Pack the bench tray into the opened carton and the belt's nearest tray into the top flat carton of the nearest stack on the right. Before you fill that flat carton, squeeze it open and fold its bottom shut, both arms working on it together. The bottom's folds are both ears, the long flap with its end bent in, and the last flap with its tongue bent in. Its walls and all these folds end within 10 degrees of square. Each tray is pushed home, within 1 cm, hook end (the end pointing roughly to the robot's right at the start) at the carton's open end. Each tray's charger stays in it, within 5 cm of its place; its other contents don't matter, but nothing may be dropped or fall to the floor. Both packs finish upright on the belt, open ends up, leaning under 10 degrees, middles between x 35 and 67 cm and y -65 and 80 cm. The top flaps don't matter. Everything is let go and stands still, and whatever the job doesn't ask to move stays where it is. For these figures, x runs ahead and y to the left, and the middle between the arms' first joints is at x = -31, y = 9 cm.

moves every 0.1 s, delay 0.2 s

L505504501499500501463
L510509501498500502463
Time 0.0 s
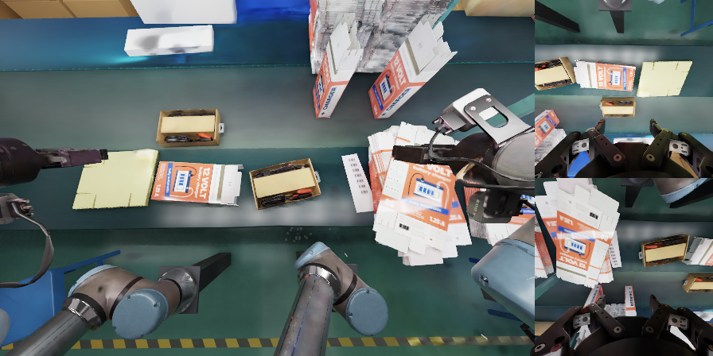C575 R579595289499587549400499498088 L400597288499588547400499499088

L524522503496499506463
L537534504494499509490
L555549507491498513475
L569560508489498515491
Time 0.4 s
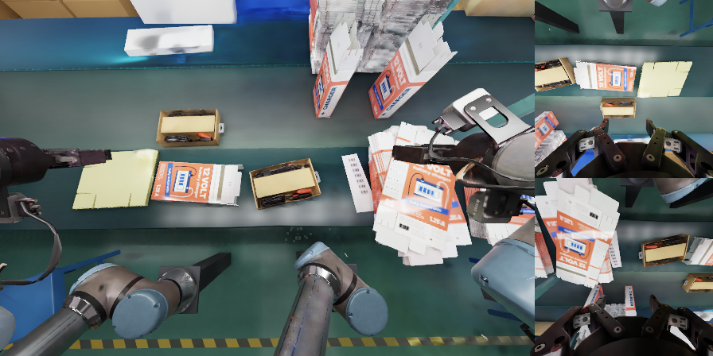C575 R579595289499587549400499498088 L403600289496589545400497498060

L579569509487498518500
L585574509486498519500
L587576509486498520500
L589577509486498521500
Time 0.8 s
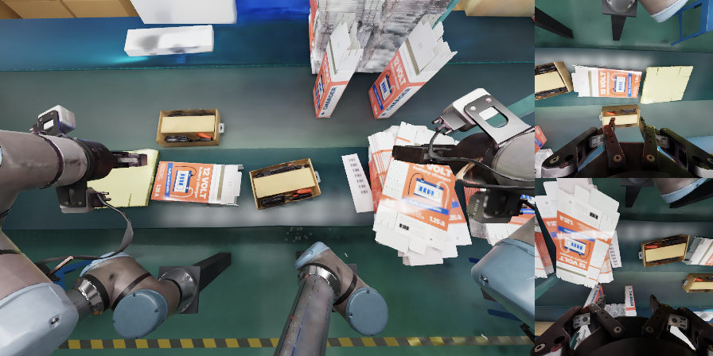C575 R579595289499587549400499498088 L420615291485592536401484498050

L589578509486498521500
L590577509486498521500
L590578509485497521500
L590578509485497521500
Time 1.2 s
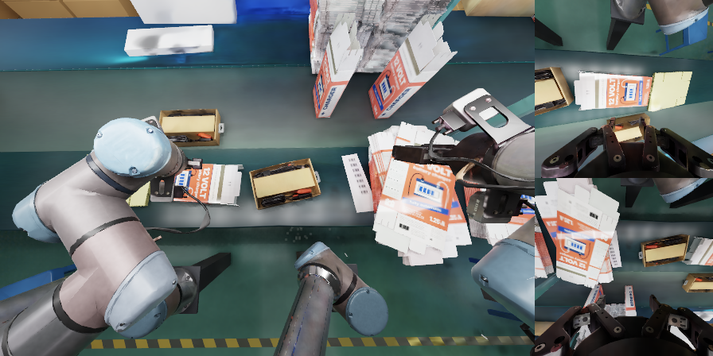C575 R579595289499587549400499498088 L441633294468592524405468499050

L587576509486497520500
L584574508486498519500
L566570507489498516500
L550566506490499513500
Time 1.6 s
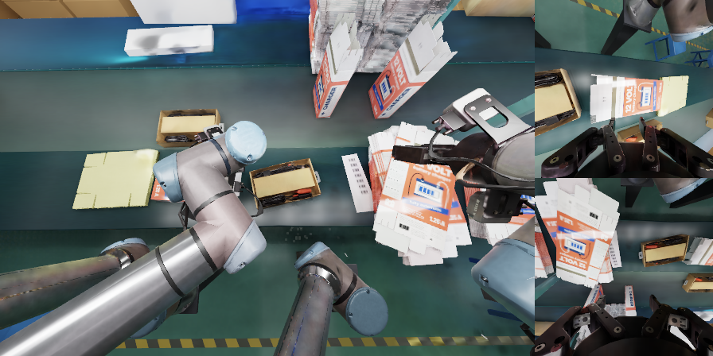C575 R579595289499587549400499498088 L460649296454588513411454501050

L528555505493499509500
L512545504496499506500
L504531502498499503500
L500519501
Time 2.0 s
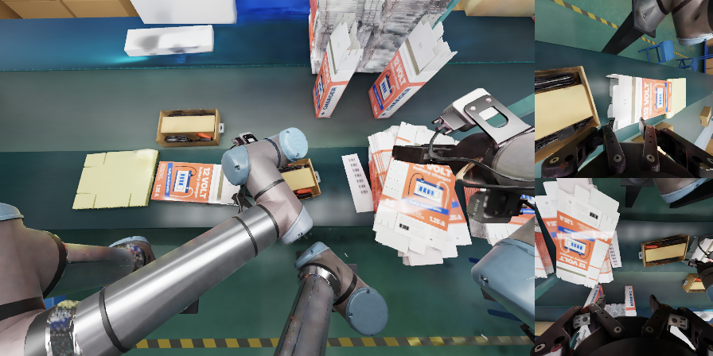C575 R579595289499587549400499498088 L473666298444583504418444505050

L499511500
L499506500
L499503500
L499502500
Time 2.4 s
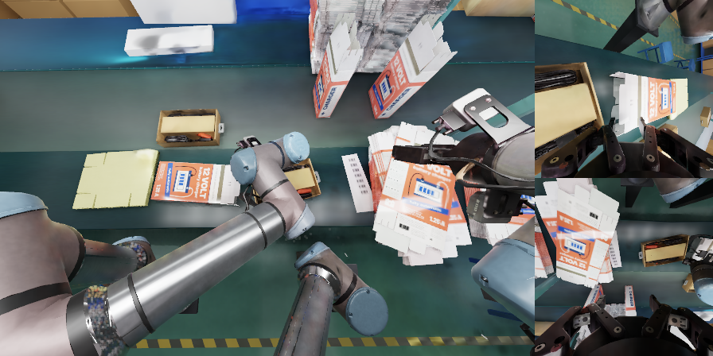C575 R579595289499587549400499498088 L474671298443582504418443505050

hold
hold
hold
hold
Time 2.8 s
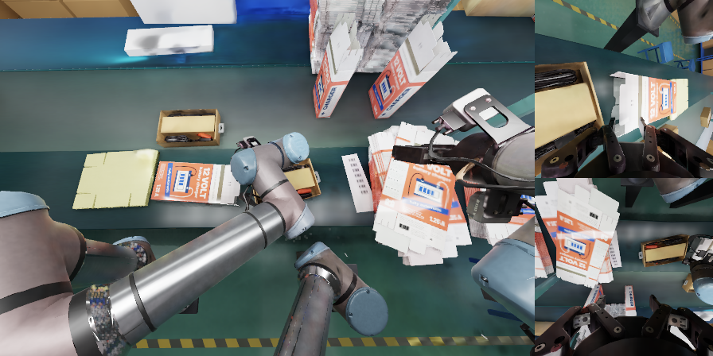C575 R579595289499587549400499498088 L473671298443582503418443505050

hold
L496505501
L492511501
L484522502
L477532502500501500500
L478531502
L480528502
L486519501
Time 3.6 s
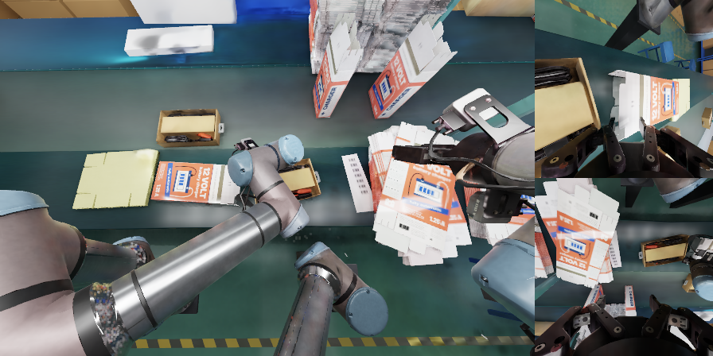C575 R579595289499587549400499498088 L469677298443582504418443505050

L491511501
L496502500
L499494500
L499480500
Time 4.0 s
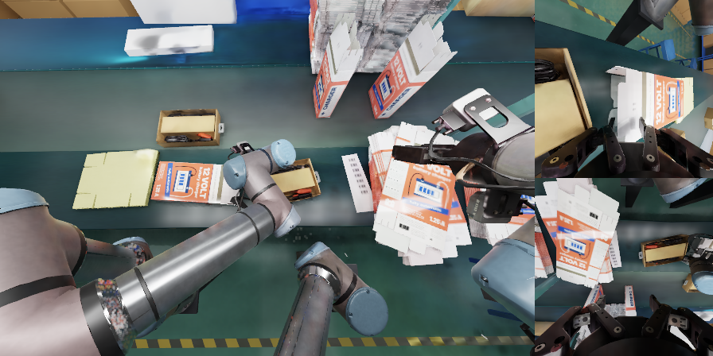C575 R579595289499587549400499498088 L466681299443582504418443505050

L498467501
R498501500500501500460 L494464502500501500460
R497502500499501501460 L490465502500501500460
R486511502497506503460 L491475502500501500460
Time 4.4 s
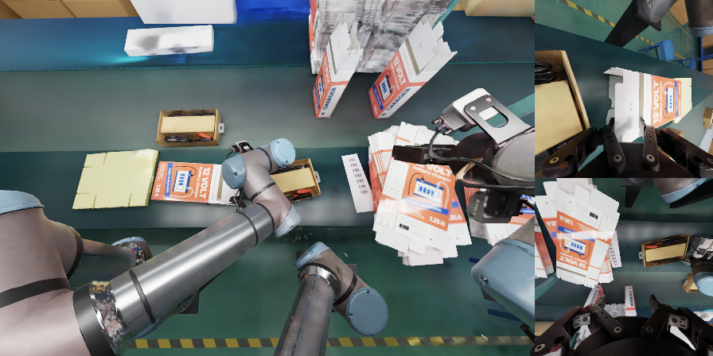C575 R579595289499587549400499498088 L465677298443582504418443505050

R475518504494510505490 L493483501
R455534508490518510460 L496490501500500500463
R438547511486525514460 L498494501500500500478
R418561514482532518460 L500496501500500499490
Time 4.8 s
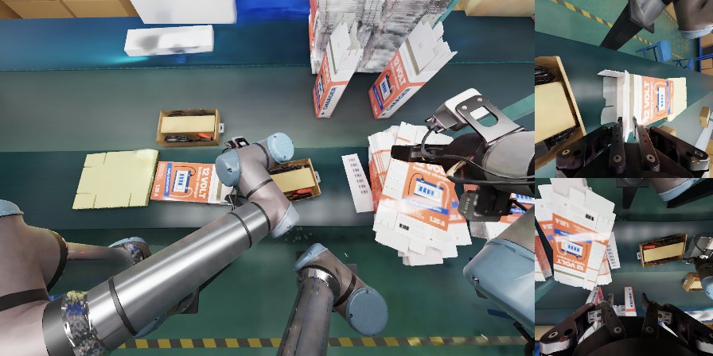C575 R575598289498588547400496504048 L463671299442582504419442506010

R404571516479538521460 L500496501500500499490
R394578517477542522463 L498492502500500492500
R388583517475544523478 L496487503499499486500
R384586517474545524490 L491484505499498476500
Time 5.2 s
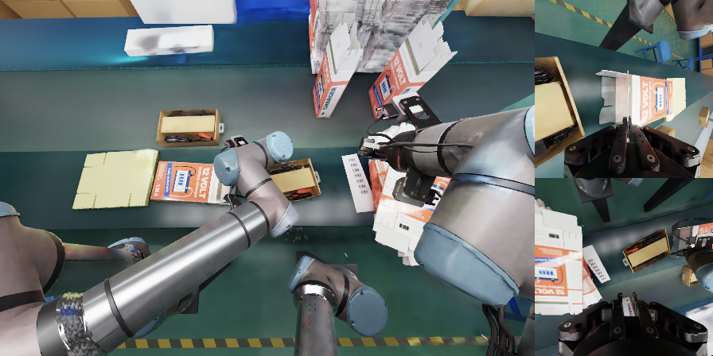C575 R556612293494594534407483532010 L463670299443582503418443506003

R381587517473546524493 L487483507498498467500
R380588517473546524500 L484486508498497461498
R379587517473546525500 L482488509498497457498
R380586517473546525500 L480493509498497455498
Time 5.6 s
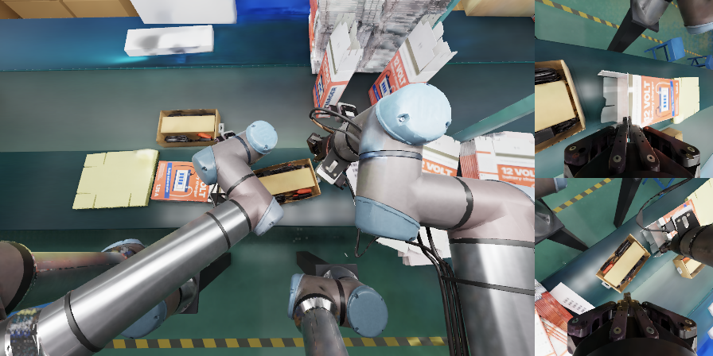C575 R529632298484597517430477567000 L461667300462592501408462505003

R381586517473546525500 L479497509499497454498
R387581516475543524500 L479501509499497454498
R394577515476541522500 L480505509500497455498
R408571512480534519500 L483506507500498462498
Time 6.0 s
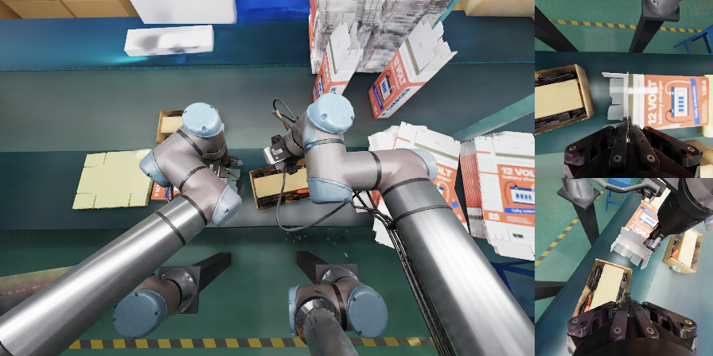C575 R500653302468595505465483592000 L456665302498600499400498502003

R420566510483528515500 L486506505500498470498
R434564506488519511500 L491504503500499480498
R445564503492513507500 L494504501500499488498
R458554503495507504500 L497504500500500494498
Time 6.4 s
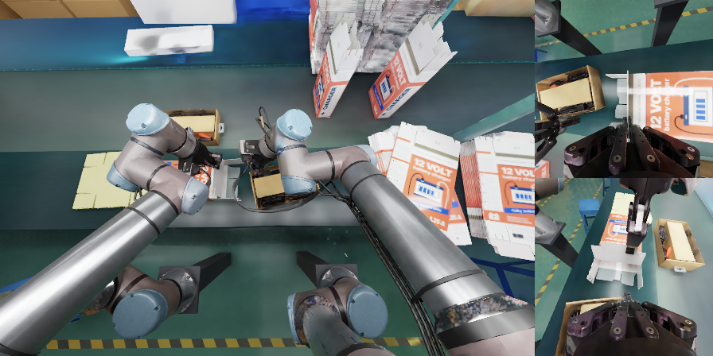C575 R480668305456590501491495599000 L452666304526596499404526500003

R469545503497504502500 L499503500500500497498
R481530514 L499503499
R489518526 L500503499
R494509540 L500503499
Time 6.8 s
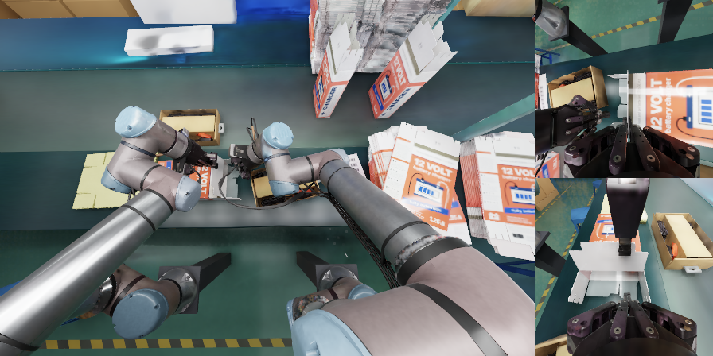C575 R469681306452588500499500600000 L451666304534594500406534500003

R497505550 L500502499
R499503548
R500502543
R500501531 L500500500500500500516
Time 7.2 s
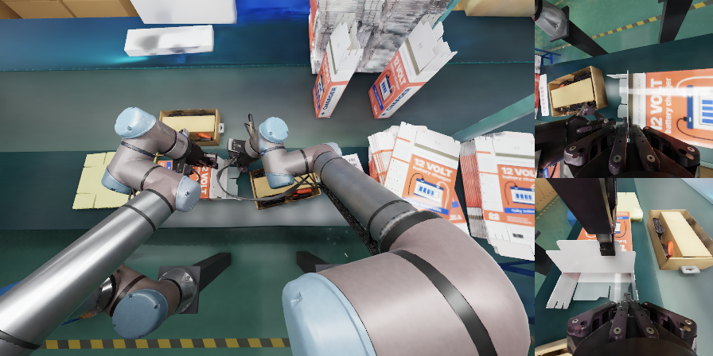C575 R467684315452588500500500600000 L451667304534594500406534500003

R501501520 L500500500500500500516
R501501511 L500500500500500500516
R501501506 L500500500500500500516
R500501503 L500500500500500500506
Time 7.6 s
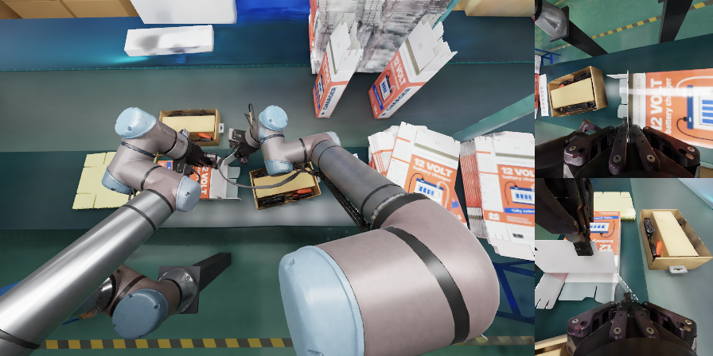C575 R467684322452588500500500600000 L451667304534594500406534500012

hold
hold
hold
hold
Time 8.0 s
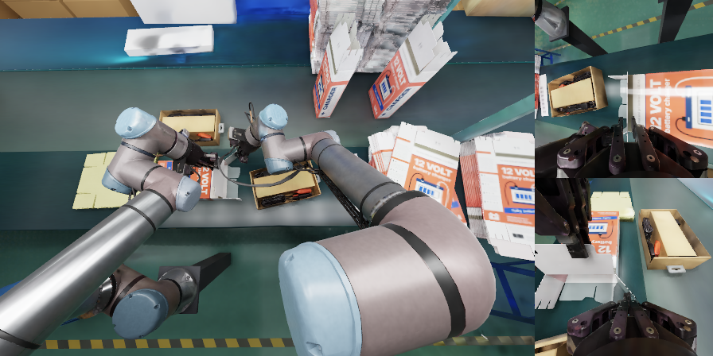C575 R467684323452588500500500600000 L451667304534594500406534500019

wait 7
R503494499 L498494500
R506489499 L496488500
R513476499500500500518 L491476501
R519465500501500500518 L488464502
R525465497502496499518 L488465501
R530468494503491499518 L490469501
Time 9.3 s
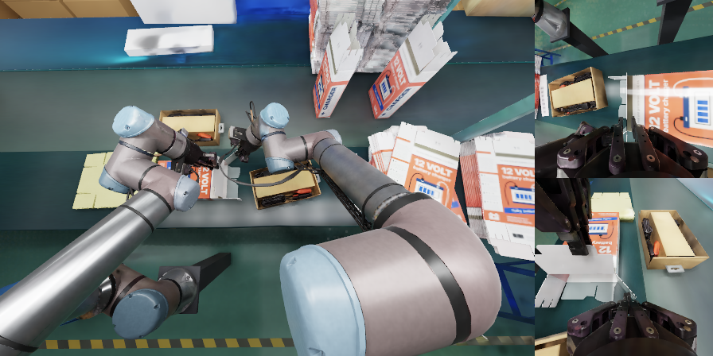C575 R469681323452588500500501600000 L450664304534594499406534500019

R541478485505481496505 L493479501
R551486478507471494500 L496486501
R566492468510460492500 L498492501
R578495461513451490500 L499495501
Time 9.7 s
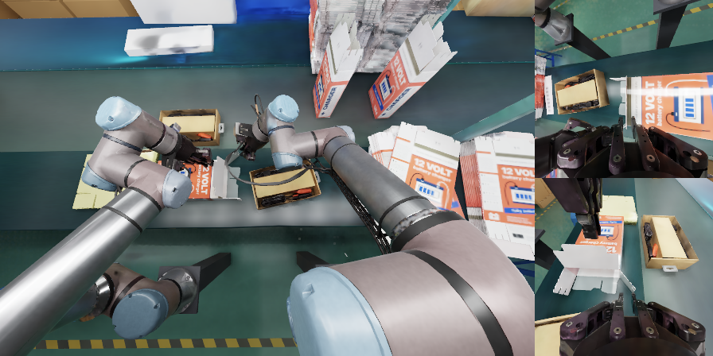C575 R477675321454589498490498599018 L448658304534594499406534500019

R588497456514444489500 L503495500500499501500
R593498453515440488500 L506495500
R596498452515438487500 L520491498500496505500
R597498451516437487500 L533487496500494509500
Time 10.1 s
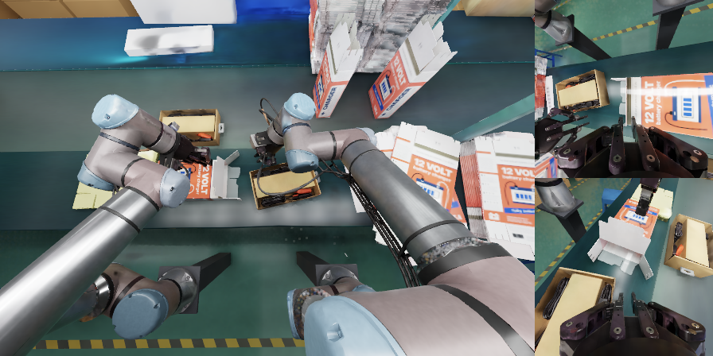C575 R496674312464593491451490586018 L448657304534594499406534500019

R598498451516436487500 L554493493499490515500
R598499451516436487500 L571501491498487520500
R597499452515437487500 L579522490498486522500
R595499453515438487500 L582541489498485523500
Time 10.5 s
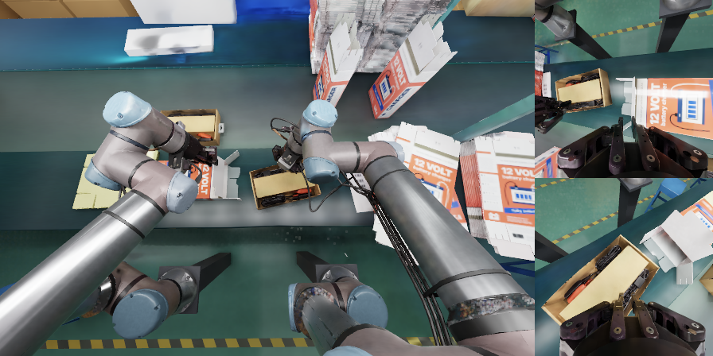C575 R519673300480597489413487548018 L457655303525597500403525494019

R584503458514445488500 L572554490499487520500
R574507463512452489500 L561562491499489517500
R555513473509464492500 L545558494500492512500
R540517481506475494500 L531552496500494509500
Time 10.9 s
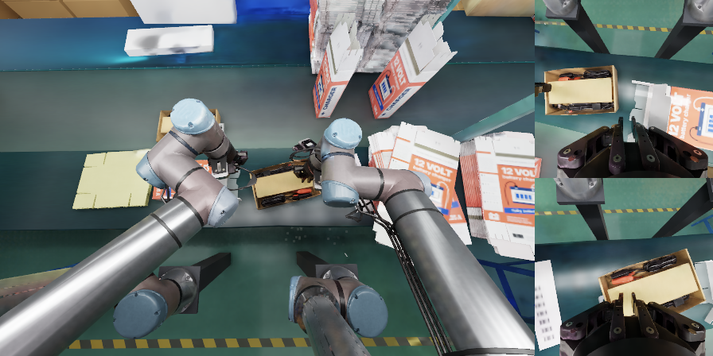C575 R541674290494600495400494499018 L475665301507600500402507482019

R524514488504484496500 L519537498500497505500
R514510493502491498500 L510524498500498503500
R507506497501496499500 L505514499
R504503499 L502507499
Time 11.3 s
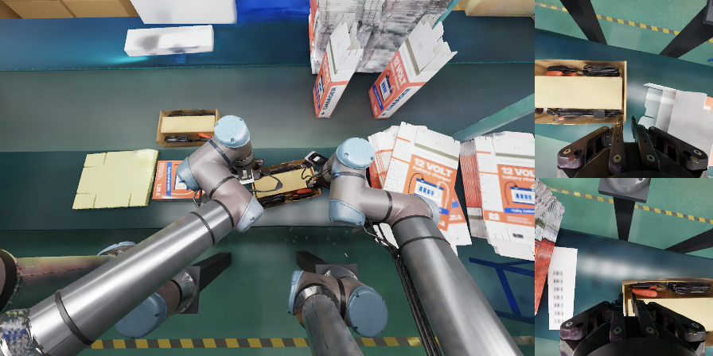C575 R550677285499600499402499479018 L482676300501600500403501478019

R502501500 L501504499
L501502500
hold
hold
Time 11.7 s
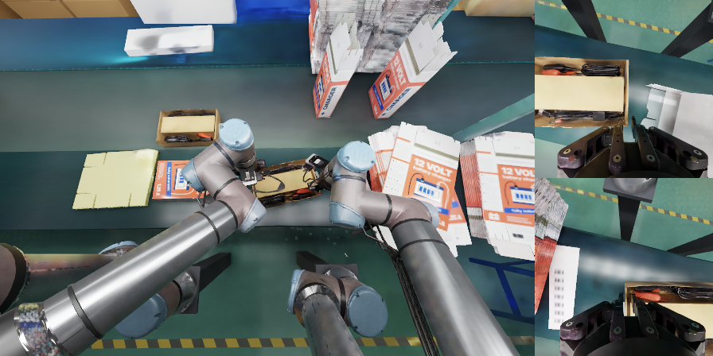C575 R551678285499600500403499477018 L483677300500600500403500477019

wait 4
R500507500 L500506500
R500514500 L500513500
R500523500 L499523500
R500530499 L499531499
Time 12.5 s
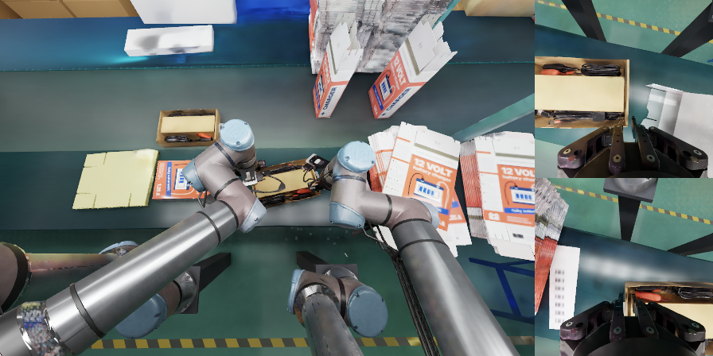C575 R551678285500600500403500478018 L483678300500600500403500477019

R500526499 L499527499
R500519499 L499520499
R500512499500500499482 L499513499500500500482
R500507499500500499482 L499507499500500500482
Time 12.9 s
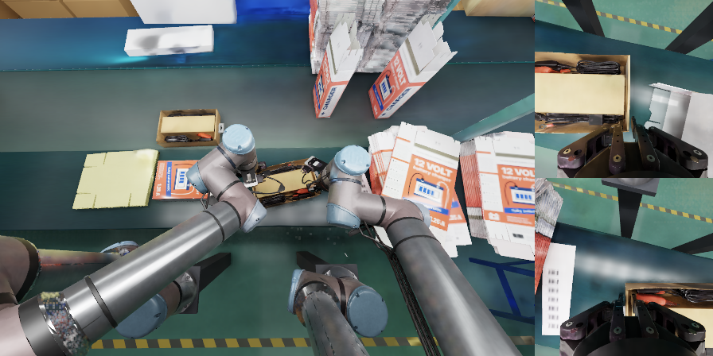C575 R551685285500600500403500478018 L483684300500600500403500477019

R500504499500500499482 L499504499500500500482
R500502499 L499502499
R500501500500499500495 L499501499500500500493
R500500500500499500495 L499500499500500501495
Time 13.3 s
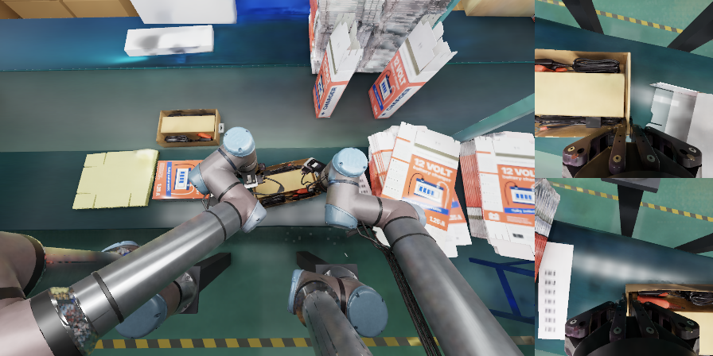C575 R551686285500600500403500478006 L483686300500600500403500477005

R500500500500499501495 L499500499500500501495
L499500499499500501495
hold
hold
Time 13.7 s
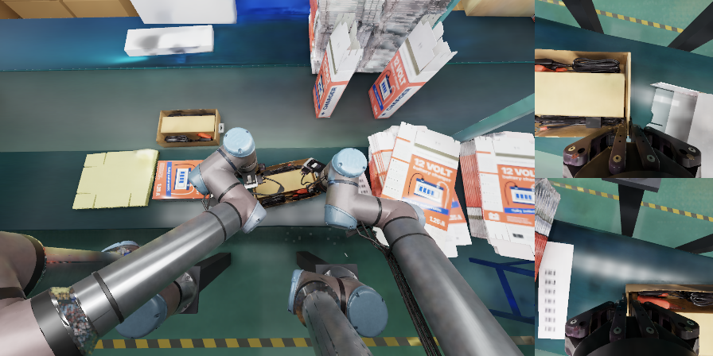C575 R551686285500600500403501477006 L483686300500600500403500477005

hold
hold
hold
hold
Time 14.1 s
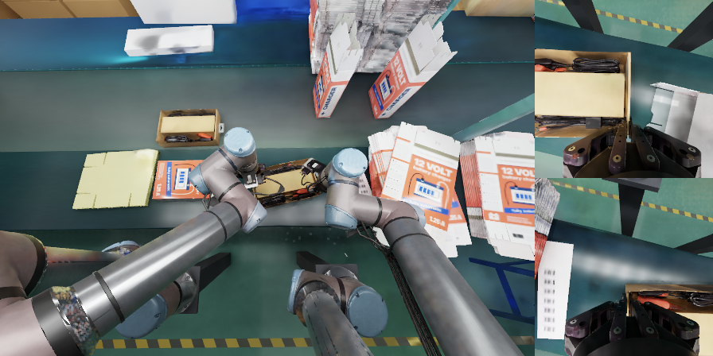C575 R551687285500600500403500477006 L483686300500600500403500477005

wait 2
R500493500 L499493499
R500487500 L499487499
R495485496500505500495 L497485506500505500495
R491484494500509500495 L495484515501509500495
R482487488500518500495 L493487529501517500495
R474491482500524500495 L490490539500524500495
R466494480500526500495 L487493542500526500495
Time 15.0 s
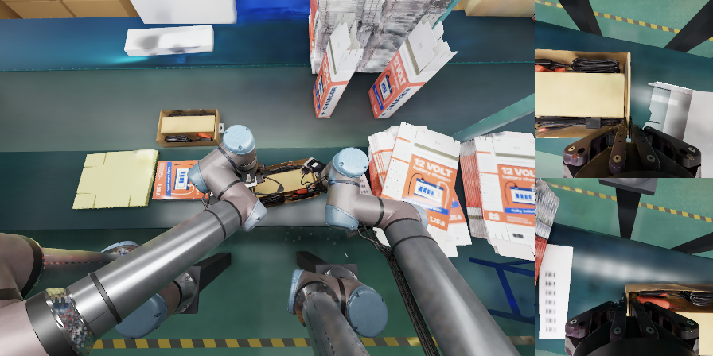C575 R550684284500600500402500480006 L482684301499600500402499480005

R460496480500526500495 L483496540500526500495
R452497484500519500495 L471497528500520500495
R446498487500513500495 L460497517500513500495
R451499491500507500495 L459499508500507500495
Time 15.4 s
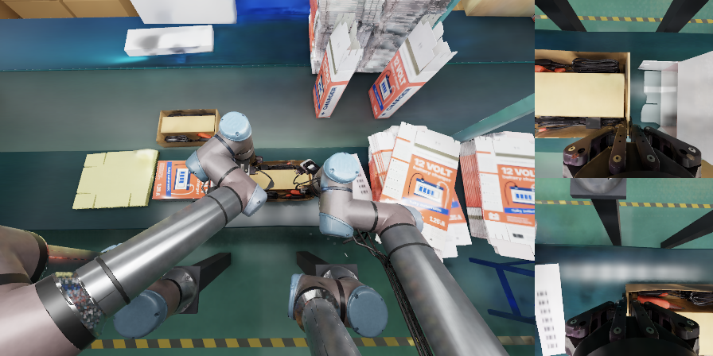C575 R541683279500600500400500502006 L479683311500600500400500503005

R457501494500504500495 L461501503500503500495
R471505497 L472503501
R482508498 L482507500
R490507500501500500514 L490506500501500500514
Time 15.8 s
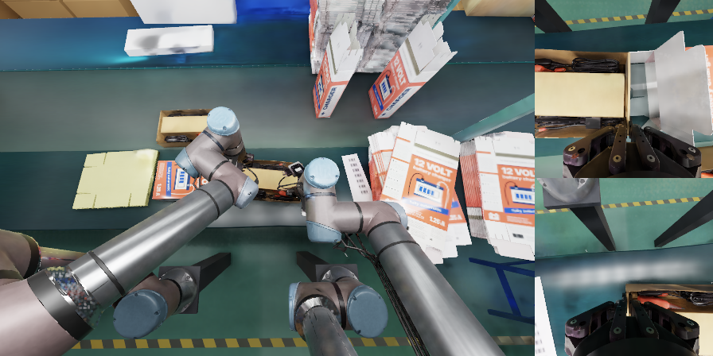C575 R530683277500600500400500509006 L470684312499600499400499509005

R495505500501500500511 L494503501501500500511
R498502500500500500511 L497501501500500500511
R499500500500500500511 L498500501500500500511
hold
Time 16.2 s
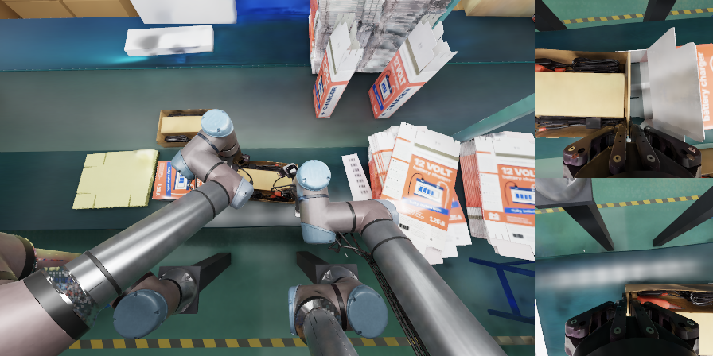C575 R528685277500600500400500509014 L467685312499600500400499509012

hold
hold
hold
hold
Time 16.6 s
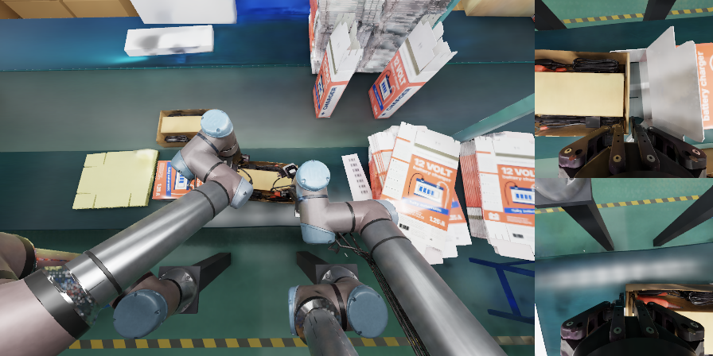C575 R528685277500600500400500509016 L467685312499600500400499509016

hold
hold
hold
R500497500 L501496500
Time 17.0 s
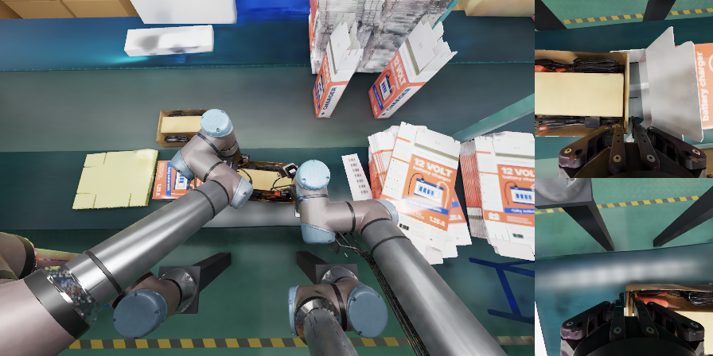C575 R528685277500600500400500509016 L467685312499600500400499509016

R500494500 L501492500
R500481500 L501476500
R500469500 L501461500
R501468501499504501500 L501441500500500500520
R502472502498509502500 L500427500500500500520
R505481506495520506540 L495429496503499497520
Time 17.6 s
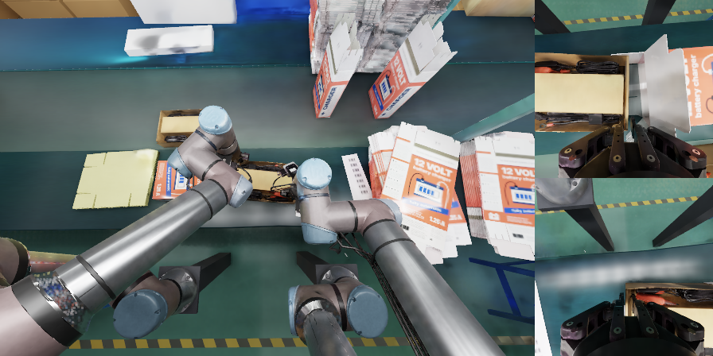C575 R528680277500600500400500509016 L467679313499600500400499509016

R508489509493531508540 L489436492507498495520
R512495513490547513540 L474453481516495488509
R516499517487560516540 L460467471524491483500
R519501522483574520536 L450481464530489478500
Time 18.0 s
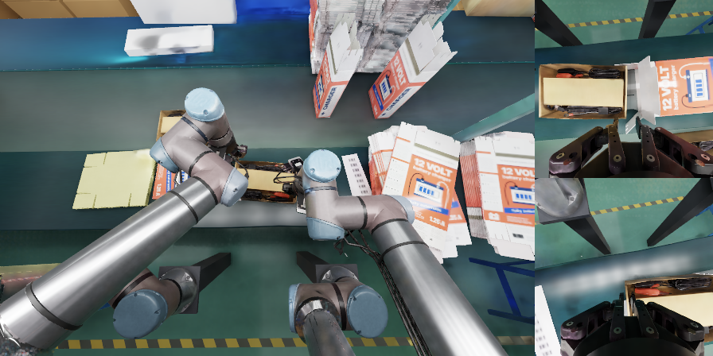C575 R529675278495600497404496527029 L466662312502600503400502508036

R522502525481583523521 L445490460534487476500
R522502526481584523509 L454501466529489479500
R521502526481581523509 L465508472524491483500
R518504522484570520500 L477509481515494489500
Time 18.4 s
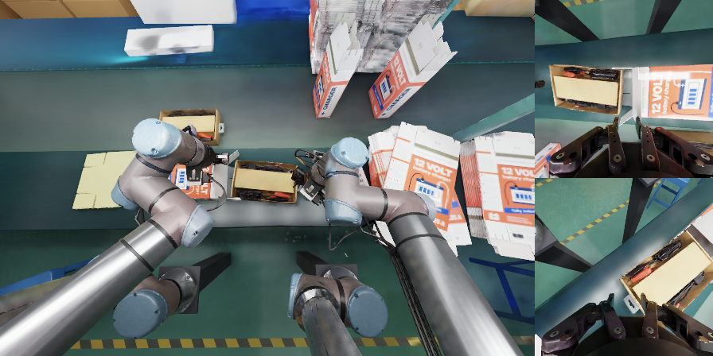C575 R533675284474596493439489579064 L454657303518594529402518502036

R515505518486559517500 L487508488509496494500
R508517514490543513500 L493505493505498497500
R501529510493530509500 L497503496
R493547507495518505500 L498502498
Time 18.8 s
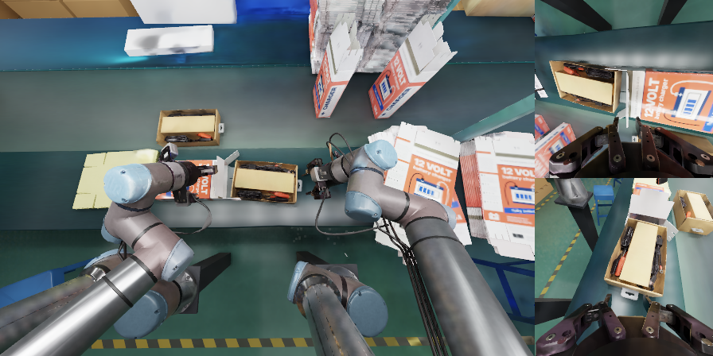C575 R537676289457590501493496600066 L449659299524588541404527500036

R487561504497510503500 L499502499
R487558502498505502500
R487551501
R491536499
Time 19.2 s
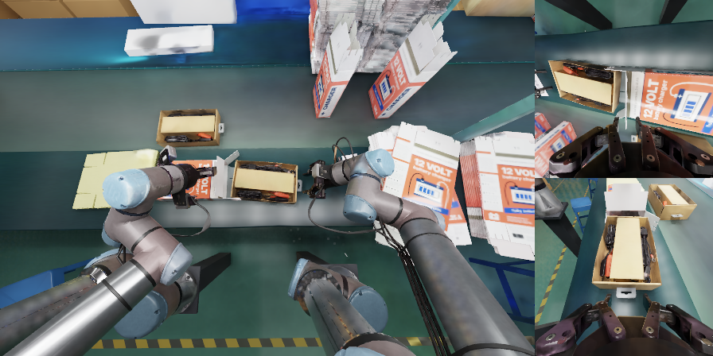C575 R536687291454588504508499600066 L449659299525587543404527500036

R494523499
R496513499
R498507499
R498504499
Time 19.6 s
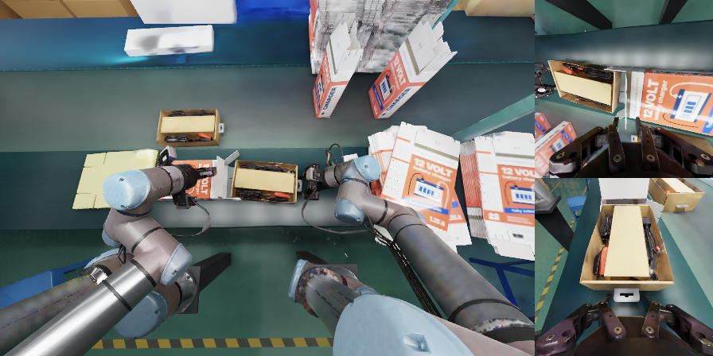C575 R534695291453588504509500600066 L449660299525587543404527500036

R499502499
hold
hold
hold
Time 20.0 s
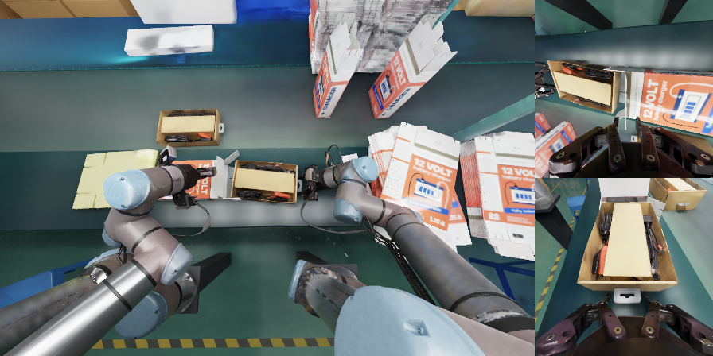C575 R533696291453588504509500600066 L449660299524587542404527500036

hold
L501506500500500498500
L503512500500500496500
L506526500500500492480
L508539499500499488480
L508543499500499487480
R499499501 L508543499500499487490
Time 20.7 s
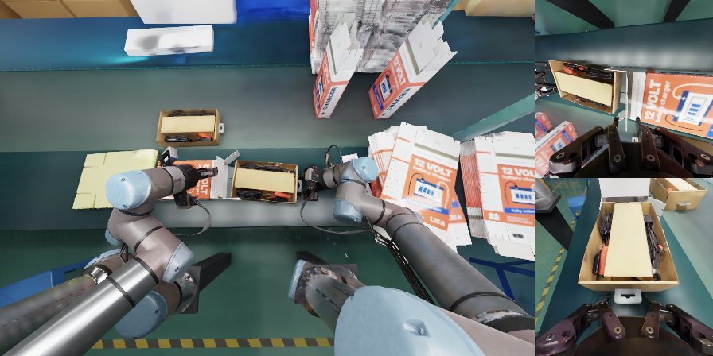C575 R533696291453588504509500600066 L450663299528586542405531500036

R496498501 L505532499500499490476
R493497500 L503522499500500493484
R490496500 L501512499500500496484
R488494501 L500507499500500498484
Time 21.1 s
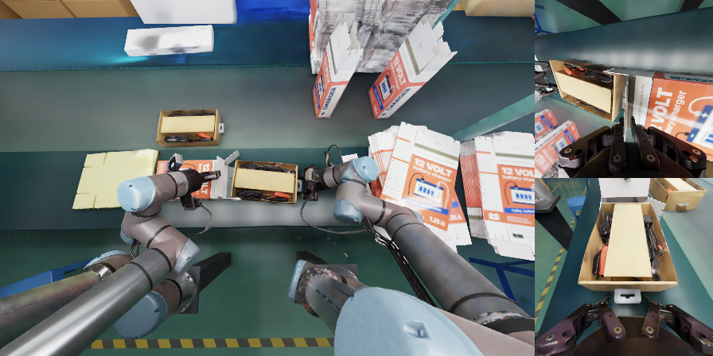C575 R533696291453588504509500600066 L452672299536583543408540499016

R483492501 L500503499500500499495
R479489502 L500503498
R476487502 L500503498
R473485502 L499503498
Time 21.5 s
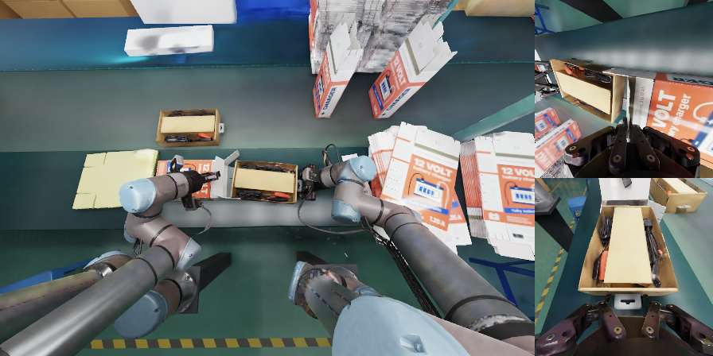C575 R530694291453588504509500600066 L452673299538582543410543499003

R473486502 L499503498
R474486502 L499503498
R481490501 L499503498
R487493501 L499503498
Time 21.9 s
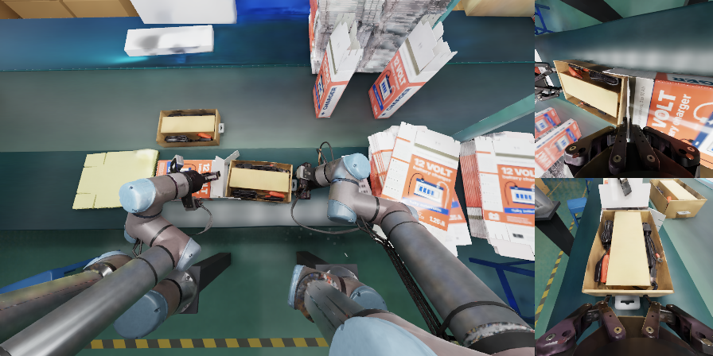C575 R524691292453588504509500600066 L452673299538582543410543499003

R493495501 L499503498
R496497501 L499503498
R503490509 L499503498
R509484517 L499503498
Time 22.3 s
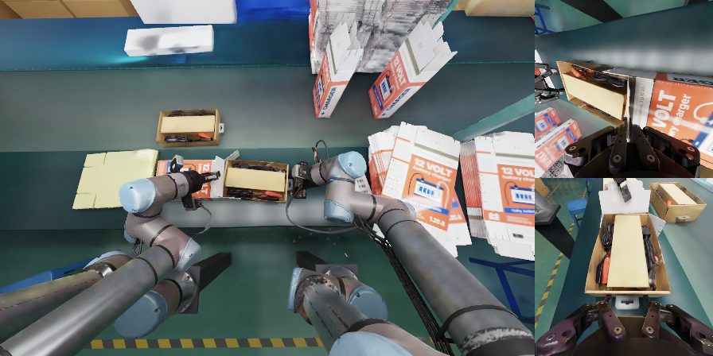C575 R521689292453588504509500600066 L452673299538582543410543499003

R516473537 L499503498
R522466555 L499503498
R504468577500500500460 L499503498
R486473592500500500460 L499503498
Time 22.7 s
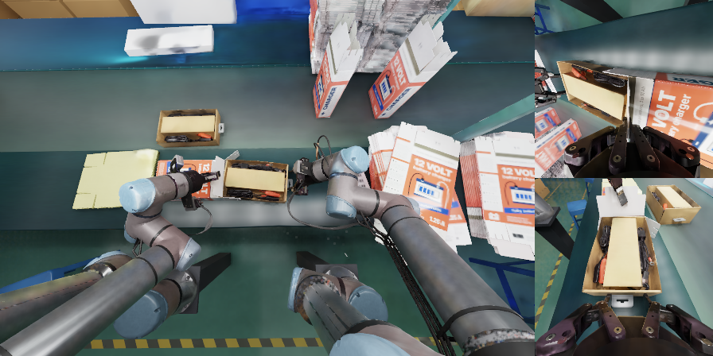C575 R523685296453588504509500600066 L452673299538581543410543499003

R448490581500500500460 L499503498
R416505564 L499503498
R392519539500500500460 L499503498
R379527519500500500463 L499503498
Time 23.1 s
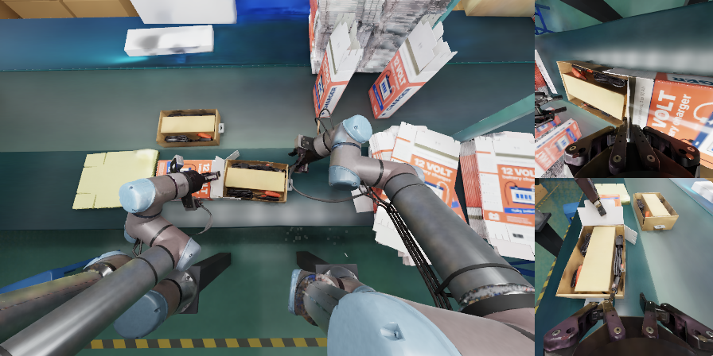C575 R518679317453588504509500600037 L452673299538581543410543499003

R384528505500500500475 L499503498
R394527497499500500475 L499503498
R417521495499500500485 L499503498
R437517494 L499503498
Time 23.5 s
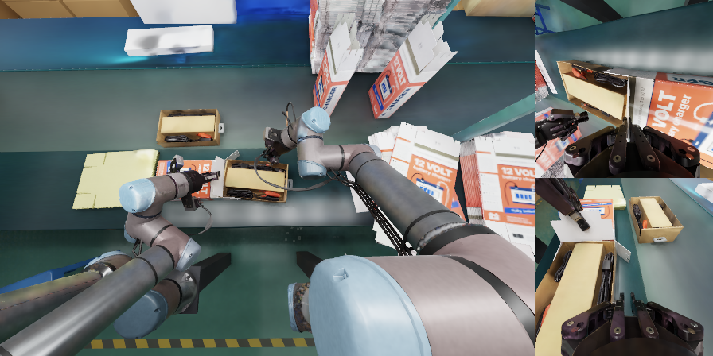C575 R491684322453588504508499600003 L452673299538581543410543499003

R460511496 L499503498
R476508497 L499503498
R487505498 L499503498
R494504499 L499503498
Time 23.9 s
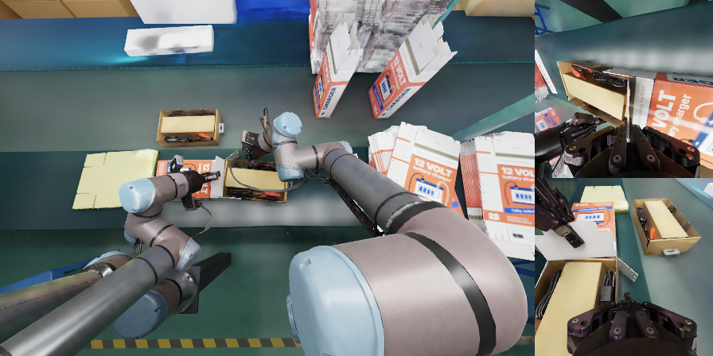C575 R477687321453588504508500600000 L452673299538581543410543499003

R497503499 L499503498
R498502500 L499503498
R499502500 L499503498
L499503498
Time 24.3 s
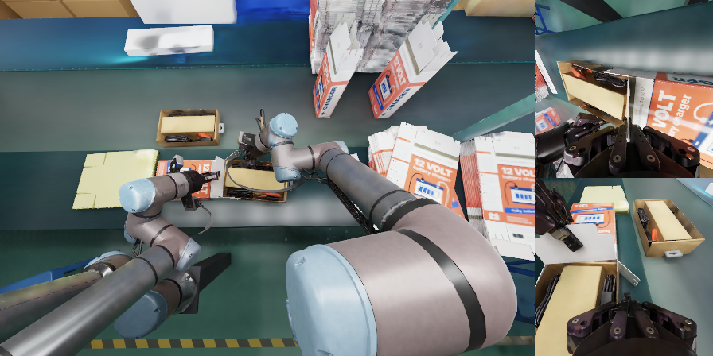C575 R475688321453588504508500600000 L452673299538581543410543499003

L499503498
L499503498
L499503498
L499503498
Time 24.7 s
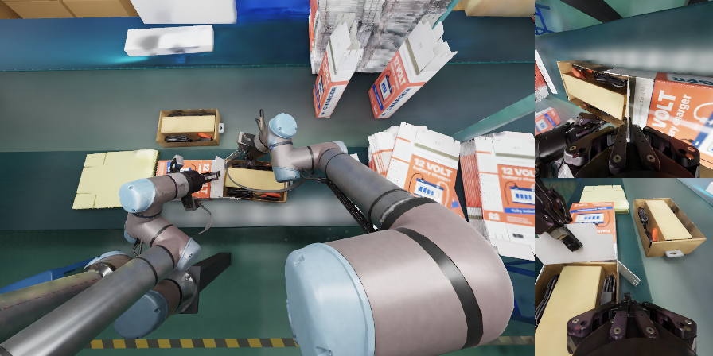C575 R475688321453588504508500600000 L452673299538581543410543499003

L499503498
R500500496 L499503498
R500500492 L499503498
R499500487 L499503498
R499499483 L499503498
R499499485 L499503498
R499499489 L499503498
R500499492 L499503498
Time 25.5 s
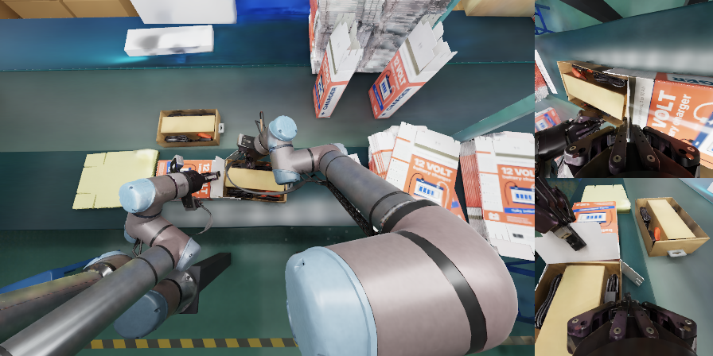C575 R475689318453588504509500600000 L452673299538581543410543499003

R502499495 L499503498
R514497501 L499503498
R526494505 L499503498
R550490510 L499503498
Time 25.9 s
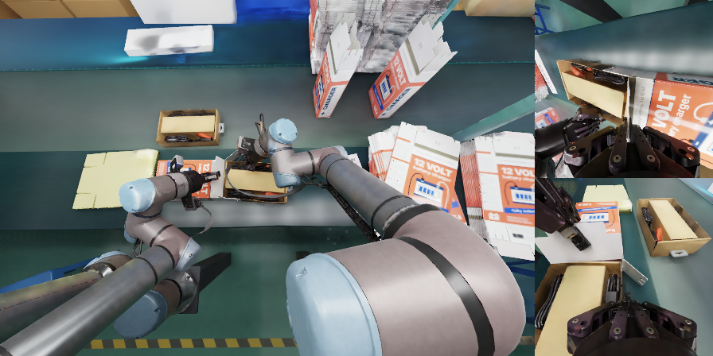C575 R475688317453588504509500600000 L452673299538581543410543499003

R571486514 L499503498
R595484512 L499503498
R614483509 L499503498
R625489495 L499503498
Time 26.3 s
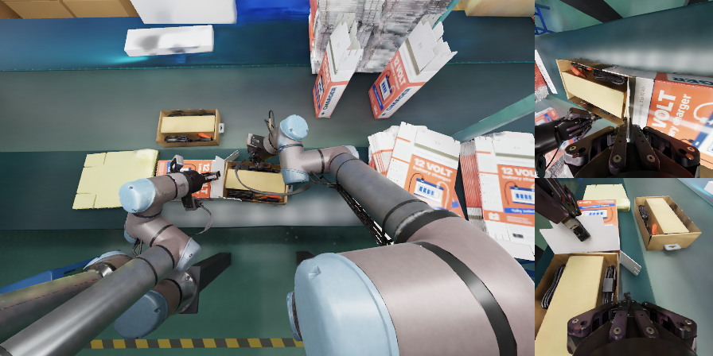C575 R488686320453588504508500600000 L452673299538581543410543499003

R630495482 L499503498
R603511462 L499503498
R575525447 L499503498
R541529446 L499503498
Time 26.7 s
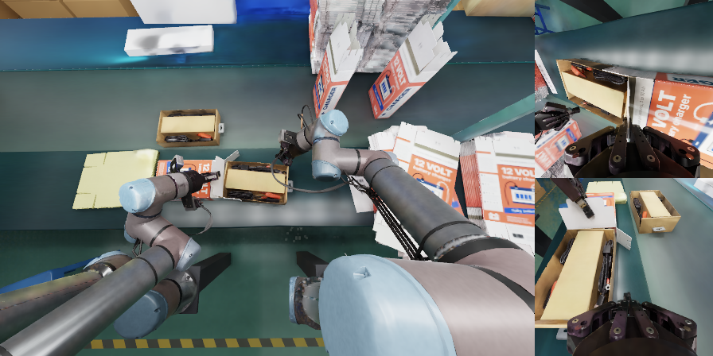C575 R514684320453588504508500600000 L452673299538581543410543499003

R516530451 L499503498
R500522466 L499503498
R492514478501498500500 L499503498
R489506489 L499503498
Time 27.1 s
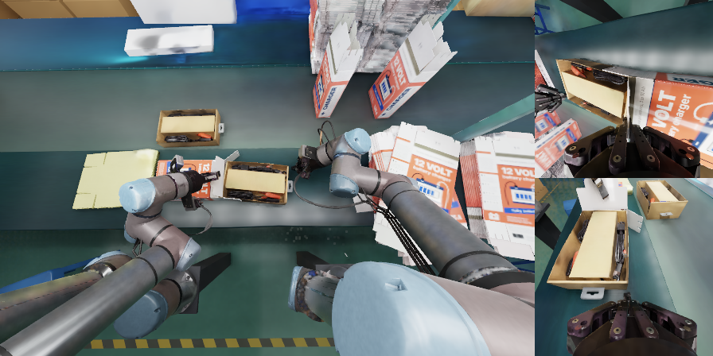C575 R528691307453588504508500600000 L452673299538581543410543499003

R487500495 L499503498
R487495499 L499503498
R487493501 L499503498
R488492503 L499503498
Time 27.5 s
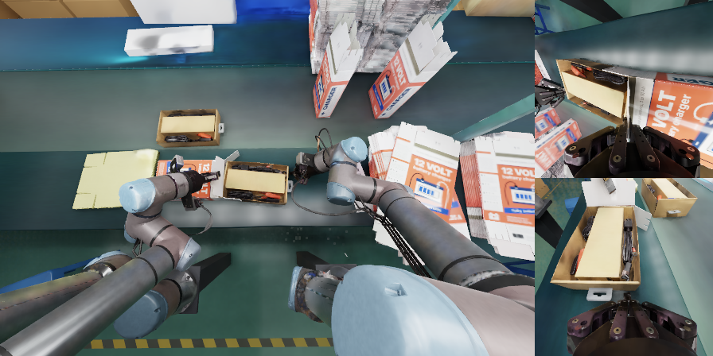C575 R525693304453588503507500600000 L452673299538581543410543499003

R488491504 L499503498
R488491504 L499503498
R488491503 L499503498
R488491503 L499503498
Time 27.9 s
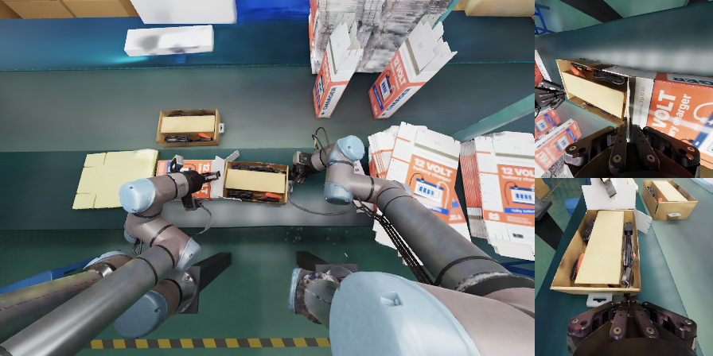C575 R523691305453588503507500600000 L452673299538581543410543499003

R489492502 L499503498
R492494500 L499503498
R495495498 L499503498
R498497485500500500540 L499503498
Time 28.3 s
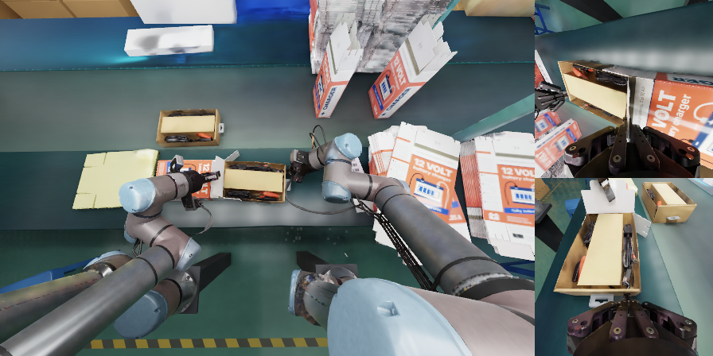C575 R520689305453588503507500600000 L452673299538581543410543499003

R500498472500500500540 L499503498
R502499460500500500540 L499503498
R504499453500500500540 L499503498
R503508461500500500540 L499503498
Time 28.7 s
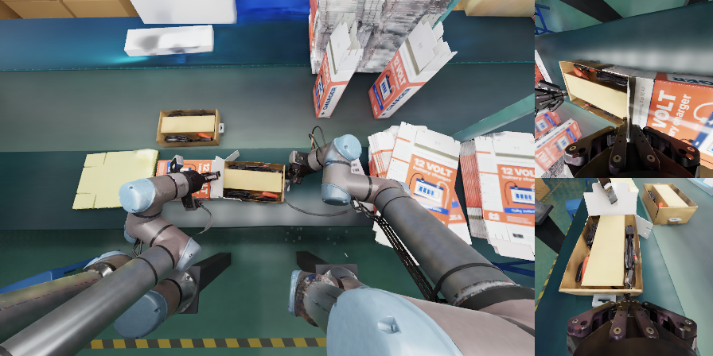C575 R520689301453588503507500600013 L452673299538581543410543499003

R501516471500500500536 L499503498
R499523482500500500525 L499503498
R497526491500500500525 L499503498
R497521495500500500514 L499503498
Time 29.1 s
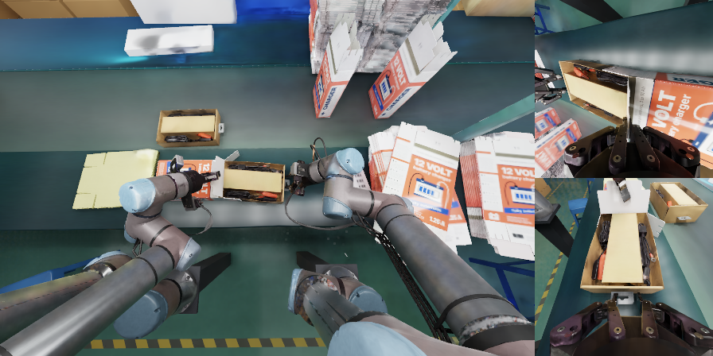C575 R520691293453588504507500600051 L452673299538581543410543499003

R498515497 L499503498
R498509498 L499503498
R499504498 L499503498
R499502499 L499503498
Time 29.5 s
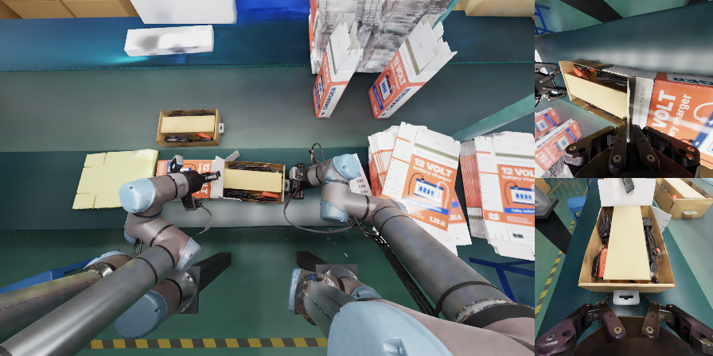C575 R520695292453588504507499600065 L452673299538581543410543499003

L499503498
L499503498
L499503498
L499503498
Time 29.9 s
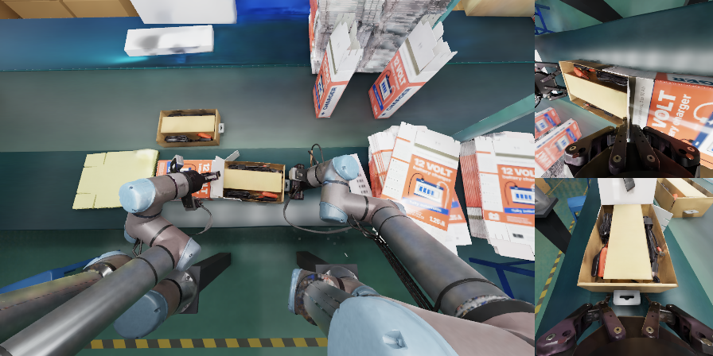C575 R520696292453588504507500600065 L452673299538581543410543499003

L499503498
L499503498
L499503498
L499503498
R500501500 L499503498
R499502500 L499503498499499501498
R496500500 L499503498
R492497500 L499503498
R481493502500499500500 L499503497
R472489503500498500500 L499502497
R457484509500496500500 L499502497
R446482512500494501500 L499501498
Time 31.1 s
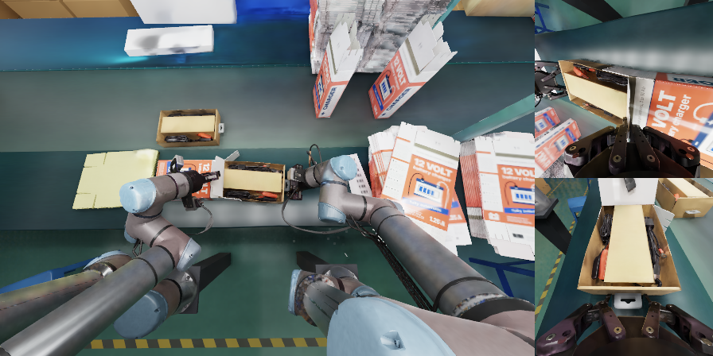C575 R517695291453588503507500600065 L452673299538582544409542499003

R434480515500493502500 L499501498
R426479517500492504500 L499501498
R424473514500494505500 L498496498
R423467510500496505500 L497491498
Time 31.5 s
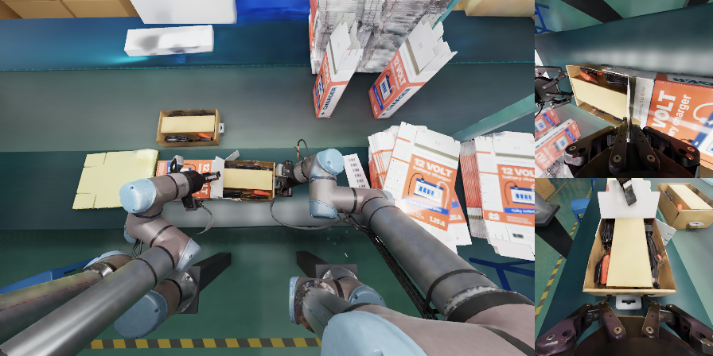C575 R504691294453588501502500600065 L452673299538582543409542499003

R432458505500498504500 L494482498
R440452502500499504500 L492473499500500499498
R460452501500499503500 L490466500
R477454500500500503500 L488462500
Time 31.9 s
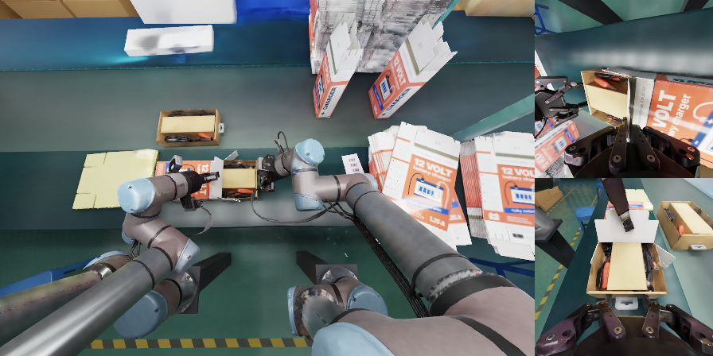C575 R487683297449586499498500600065 L451672298537583543409542498003

R489471500500500504500 L487462499
R496487500500500505500 L487464499501500498498
R495496500500500508500 L489471499
R493500501500500511500 L491477500
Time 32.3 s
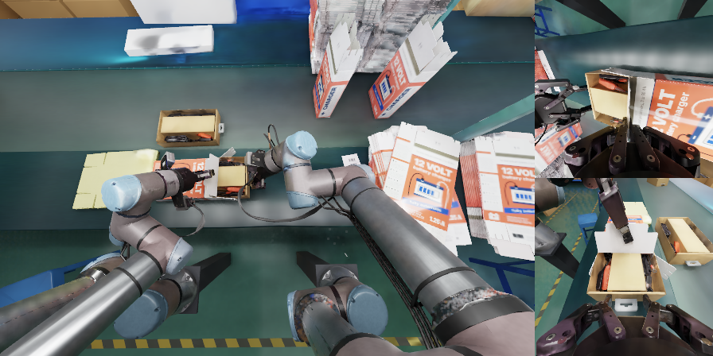C575 R481674296447585499498500600065 L448663298538582542409542498003

R481500500500500514500 L494485500
R470500500500500516500 L497490500
R456498500500500516500 L499493501
R445497500500500515500 L500496501
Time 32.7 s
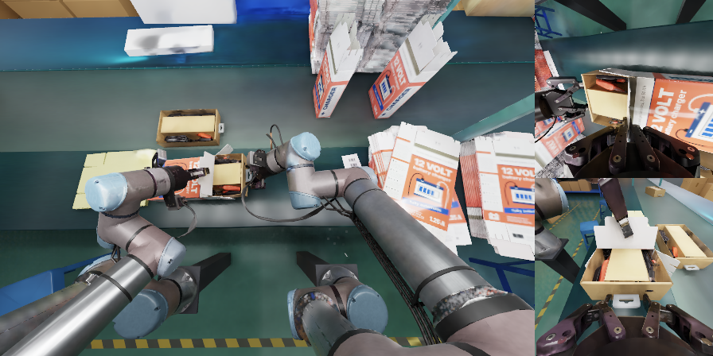C575 R478674297439579499498500600065 L446659298538582543410543498003

R437496499500500513500 L500497501
R432496499500500511500 L500497501
R434496499500500508500 L501497501
R436496499500500505500 L500498500
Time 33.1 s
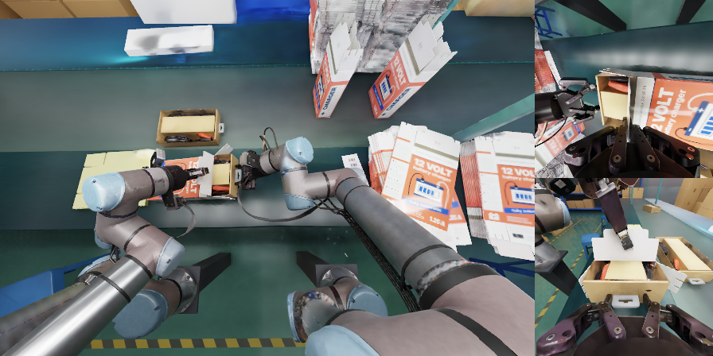C575 R465673296430572499498500600065 L446658298538582543410543498003

R448497499500500503500
R459498499
R473499499
R484499500
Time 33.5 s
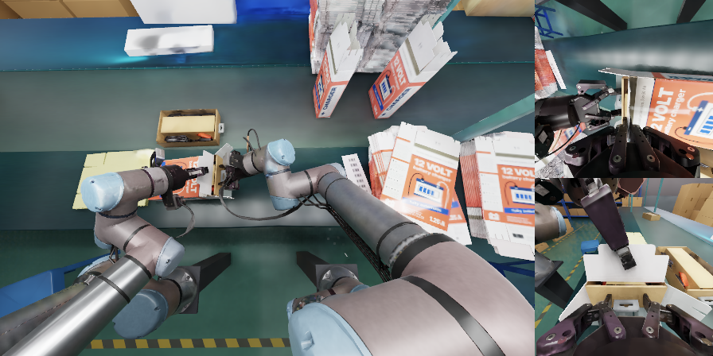C575 R451673296427569499498500600065 L446657298539581543410544498003

R496498500
R505496501
R524489501
R541482501
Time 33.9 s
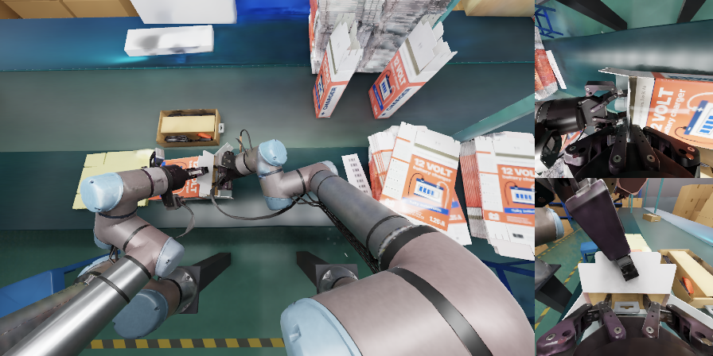C575 R448672296427568499498500600065 L446657298539581543410544499003

R558475501
R569471501
R563474500
R553478500
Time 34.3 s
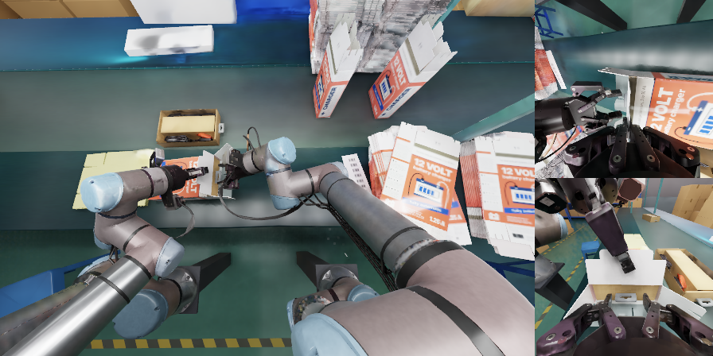C575 R458668296427568499498500600065 L446657298539581543410544498003

R536485499
R522490499
R511494499
R506497500
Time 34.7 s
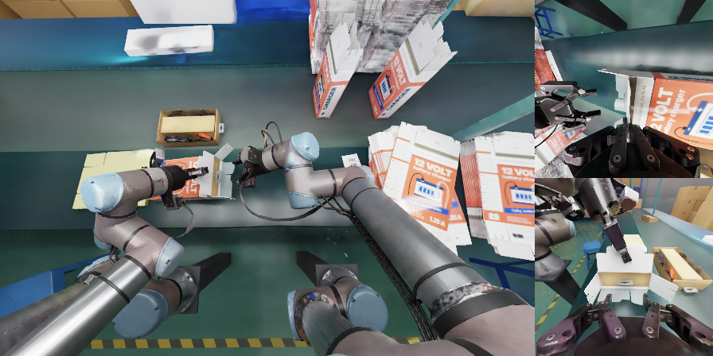C575 R469664297427568499498500600065 L446658298539581543410544498003

R503498500
hold
hold
hold
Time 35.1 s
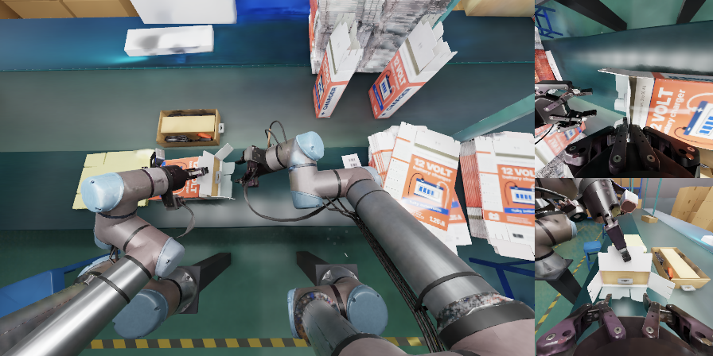C575 R471663296427568499498500600065 L446658298539582543410544498003

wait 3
L498493500500500501498
L495487500500500502498
L484470500500500505498
L474455500500500508498
L458439500500501512498
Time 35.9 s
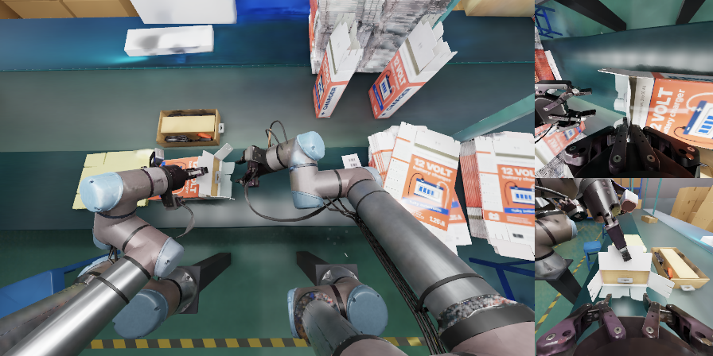C575 R471662296427568499498500600065 L445656298538582543409542498003

L444428500500501515498
L430425499500501518498
L420425498500501519498
L410432498500500520498
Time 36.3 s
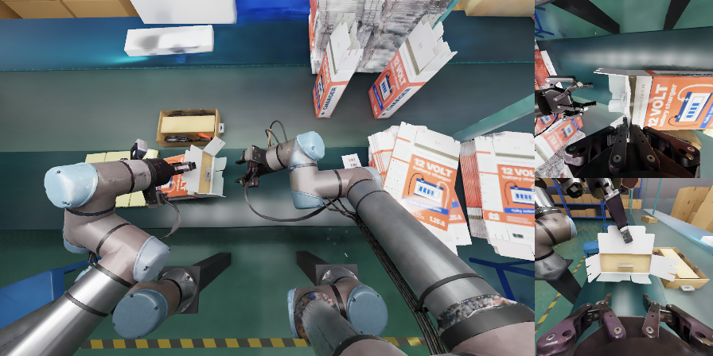C575 R471662296427568499498500600065 L435642298529586543406533499003

L403439497500500520498
L399451497499500520498
L396460497499500520498
L404467498499500517498
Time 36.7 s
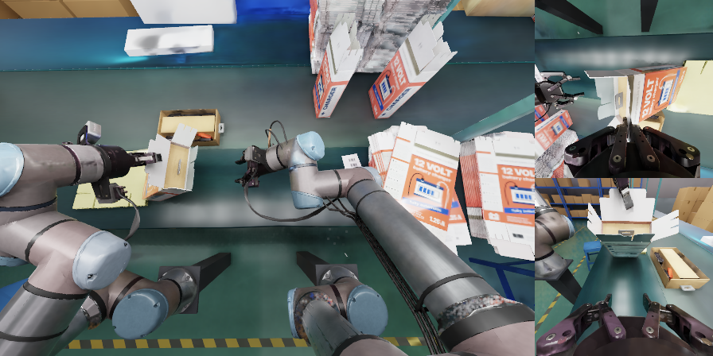C575 R471663296427568499498500600065 L414625299515589543402517499003

L412471500499501515498
L424463505499500511498
L435455510498500508497
R505499501501498499523 L446448517499500504497
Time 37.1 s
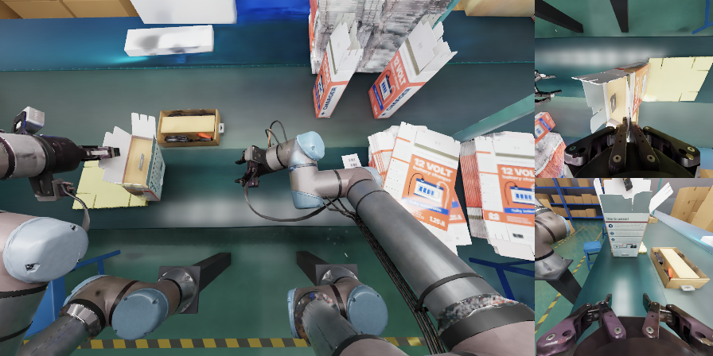C575 R471663296427568499498500600065 L391616299503590543400504499003

R511497503502496498523 L454440524
R529492507505490493523 L460451538
R545486512507484490523 L463463550
R568479517511476484510 L463477569
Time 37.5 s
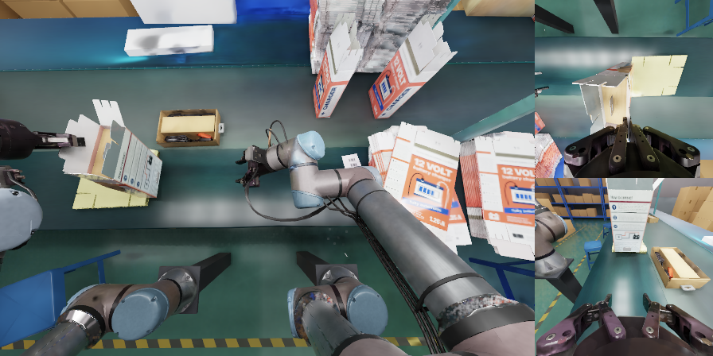C575 R473663297428569498496499600078 L378605303500591542400500499003

R587474521513470480500 L461487585
R601470523515465477500 L459493598
R610467524516462475500 L457496607
R614465525517460474500 L456498612
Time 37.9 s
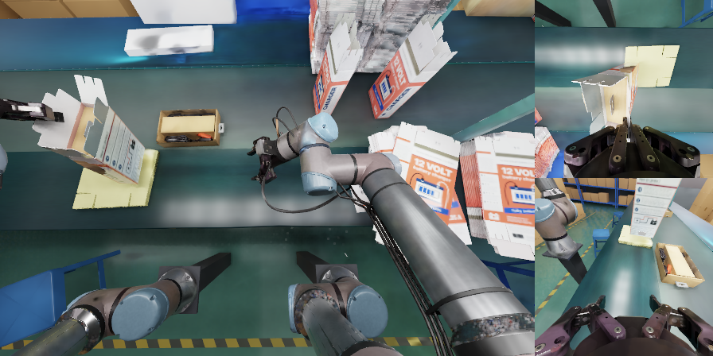C575 R489658302439579492476492597088 L369599320500591542400500499003

R616464526517460474500 L456499614
R617464527517459473500 L459501607
R618464528517460473500 L462503599
R618464528517460473500 L469515582
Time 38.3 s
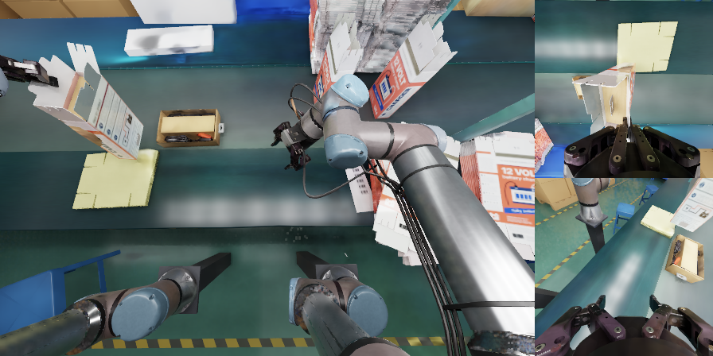C575 R516651308461591488444487582088 L359599346500591542400500499003

R618465529516461474500 L475527568
R618471529514465477500 L482544550
R618476530513470479500 L487556538
R618487532510478485500 L490555527
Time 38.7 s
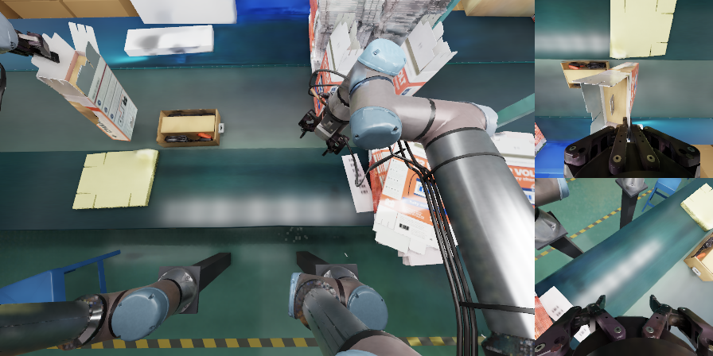C575 R544643316486599493418492557088 L352603365500591542400500499003

R618496533507485489500 L491551519
R617505533504491493500 L484539511
R617512534502495496500 L476526507
R617515534501497498500 L469517503
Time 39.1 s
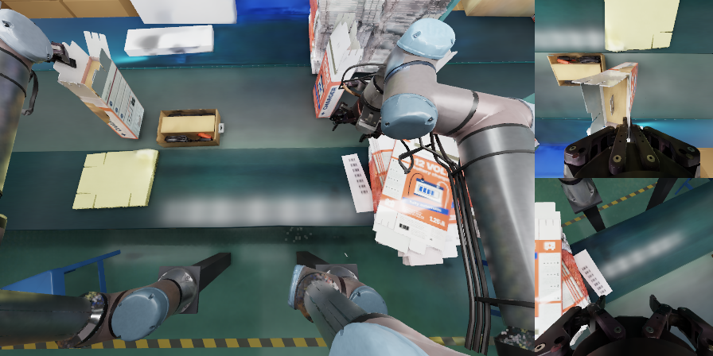C575 R572640324498600499409499541088 L349616372500591542400500499003

R618517534 L464511502
R618518534 L462509501
R618519534 L462509500
R609518531 L470508500
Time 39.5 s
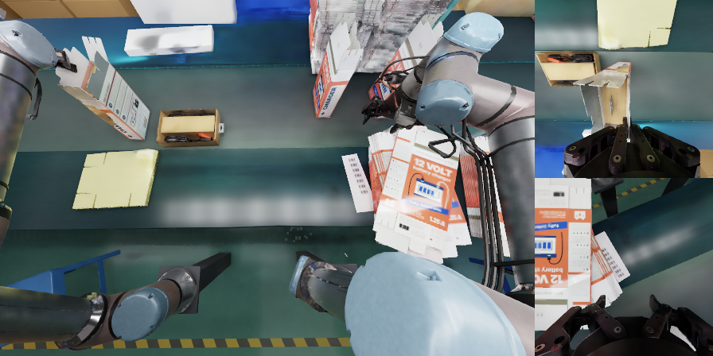C575 R600644332500600500408500539088 L341620372499590543400500499003

R600517529 L478507500
R579513522 L486506500499500500528
R561510517 L492506500499500500528
R539507510 L496505499499500500528
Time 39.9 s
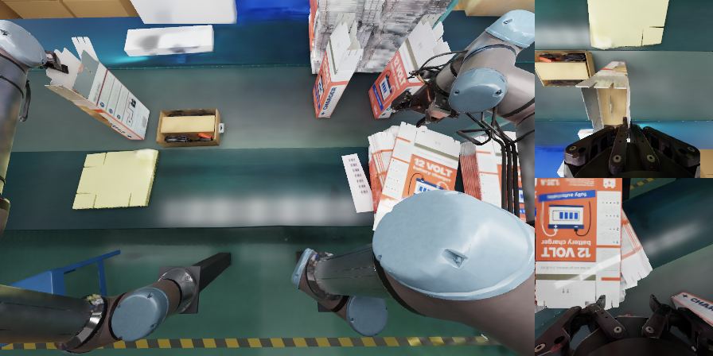C575 R625648340500600500408500539088 L334620372499590543400500499003

R524504506 L498505499499500500528
R513503503 L499502499499500500516
R506501502
R503501501
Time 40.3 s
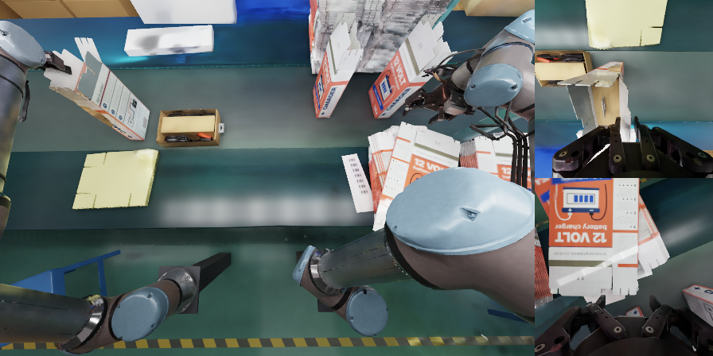C575 R634649343500600500408500539088 L334621372499591543400500499031

hold
hold
hold
hold
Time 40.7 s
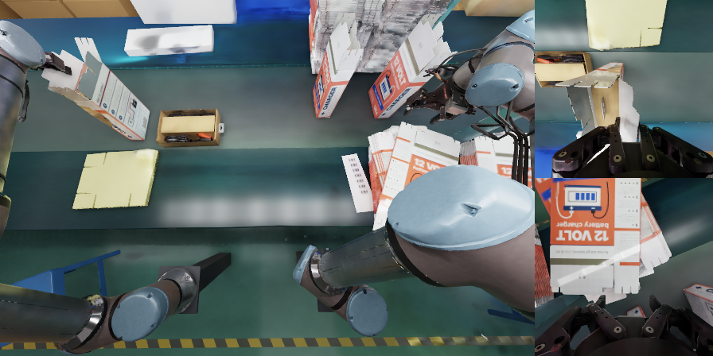C575 R635650343500600500408500539088 L333622372499591542400500499030

hold
R499505499 L500494498
R499511499 L500487495
R499519500 L500469486
R499525500 L500450477
R499528500 L503438470
R499529500 L506433466
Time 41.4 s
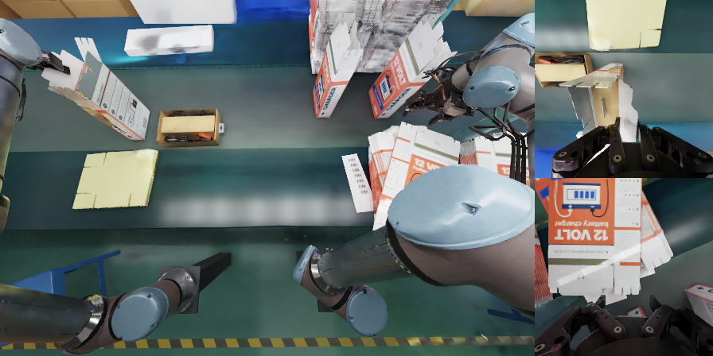C575 R635652343500600500408500539088 L333618370500591541400500499030

R499522500 L521446464
R499515500 L535461463
R499509500 L558480460
R499505500 L577497456
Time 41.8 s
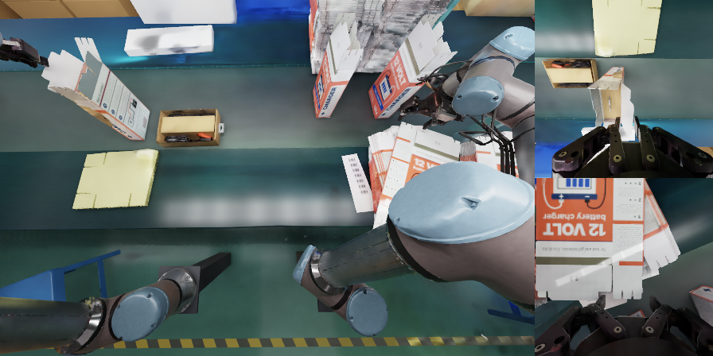C575 R635658343500600500408500539088 L336604363499591542400500499030

R499503500500500500462 L592507453
R499501500500500500462 L602513450
R500499500500500500462 L607516448
L610518447
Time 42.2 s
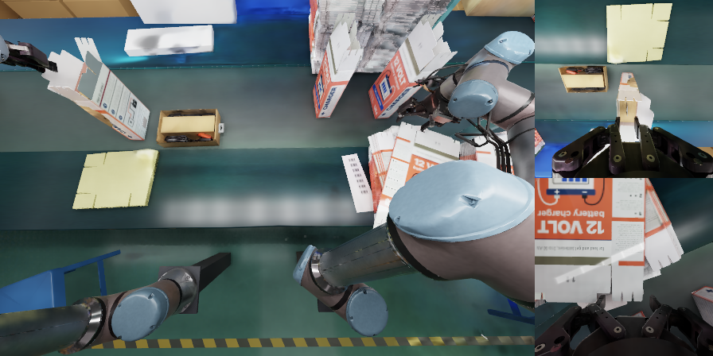C575 R635660343500600500408500539088 L355603353499591542400500499030

R500498500500500500476 L611519446
R500498500500500500490 L611520446
R498494500500500500491 L611520446
R497490500500499500491 L611520446
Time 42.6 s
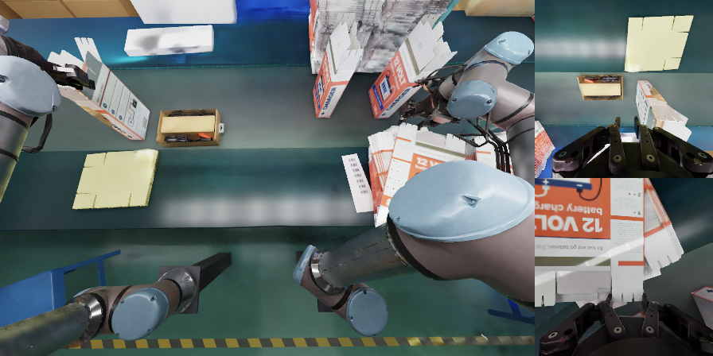C575 R635660343500600500408500539060 L378607342499591542400500499030

R483490498500495501490 L611520448500500498500
R470490496500491502490 L612521449499501496500
R452491494501485502490 L614523454497503489500
R438493491500481503490 L615524458495505484500
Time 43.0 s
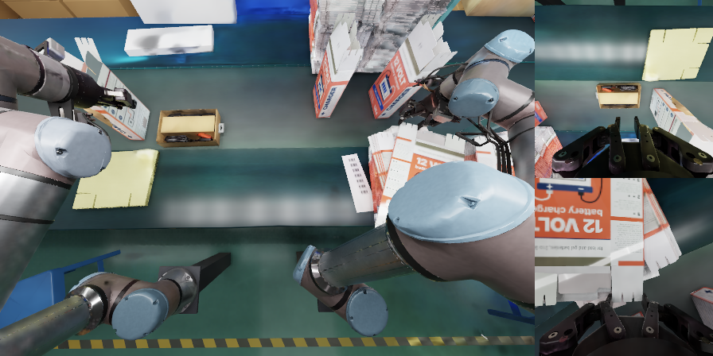C575 R633658343500600500407500537060 L409612329500591541400500499030

R428493490501478504490 L617526464492507477500
R423494489501476504490 L620527468490508471500
R420494488501475504490 L621528472488510467500
R418494488501475504490 L622529474487510465500
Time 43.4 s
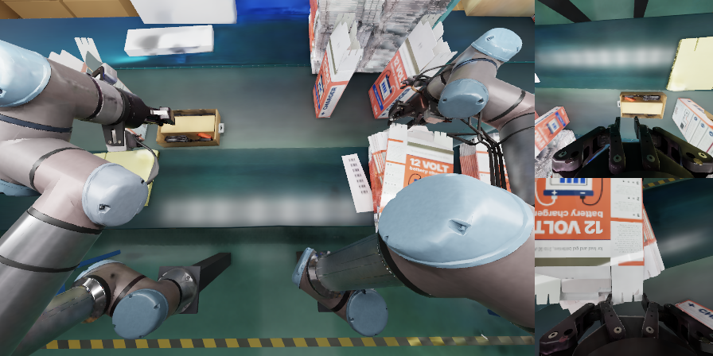C575 R618657341497600500403497522060 L436618320515592537401515503030

R417494488501474504490 L622529474487511464500
R417494488501474504490 L622529474486511463500
R420494488500475504490 L622529474486511463500
R423494489500476504490 L621528474486512463500
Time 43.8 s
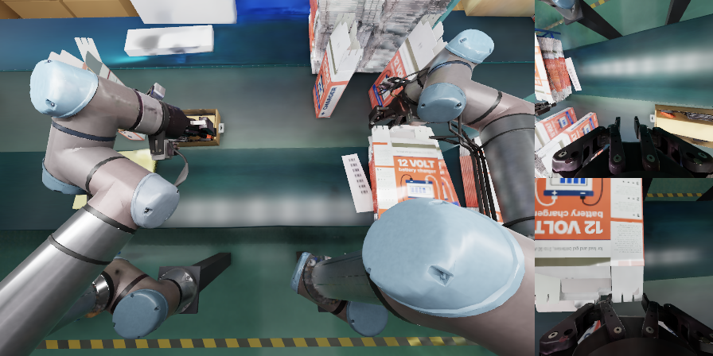C575 R598656338493600499400493501060 L466625314544586526410544508030

R439495491500481503490 L621528474486512463500
R453496493500486502490 L620528474486512463500
R470498495501491502490 L620528473486512463500
R483499497501495501490 L619528473486512463500
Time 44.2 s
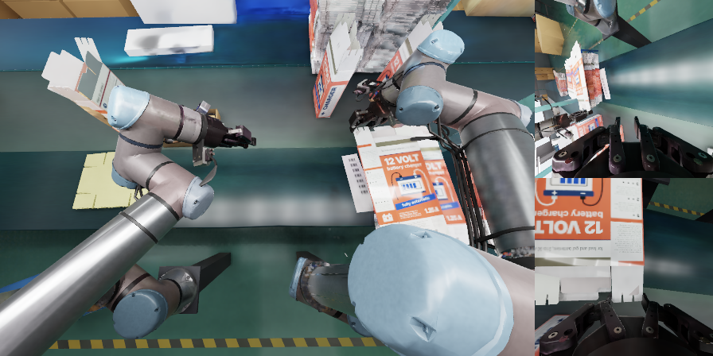C575 R581654335491600498402490483060 L496632309571570512429570510030

R491499498 L619528472486512463500
R496499499 L618528472487512463500
R498499500 L613527473487511464500
L607527473488511466500
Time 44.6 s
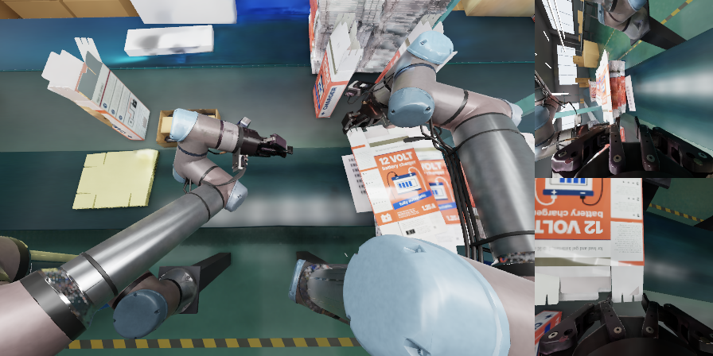C575 R577654334490599497403489479060 L525638305589545498455589506030

L598526475490510472500
L591525476492508477500
L584524478494506484500
L580522480496504490500
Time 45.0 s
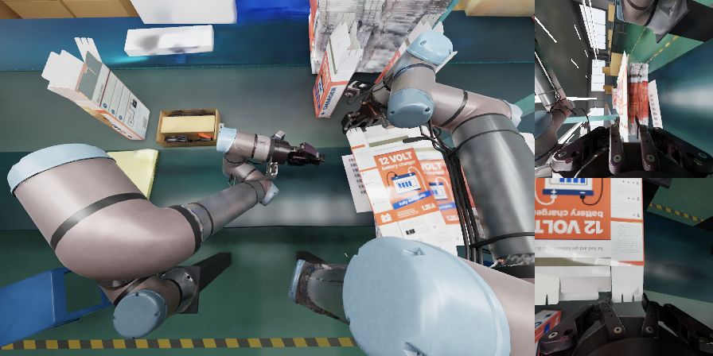C575 R577654334490599498403490479060 L551644300597519487481598500030

L567518484498502494500
L554514488499501497500
L536509491
L522505494
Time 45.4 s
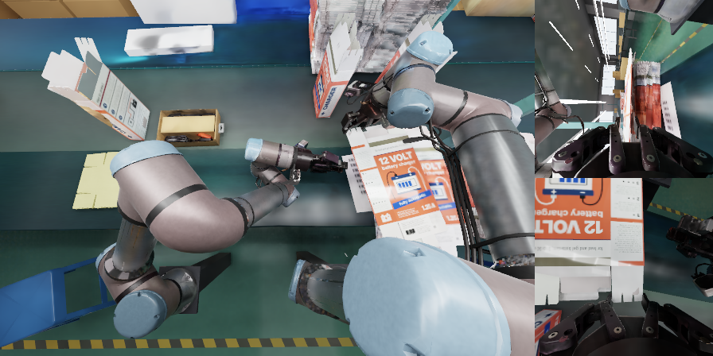C575 R577654334490599498403490478060 L569649296598510484489599498030

L512503496
L506501498
L503501499
hold
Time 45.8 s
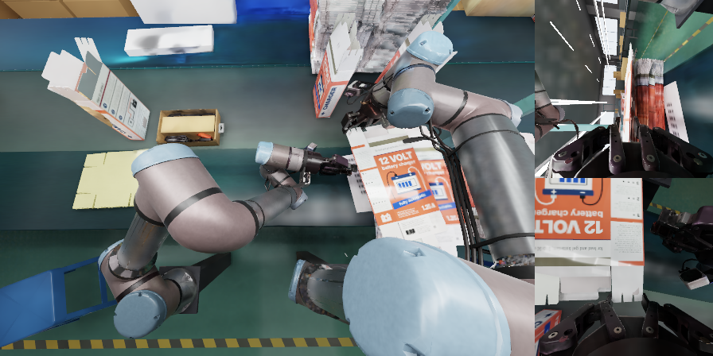C575 R577654334490599498403490478060 L574650295598510484490599498030

hold
hold
hold
hold
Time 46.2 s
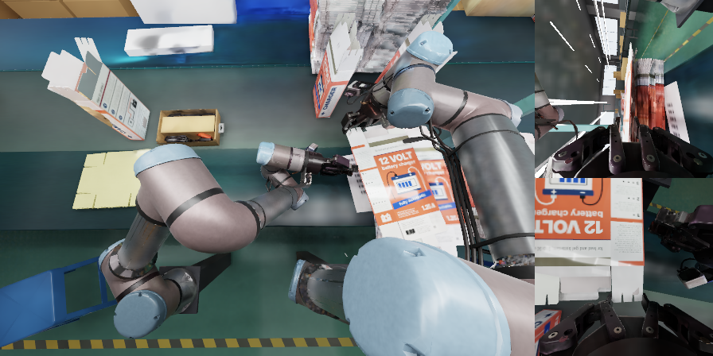C575 R577654334490599498403490478060 L575650294598510484490599498030

L504502499502500498500
L509505498505499495500
L516506497506499495500
L523507496506499494500
L532506495505499496500
L540505494503499497500
L536503494502499498486
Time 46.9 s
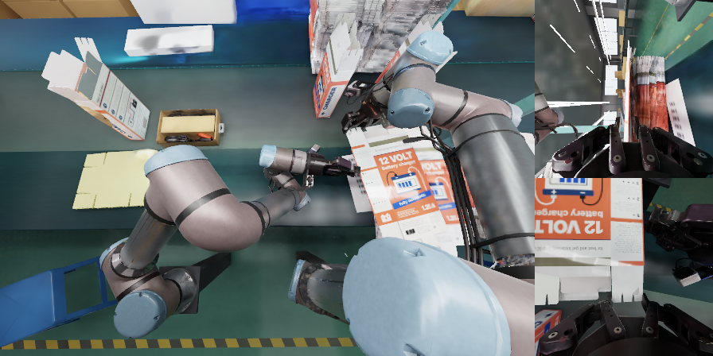C575 R577654334490599498403490478060 L579652294599506485494600502030

L529502495501500499486
L519501497500500500470
L511501498500500500470
L506501499500500500480
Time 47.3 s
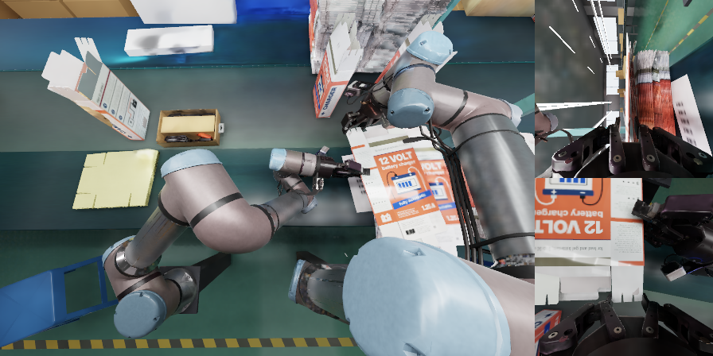C575 R577654334490599498403490478060 L587652292599505485496600504020

L503501500500500500484
L502500500500500500494
L501500500500500500495
L501500500500500500495
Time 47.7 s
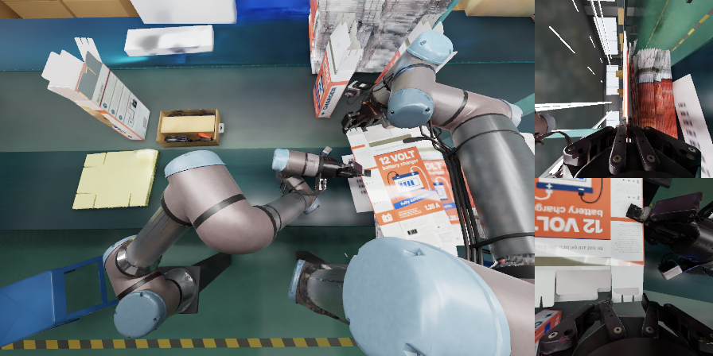C575 R577654334490599498403490479060 L588653292599505485496600504005

L501500500500500500495
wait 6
R499499500500500500521
R499499500500500500521
R499489501500500500521
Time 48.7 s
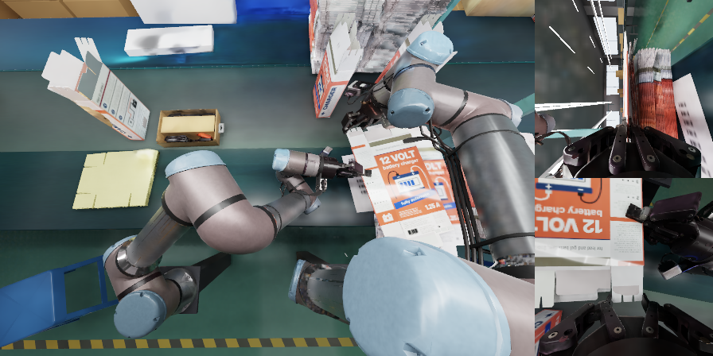C575 R577654334490599498403490479060 L588653292599505485496600504005

R499479502500500500521
R499456504500500500512 L500493500
R499436505 L499487500
R499424506 L495480501500499501495
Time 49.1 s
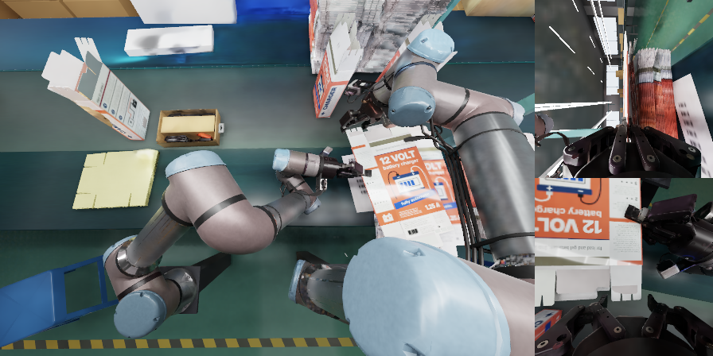C575 R577651335490599498403490479081 L589653292599505485496600504005

R499417506 L491474501499497501495
R499429505 L474476505498492502495
R499441504 L459479508497486503495
R500461502500500500460 L435481512495479504495
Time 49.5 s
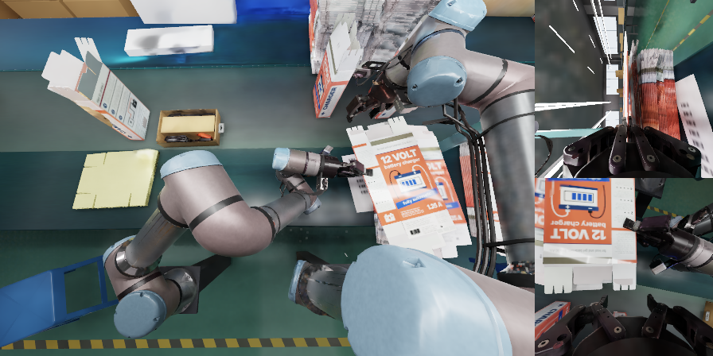C575 R577634336490599498403489479080 L587649292599506487495600503005

R500476501500500500460 L415481516494472506495
R499488495499503502460 L399481518493468507495
R497496490498507504490 L388481519492464508495
R492503477496516509460 L382481520492463508495
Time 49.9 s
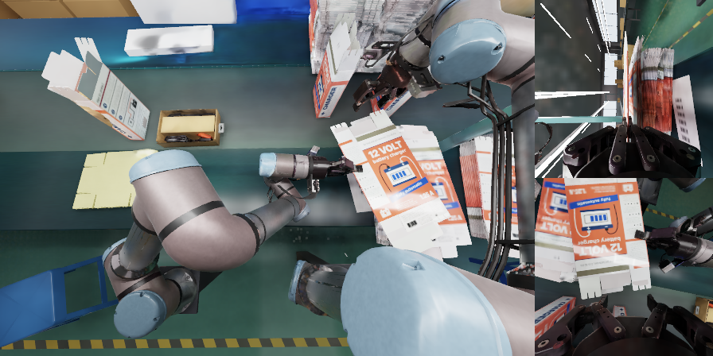C575 R576625337489599498403489479067 L572644295599510504490600497005

R488508465494525514473 L379481520491462508495
R482514450491536521485 L377485516490462509495
R478518438489545527485 L377488512488462509495
R474520430487551531495 L377496503485462510495
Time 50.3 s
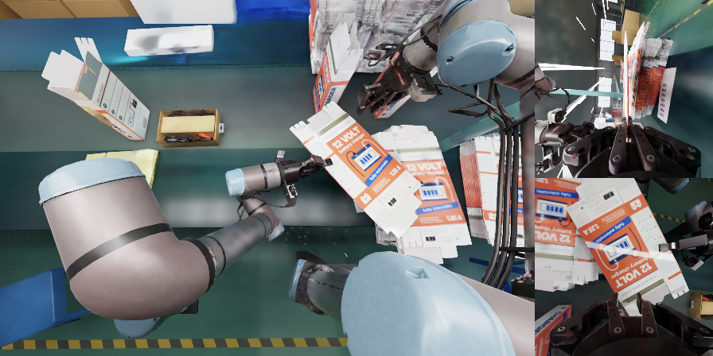C575 R574626331480598496402480494029 L544640300592518534486598486005

R472522425486555533500 L377502496482463510495
R471522424485556534500 L377509488479463510495
R470522423485557534500 L377514483477463510495
R470523424485558535500 L384517480477465510495
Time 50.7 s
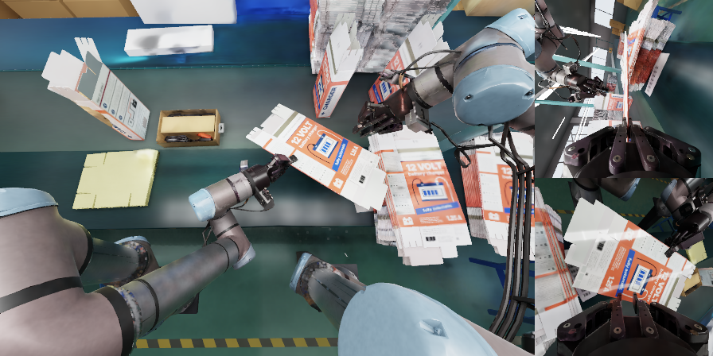C575 R568631314455589500417458537025 L516639301576531557485594469005

R470523424485558535500 L390518479477467509495
R473522431486553532500 L409516482481473508495
R475520437487549529500 L426514485485479506495
R481517451490538523500 L450510490490486504495
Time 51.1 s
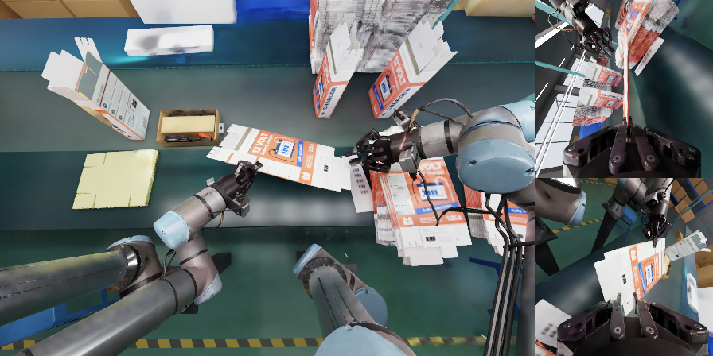C575 R561636295434574516458447574024 L489643296555549568490584447005

R485513463493529518500 L469506493494491503495
R491509477496519511500 L483503496497495501495
R494506487497511507500 L491501498498497501495
R497503493499506503500 L495501499
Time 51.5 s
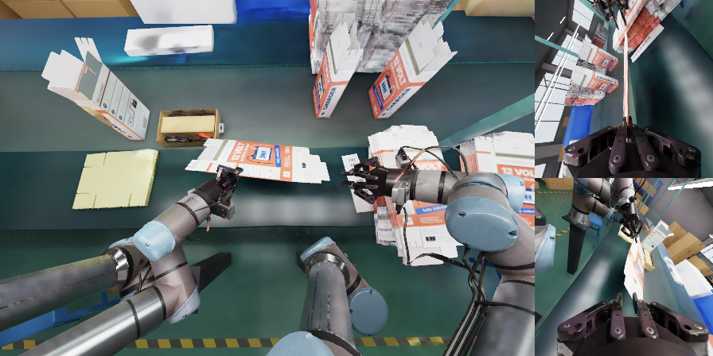C575 R557640284429563532493449586024 L478645293545557569494579439005

R499502497499503501500 L497500499
R500501498
hold
hold
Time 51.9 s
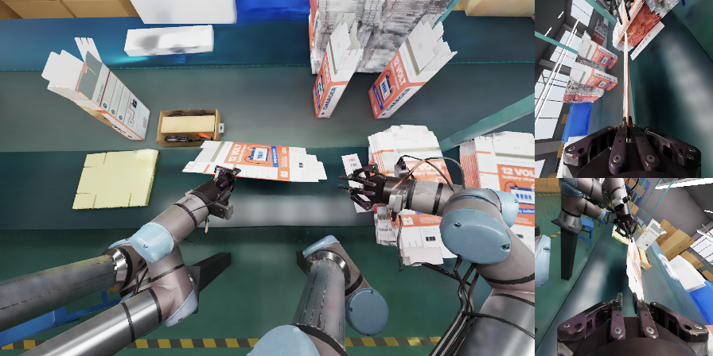C575 R556640282429561534499450587024 L476645293544557569494579438005

hold
hold
hold
hold
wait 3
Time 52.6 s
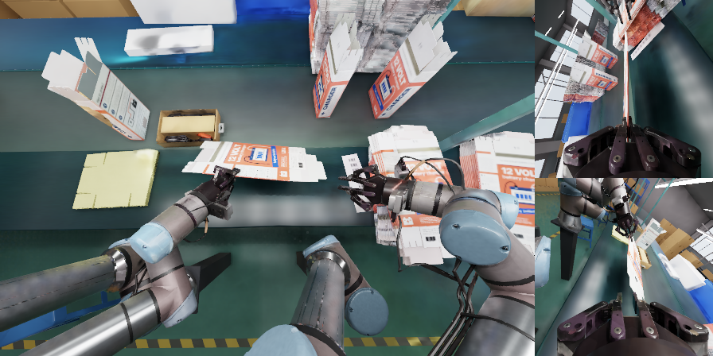C575 R556641282429562535499450587024 L476645293544557569494579438005

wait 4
L499503500496499500495
L499506499492499500495
R499501501 L497513497481496500495
R498502501 L495518495472494500495
R488510506 L494522493467492501495
R479518510 L493523493466492501495
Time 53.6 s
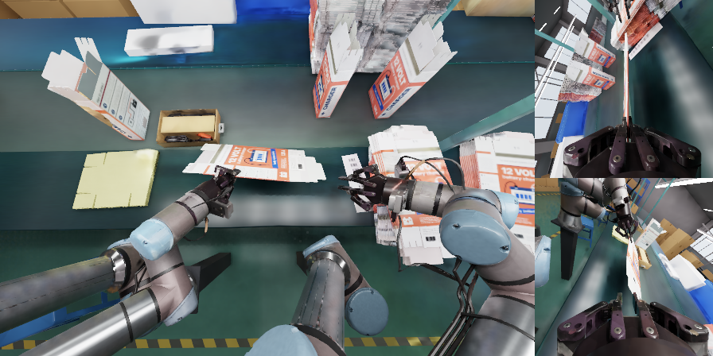C575 R556641282429562534499450587024 L476647293543564564495572431005

R466528516 L494522494473493501495
R457536520 L496521496480495500495
R454539521500500501488 L497516497488497500495
R454539521500500501488 L499510499494498500495
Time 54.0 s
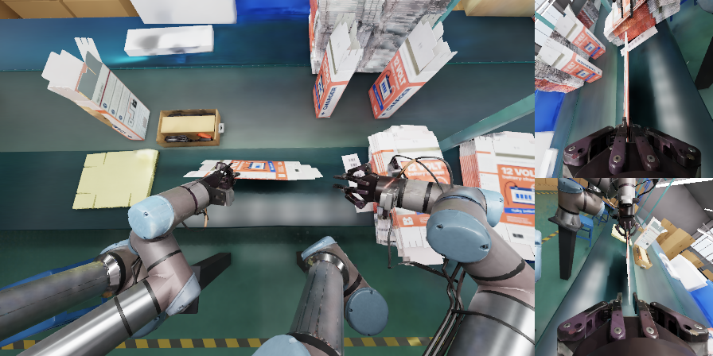C575 R551645285429562535499450587024 L475653291539579548499552415005

R463531516500500501488 L499506499497499500495
R472523512 L500503500
R482514507500500500485
R490508504500500500488
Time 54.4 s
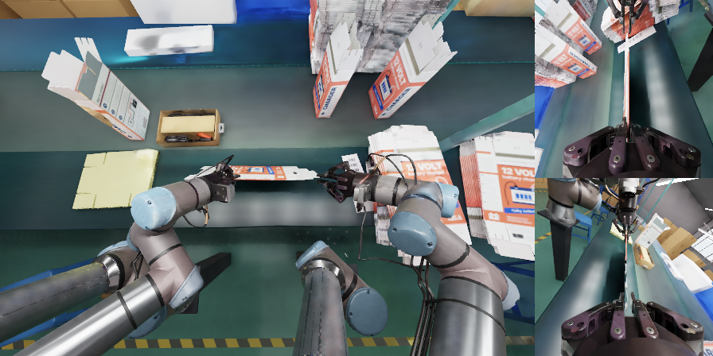C575 R541654290429561535499450587012 L474655291538581544500548412005

R494504501500500500488
R497503500500500500488
R498502500
R498502499
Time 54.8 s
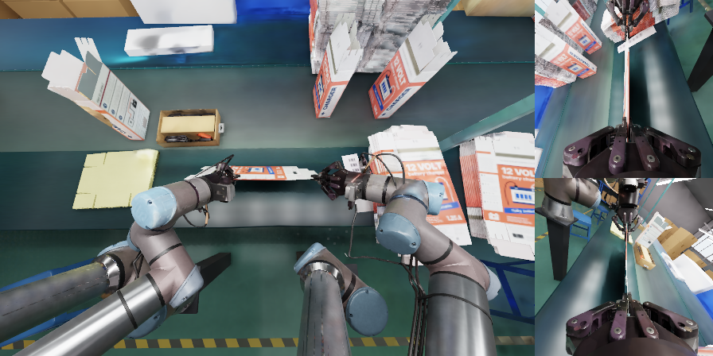C575 R539655291429562535499450586003 L474655291538581544500548412005

R498502499
R498502498
R498502498
R498502498
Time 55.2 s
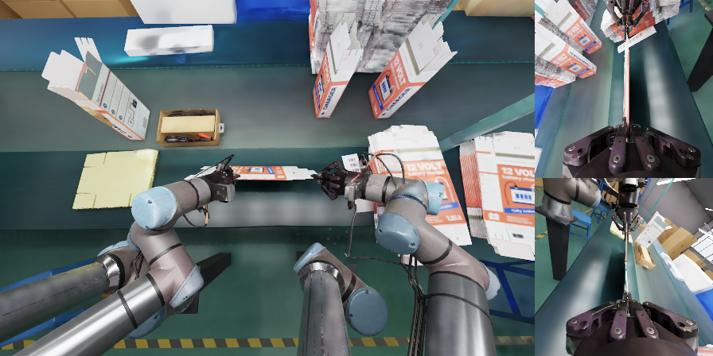C575 R539656291429562535499449586003 L474656291538581544500548412005

R498501498
R499501498
R499501498
R497506490
R496511482499499500497
R485518469499497499497
R474525458499496498498
R459524458499495498497
R450522463500495498497
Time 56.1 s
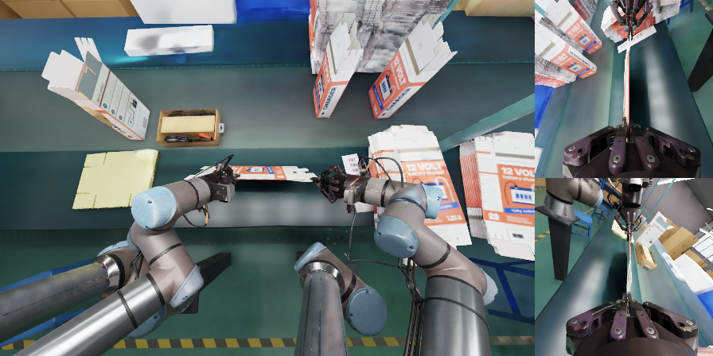C575 R537658286429562534497450587003 L474656291538581544500548412005

R455516474500496498497
R464511483500497498498
R476506491 L500499500500500500540
R486503495 L500499500500500500540
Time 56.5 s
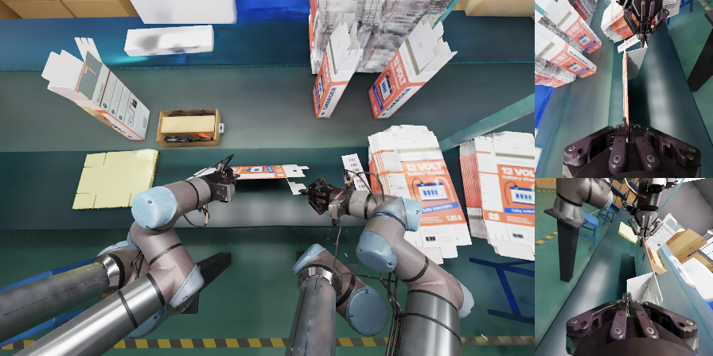C575 R527663278429563531493450586003 L474656291538581544500547412005

R492502497 L500499500500500500540
R496501498 L500499500500500500540
R498501499 L500499500500500500540
L500499500500500500540
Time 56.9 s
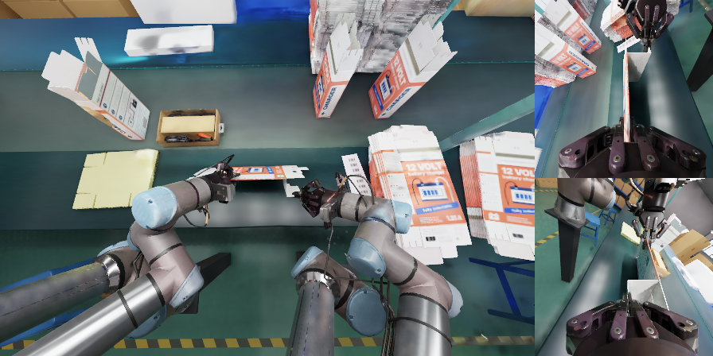C575 R523664277429564530492450586003 L474656291538581544500547412032

L500500500500500500540
L500500500500500500540
L500500500500500500536
L500500500500500500521
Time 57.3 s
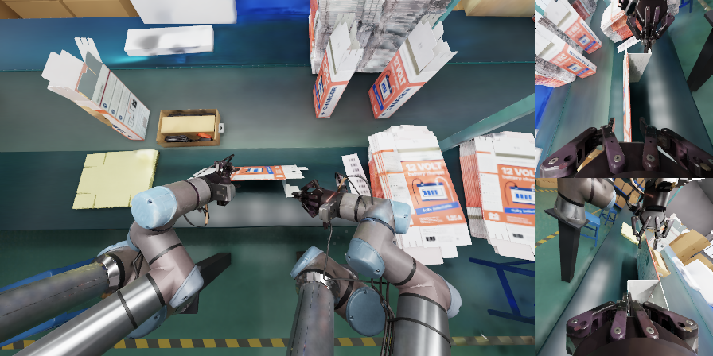C575 R523664277429564530492450586003 L474655291538581544500547412067

L500500500500500500507
hold
hold
hold
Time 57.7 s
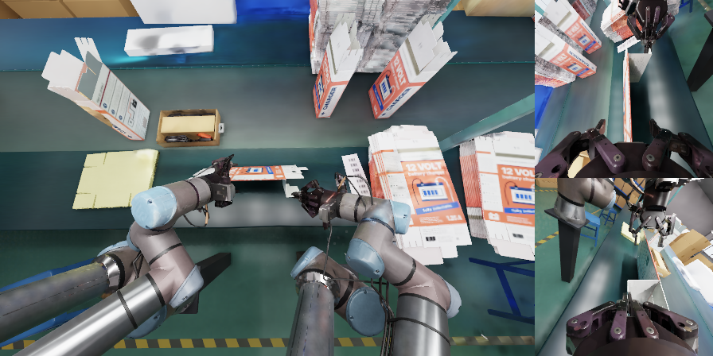C575 R523664277429564530492450586003 L474655291538581544500547412088

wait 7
L499499500
R500498500499500500498 L495490495
R500497500497500500498 L490481490
R500493499492500500498 L488473487499499501500
R500490499486500501498 L488469486498499502500
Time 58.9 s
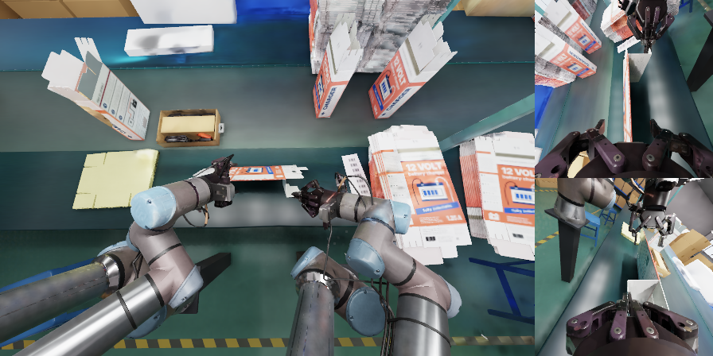C575 R523664277429564530492450586003 L474654290538581544500547412088

R500488499482500500498 L497476496491497507500
R500488499479500500497 L507483507484495512500
R499489500477500500498 L520491521473492520500
R499491501476500500498 L530497533464489526500
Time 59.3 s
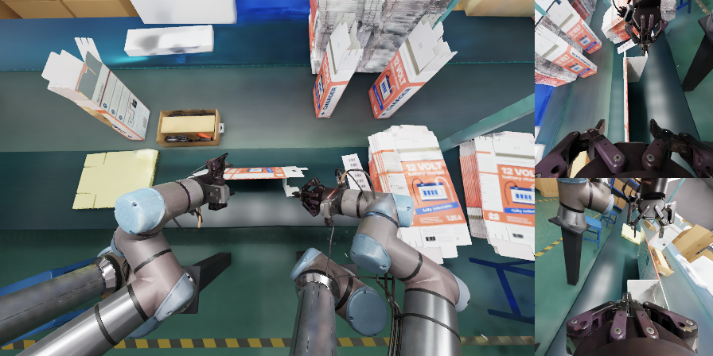C575 R523662276429567524492459591003 L472648288536583542500545411088

R499494502476500500498 L533499536462488528500
R499496503476500500498 L533501535463488527500
R500502504476500500498 L525501527472491521500
R500506504476500500498 L517502519480493515500
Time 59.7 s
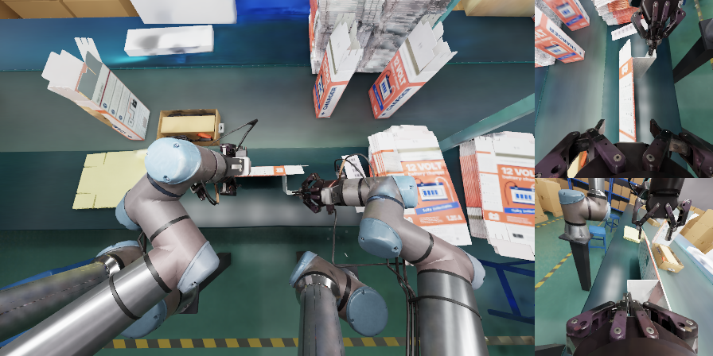C575 R523659277429570509492479597003 L479647295513598517502517401088

R500513504480500500497 L510502512488496509500
R500518504483500500498 L505502507493498505500
R499516502489500500498 L502501504497499503500
R499512502493500500498 L501501502
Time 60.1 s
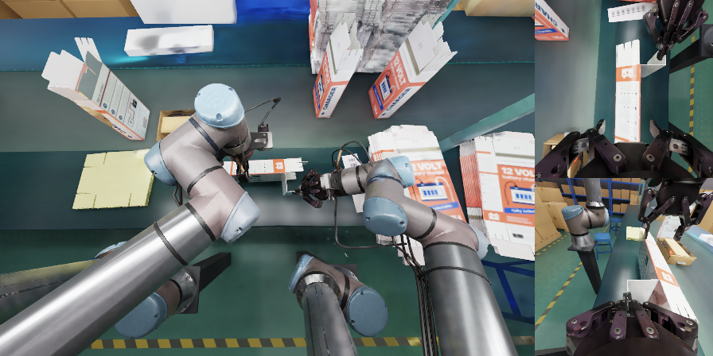C575 R523661278429571496492498600003 L483647300501600501506501400088

R499507501497500500498
R500504500
hold
hold
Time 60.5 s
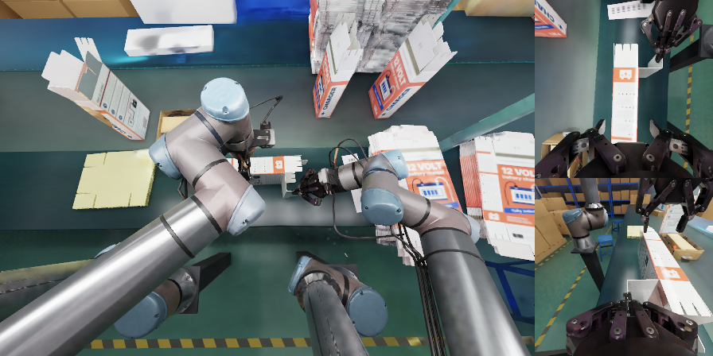C575 R523664278429570492492503600003 L484647300500600500506500400088

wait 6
R499500501499500499498 L499506501
R499500502 L497513503
R499500502 L496521505500501500500
R500499502 L495527506
R500499502 L496536505
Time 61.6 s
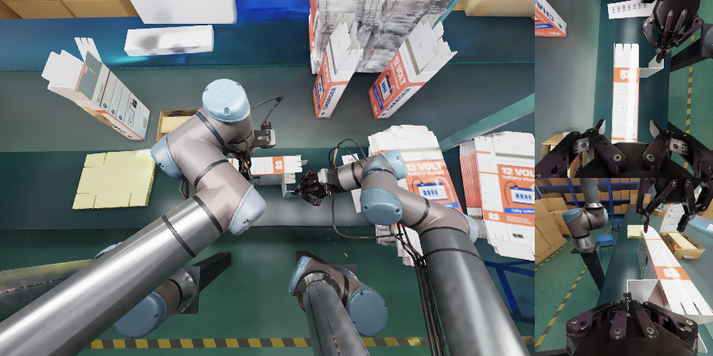C575 R523664278430571491492504600003 L483649301500600500506500400088

L497543504
L498545502
L499544501
L499533500499501500460
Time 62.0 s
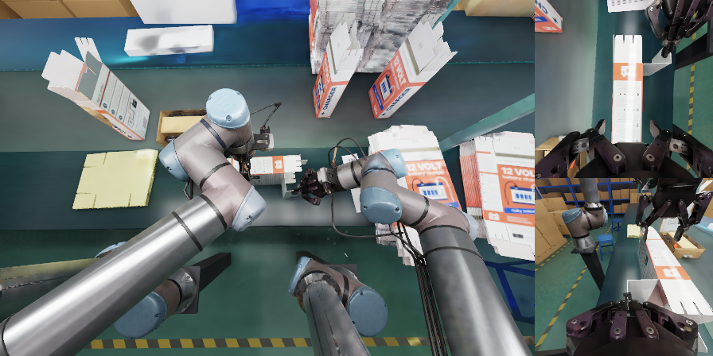C575 R523664278430571491492504600003 L483657302500600500505500400088

L499522500499501500460
L499513500499501500460
L499507500
R500500500499500500514 L499504500500500500460
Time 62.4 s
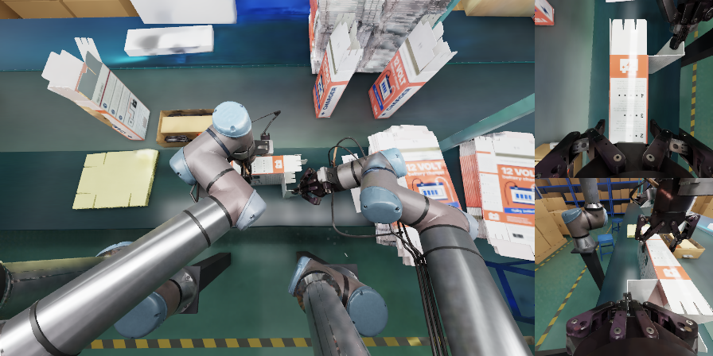C575 R523664279430571491492504600003 L483664302500600500505500400082

R500500500499500500512 L499503500500500500460
R500500499499500500511 L499503499500500500460
R500500499499500500511 L499502499499500501460
L499502499
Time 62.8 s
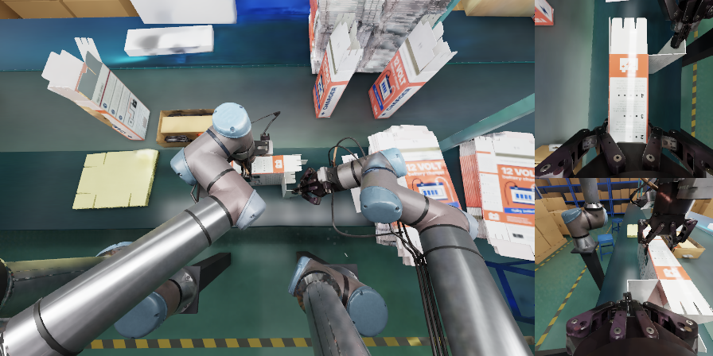C575 R523664279430571491492505600013 L483665302501600500504500400069

L499502499
L499501499
L499501499
L499501499
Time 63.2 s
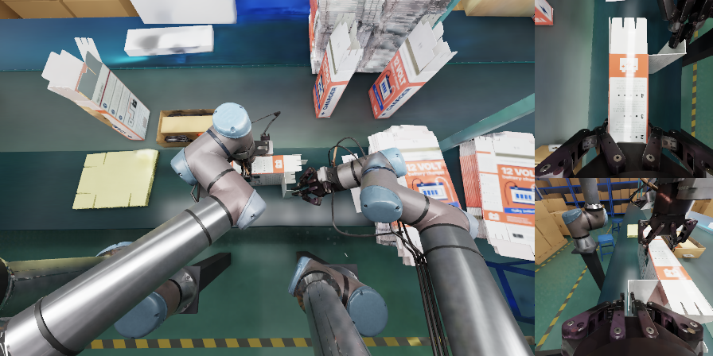C575 R523664278430571491492505600014 L483665302500600500504500400069

L499501499
L499501499
L499501499
R501500500 L499501499
R503499501 L499501499
R516495501 L499501499
R528490502 L499501499
R539484509501501500500 L499500499
R546479516 L499499499
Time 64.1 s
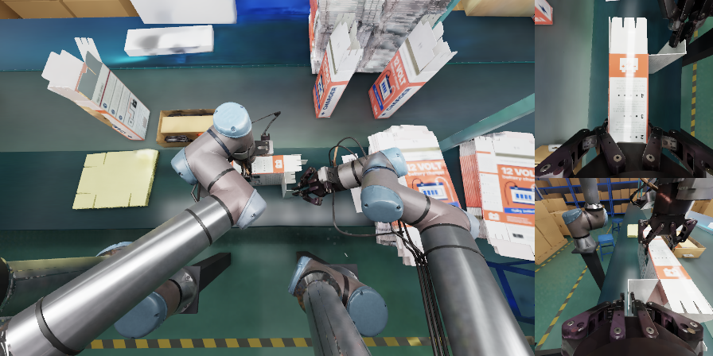C575 R525663279430571490492505600014 L483665302500600500504500400069

R548472533502503500500 L499489499
R549468547503504501500 L499479499
R546466559503505501500 L499465501500501500490
R544465565504506501500 L501452503501502499490
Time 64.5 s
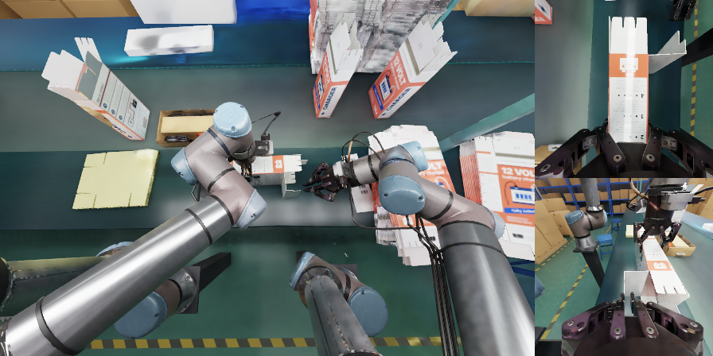C575 R536658284430571492493504600014 L482665302499600499504499400069

R530476567503505500500 L500449504501503499490
R518487567503504500500 L500450505501503499490
R505497556502503500500 L500461504
R497504546 L500473503
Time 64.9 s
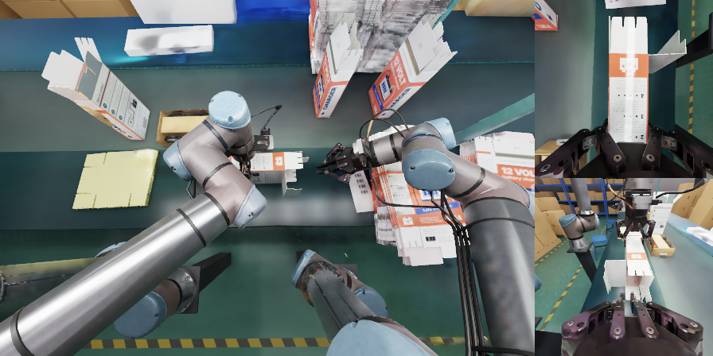C575 R545651299429571497498501600014 L483654303500600500503500400069

R495505530 L500483502
R495504518 L500490501
R497503510 L500493501
R498501505 L500495500
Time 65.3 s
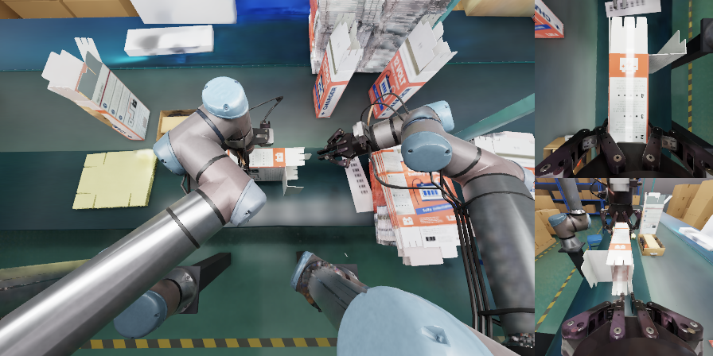C575 R545652309429571499499500600014 L483649303500600500501500400069

R499501503 L500497500
hold
hold
hold
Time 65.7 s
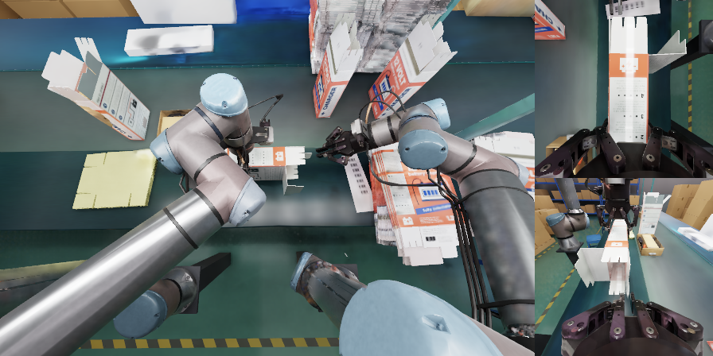C575 R544652311429571499499500600014 L483647303500600500501500400069

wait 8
R495503501498500500500
R491507503497499499500
R483515503497499499500
R477522503
R475525502498500499491
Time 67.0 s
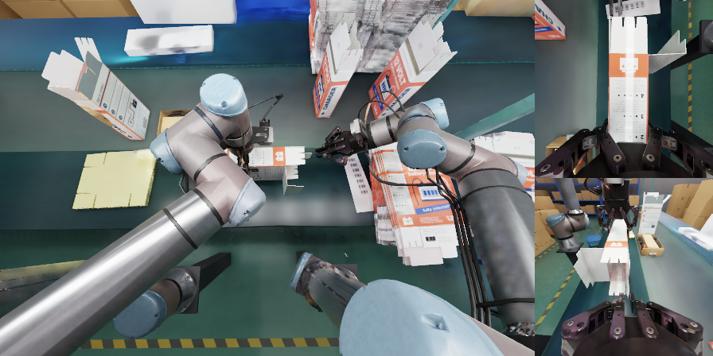C575 R543652311429571499499501600014 L483648303500600500501500400069

R474527501499500500491
R480520502499500500491
R486514502
R488509516
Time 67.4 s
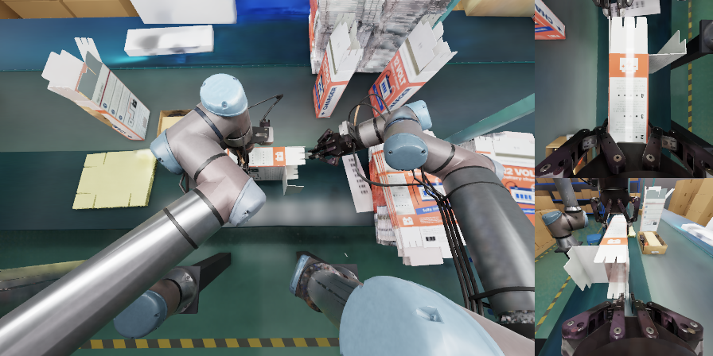C575 R537658311430571497499502600007 L483648303500600500501500400069

R488505529
R475504543
R462503553
R447502545
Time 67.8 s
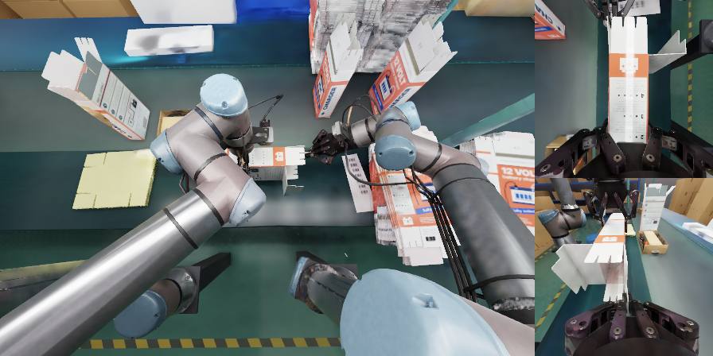C575 R534660315430571497498503600005 L483648303500600500501500400069

R436502535
R444502522
R455501511
R470501505500500501514
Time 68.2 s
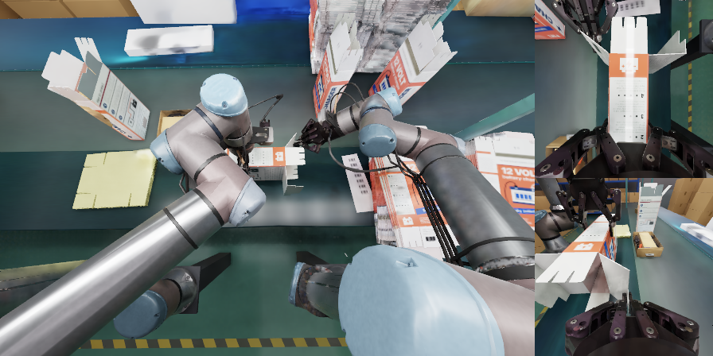C575 R522661325430572497498503600006 L483648303500600500501500400069

R482501502500500501509
R490501501500500501509
R493500500500500501509
R497501500
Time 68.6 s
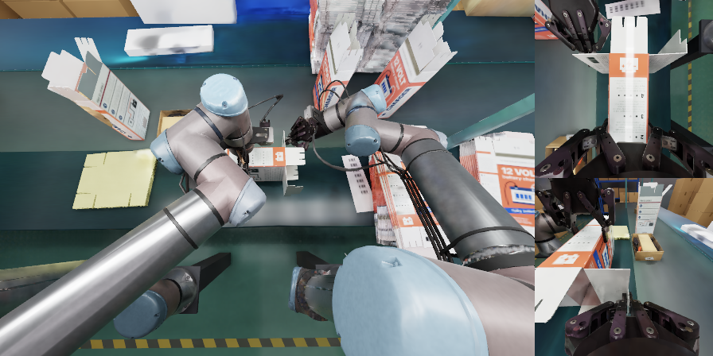C575 R515661326430571497498503600016 L483648303500600500501500400069

R498501500
R499501499
hold
hold
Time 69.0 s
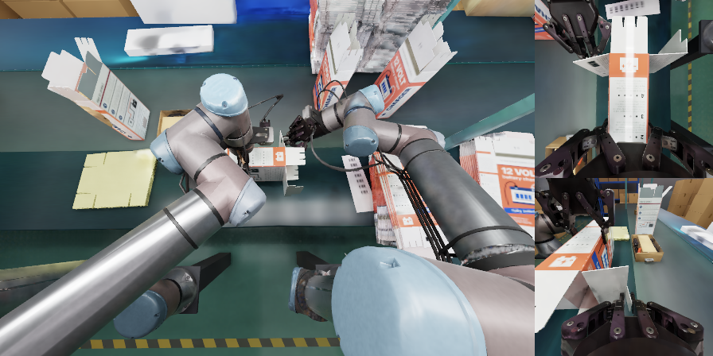C575 R514661327430571497499502600015 L483648303500600500501500400070

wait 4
R503497499
R507494499
R520480500
R532467501
R536455499
R537448496
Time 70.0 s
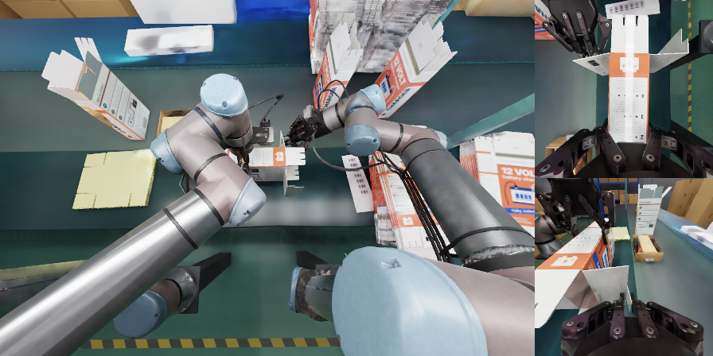C575 R517659326429571497498503600015 L483647303500600500501500400069

R530439488
R524431482
R516437475500500499485
R510445470500500499485
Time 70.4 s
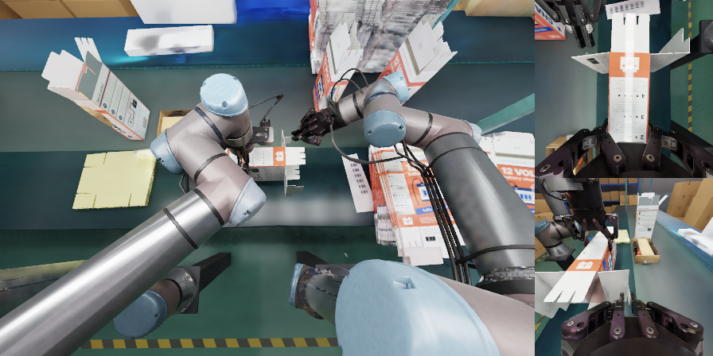C575 R524648326429571497498503600015 L483647303500600500501500400069

R502464455500500499485
R496479442
R494496441
R493509445
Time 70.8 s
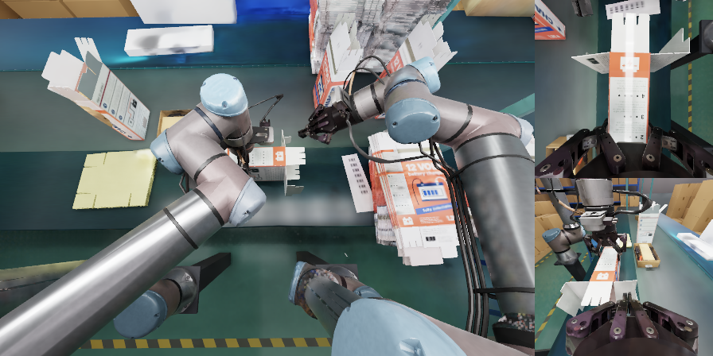C575 R526634317430571497499503600000 L483647303500600500501500400069

R494525460
R495537474
R486548485
R477556492
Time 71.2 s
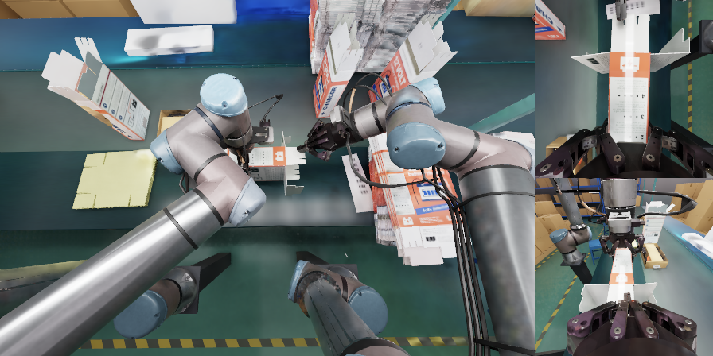C575 R525637305430571497499503600000 L483647303500600500501500400069

R472547496
R470536498
R480525498
R490517499
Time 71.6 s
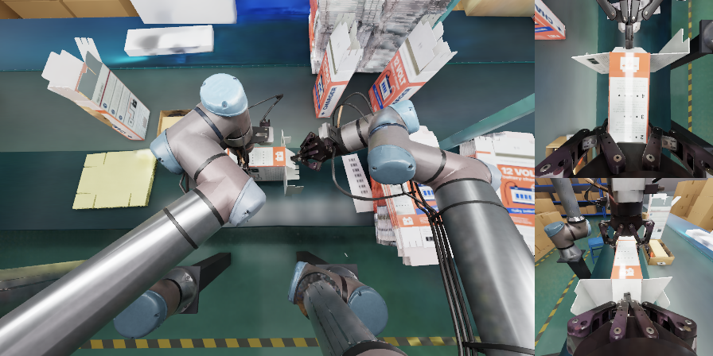C575 R519649303430571497498503600000 L483648303500600500501500400069

R511526499
R529536499
R549553499
R565566499
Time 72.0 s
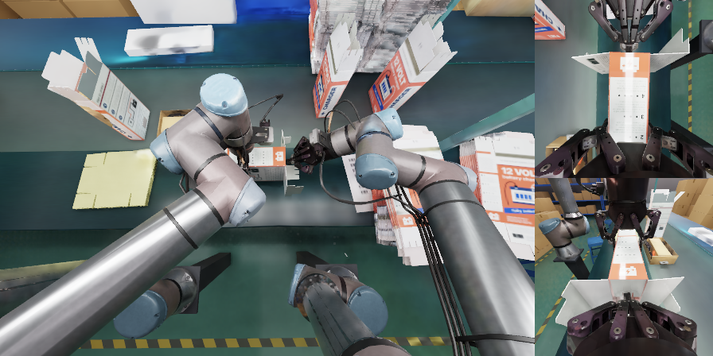C575 R518654302430571497499503600000 L483648303500600500501500400069

R563566499
R558561498
R532556498
R508553498
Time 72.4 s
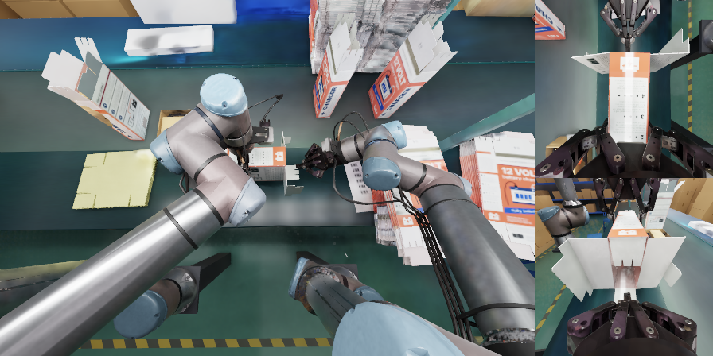C575 R532669303430571497499503600000 L483648303500600500501500400069

R490549498
R479546498
R480533498
R486522499
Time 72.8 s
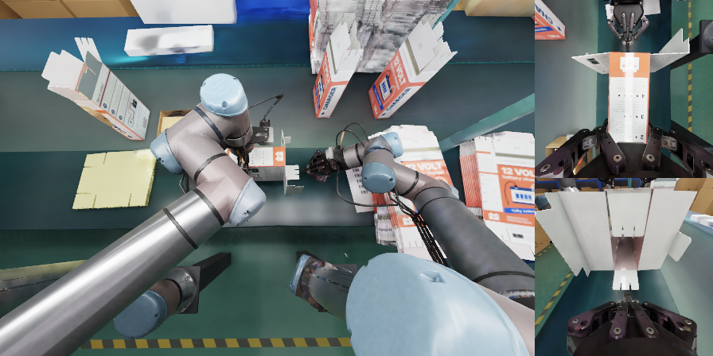C575 R534682302430571497499503600000 L483648303500600500501500400069

R491501500
R495485500
R488463501
R481445502
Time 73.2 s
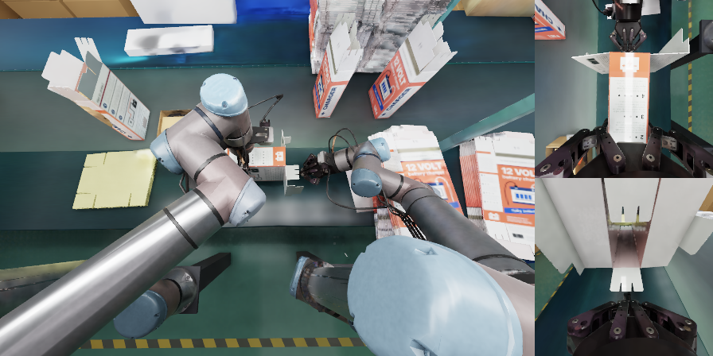C575 R530686302430571497498503600000 L483648303500600500501500400069

R466445502
R454450502
R458465501
R466478501
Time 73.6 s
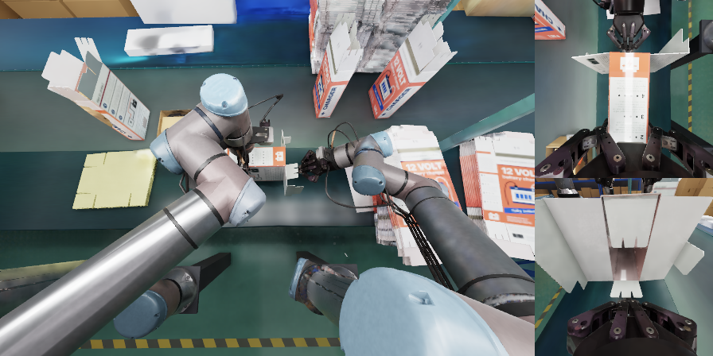C575 R525675302430571497499503600000 L483648303500600500501500400069

R479487500
R488493501
R495496501
R498497501
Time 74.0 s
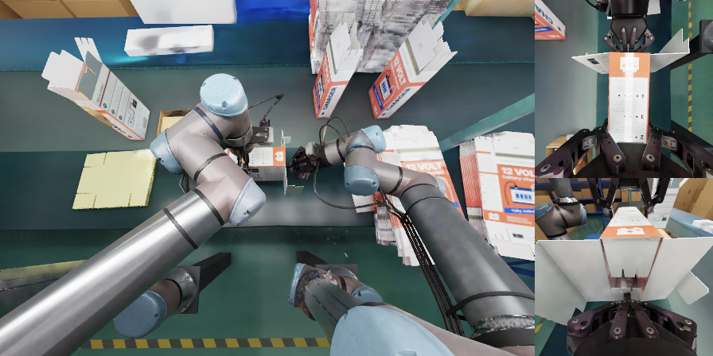C575 R517670302430571496498504600000 L483648303500600500501500400069

R500498501
R500498501
R501499501
R501499501
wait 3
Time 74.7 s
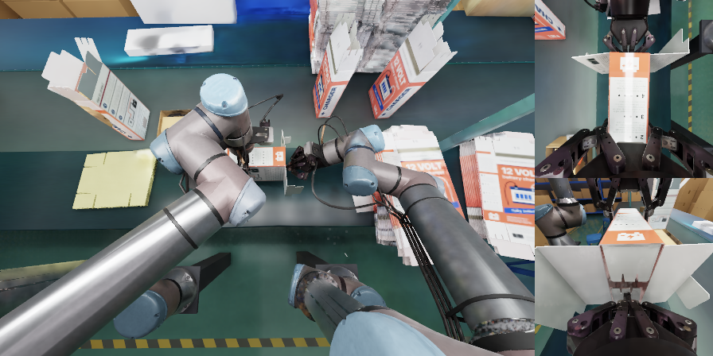C575 R516669302430572497499503600000 L483648303500600500501500400069

hold
R501494499
R501487497
R503467492
R504449488
R507427483500501499500
R508410480499501498500
R508409479
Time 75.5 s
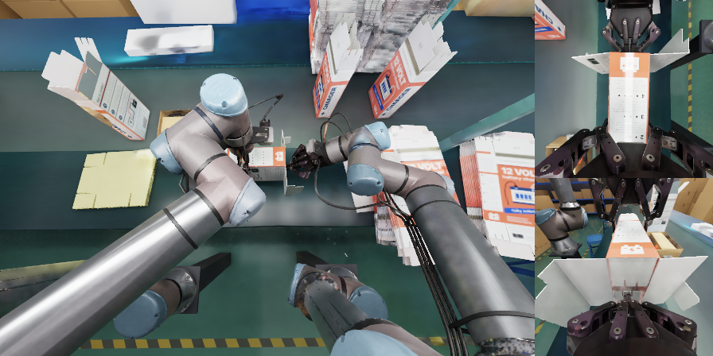C575 R517660300430571497499503600000 L483648303500600500501500400069

R507414480
R498434478
R490453477
R476472471
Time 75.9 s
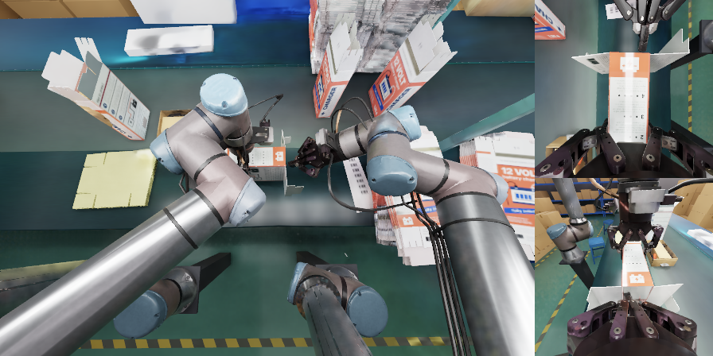C575 R519639296431572497499503600000 L483648303500600500501500400069

R465486465
R462502468
R463515472
R468527481
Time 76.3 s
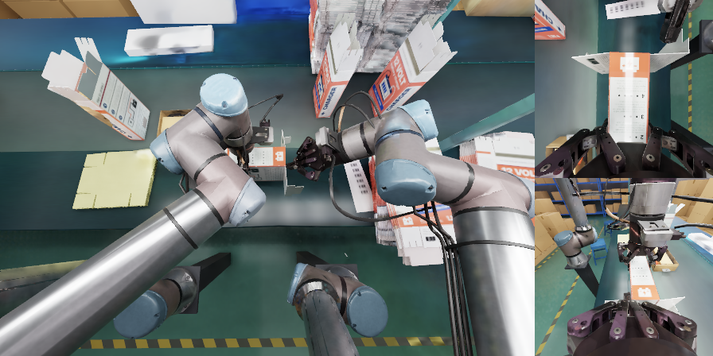C575 R513632289431573497499503600000 L483648303500600500501500400069

R473536488
R480532493
R487525495
R499516496
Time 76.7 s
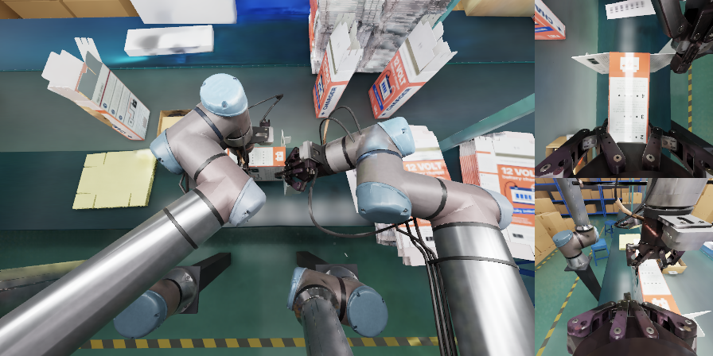C575 R506638285432573497499503600000 L483648303500600500501500400069

R511509496
R525504496
R536502496
R545501509
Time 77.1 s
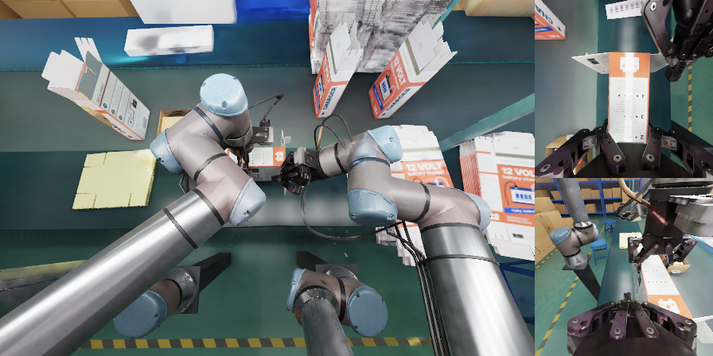C575 R506642284431573497499503600000 L483648303500600500501500400069

R551500522
R542503541
R531506556
R510511557
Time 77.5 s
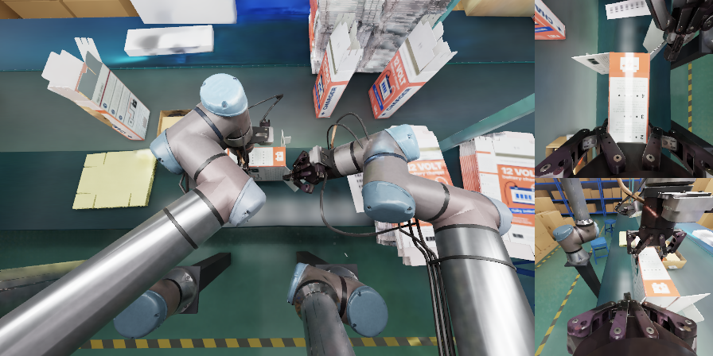C575 R517642287431573497500503600000 L483648303500600500501500400069

R492515554
R485514539
R484511526
R488504516
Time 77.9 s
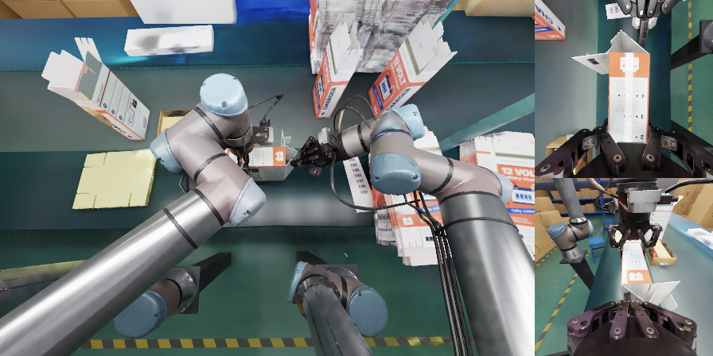C575 R519644300431573497499503600000 L483648303500600500501500400069

R494498511
R500482514
R505468519
R506460523
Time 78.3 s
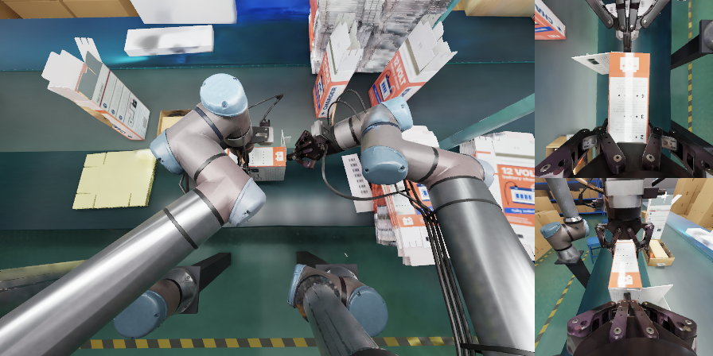C575 R517645304431573497499503600000 L483648303500600500501500400069

R506456525
R495467529
R483478531
R470491533
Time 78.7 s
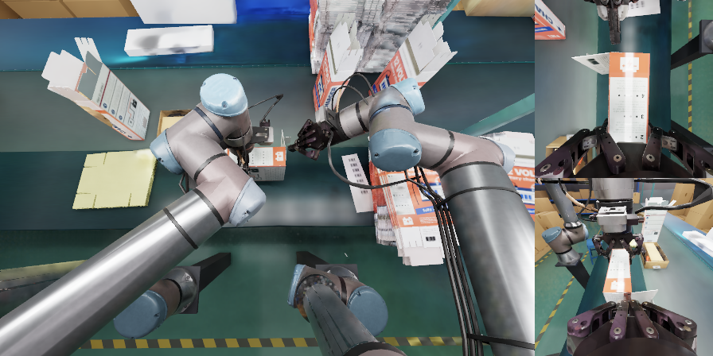C575 R518635310432573497499503600000 L483648303500600500501500400069

R462500535
R462515528
R465528520
R472534511
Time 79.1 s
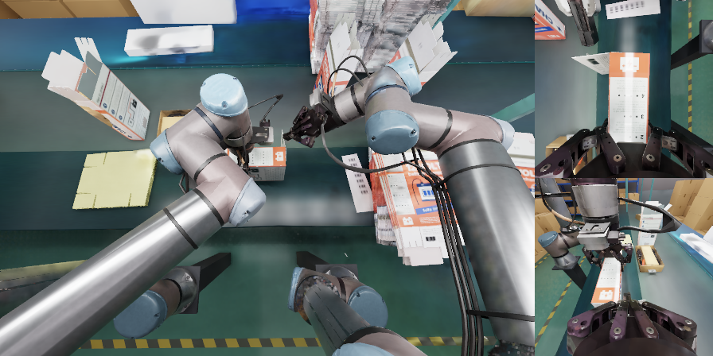C575 R512633318431573497499503600000 L483648303500600500501500400069

R478536505
R486528502
R493519500
R507511501
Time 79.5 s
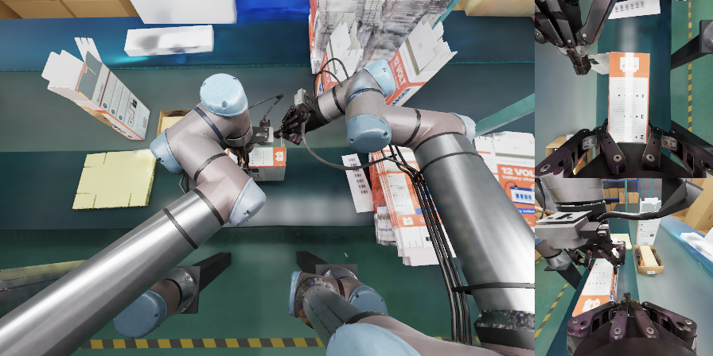C575 R505640321431573497499503600000 L483648303500600500501500400069

R519506502
R534503500
R546502497
R549500481
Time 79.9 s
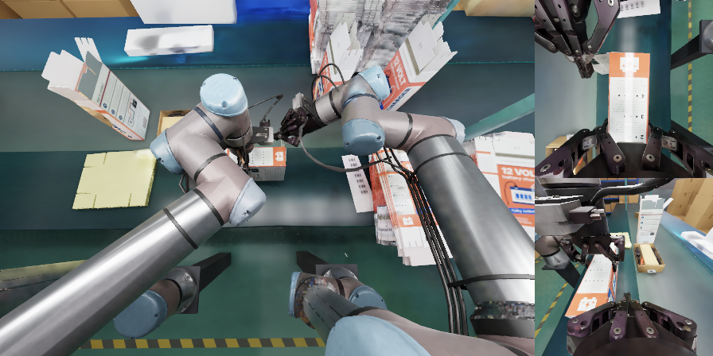C575 R507643321431573497499503600000 L483648303500600500501500400069

R549498465
R533503448
R517508437
R499512443
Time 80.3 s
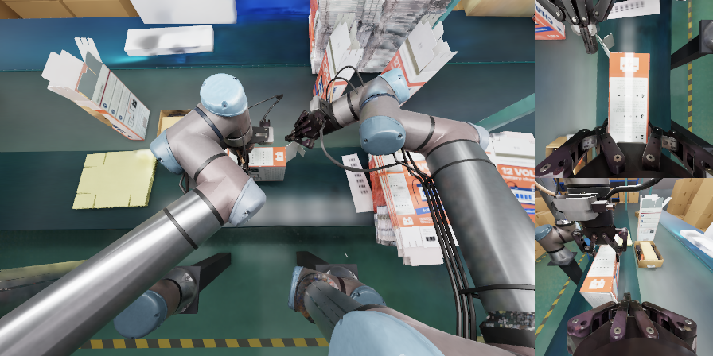C575 R519642317431573497500503600000 L483648303500600500501500400069

R485514452
R484512467
R486509480
R490506488
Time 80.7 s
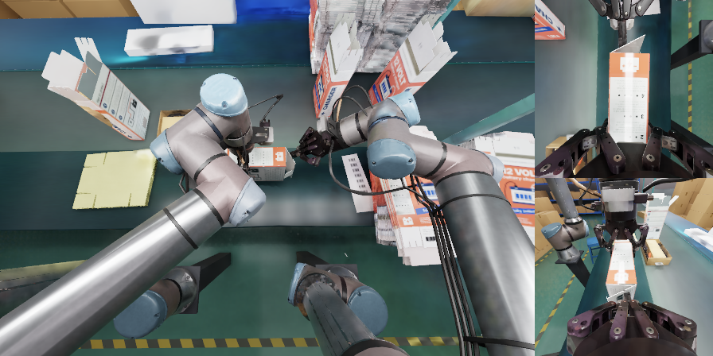C575 R519645304431573497499503600000 L483648303500600500501500400069

R494503494
R497502497
R498501498
R499501499
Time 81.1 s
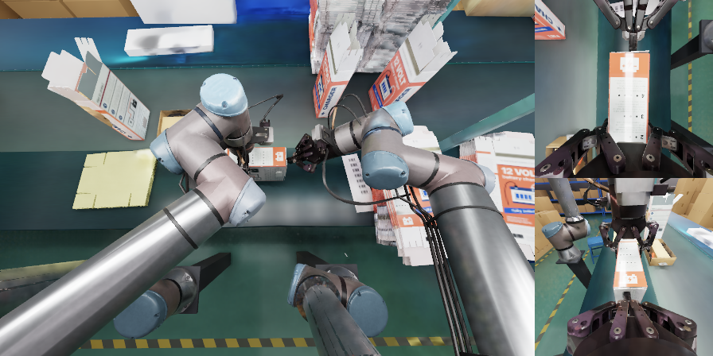C575 R517646301431573497499503600000 L483648303500600500501500400069

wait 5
R507500500
R514500500
R531499501501499499518 L498500500500503500490
R545498501501497498518 L497499499500505500490
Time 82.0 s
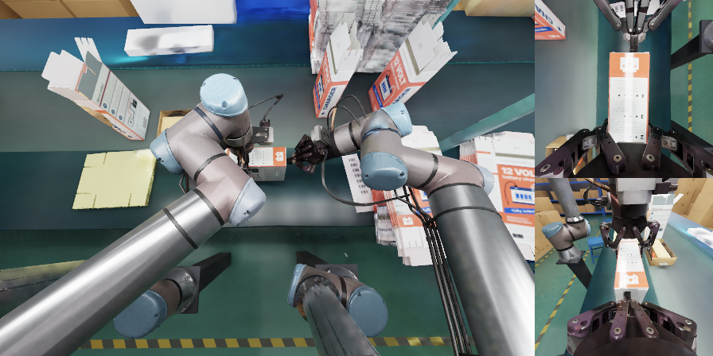C575 R517646301431573497499504600000 L483648303500600500501500400069

R553495505505489495518 L490497497500515500490
R557493508508481493518 L484494495500524500490
R561490513513468488505 L473491491501540500490
R565487517517457485500 L465488489501553499490
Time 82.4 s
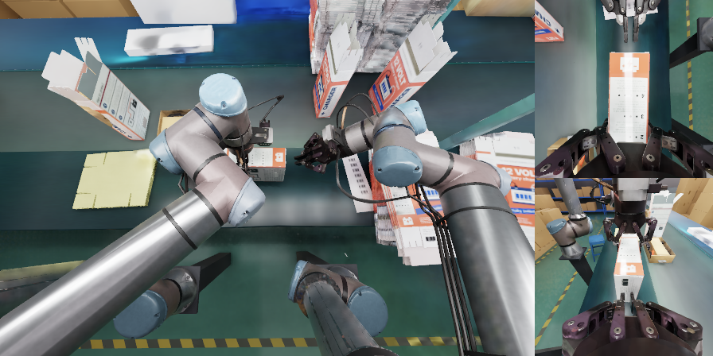C575 R528646301433574496495501600018 L482647303500600500494500400069

R570485520520448481500 L456487486502567499490
R574483523522443479500 L450487484502577499490
R576482525524440478500 L447489482505584496490
R577481526524438478500 L445491482507587493490
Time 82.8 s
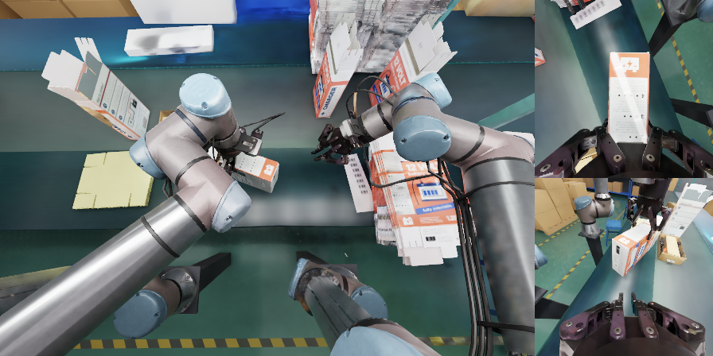C575 R543643306447584486459490591018 L473644300502600501451502413069

R578481527524437478500 L445497481509588484490
R578481528524437477500 L445501481510589476490
R576481528524439478500 L444512480508590465490
R573481527523442478500 L446519479504587459490
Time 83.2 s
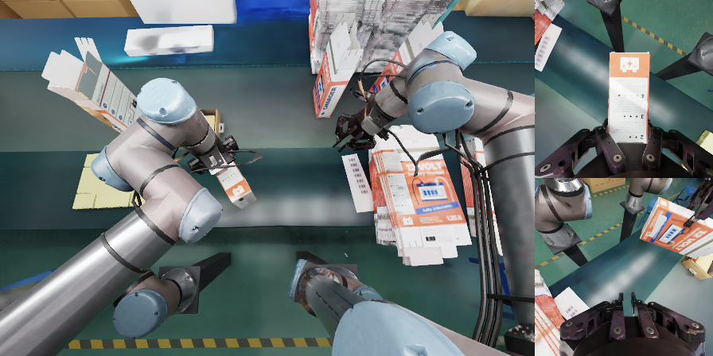C575 R561638312472595484418485556018 L462642297509600502410509458069

R554485520517457484500 L454520482503575461490
R544486516514465487500 L453528481497575457490
R528492510508478491500 L461526484496563461490
R525493509507481492500 L459533483490565459490
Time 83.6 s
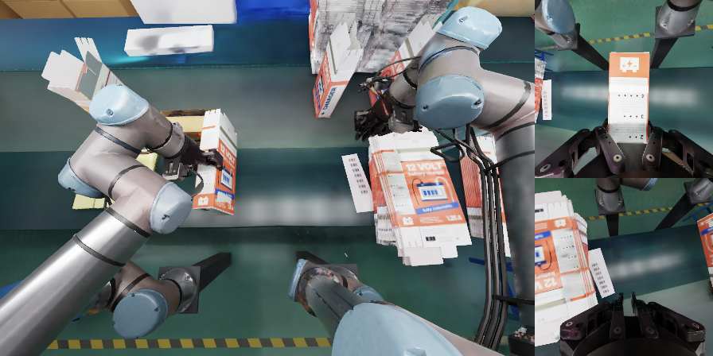C575 R577635318493600494401494513018 L453645293528596493404528507069

R517495506505487495500 L466529486490554464490
R512496504504491496500 L462537485483559463490
R508498502502494498500 L457546484475564463490
R505499501501496499500 L454552483470567468490
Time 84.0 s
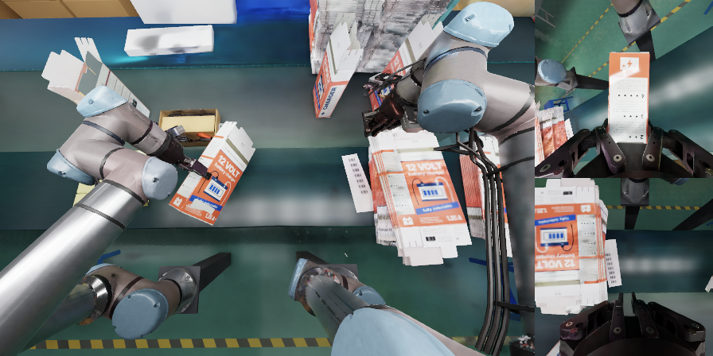C575 R581633320498600498400498499018 L446651290541587474422549539069

R503499500 L451557481467570472490
R502499500 L453554482468566478490
L457548484471560483490
L467535488478545488490
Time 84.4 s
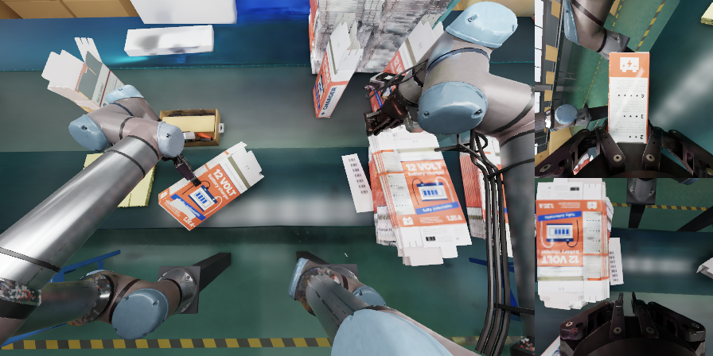C575 R583633320500600500400500495018 L436663286535568436464573558069

L477523492485531492490
L487513495491518496519
L493507497495510498519
L496504499497505499519
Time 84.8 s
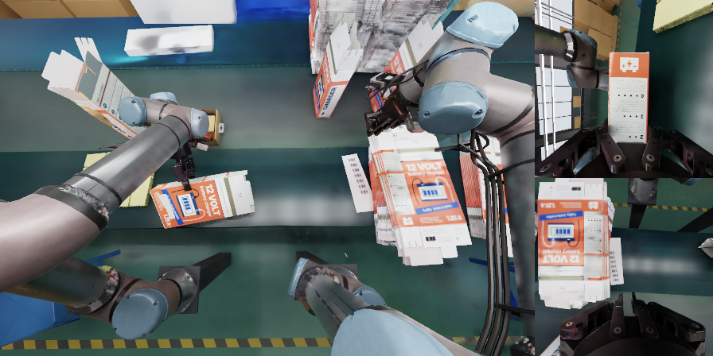C575 R583633320500600500400500494018 L428671283514552416492585552069

L498502499499503500519
L499501500499501500517
hold
hold
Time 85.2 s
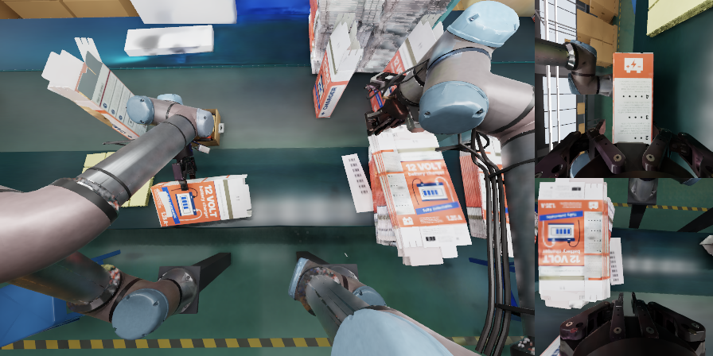C575 R583633320500600500400500495018 L427672283511551415495586550088

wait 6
L500502501
L500504503
L499517510
L499529517
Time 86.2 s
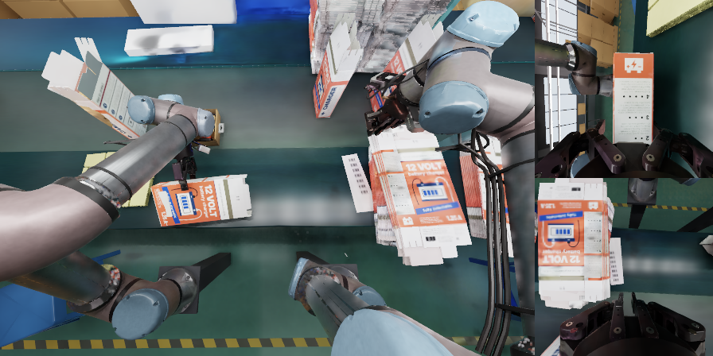C575 R583633320500600500400500495018 L427672283511550414495586550088

L498539520
L498545520
L497537522
L497526524
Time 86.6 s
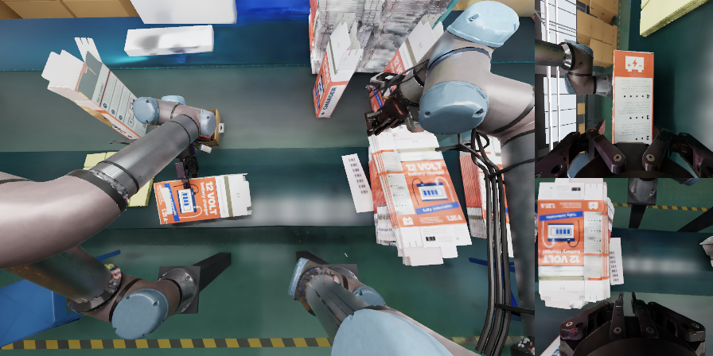C575 R583633320500600500400500495018 L427679287511550414495586550088

L497515527
L497506530
L497493525
L498481520
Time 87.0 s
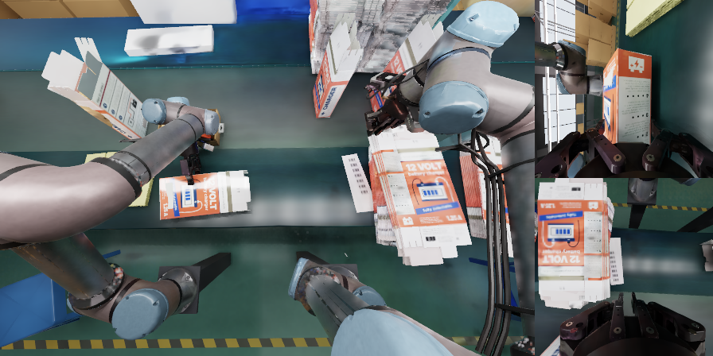C575 R583633320500600500400500495018 L427685292511550414495586550088

L498465516500500500462
L499453513500500500462
L499456514503495503462
L500462515506491506490
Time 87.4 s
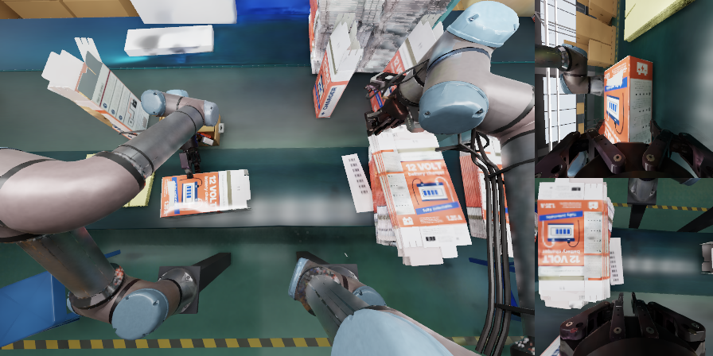C575 R583633320500600500400500495018 L426680297511550414495587550088

L501477521512480513475
L501488526516471519491
L502498536523458527500
L502504543529447534500
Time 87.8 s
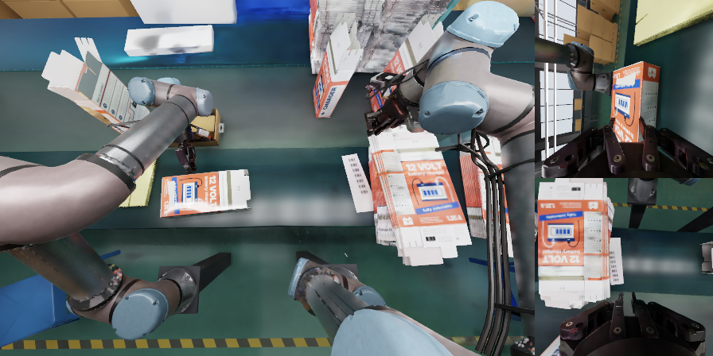C575 R583633320500600500400500495018 L426672302516556419484583554050

L502508550533438539500
L501509554537432542500
L500508555537431542500
L499507555538431542500
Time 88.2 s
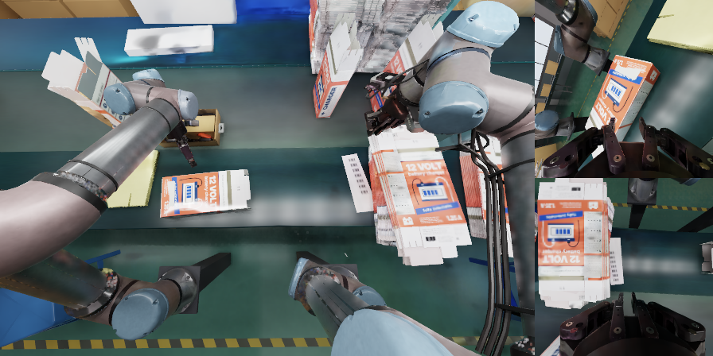C575 R583633320500600500400500495018 L427674312525579444438557554050

L500506551535437538500
L500504546532442534500
L500502537526454527500
L500501528520465519500
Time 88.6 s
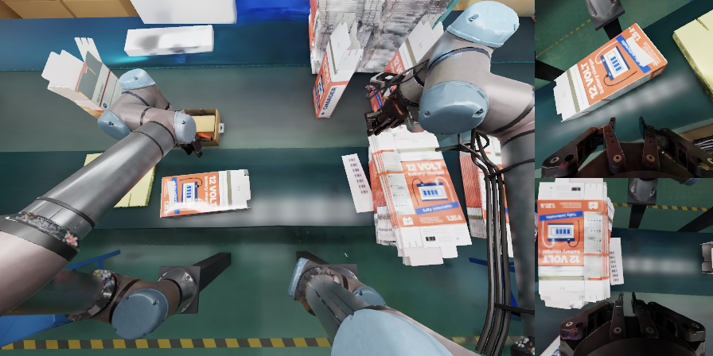C575 R583633320500600500400500495018 L426677324514597480405519523050

L500500517513478512500
L500499510508487507500
L500499505504494504500
L500499502502497502500
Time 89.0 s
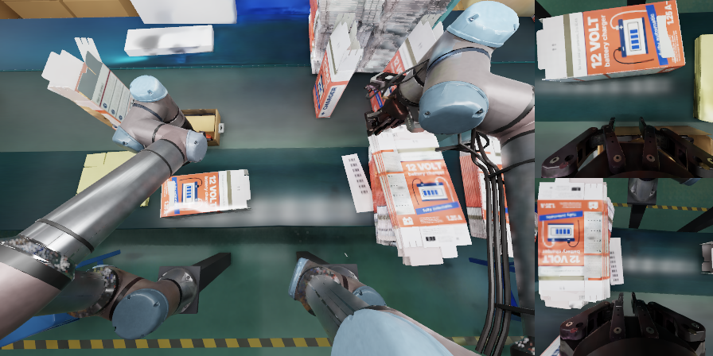C575 R583633320500600500400500495018 L426677330501600498400501498050

hold
hold
hold
hold
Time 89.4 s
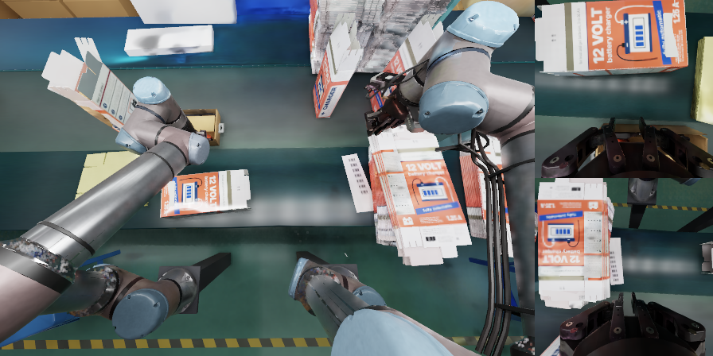C575 R583633320500600500400500495018 L426677331500600499400500495050

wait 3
L500507502
L499513505
L499524508500502500500
L498534511
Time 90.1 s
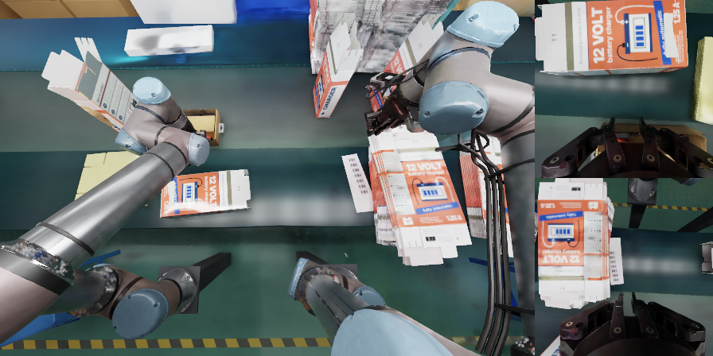C575 R583633320500600500400500495018 L426677331500600500400500495050

L498531514
L499524517
L499516520
L500508523500499500500
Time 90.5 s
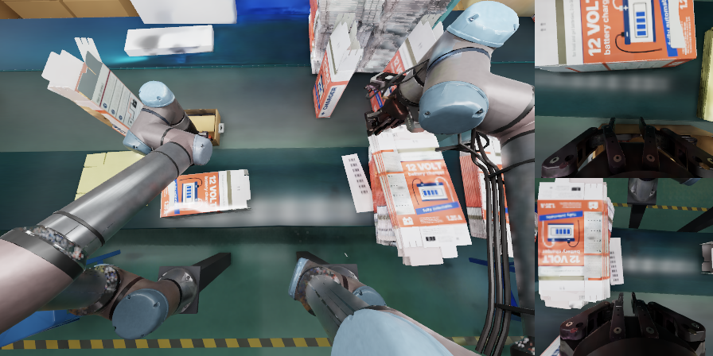C575 R583633320500600500400500495018 L426684334500600500400500496050

L500504520
L499502516
L499502508
L499502502
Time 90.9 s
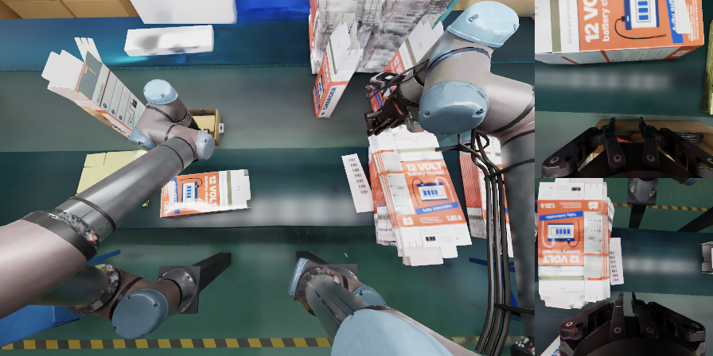C575 R583633320500600500400500495018 L426686338500600500400500496050

L501497493
L504492487
L511477479
L518462474
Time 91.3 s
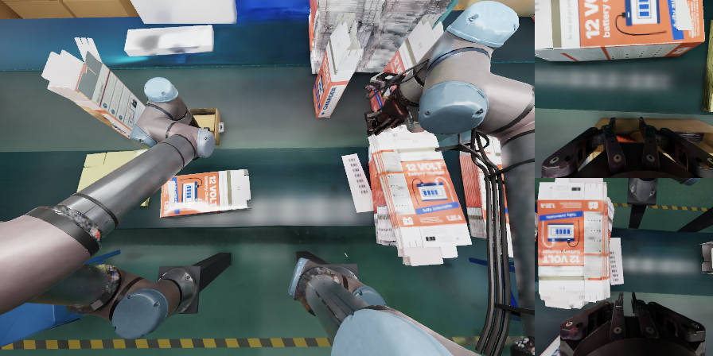C575 R583633320500600500400500495018 L426686338500600500400500496050

L526454469500500501511
L533450466500500503511
L544459461499499509511
L553469457499498514511
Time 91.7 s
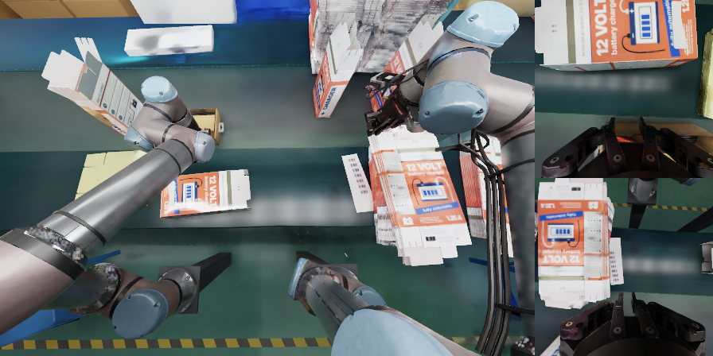C575 R583633320500600500400500495018 L431677332499600500400499496050

L567480449498498521500
L578487443498497526500
L587491437498497530500
L593492434499497533500
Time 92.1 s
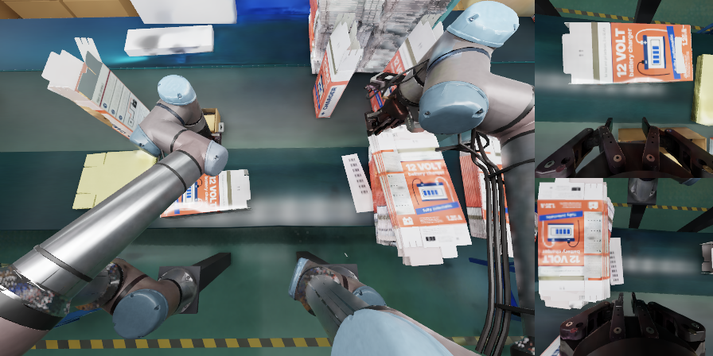C575 R583633320500600500400500495018 L445670321487599498401487494061

L592493435499497533500
L590495436499497533500
L572502445499498528500
L556509453499498524500
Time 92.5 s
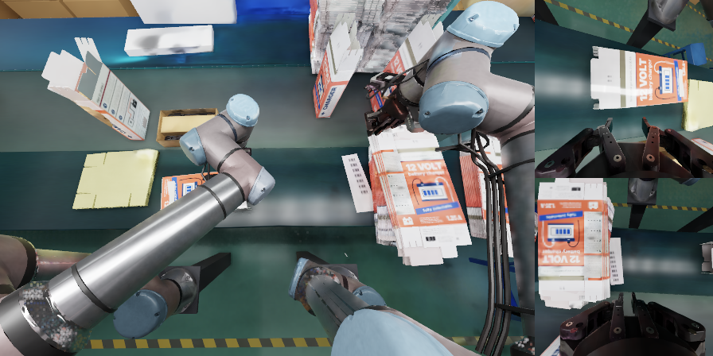C575 R583633320500600500400500495018 L467668306461592495408461492061

L532516466500499517500
L515520477500499511500
L505517487500499506500
L500512493500500503500
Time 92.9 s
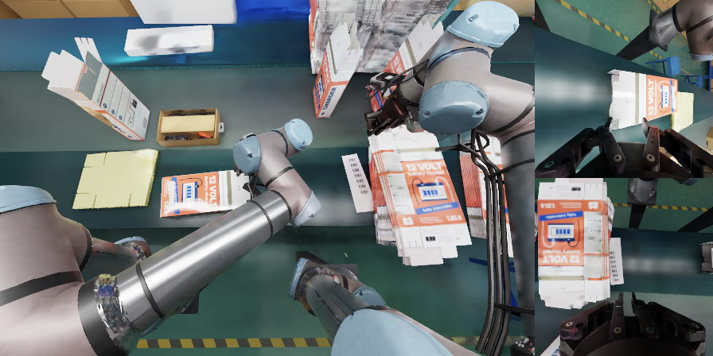C575 R583633320500600500400500495018 L479670296445583494417445491061

L499508497
L499505499
L500503500
L500502500
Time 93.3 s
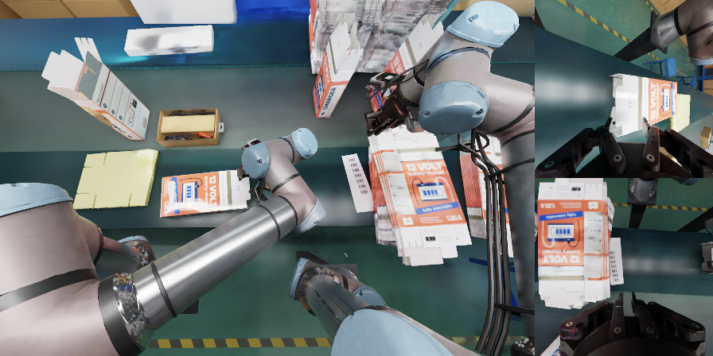C575 R583633320500600500400500495018 L480673294443582494418443491061

hold
hold
hold
hold
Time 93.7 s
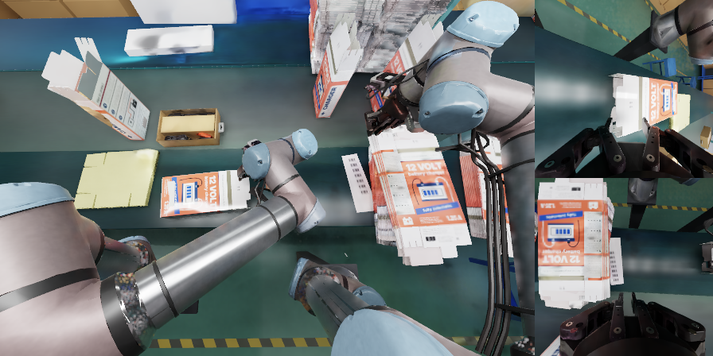C575 R583633320500600500400500495018 L480673294443582494419443491061

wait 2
L496505499
L492511499
L484523498
L477532498
L477532498
L480528498
L486520498
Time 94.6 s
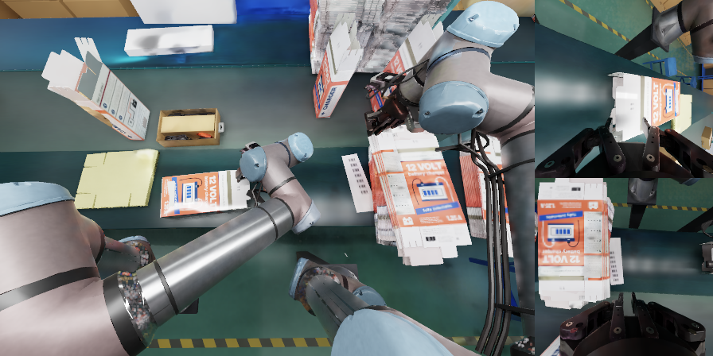C575 R583633320500600500400500495018 L476679294443582494419443491061

L491512499
L496503500
L498496500
L501481500
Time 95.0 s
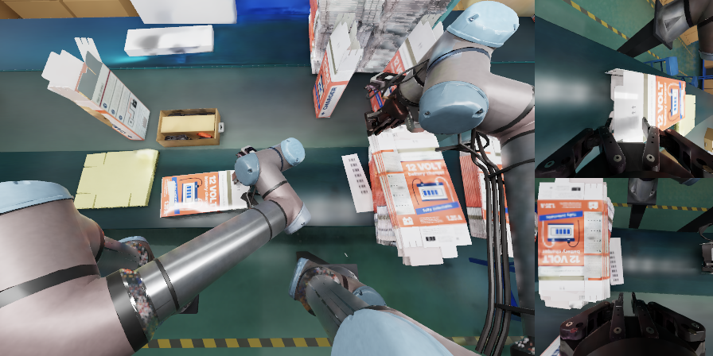C575 R583633320500600500400500495018 L473683293443582494419443491061

L503467501
L498460501
L492457500
L491467499500500500460
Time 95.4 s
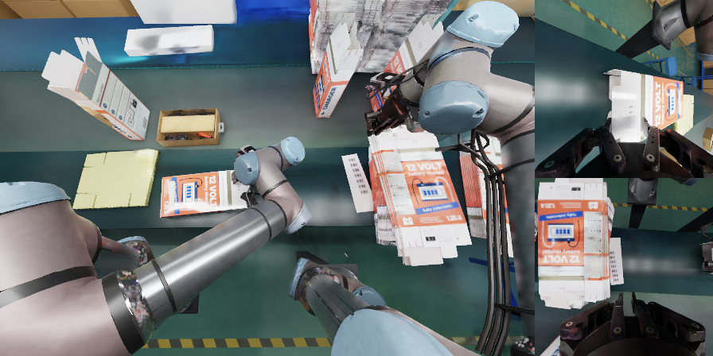C575 R583633320500600500400500495018 L473679293443582494419442492061

L492476500500500500460
R500501500500501500482 L494486500500500500460
R499501500500501500482 L497492500
R487505497499506501482 L498495501500500499460
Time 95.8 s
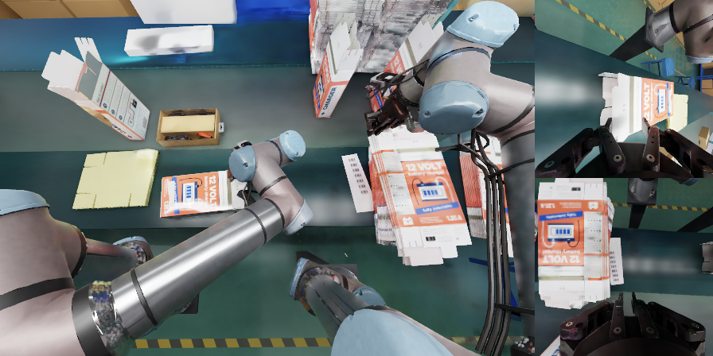C575 R583633320500600500400500495018 L471672293442581494419442492049

R476509495498510502490 L499497501500500499468
R453518490495519504495 L500497501500500499480
R433525486492527507500 L500498500501500499479
R410534481489537509500 L498494501501500492488
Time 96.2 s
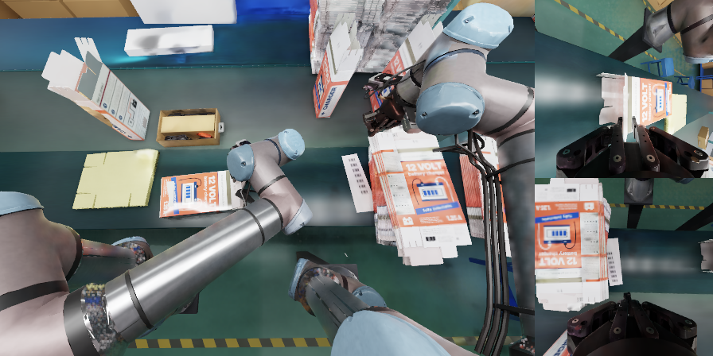C575 R580634320499600499400499501000 L470671293443582494419442492012

R392540477487545511500 L496489502502500486500
R380546474485550512500 L490486502502500476500
R372549473484553513500 L487484504503500467500
R369550472484554513500 L483486504504500461498
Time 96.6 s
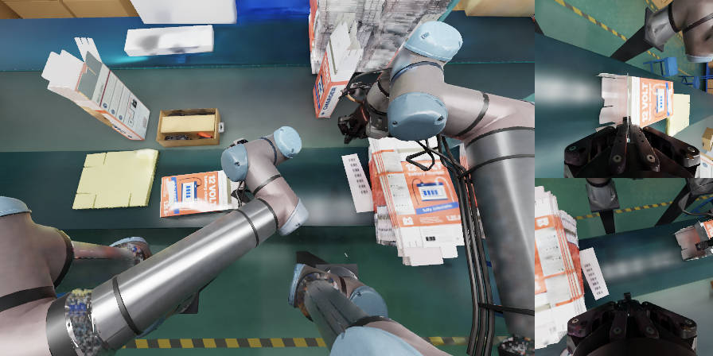C575 R558642315489599492406492532000 L470668293449586495414449491003

R367550472484555514500 L482489505504500457498
R366550471484555514500 L480494505505500455498
R366550471484555514500 L480498505505500454498
R373548473484552513500 L480502505505500455498
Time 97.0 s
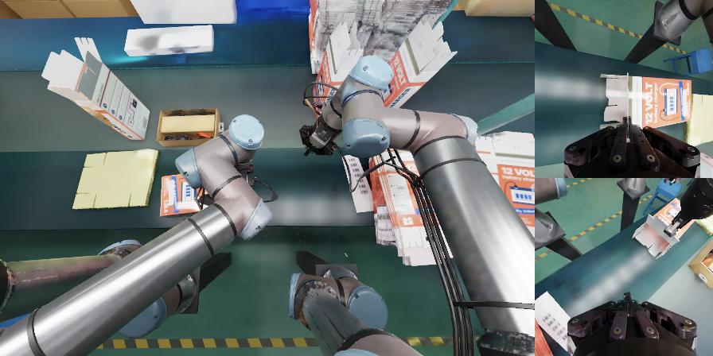C575 R526654309473596488431490571000 L466665294480598497403480489003

R380545474485549513500 L480506505505500455498
R396544477487541511500 L483506504505500463498
R410543480489534509500 L486506503504500470498
R428548485492524506500 L491505501503500481498
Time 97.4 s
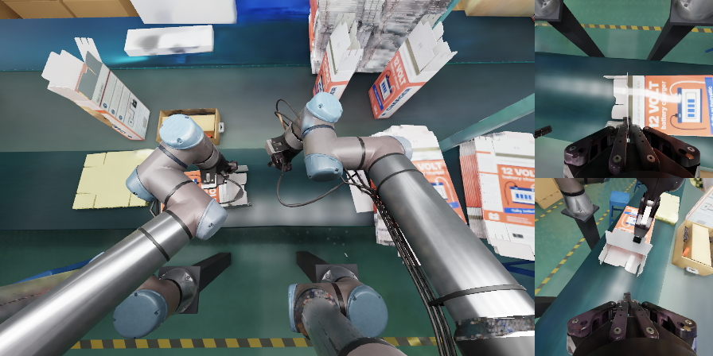C575 R496666303459591491468495595000 L461666296518598501402518489003

R441553488495516504500 L494504500502500489498
R457548493497509503500 L497503500501500494498
R468541497499504502500 L499502499
R479528511 L499502499
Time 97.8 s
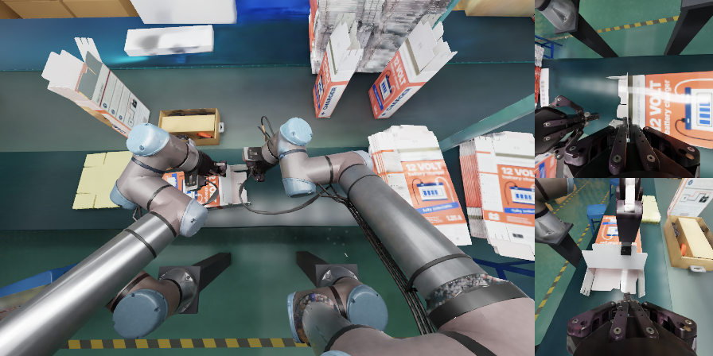C575 R481676300453588494486499599000 L459666296532595504406533490003

R486517524 L500502499
R490509538 L500502499
R492504549
R493502547
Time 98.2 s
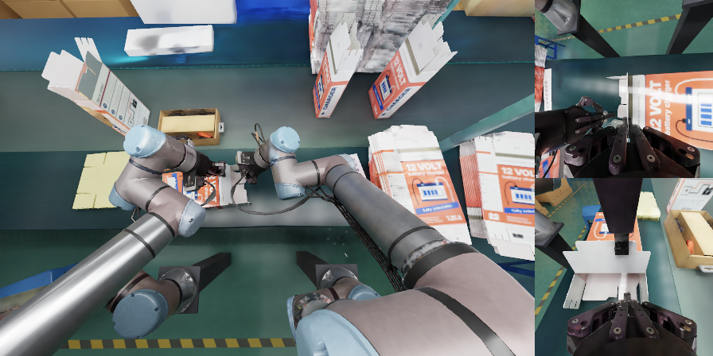C575 R474684302452588495489500599000 L459667296534594504407535490003

R495501543
R497501530 L500501500499500501516
R498501519 L500501500500500500516
R499501511 L500500500500500500516
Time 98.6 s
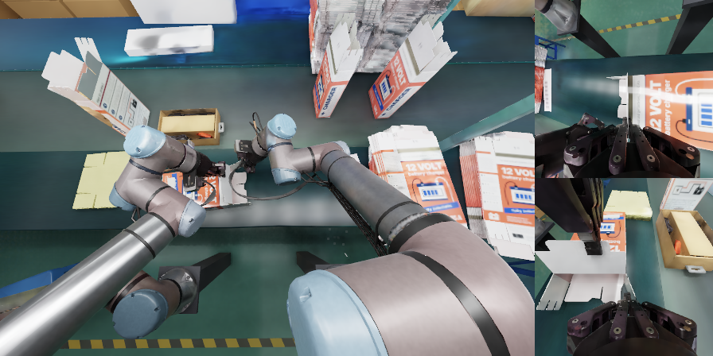C575 R473684312452588495489500599000 L459667296534594504407535490003

R500500505 L500499501500500500516
R500500503 L500499501500500500506
hold
hold
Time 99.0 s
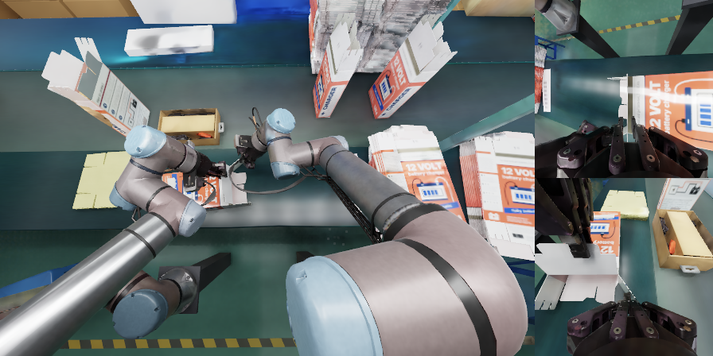C575 R473684316452588495489500599000 L459667296534594504407534489019

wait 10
R503494501 L498494499
R506488501 L496488499
R513476501 L491476499
R519466502 L488464500
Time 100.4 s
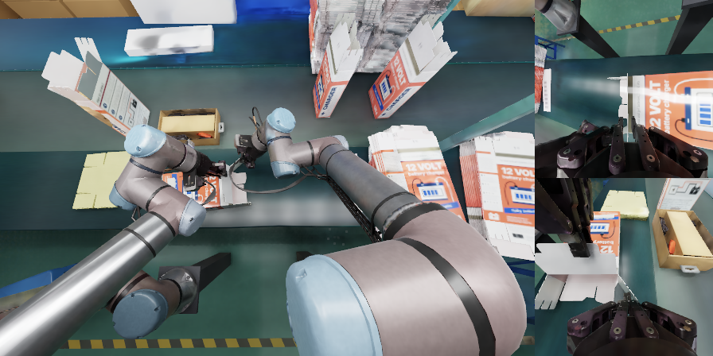C575 R473684316452587495489500599000 L458667296534594503407534489019

R518466502 L481467507500501501500
R516470502 L476473514
R511479501500500500518 L464486529500501504500
R507487501500500500518 L454497542500501505500
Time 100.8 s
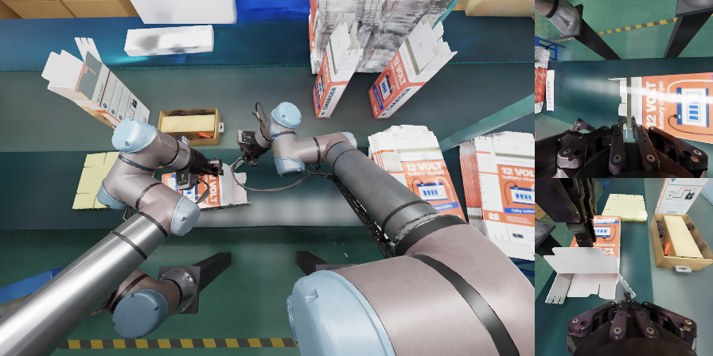C575 R477677316452588495489500599000 L455660297533594503406534490019

R500493504501496499518 L441506557500501507500
R495496506502492498518 L432512568500501509500
R486498514505482495505 L425515575500502510500
R477501519507473493500 L420517580499502510500
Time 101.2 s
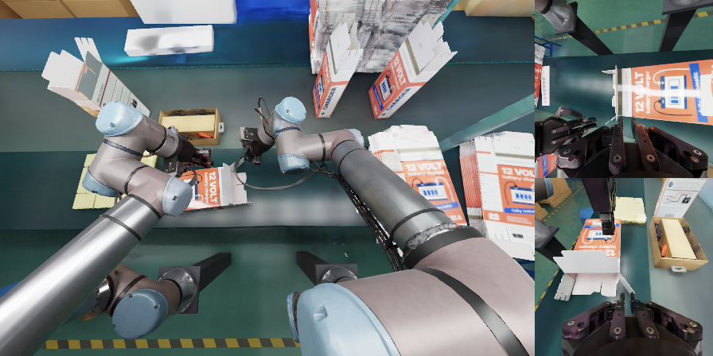C575 R478673317452588495488499599018 L444659307529596503405529490019

R467502527511461490500 L418517581499502511500
R459502534513451488500 L417518582499502511500
R453502538515444486500 L416518582499502511500
R449502541516440485500 L416518583499502511500
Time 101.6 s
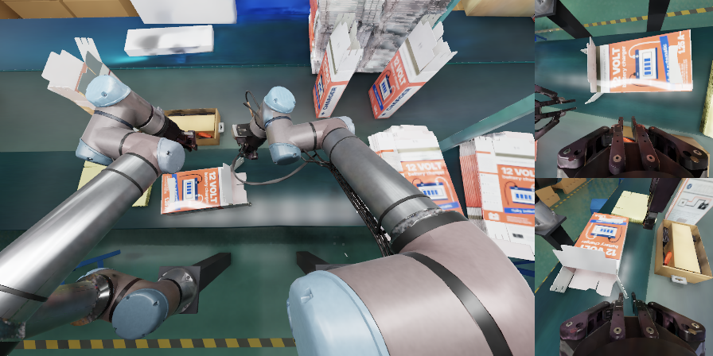C575 R472673322460591490464494593018 L425663326521598502403521492019

R447502543517438484500 L416518583499502511500
R447502544517437484500 L416519583499502510500
R447502543517438484500 L417518581499501510500
R448502543517439484500 L418518580499501510500
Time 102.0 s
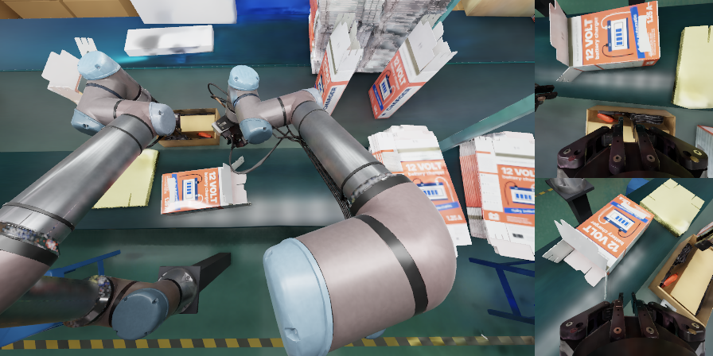C575 R462673331475596488427490568018 L407667344513599501401513493019

R453506538515445486500 L427520571499501509500
R459510534513452488500 L436522563499501508500
R469515525509464491500 L452525547500501506500
R478520518506474493500 L466526533500501505500
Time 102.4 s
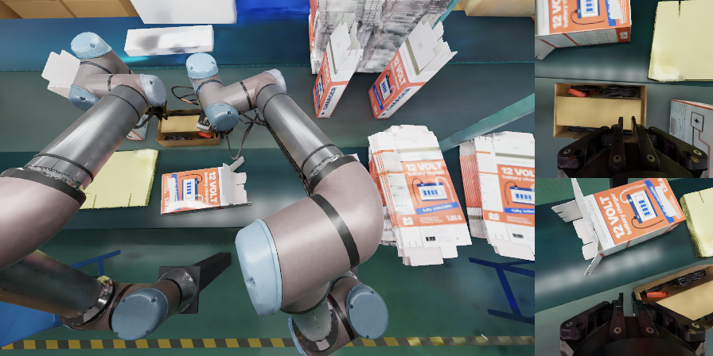C575 R448674342494600495402495518018 L386672364504600500400504494019

R486518511504484495500 L479521520500501503500
R492514506502491497500 L488514512
R496509503501495498500 L493508506
R498506502 L497504504
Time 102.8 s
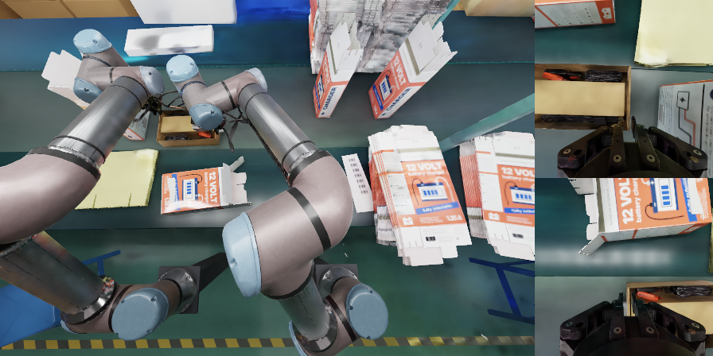C575 R443677346500600500400500497018 L378677372500600500400500495019

R499504501 L498502502
R500503501
R500502500
hold
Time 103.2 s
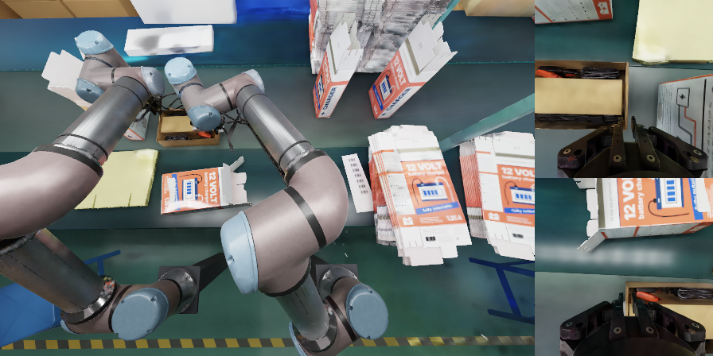C575 R442678346500600500400500495018 L378678373500600500400500495019

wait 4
R500507500 L500506500
R499514500 L500513501
R499524500500501501500 L501523502
R499532500 L501532502
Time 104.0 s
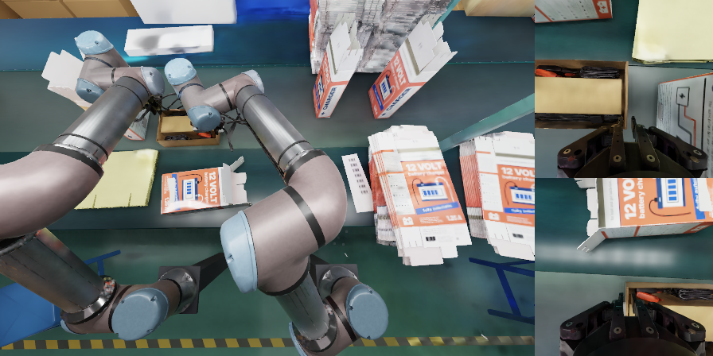C575 R442679346501600500400501495018 L377679373500600500400500495019

R499527500 L501528502
R500521500 L501521501
R500513500500501500482 L500513500500501500482
R500507500500501500482 L500508500500501500482
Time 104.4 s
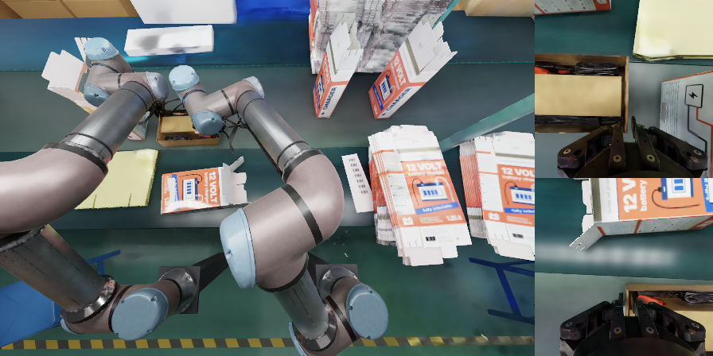C575 R442686346500600500400500495018 L377685374500600500400500495019

R500504500500501500482 L500505499500501500482
R500502500 L500503499
R500501500500500500495 L500501499500500500493
R500501500500500500495 L500499498499500500495
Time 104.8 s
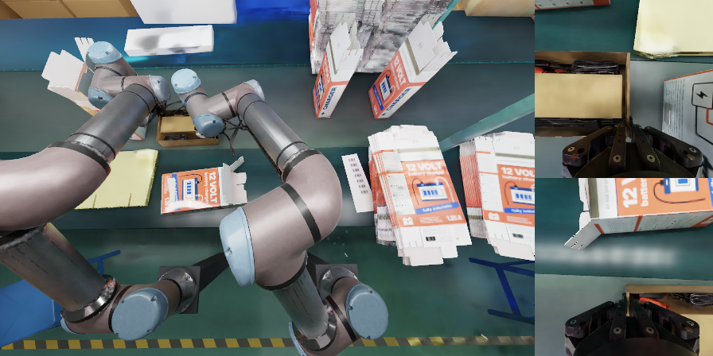C575 R442687346500600500400500496006 L378687374500600500400500496006

R500501500500500500495 L500497497499500500495
L500497497499500500495
L500497497
L500497498
L500497498
L501497498
L501497498
L501497498
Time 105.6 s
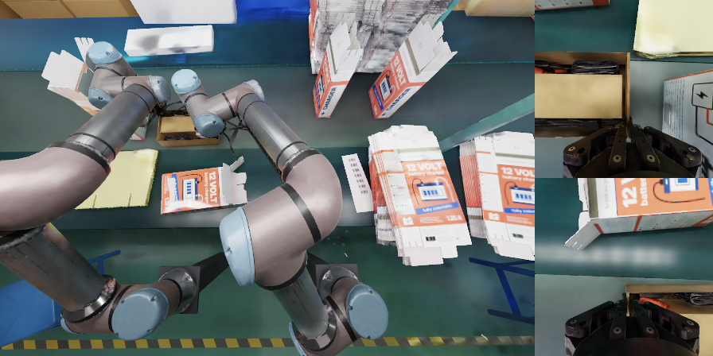C575 R442687346500600500400500496006 L377687374500600500400500496005

L501497498
L501497498
L501497498
L501497498
L501497498
L501497499
L501497499
L501497499
L501497499
L501497499
L501497499
R500494500 L501491499
R500487500 L501484499
R506484500 L506481498
R511481500 L511478499
R529482499 L529481498501499500495
R546486498501499500495 L546485495
R571490495501498500495 L570490492501498500495
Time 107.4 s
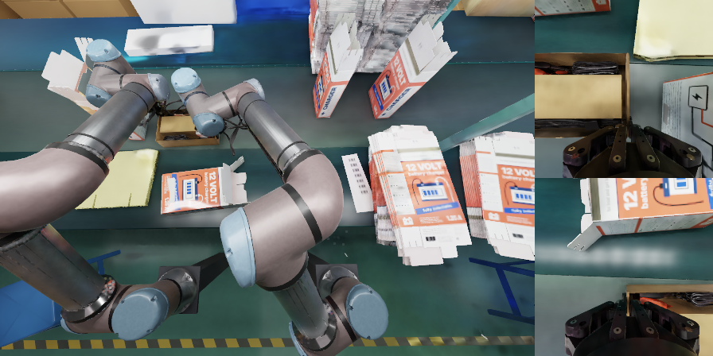C575 R444685346500600499400500496006 L379684373500600499400500496006

R591493494501497500495 L590492489501497500495
R606494492501497500495 L605493487501497500495
R616494491500497500495 L614494485501497500495
R620495490500497500495 L619495484501497500495
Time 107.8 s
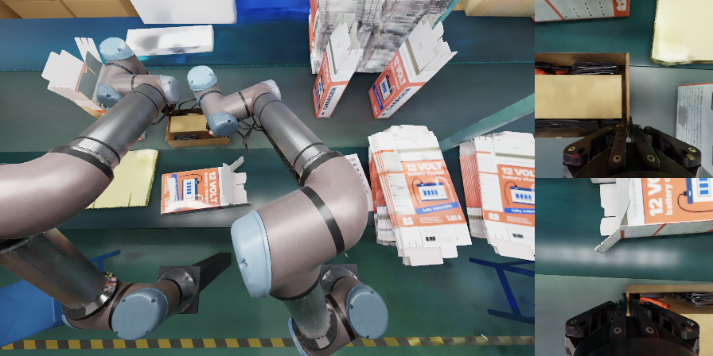C575 R461684345501600499400500495006 L396683371500600499400500495006

R623495490500497500495 L621495484501497500495
R624495490501497500495 L622495483501497500495
R624495490501497501495 L623495483500497500495
R624496490501497501495 L623495483500497500495
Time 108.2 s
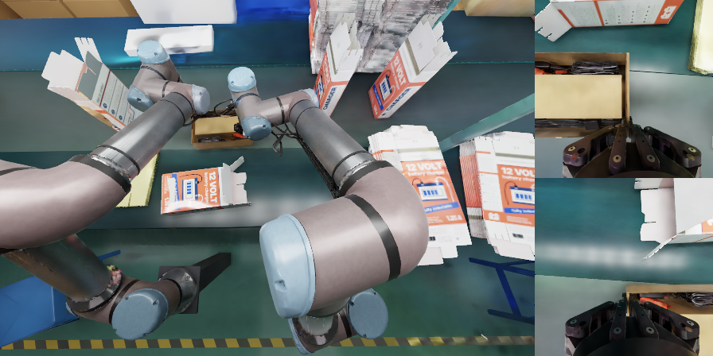C575 R490684343501600499400500492006 L425683367500600500400500492006

R624496490501497500495 L623495483500497500495
R620496486501497500495 L618495480500497500495
R615496482 L614497477
R598496465 L598497463
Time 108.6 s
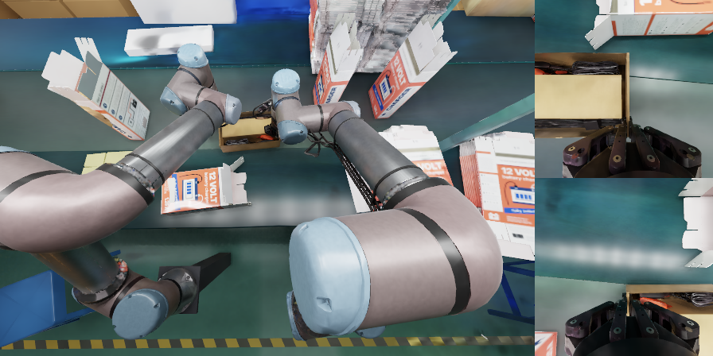C575 R520683341500600499400500490006 L454682364499600500400499490006

R582496449 L582497450500500499495
R557496424500502500495 L560497429500502499495
R538496405501503500495 L542495413501503499495
R523497389500505500495 L528495400501504499495
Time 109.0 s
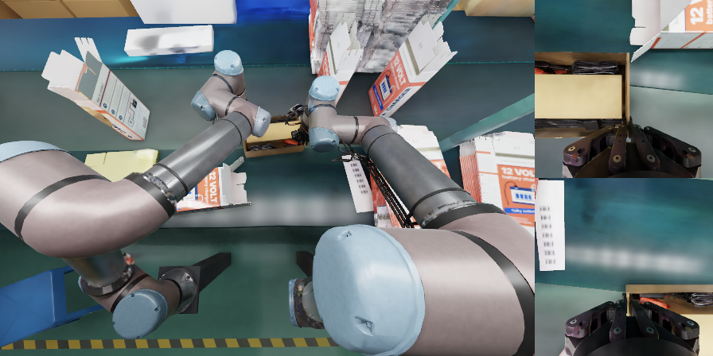C575 R541683334500600499401500489006 L475683356499600499401499489006

R514498380501505500495 L519495392501505500495
R509498384501505500495 L514495395501505500495
R506499390501505500495 L511495401500505500495
R498499411501504500495 L503496420500504500495
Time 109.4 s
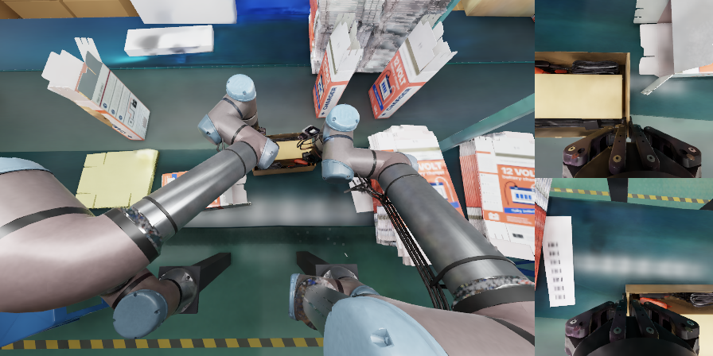C575 R549682305500600499400500493006 L484682331499600500400499493006

R492499430501503500495 L495496436500503499495
R476499451 L478496455
R463499465 L464497468
R462501478 L463499479
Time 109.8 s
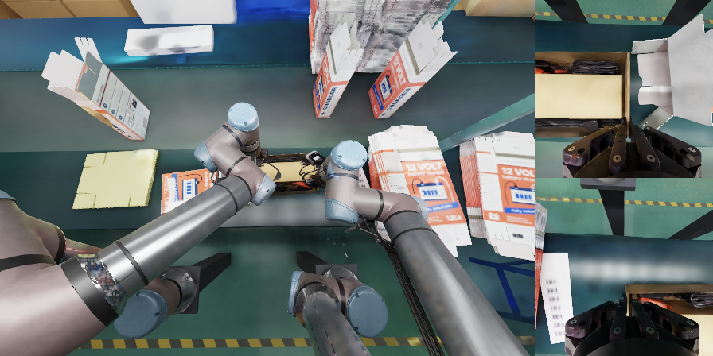C575 R548682285500600500400500496006 L484682312499600499400499497006

R465503486 L466501486
R476507492 L477504492
R485509496 L486507496
R492508498500500500514 L493506498501500500514
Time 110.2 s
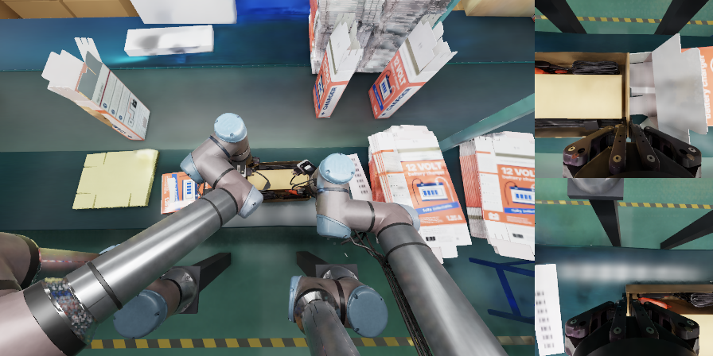C575 R540683279500600500400500497006 L476683307500600499400500497006

R496505499500500500511 L497503499501500500511
R498503500500500500511 L499501500500500500511
R499501500500500500511 L500499500500500500511
hold
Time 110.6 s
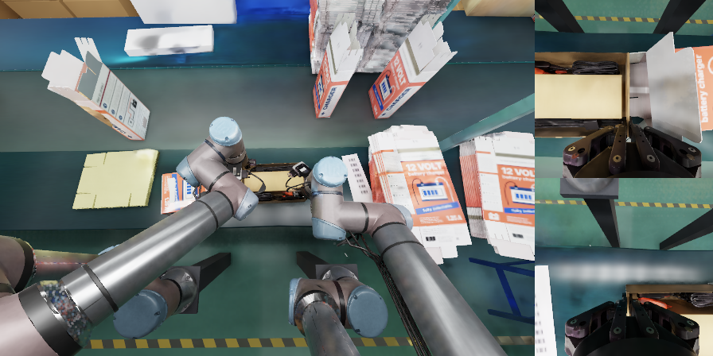C575 R538685279500600500400500497014 L474684306500600500400500497012

hold
hold
hold
hold
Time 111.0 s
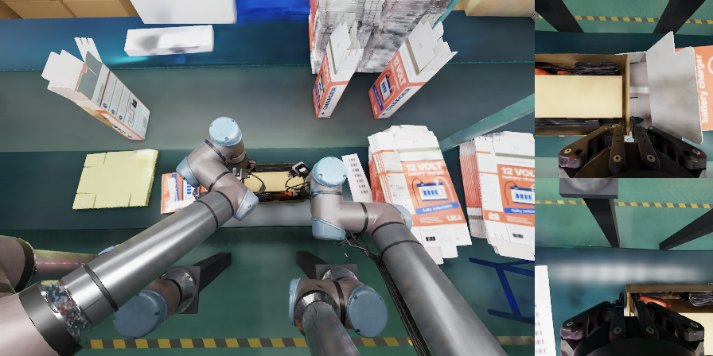C575 R538685279500600500400500497016 L474685306500600500400500497016

hold
hold
hold
R500495500 L500496501
R500491500 L500492500
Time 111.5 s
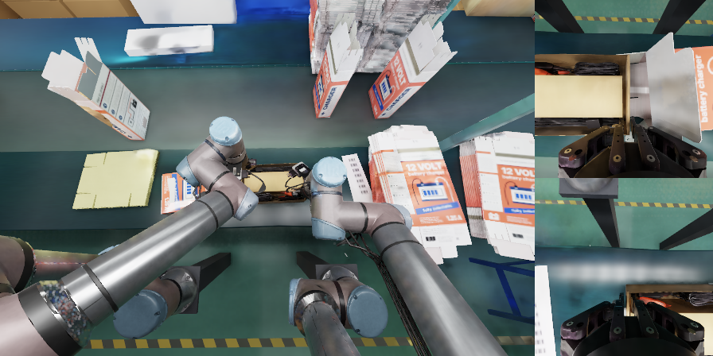C575 R538685279500600500400500497016 L474684306500600500400500497016

R500478501 L500475500
R500467501 L500460500
R501468502499505501500 L500441500500500500520
R502472503498509502500 L500427500500500500520
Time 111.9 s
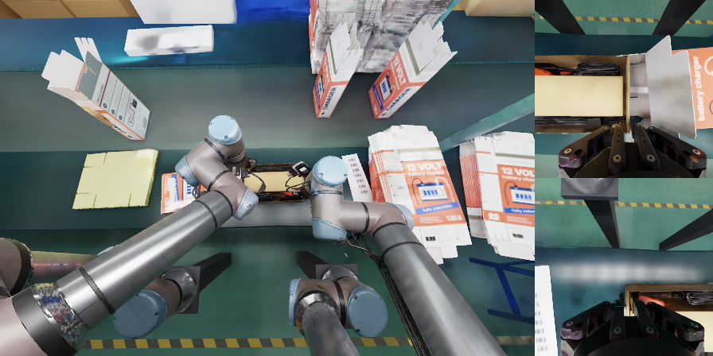C575 R538682279500600500400500497016 L474681306500600500400500497016

R505482506495521505540 L494431495504499498520
R507489510492532508540 L489438491507497495520
R510495515488548512540 L474456479517494489508
R513499520484561515540 L462470468526491484500
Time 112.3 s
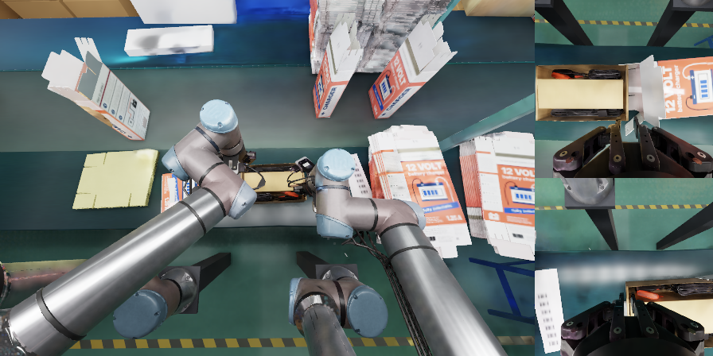C575 R538676280498600498400498508016 L473664306501600501400501497037

R516501524481574518536 L453484460532488479500
R518502528478584521521 L448492456536487477500
R519502528478584521509 L456502461531488479500
R518501528479581520509 L465510469526490483500
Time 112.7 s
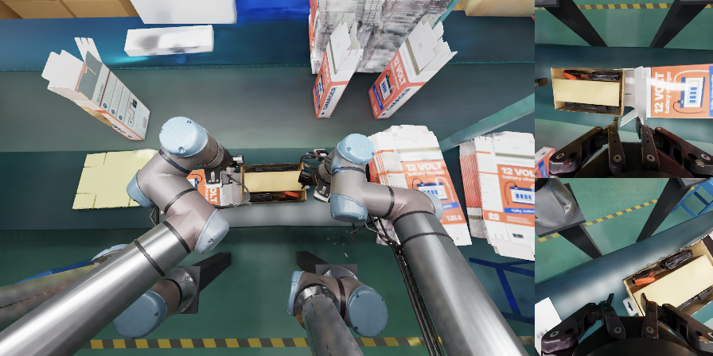C575 R541676285481598490419490557056 L465657298513596523402516491037

R516502525482569517500 L477511479517493489500
R513503521485558515500 L487509487510496493500
R506516516489542511500 L493506493505498497500
R500529510492530508500 L496504496
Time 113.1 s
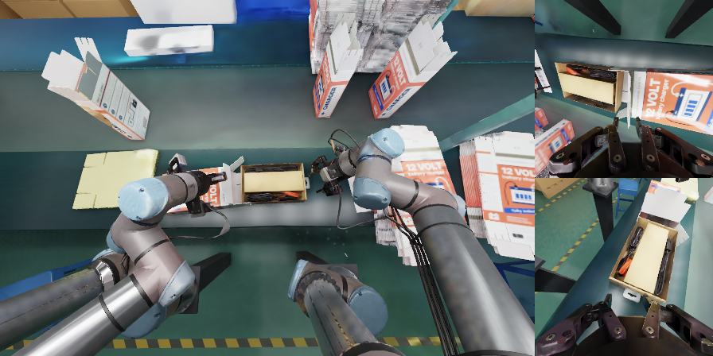C575 R546676291460592494471494596066 L457658291523587544406531488037

R493547506495518505500 L498503498
R487560503497510503500 L499502499
R486557501498505501500
R487550500
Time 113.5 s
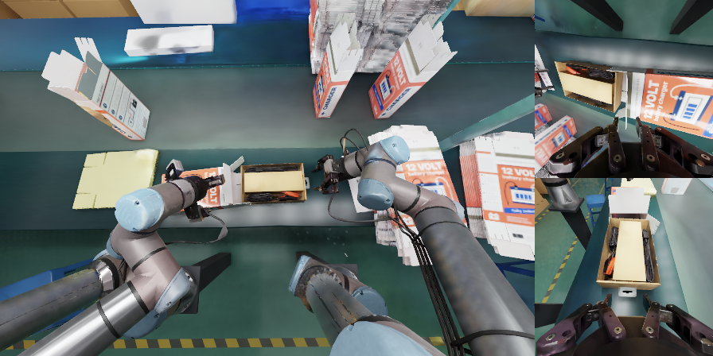C575 R545683294454589498495499600066 L456659290524586546406532488037

R490535499
R494522499
R496512499
R498507499
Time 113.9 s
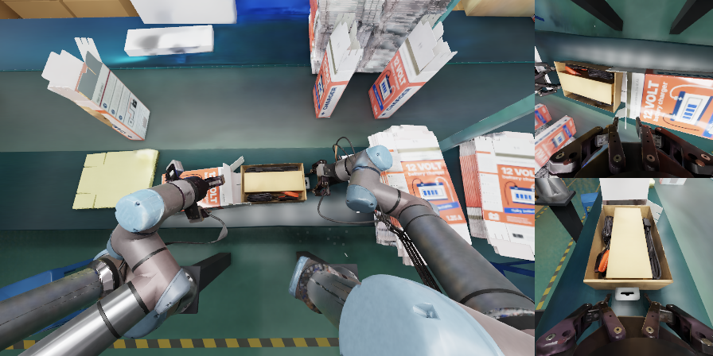C575 R543694294454589498496500600066 L456659290523586546406532488037

R499504499
R499502499
hold
hold
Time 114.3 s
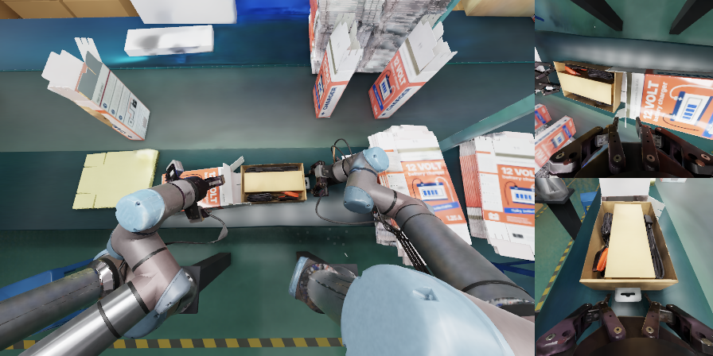C575 R542696293454589498497500600066 L456659290523586545406532488037

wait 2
L501507500500500498500
L503513500500500497500
L507527501501500494480
L510540501501500492480
L511543501501500491480
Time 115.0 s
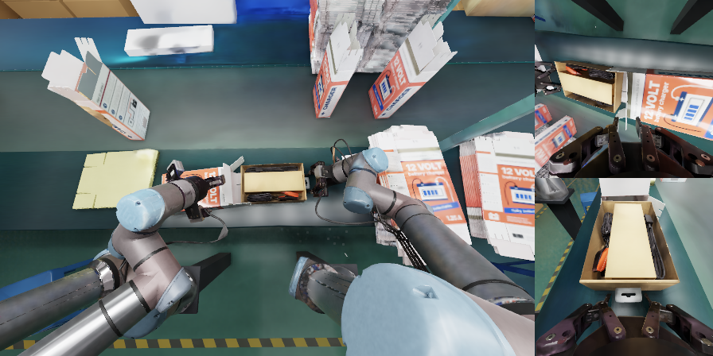C575 R542696293453588498497500600066 L457661291525585546407533488037

R499499501 L510543500501500491490
R496498501 L507532500501500493476
R493497501 L504521499501500496484
R490496501 L502512498500500498484
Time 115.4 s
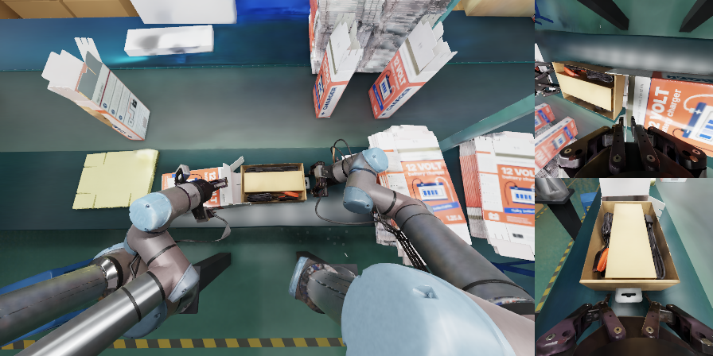C575 R542696293453588498497500600066 L460671291531583546409540489016

R488496501500499500500 L501506497500500499484
R484493501 L500503496500500499495
R481491501 L500503495
R478488500 L500503496
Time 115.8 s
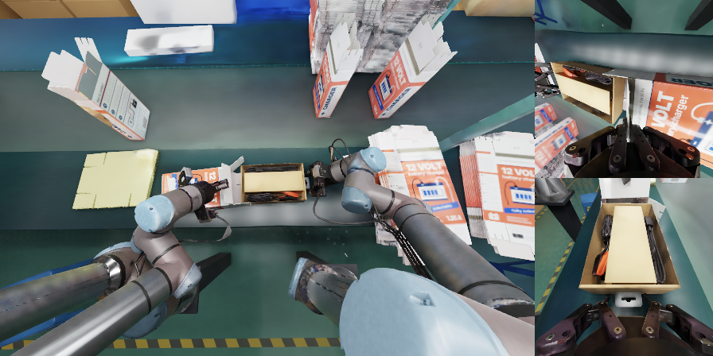C575 R540695293453588498496501600066 L460673291533582547410542489003

R475486499 L500503496
R474485499 L500503497
R474485499 L499503497
R480488500 L499503497
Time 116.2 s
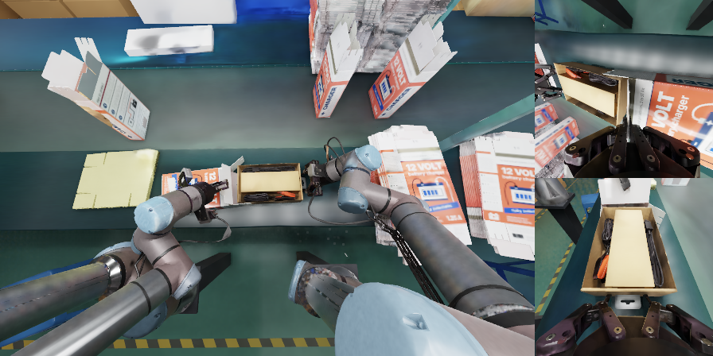C575 R534692293453588497496501600066 L460673291533582547410543489003

R486492500 L499503497
R492495501 L499503497
R496496501 L499503497
R502491509 L499503498
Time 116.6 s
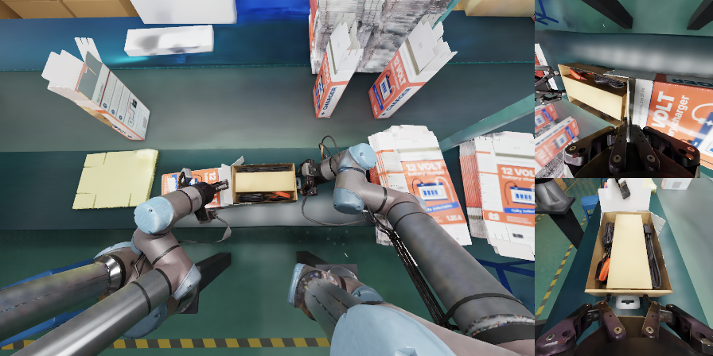C575 R530690293454589497496501600066 L460673291533582547410543489003

R507484516 L500503498
R511474537 L500503498
R515466555 L500503498
R498466576500500500460 L500503498
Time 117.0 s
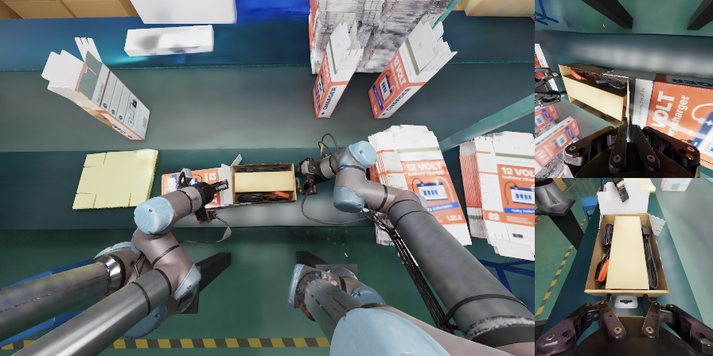C575 R530688295453588497496501600066 L460673291533582547410543489003

R479470591500500500460 L500503498
R442487576500500501460 L499503498
R412503557 L499503498
R390517528500500500460 L499503498
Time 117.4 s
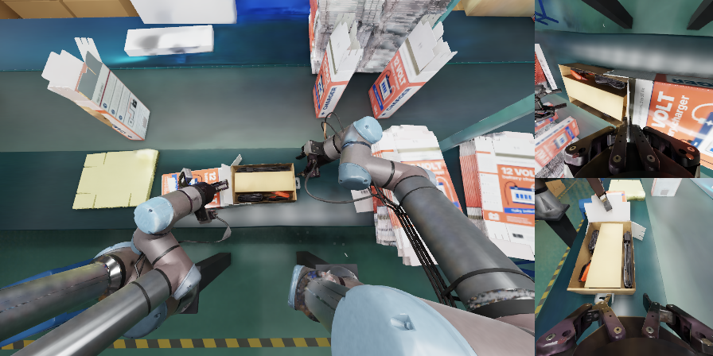C575 R529679314453588498496500600052 L460673291533581547410543489003

R378526506500500500463 L499503498
R384528492500500500475 L500503497
R394526485500500500475 L500503497
R418521485500500500486 L500503498
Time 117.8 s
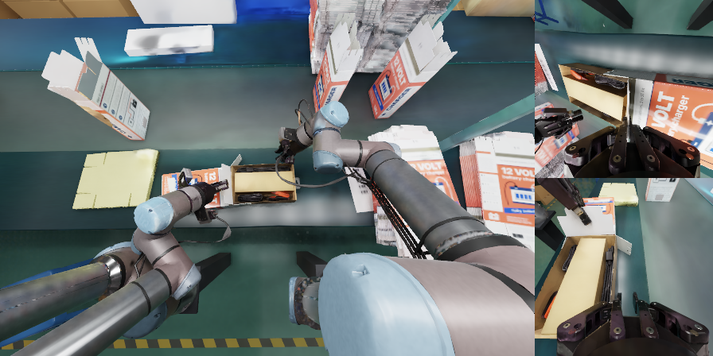C575 R506682320453588498496500600020 L460673291533581547410543489003

R438516487 L499503498
R460510491 L499503498
R477507495 L499503498
R488504497 L499503498
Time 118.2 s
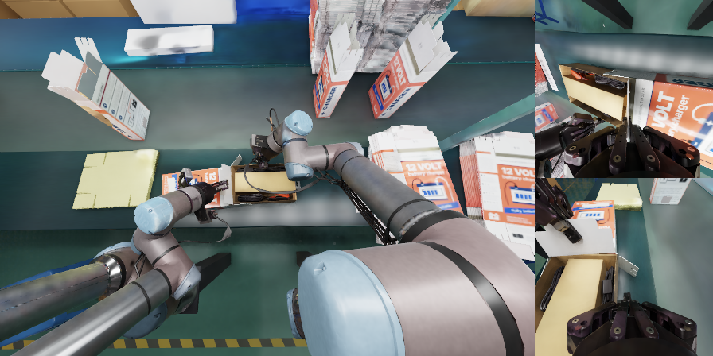C575 R485687317453588498496500600000 L460673291533581547410543489003

R495503499 L499503498
R498502500 L499503498
L500503498
L500503498
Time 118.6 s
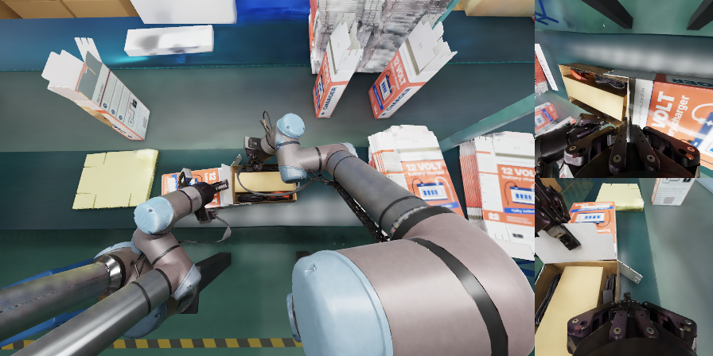C575 R481688316453588498496500600000 L460673291533582547410543489003

L500503498
L499503498
L499503498
L499503498
L499503498
L499503498
R500499496 L499503498
R500500492 L500503497
R500500487 L500503497
R500499483 L499503498
R500499485 L499503498
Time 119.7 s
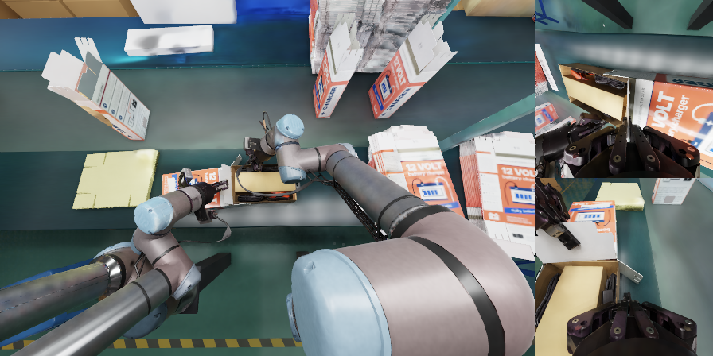C575 R481689315453588497496501600000 L460673291533582547410543489003

R500499489 L499503498
R501499492 L499503498
R502499496 L499503498
R513496503 L499503497
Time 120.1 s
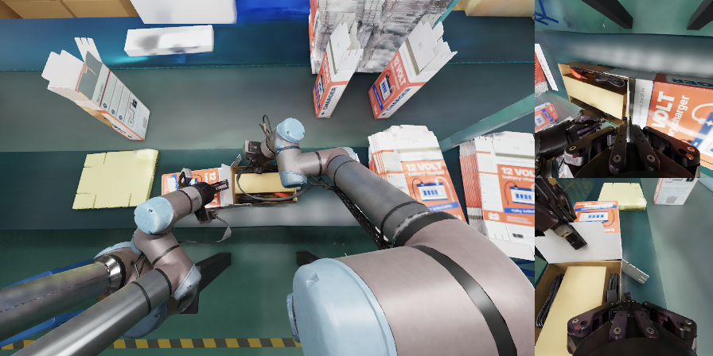C575 R481689312453588498496500600000 L460673291533582547410543489003

R524494509 L499503498
R548490517 L499503498
R568486524 L499503498
R592483526 L499503498
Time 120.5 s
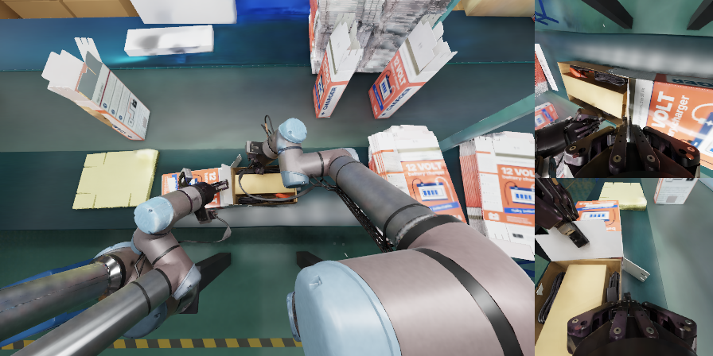C575 R485688313454589497496501600000 L460673291533582547410543489003

R611482526 L499503498
R623489513 L499503498
R629496500 L499503498
R605511477 L500503498
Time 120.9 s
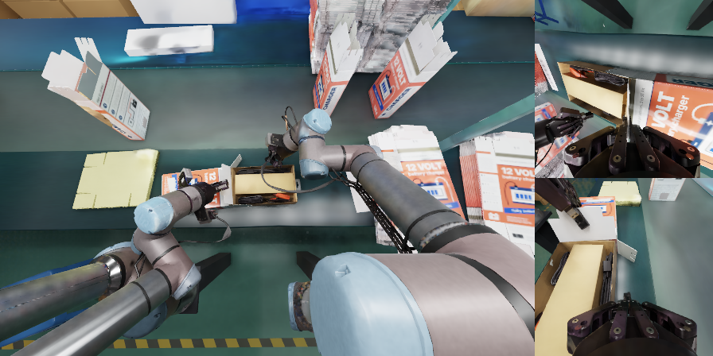C575 R507685319454588497496501600000 L460673291533582547410543489003

R578525457 L500503498
R545529453 L500503498
R521529455 L499503498
R504521468501499500500 L499503498
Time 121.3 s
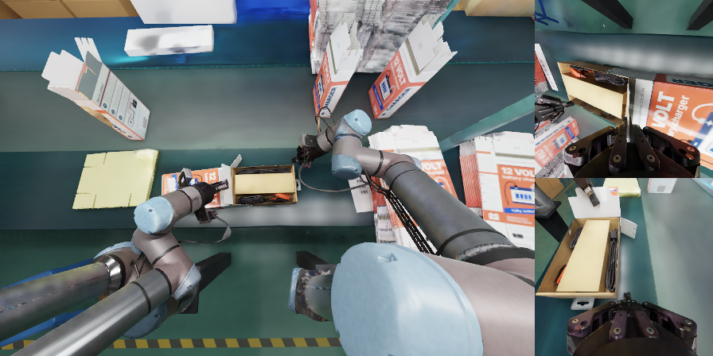C575 R531688314453588497496501600000 L460673291533582547410543489003

R495513480501498500500 L499503498
R490505490 L499503498
R489499496 L499503498
R488496499 L499503498
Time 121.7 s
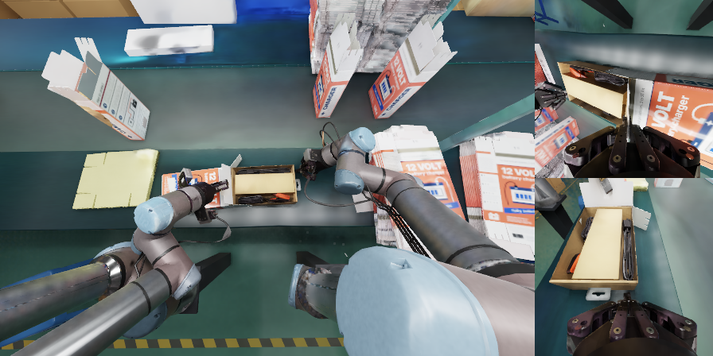C575 R532693306453588497495500600000 L460673291533582547410543489003

R488493501 L499503498
R488492502 L499503497
R488491503 L499503497
R487491503 L499503498
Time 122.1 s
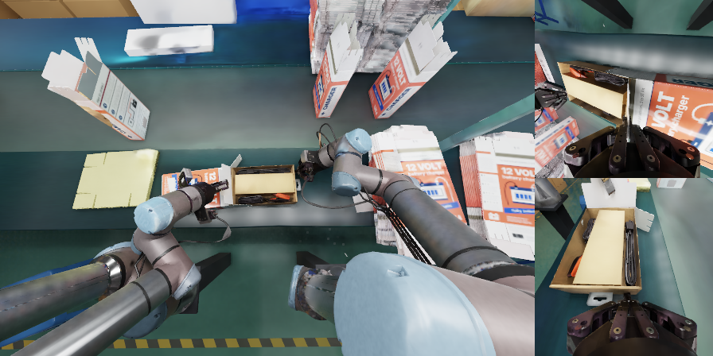C575 R530692306454588497494500600000 L460673291533582547410543489003

R487491503 L499503498
R488492503 L499503498
R489492503 L499503498
R492494501 L499503498
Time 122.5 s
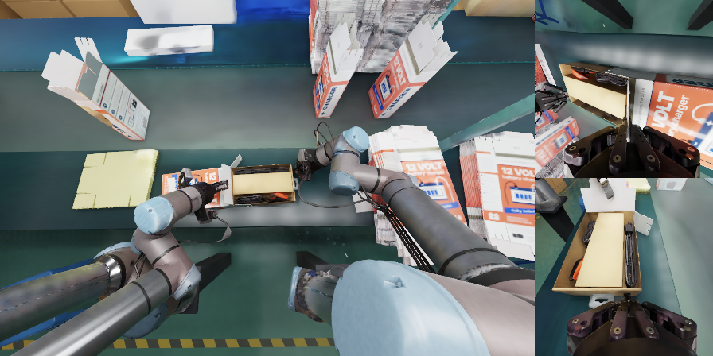C575 R527690306454589497494500600000 L460673291533582547410543489003

R495495499 L499503498
R500497485500500501540 L500503498
R505498473500500501540 L500503498
R508499461500500501540 L499503498
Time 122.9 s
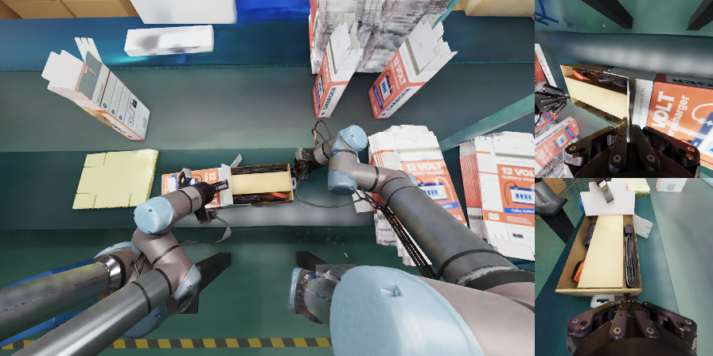C575 R525689306454589497494500600000 L460673291533582547410543489003

R511499455500500500540 L499503498
R508508463500500500540 L499503498
R504516472500500500536 L499503498
R501523483500500500525 L499503498
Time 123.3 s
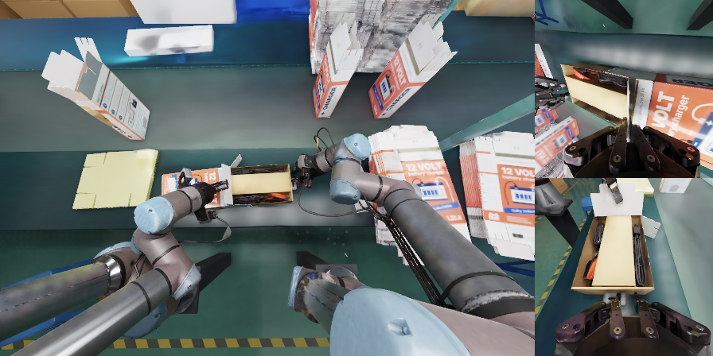C575 R527689297453588497494500600040 L460673291533582547410543489003

R499526492500500500525 L499503498
R499521496500500500514 L499503498
R499515498 L499503498
R499509499 L500503498
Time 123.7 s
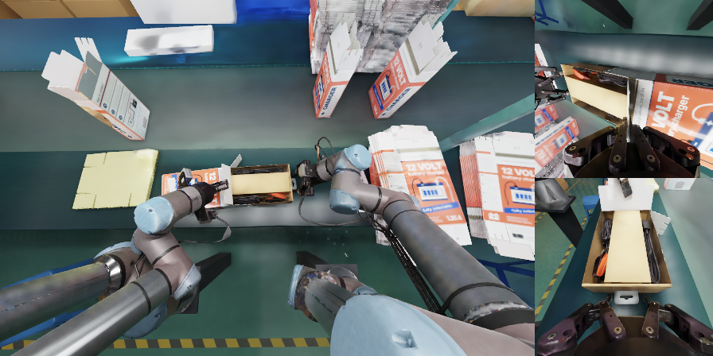C575 R527694293453588497494500600065 L460673291533582547410543489003

R499504500 L500503498
R500502500 L499503498
L499503498
L499503498
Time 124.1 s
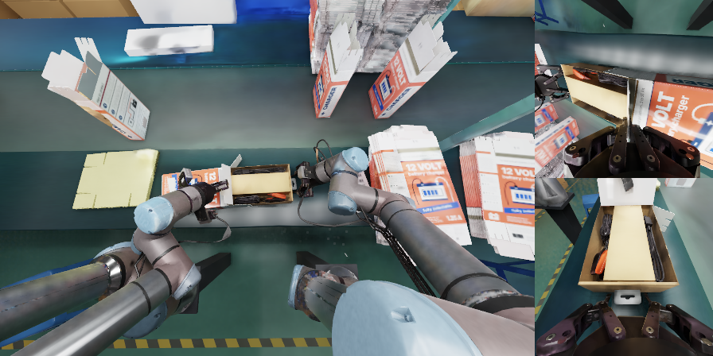C575 R527696293453588497494500600065 L460673291533582547410543489003

L499503498
L499503498
L499503498
L499503498
L499503498
L499503498
R498501500 L500503498
R497502500 L500503498
R494500500 L500503498
R492498499 L499503498
R484494499 L499502498
R477491499500499500500 L499502498
R464486501500497500500 L499502498
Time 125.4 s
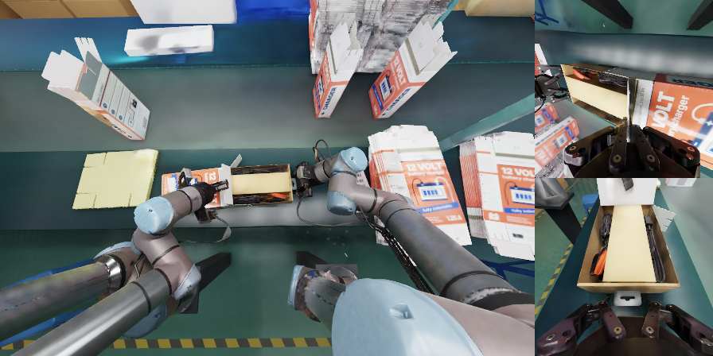C575 R526696292453588497494500600065 L460673291533582547410543489003

R454483502500496500500 L499502498
R442481504500495501500 L499501498
R434480504500494503500 L499501498
R429476503500495504500 L499498498
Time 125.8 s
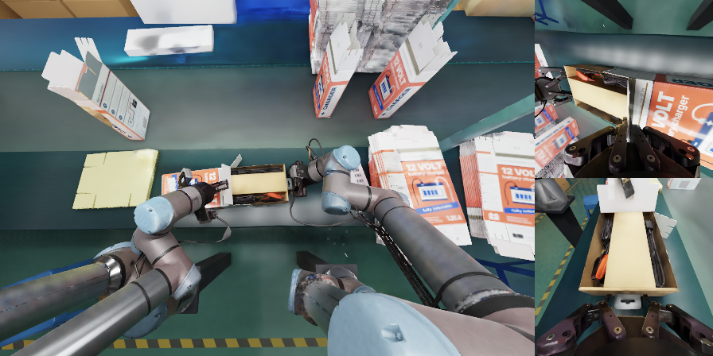C575 R518693293453588496492500600065 L460673291533582547410543489003

R426473500500496505500 L498495498
R430465497499498505500 L496488498
R435458495499499504500 L495481498500499499498
R451452495499499504500 L493472499
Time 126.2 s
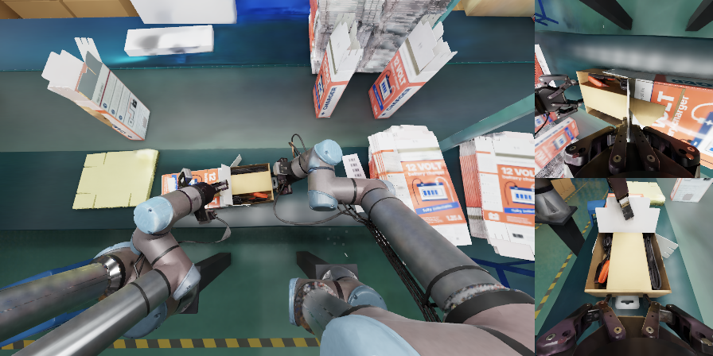C575 R501687293451587494488500599065 L460673290533582547410542489003

R465448496500500503500 L491466499
R480460498500500503500 L488464498
R491473499500500504500 L487463498
R496488499500500506500 L488467498
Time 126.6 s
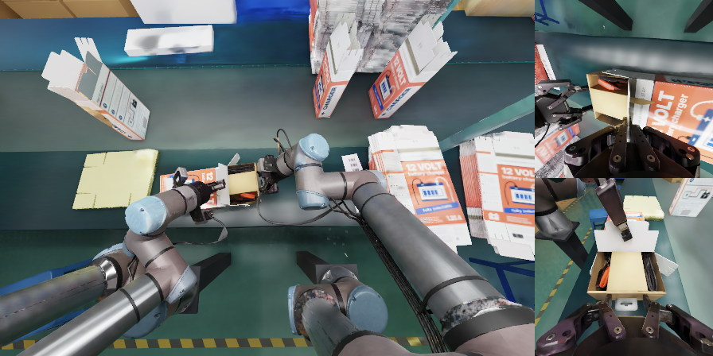C575 R490677292449586493487500599065 L458667290533582547410543488003

R498499500499500508500 L489471498
R491502499499500511500 L492479499
R484502497498500513500 L494486499
R470500496498500515500 L497491500
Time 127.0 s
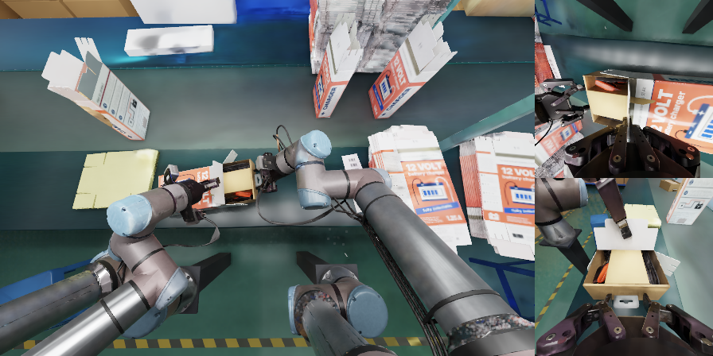C575 R489674292444583493487500599065 L455659289533582547410543488003

R459498495498500515500 L499495500
R448497493498500514500 L500496501
R440496492499500513500 L501497501
R436496491499500511500 L501497501
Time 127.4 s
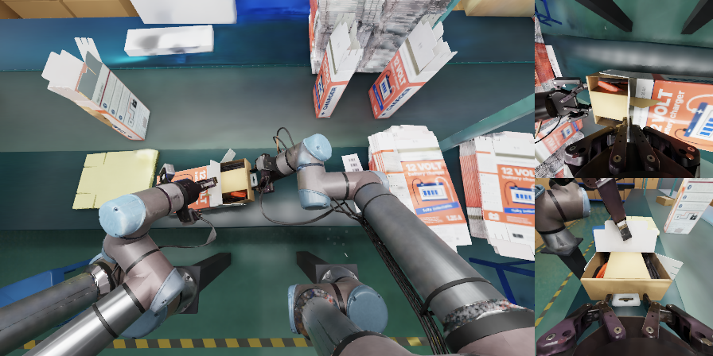C575 R482674291435576492487500599065 L454658289533582547410543488003

R434496491499500509500 L501498500
R438497491499500506500
R443496492499500504500
R456497494
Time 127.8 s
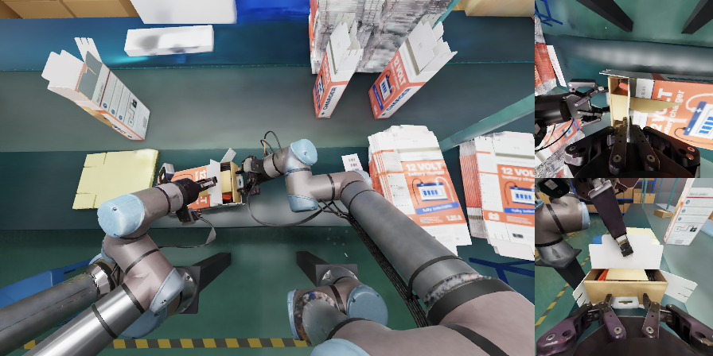C575 R467673289429570491488500599065 L454657289533582547411543488003

R468498495
R479499497
R488499498
R499497499
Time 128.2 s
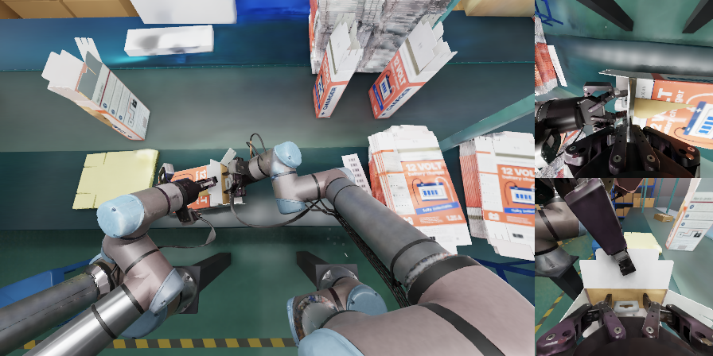C575 R457673288428568491488500599065 L454657289534581547411544488003

R508494501
R527487503
R545480505
R558475506
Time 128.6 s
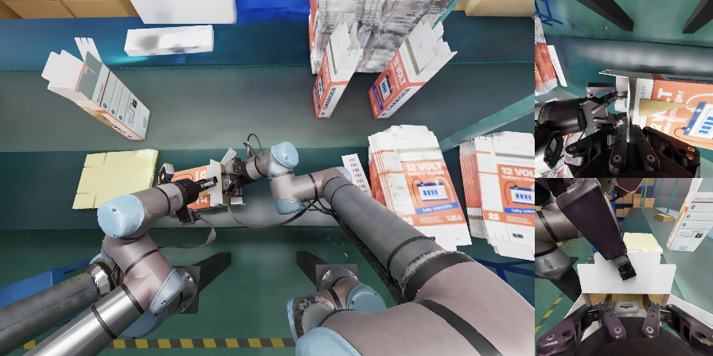C575 R457672288428568490488501599065 L454657289534582547411544488003

R567472507
R559475506
R549479504
R532485502
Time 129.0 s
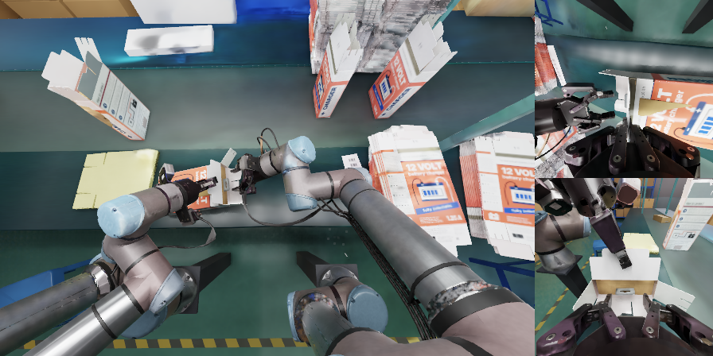C575 R471666290428568491487501599065 L454657289534582547411543488003

R519491501
R510494501
R505497501
R502498500
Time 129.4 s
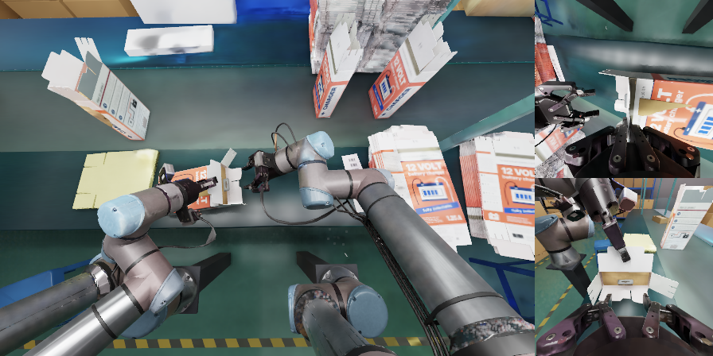C575 R478663291427568490487501599065 L454657289533582547411543488003

hold
hold
hold
hold
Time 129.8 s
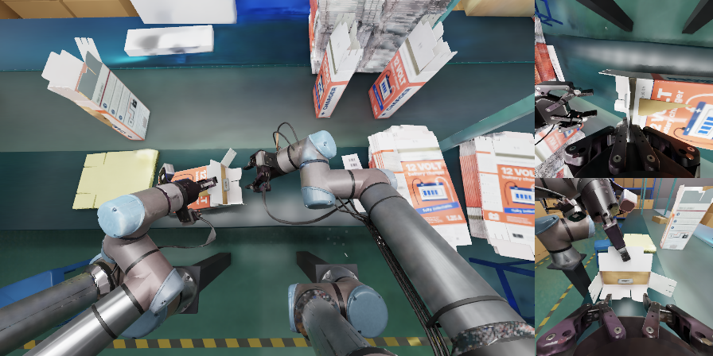C575 R479663291427568491487500599065 L454657289533582547411543488003

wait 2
L497493500
L494487500500500502498
L483470499499500505498
L474455498499501508498
L458439496499501512498
L445428494499501515498
L431425492498500518498
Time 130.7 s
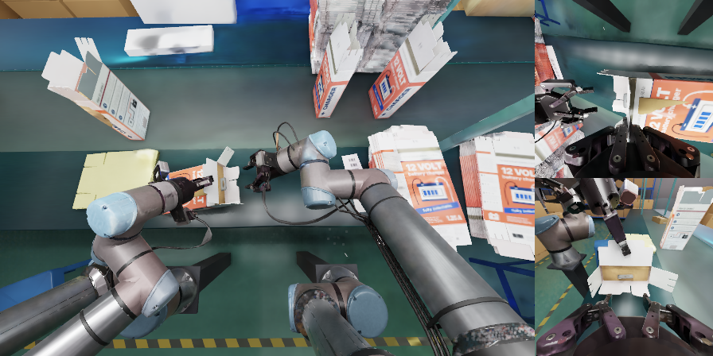C575 R479663291427568491487500599065 L450650289530584546409539488003

L420425490498500519498
L410432488498500520498
L403439487498500520498
L399451486497500520498
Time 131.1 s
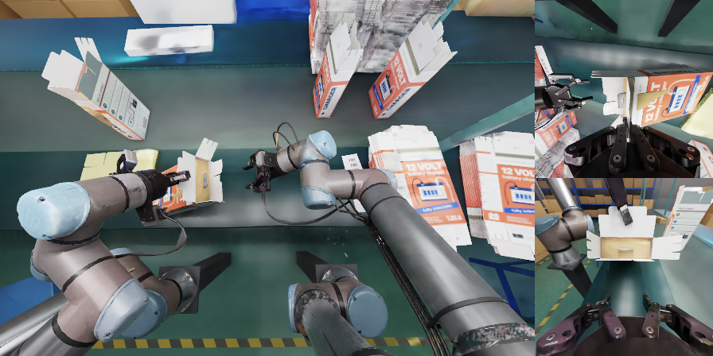C575 R479663291427568491487500599065 L434632287517588545404525488003

L397461486497500519498
L408468492497500517498
L420472498497500515497
L443471513498501511497
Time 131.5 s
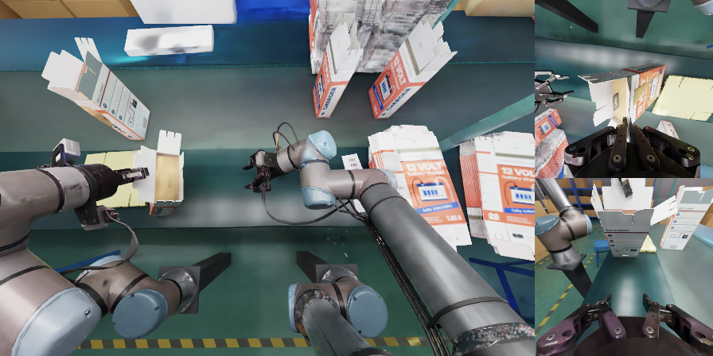C575 R479663291427568491487500599065 L410620285503590544401509488003

L464466528499501507498
L480469545500501503498
L490476558500502502498
L496484578
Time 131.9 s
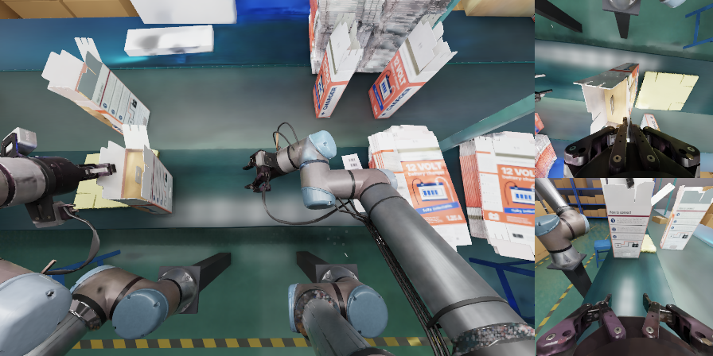C575 R479663291427568491487500599065 L397615287496591542401501488003

L498491594501503500498
L500495607501504500498
L500497616501504500498
L500498621501504500498
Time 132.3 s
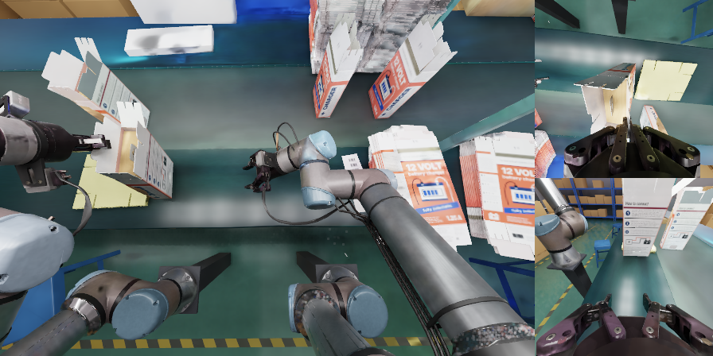C575 R479663291427568491487500599065 L396610306495591541400499490003

L500499623501504500498
L501500624500504499498
L501500625500505499498
L501500620500505499498
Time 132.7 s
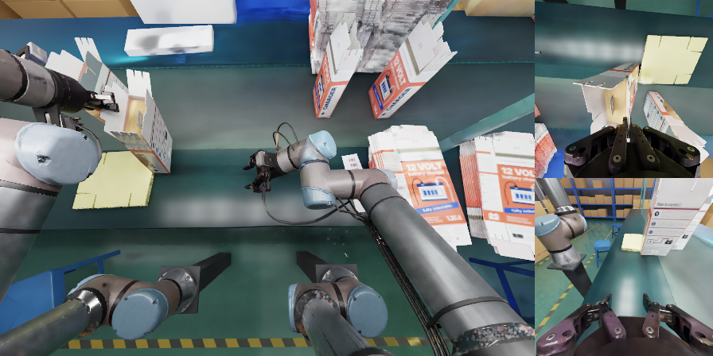C575 R479663291427568490487501599065 L395610335497591542400499494003

L501500616501504500498
L499509597501504500498
L498518580
L496526555
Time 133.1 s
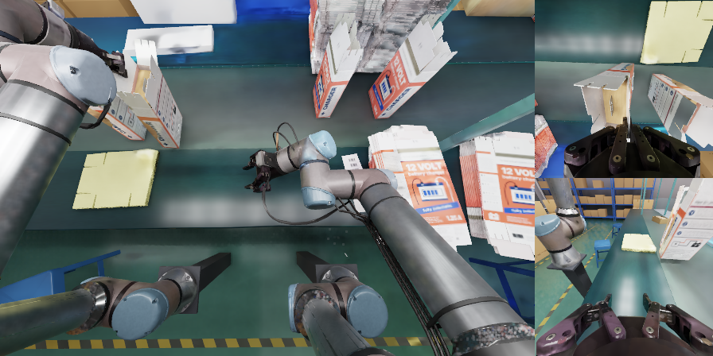C575 R479663291427568490487501599065 L395610363499591542400500497003

L493531536
L485527521
L477520511
L469514506
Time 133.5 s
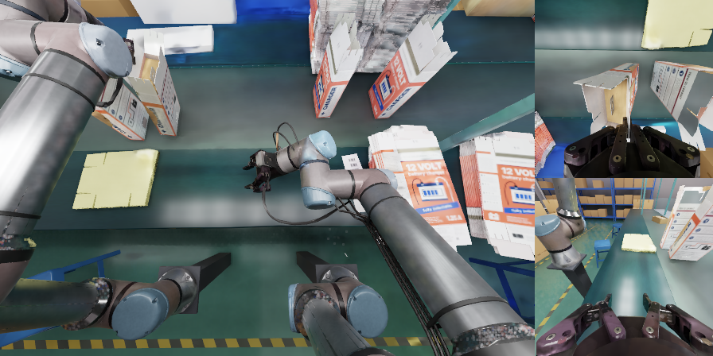C575 R479663291427568490487501599065 L394616376499591542400500499003

L465511502
L462509501
L462510500
L470509500
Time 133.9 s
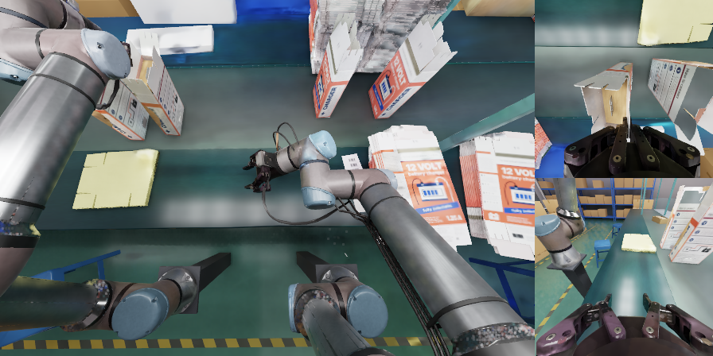C575 R479663291427568490487501599065 L386619377499590543400500499003

L478508500
L487506500499500500528
L492505500499500500528
L496505500499500500528
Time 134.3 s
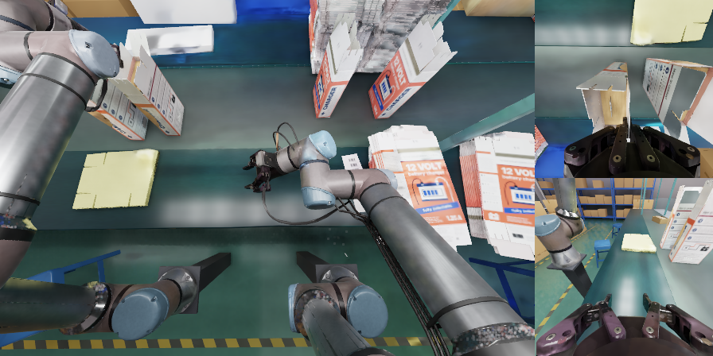C575 R479663291427568490487501599065 L379620377499590543400500499003

L498505500499500500528
L499502500499500500516
hold
hold
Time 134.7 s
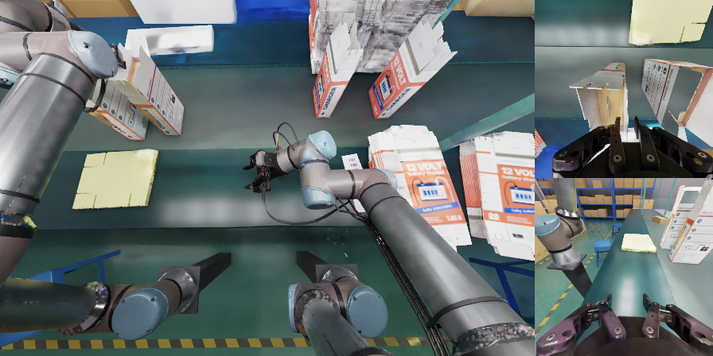C575 R479663291427568490487501599065 L378621377499591542400500499031

hold
hold
hold
hold
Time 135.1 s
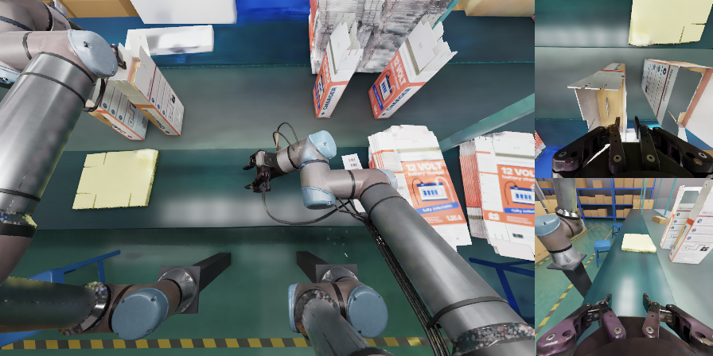C575 R479663291427568490487501599065 L378621377499591542400500499030

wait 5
R500500500500500500523 L501495498
R500500500500500500523 L501491496
R500500500500500500523 L501477489
R500500500500500500523 L500462483
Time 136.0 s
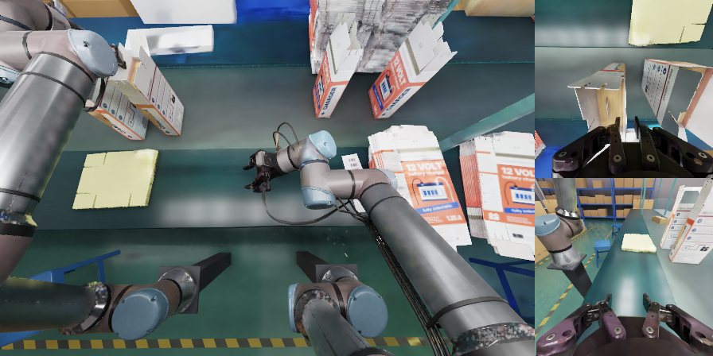C575 R479663291427568490487501599065 L378621377499591542400500499030

R500500500500500500510 L501444475501500500540
L501431469501500500540
L501428467501500500540
L501429467501500500540
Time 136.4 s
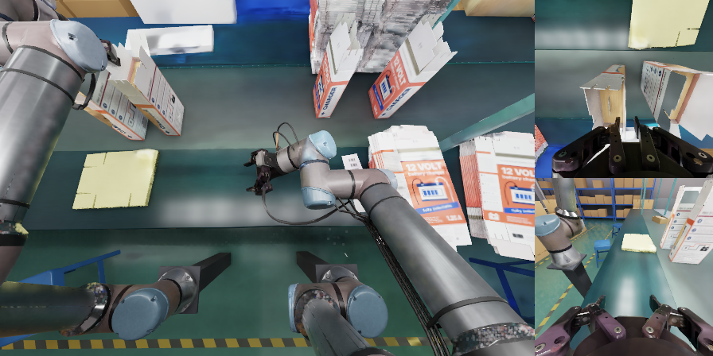C575 R479663291427568490487501599088 L378612373499591542400500499030

L500442473500500500540
L500454478500500500529
L500470486500500500518
L500481491500500500518
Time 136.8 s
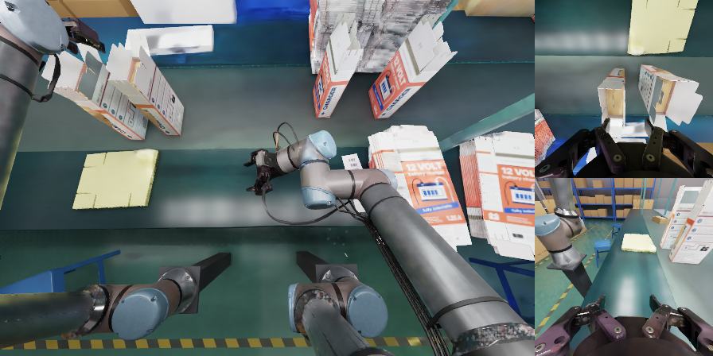C575 R479663291427568490487501599088 L378596366499591542400500499070

L500489495500500500509
L500494497
L500496498
L500497499
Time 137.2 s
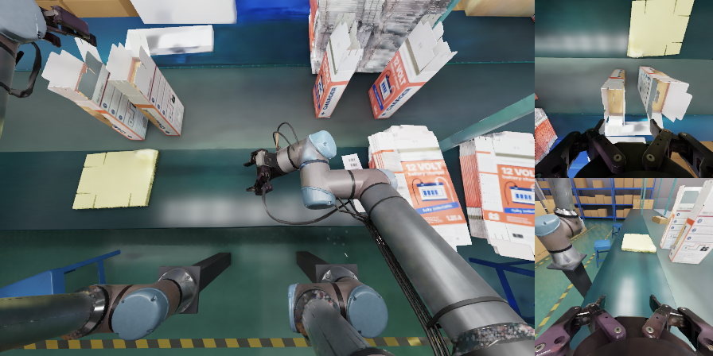C575 R479663291427568490487501599088 L378592364499591542400500499088

L500498499
hold
hold
hold
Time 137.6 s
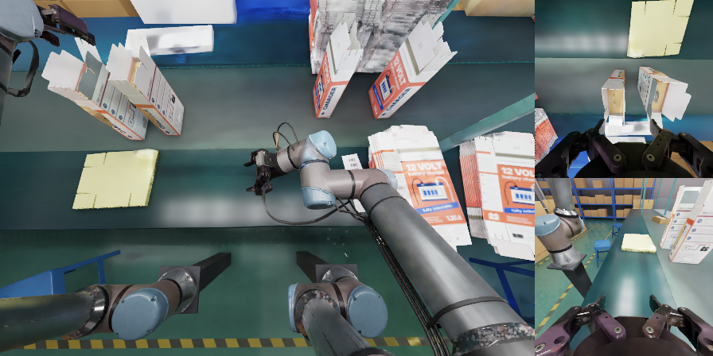C575 R479663291427568490487501599088 L379592364499591542400500499088

hold
hold
hold
hold
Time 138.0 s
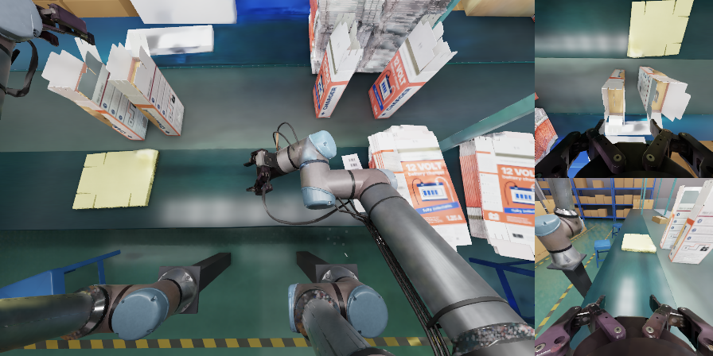C575 R479663291427568490487501599088 L379592364499591542400500499088

hold
hold
hold
hold
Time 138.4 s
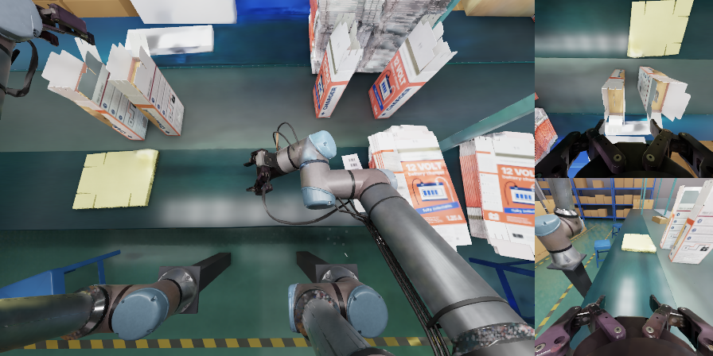C575 R479663291427568490487501599088 L379592364499591542400500499088

hold
hold
hold
hold
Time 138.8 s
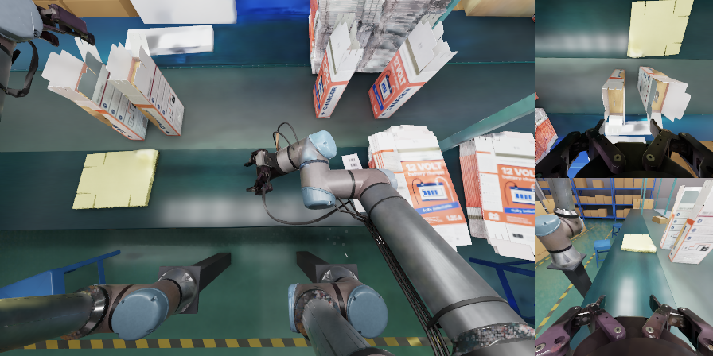C575 R479663291427568490487501599088 L379592364499591542400500499088

done
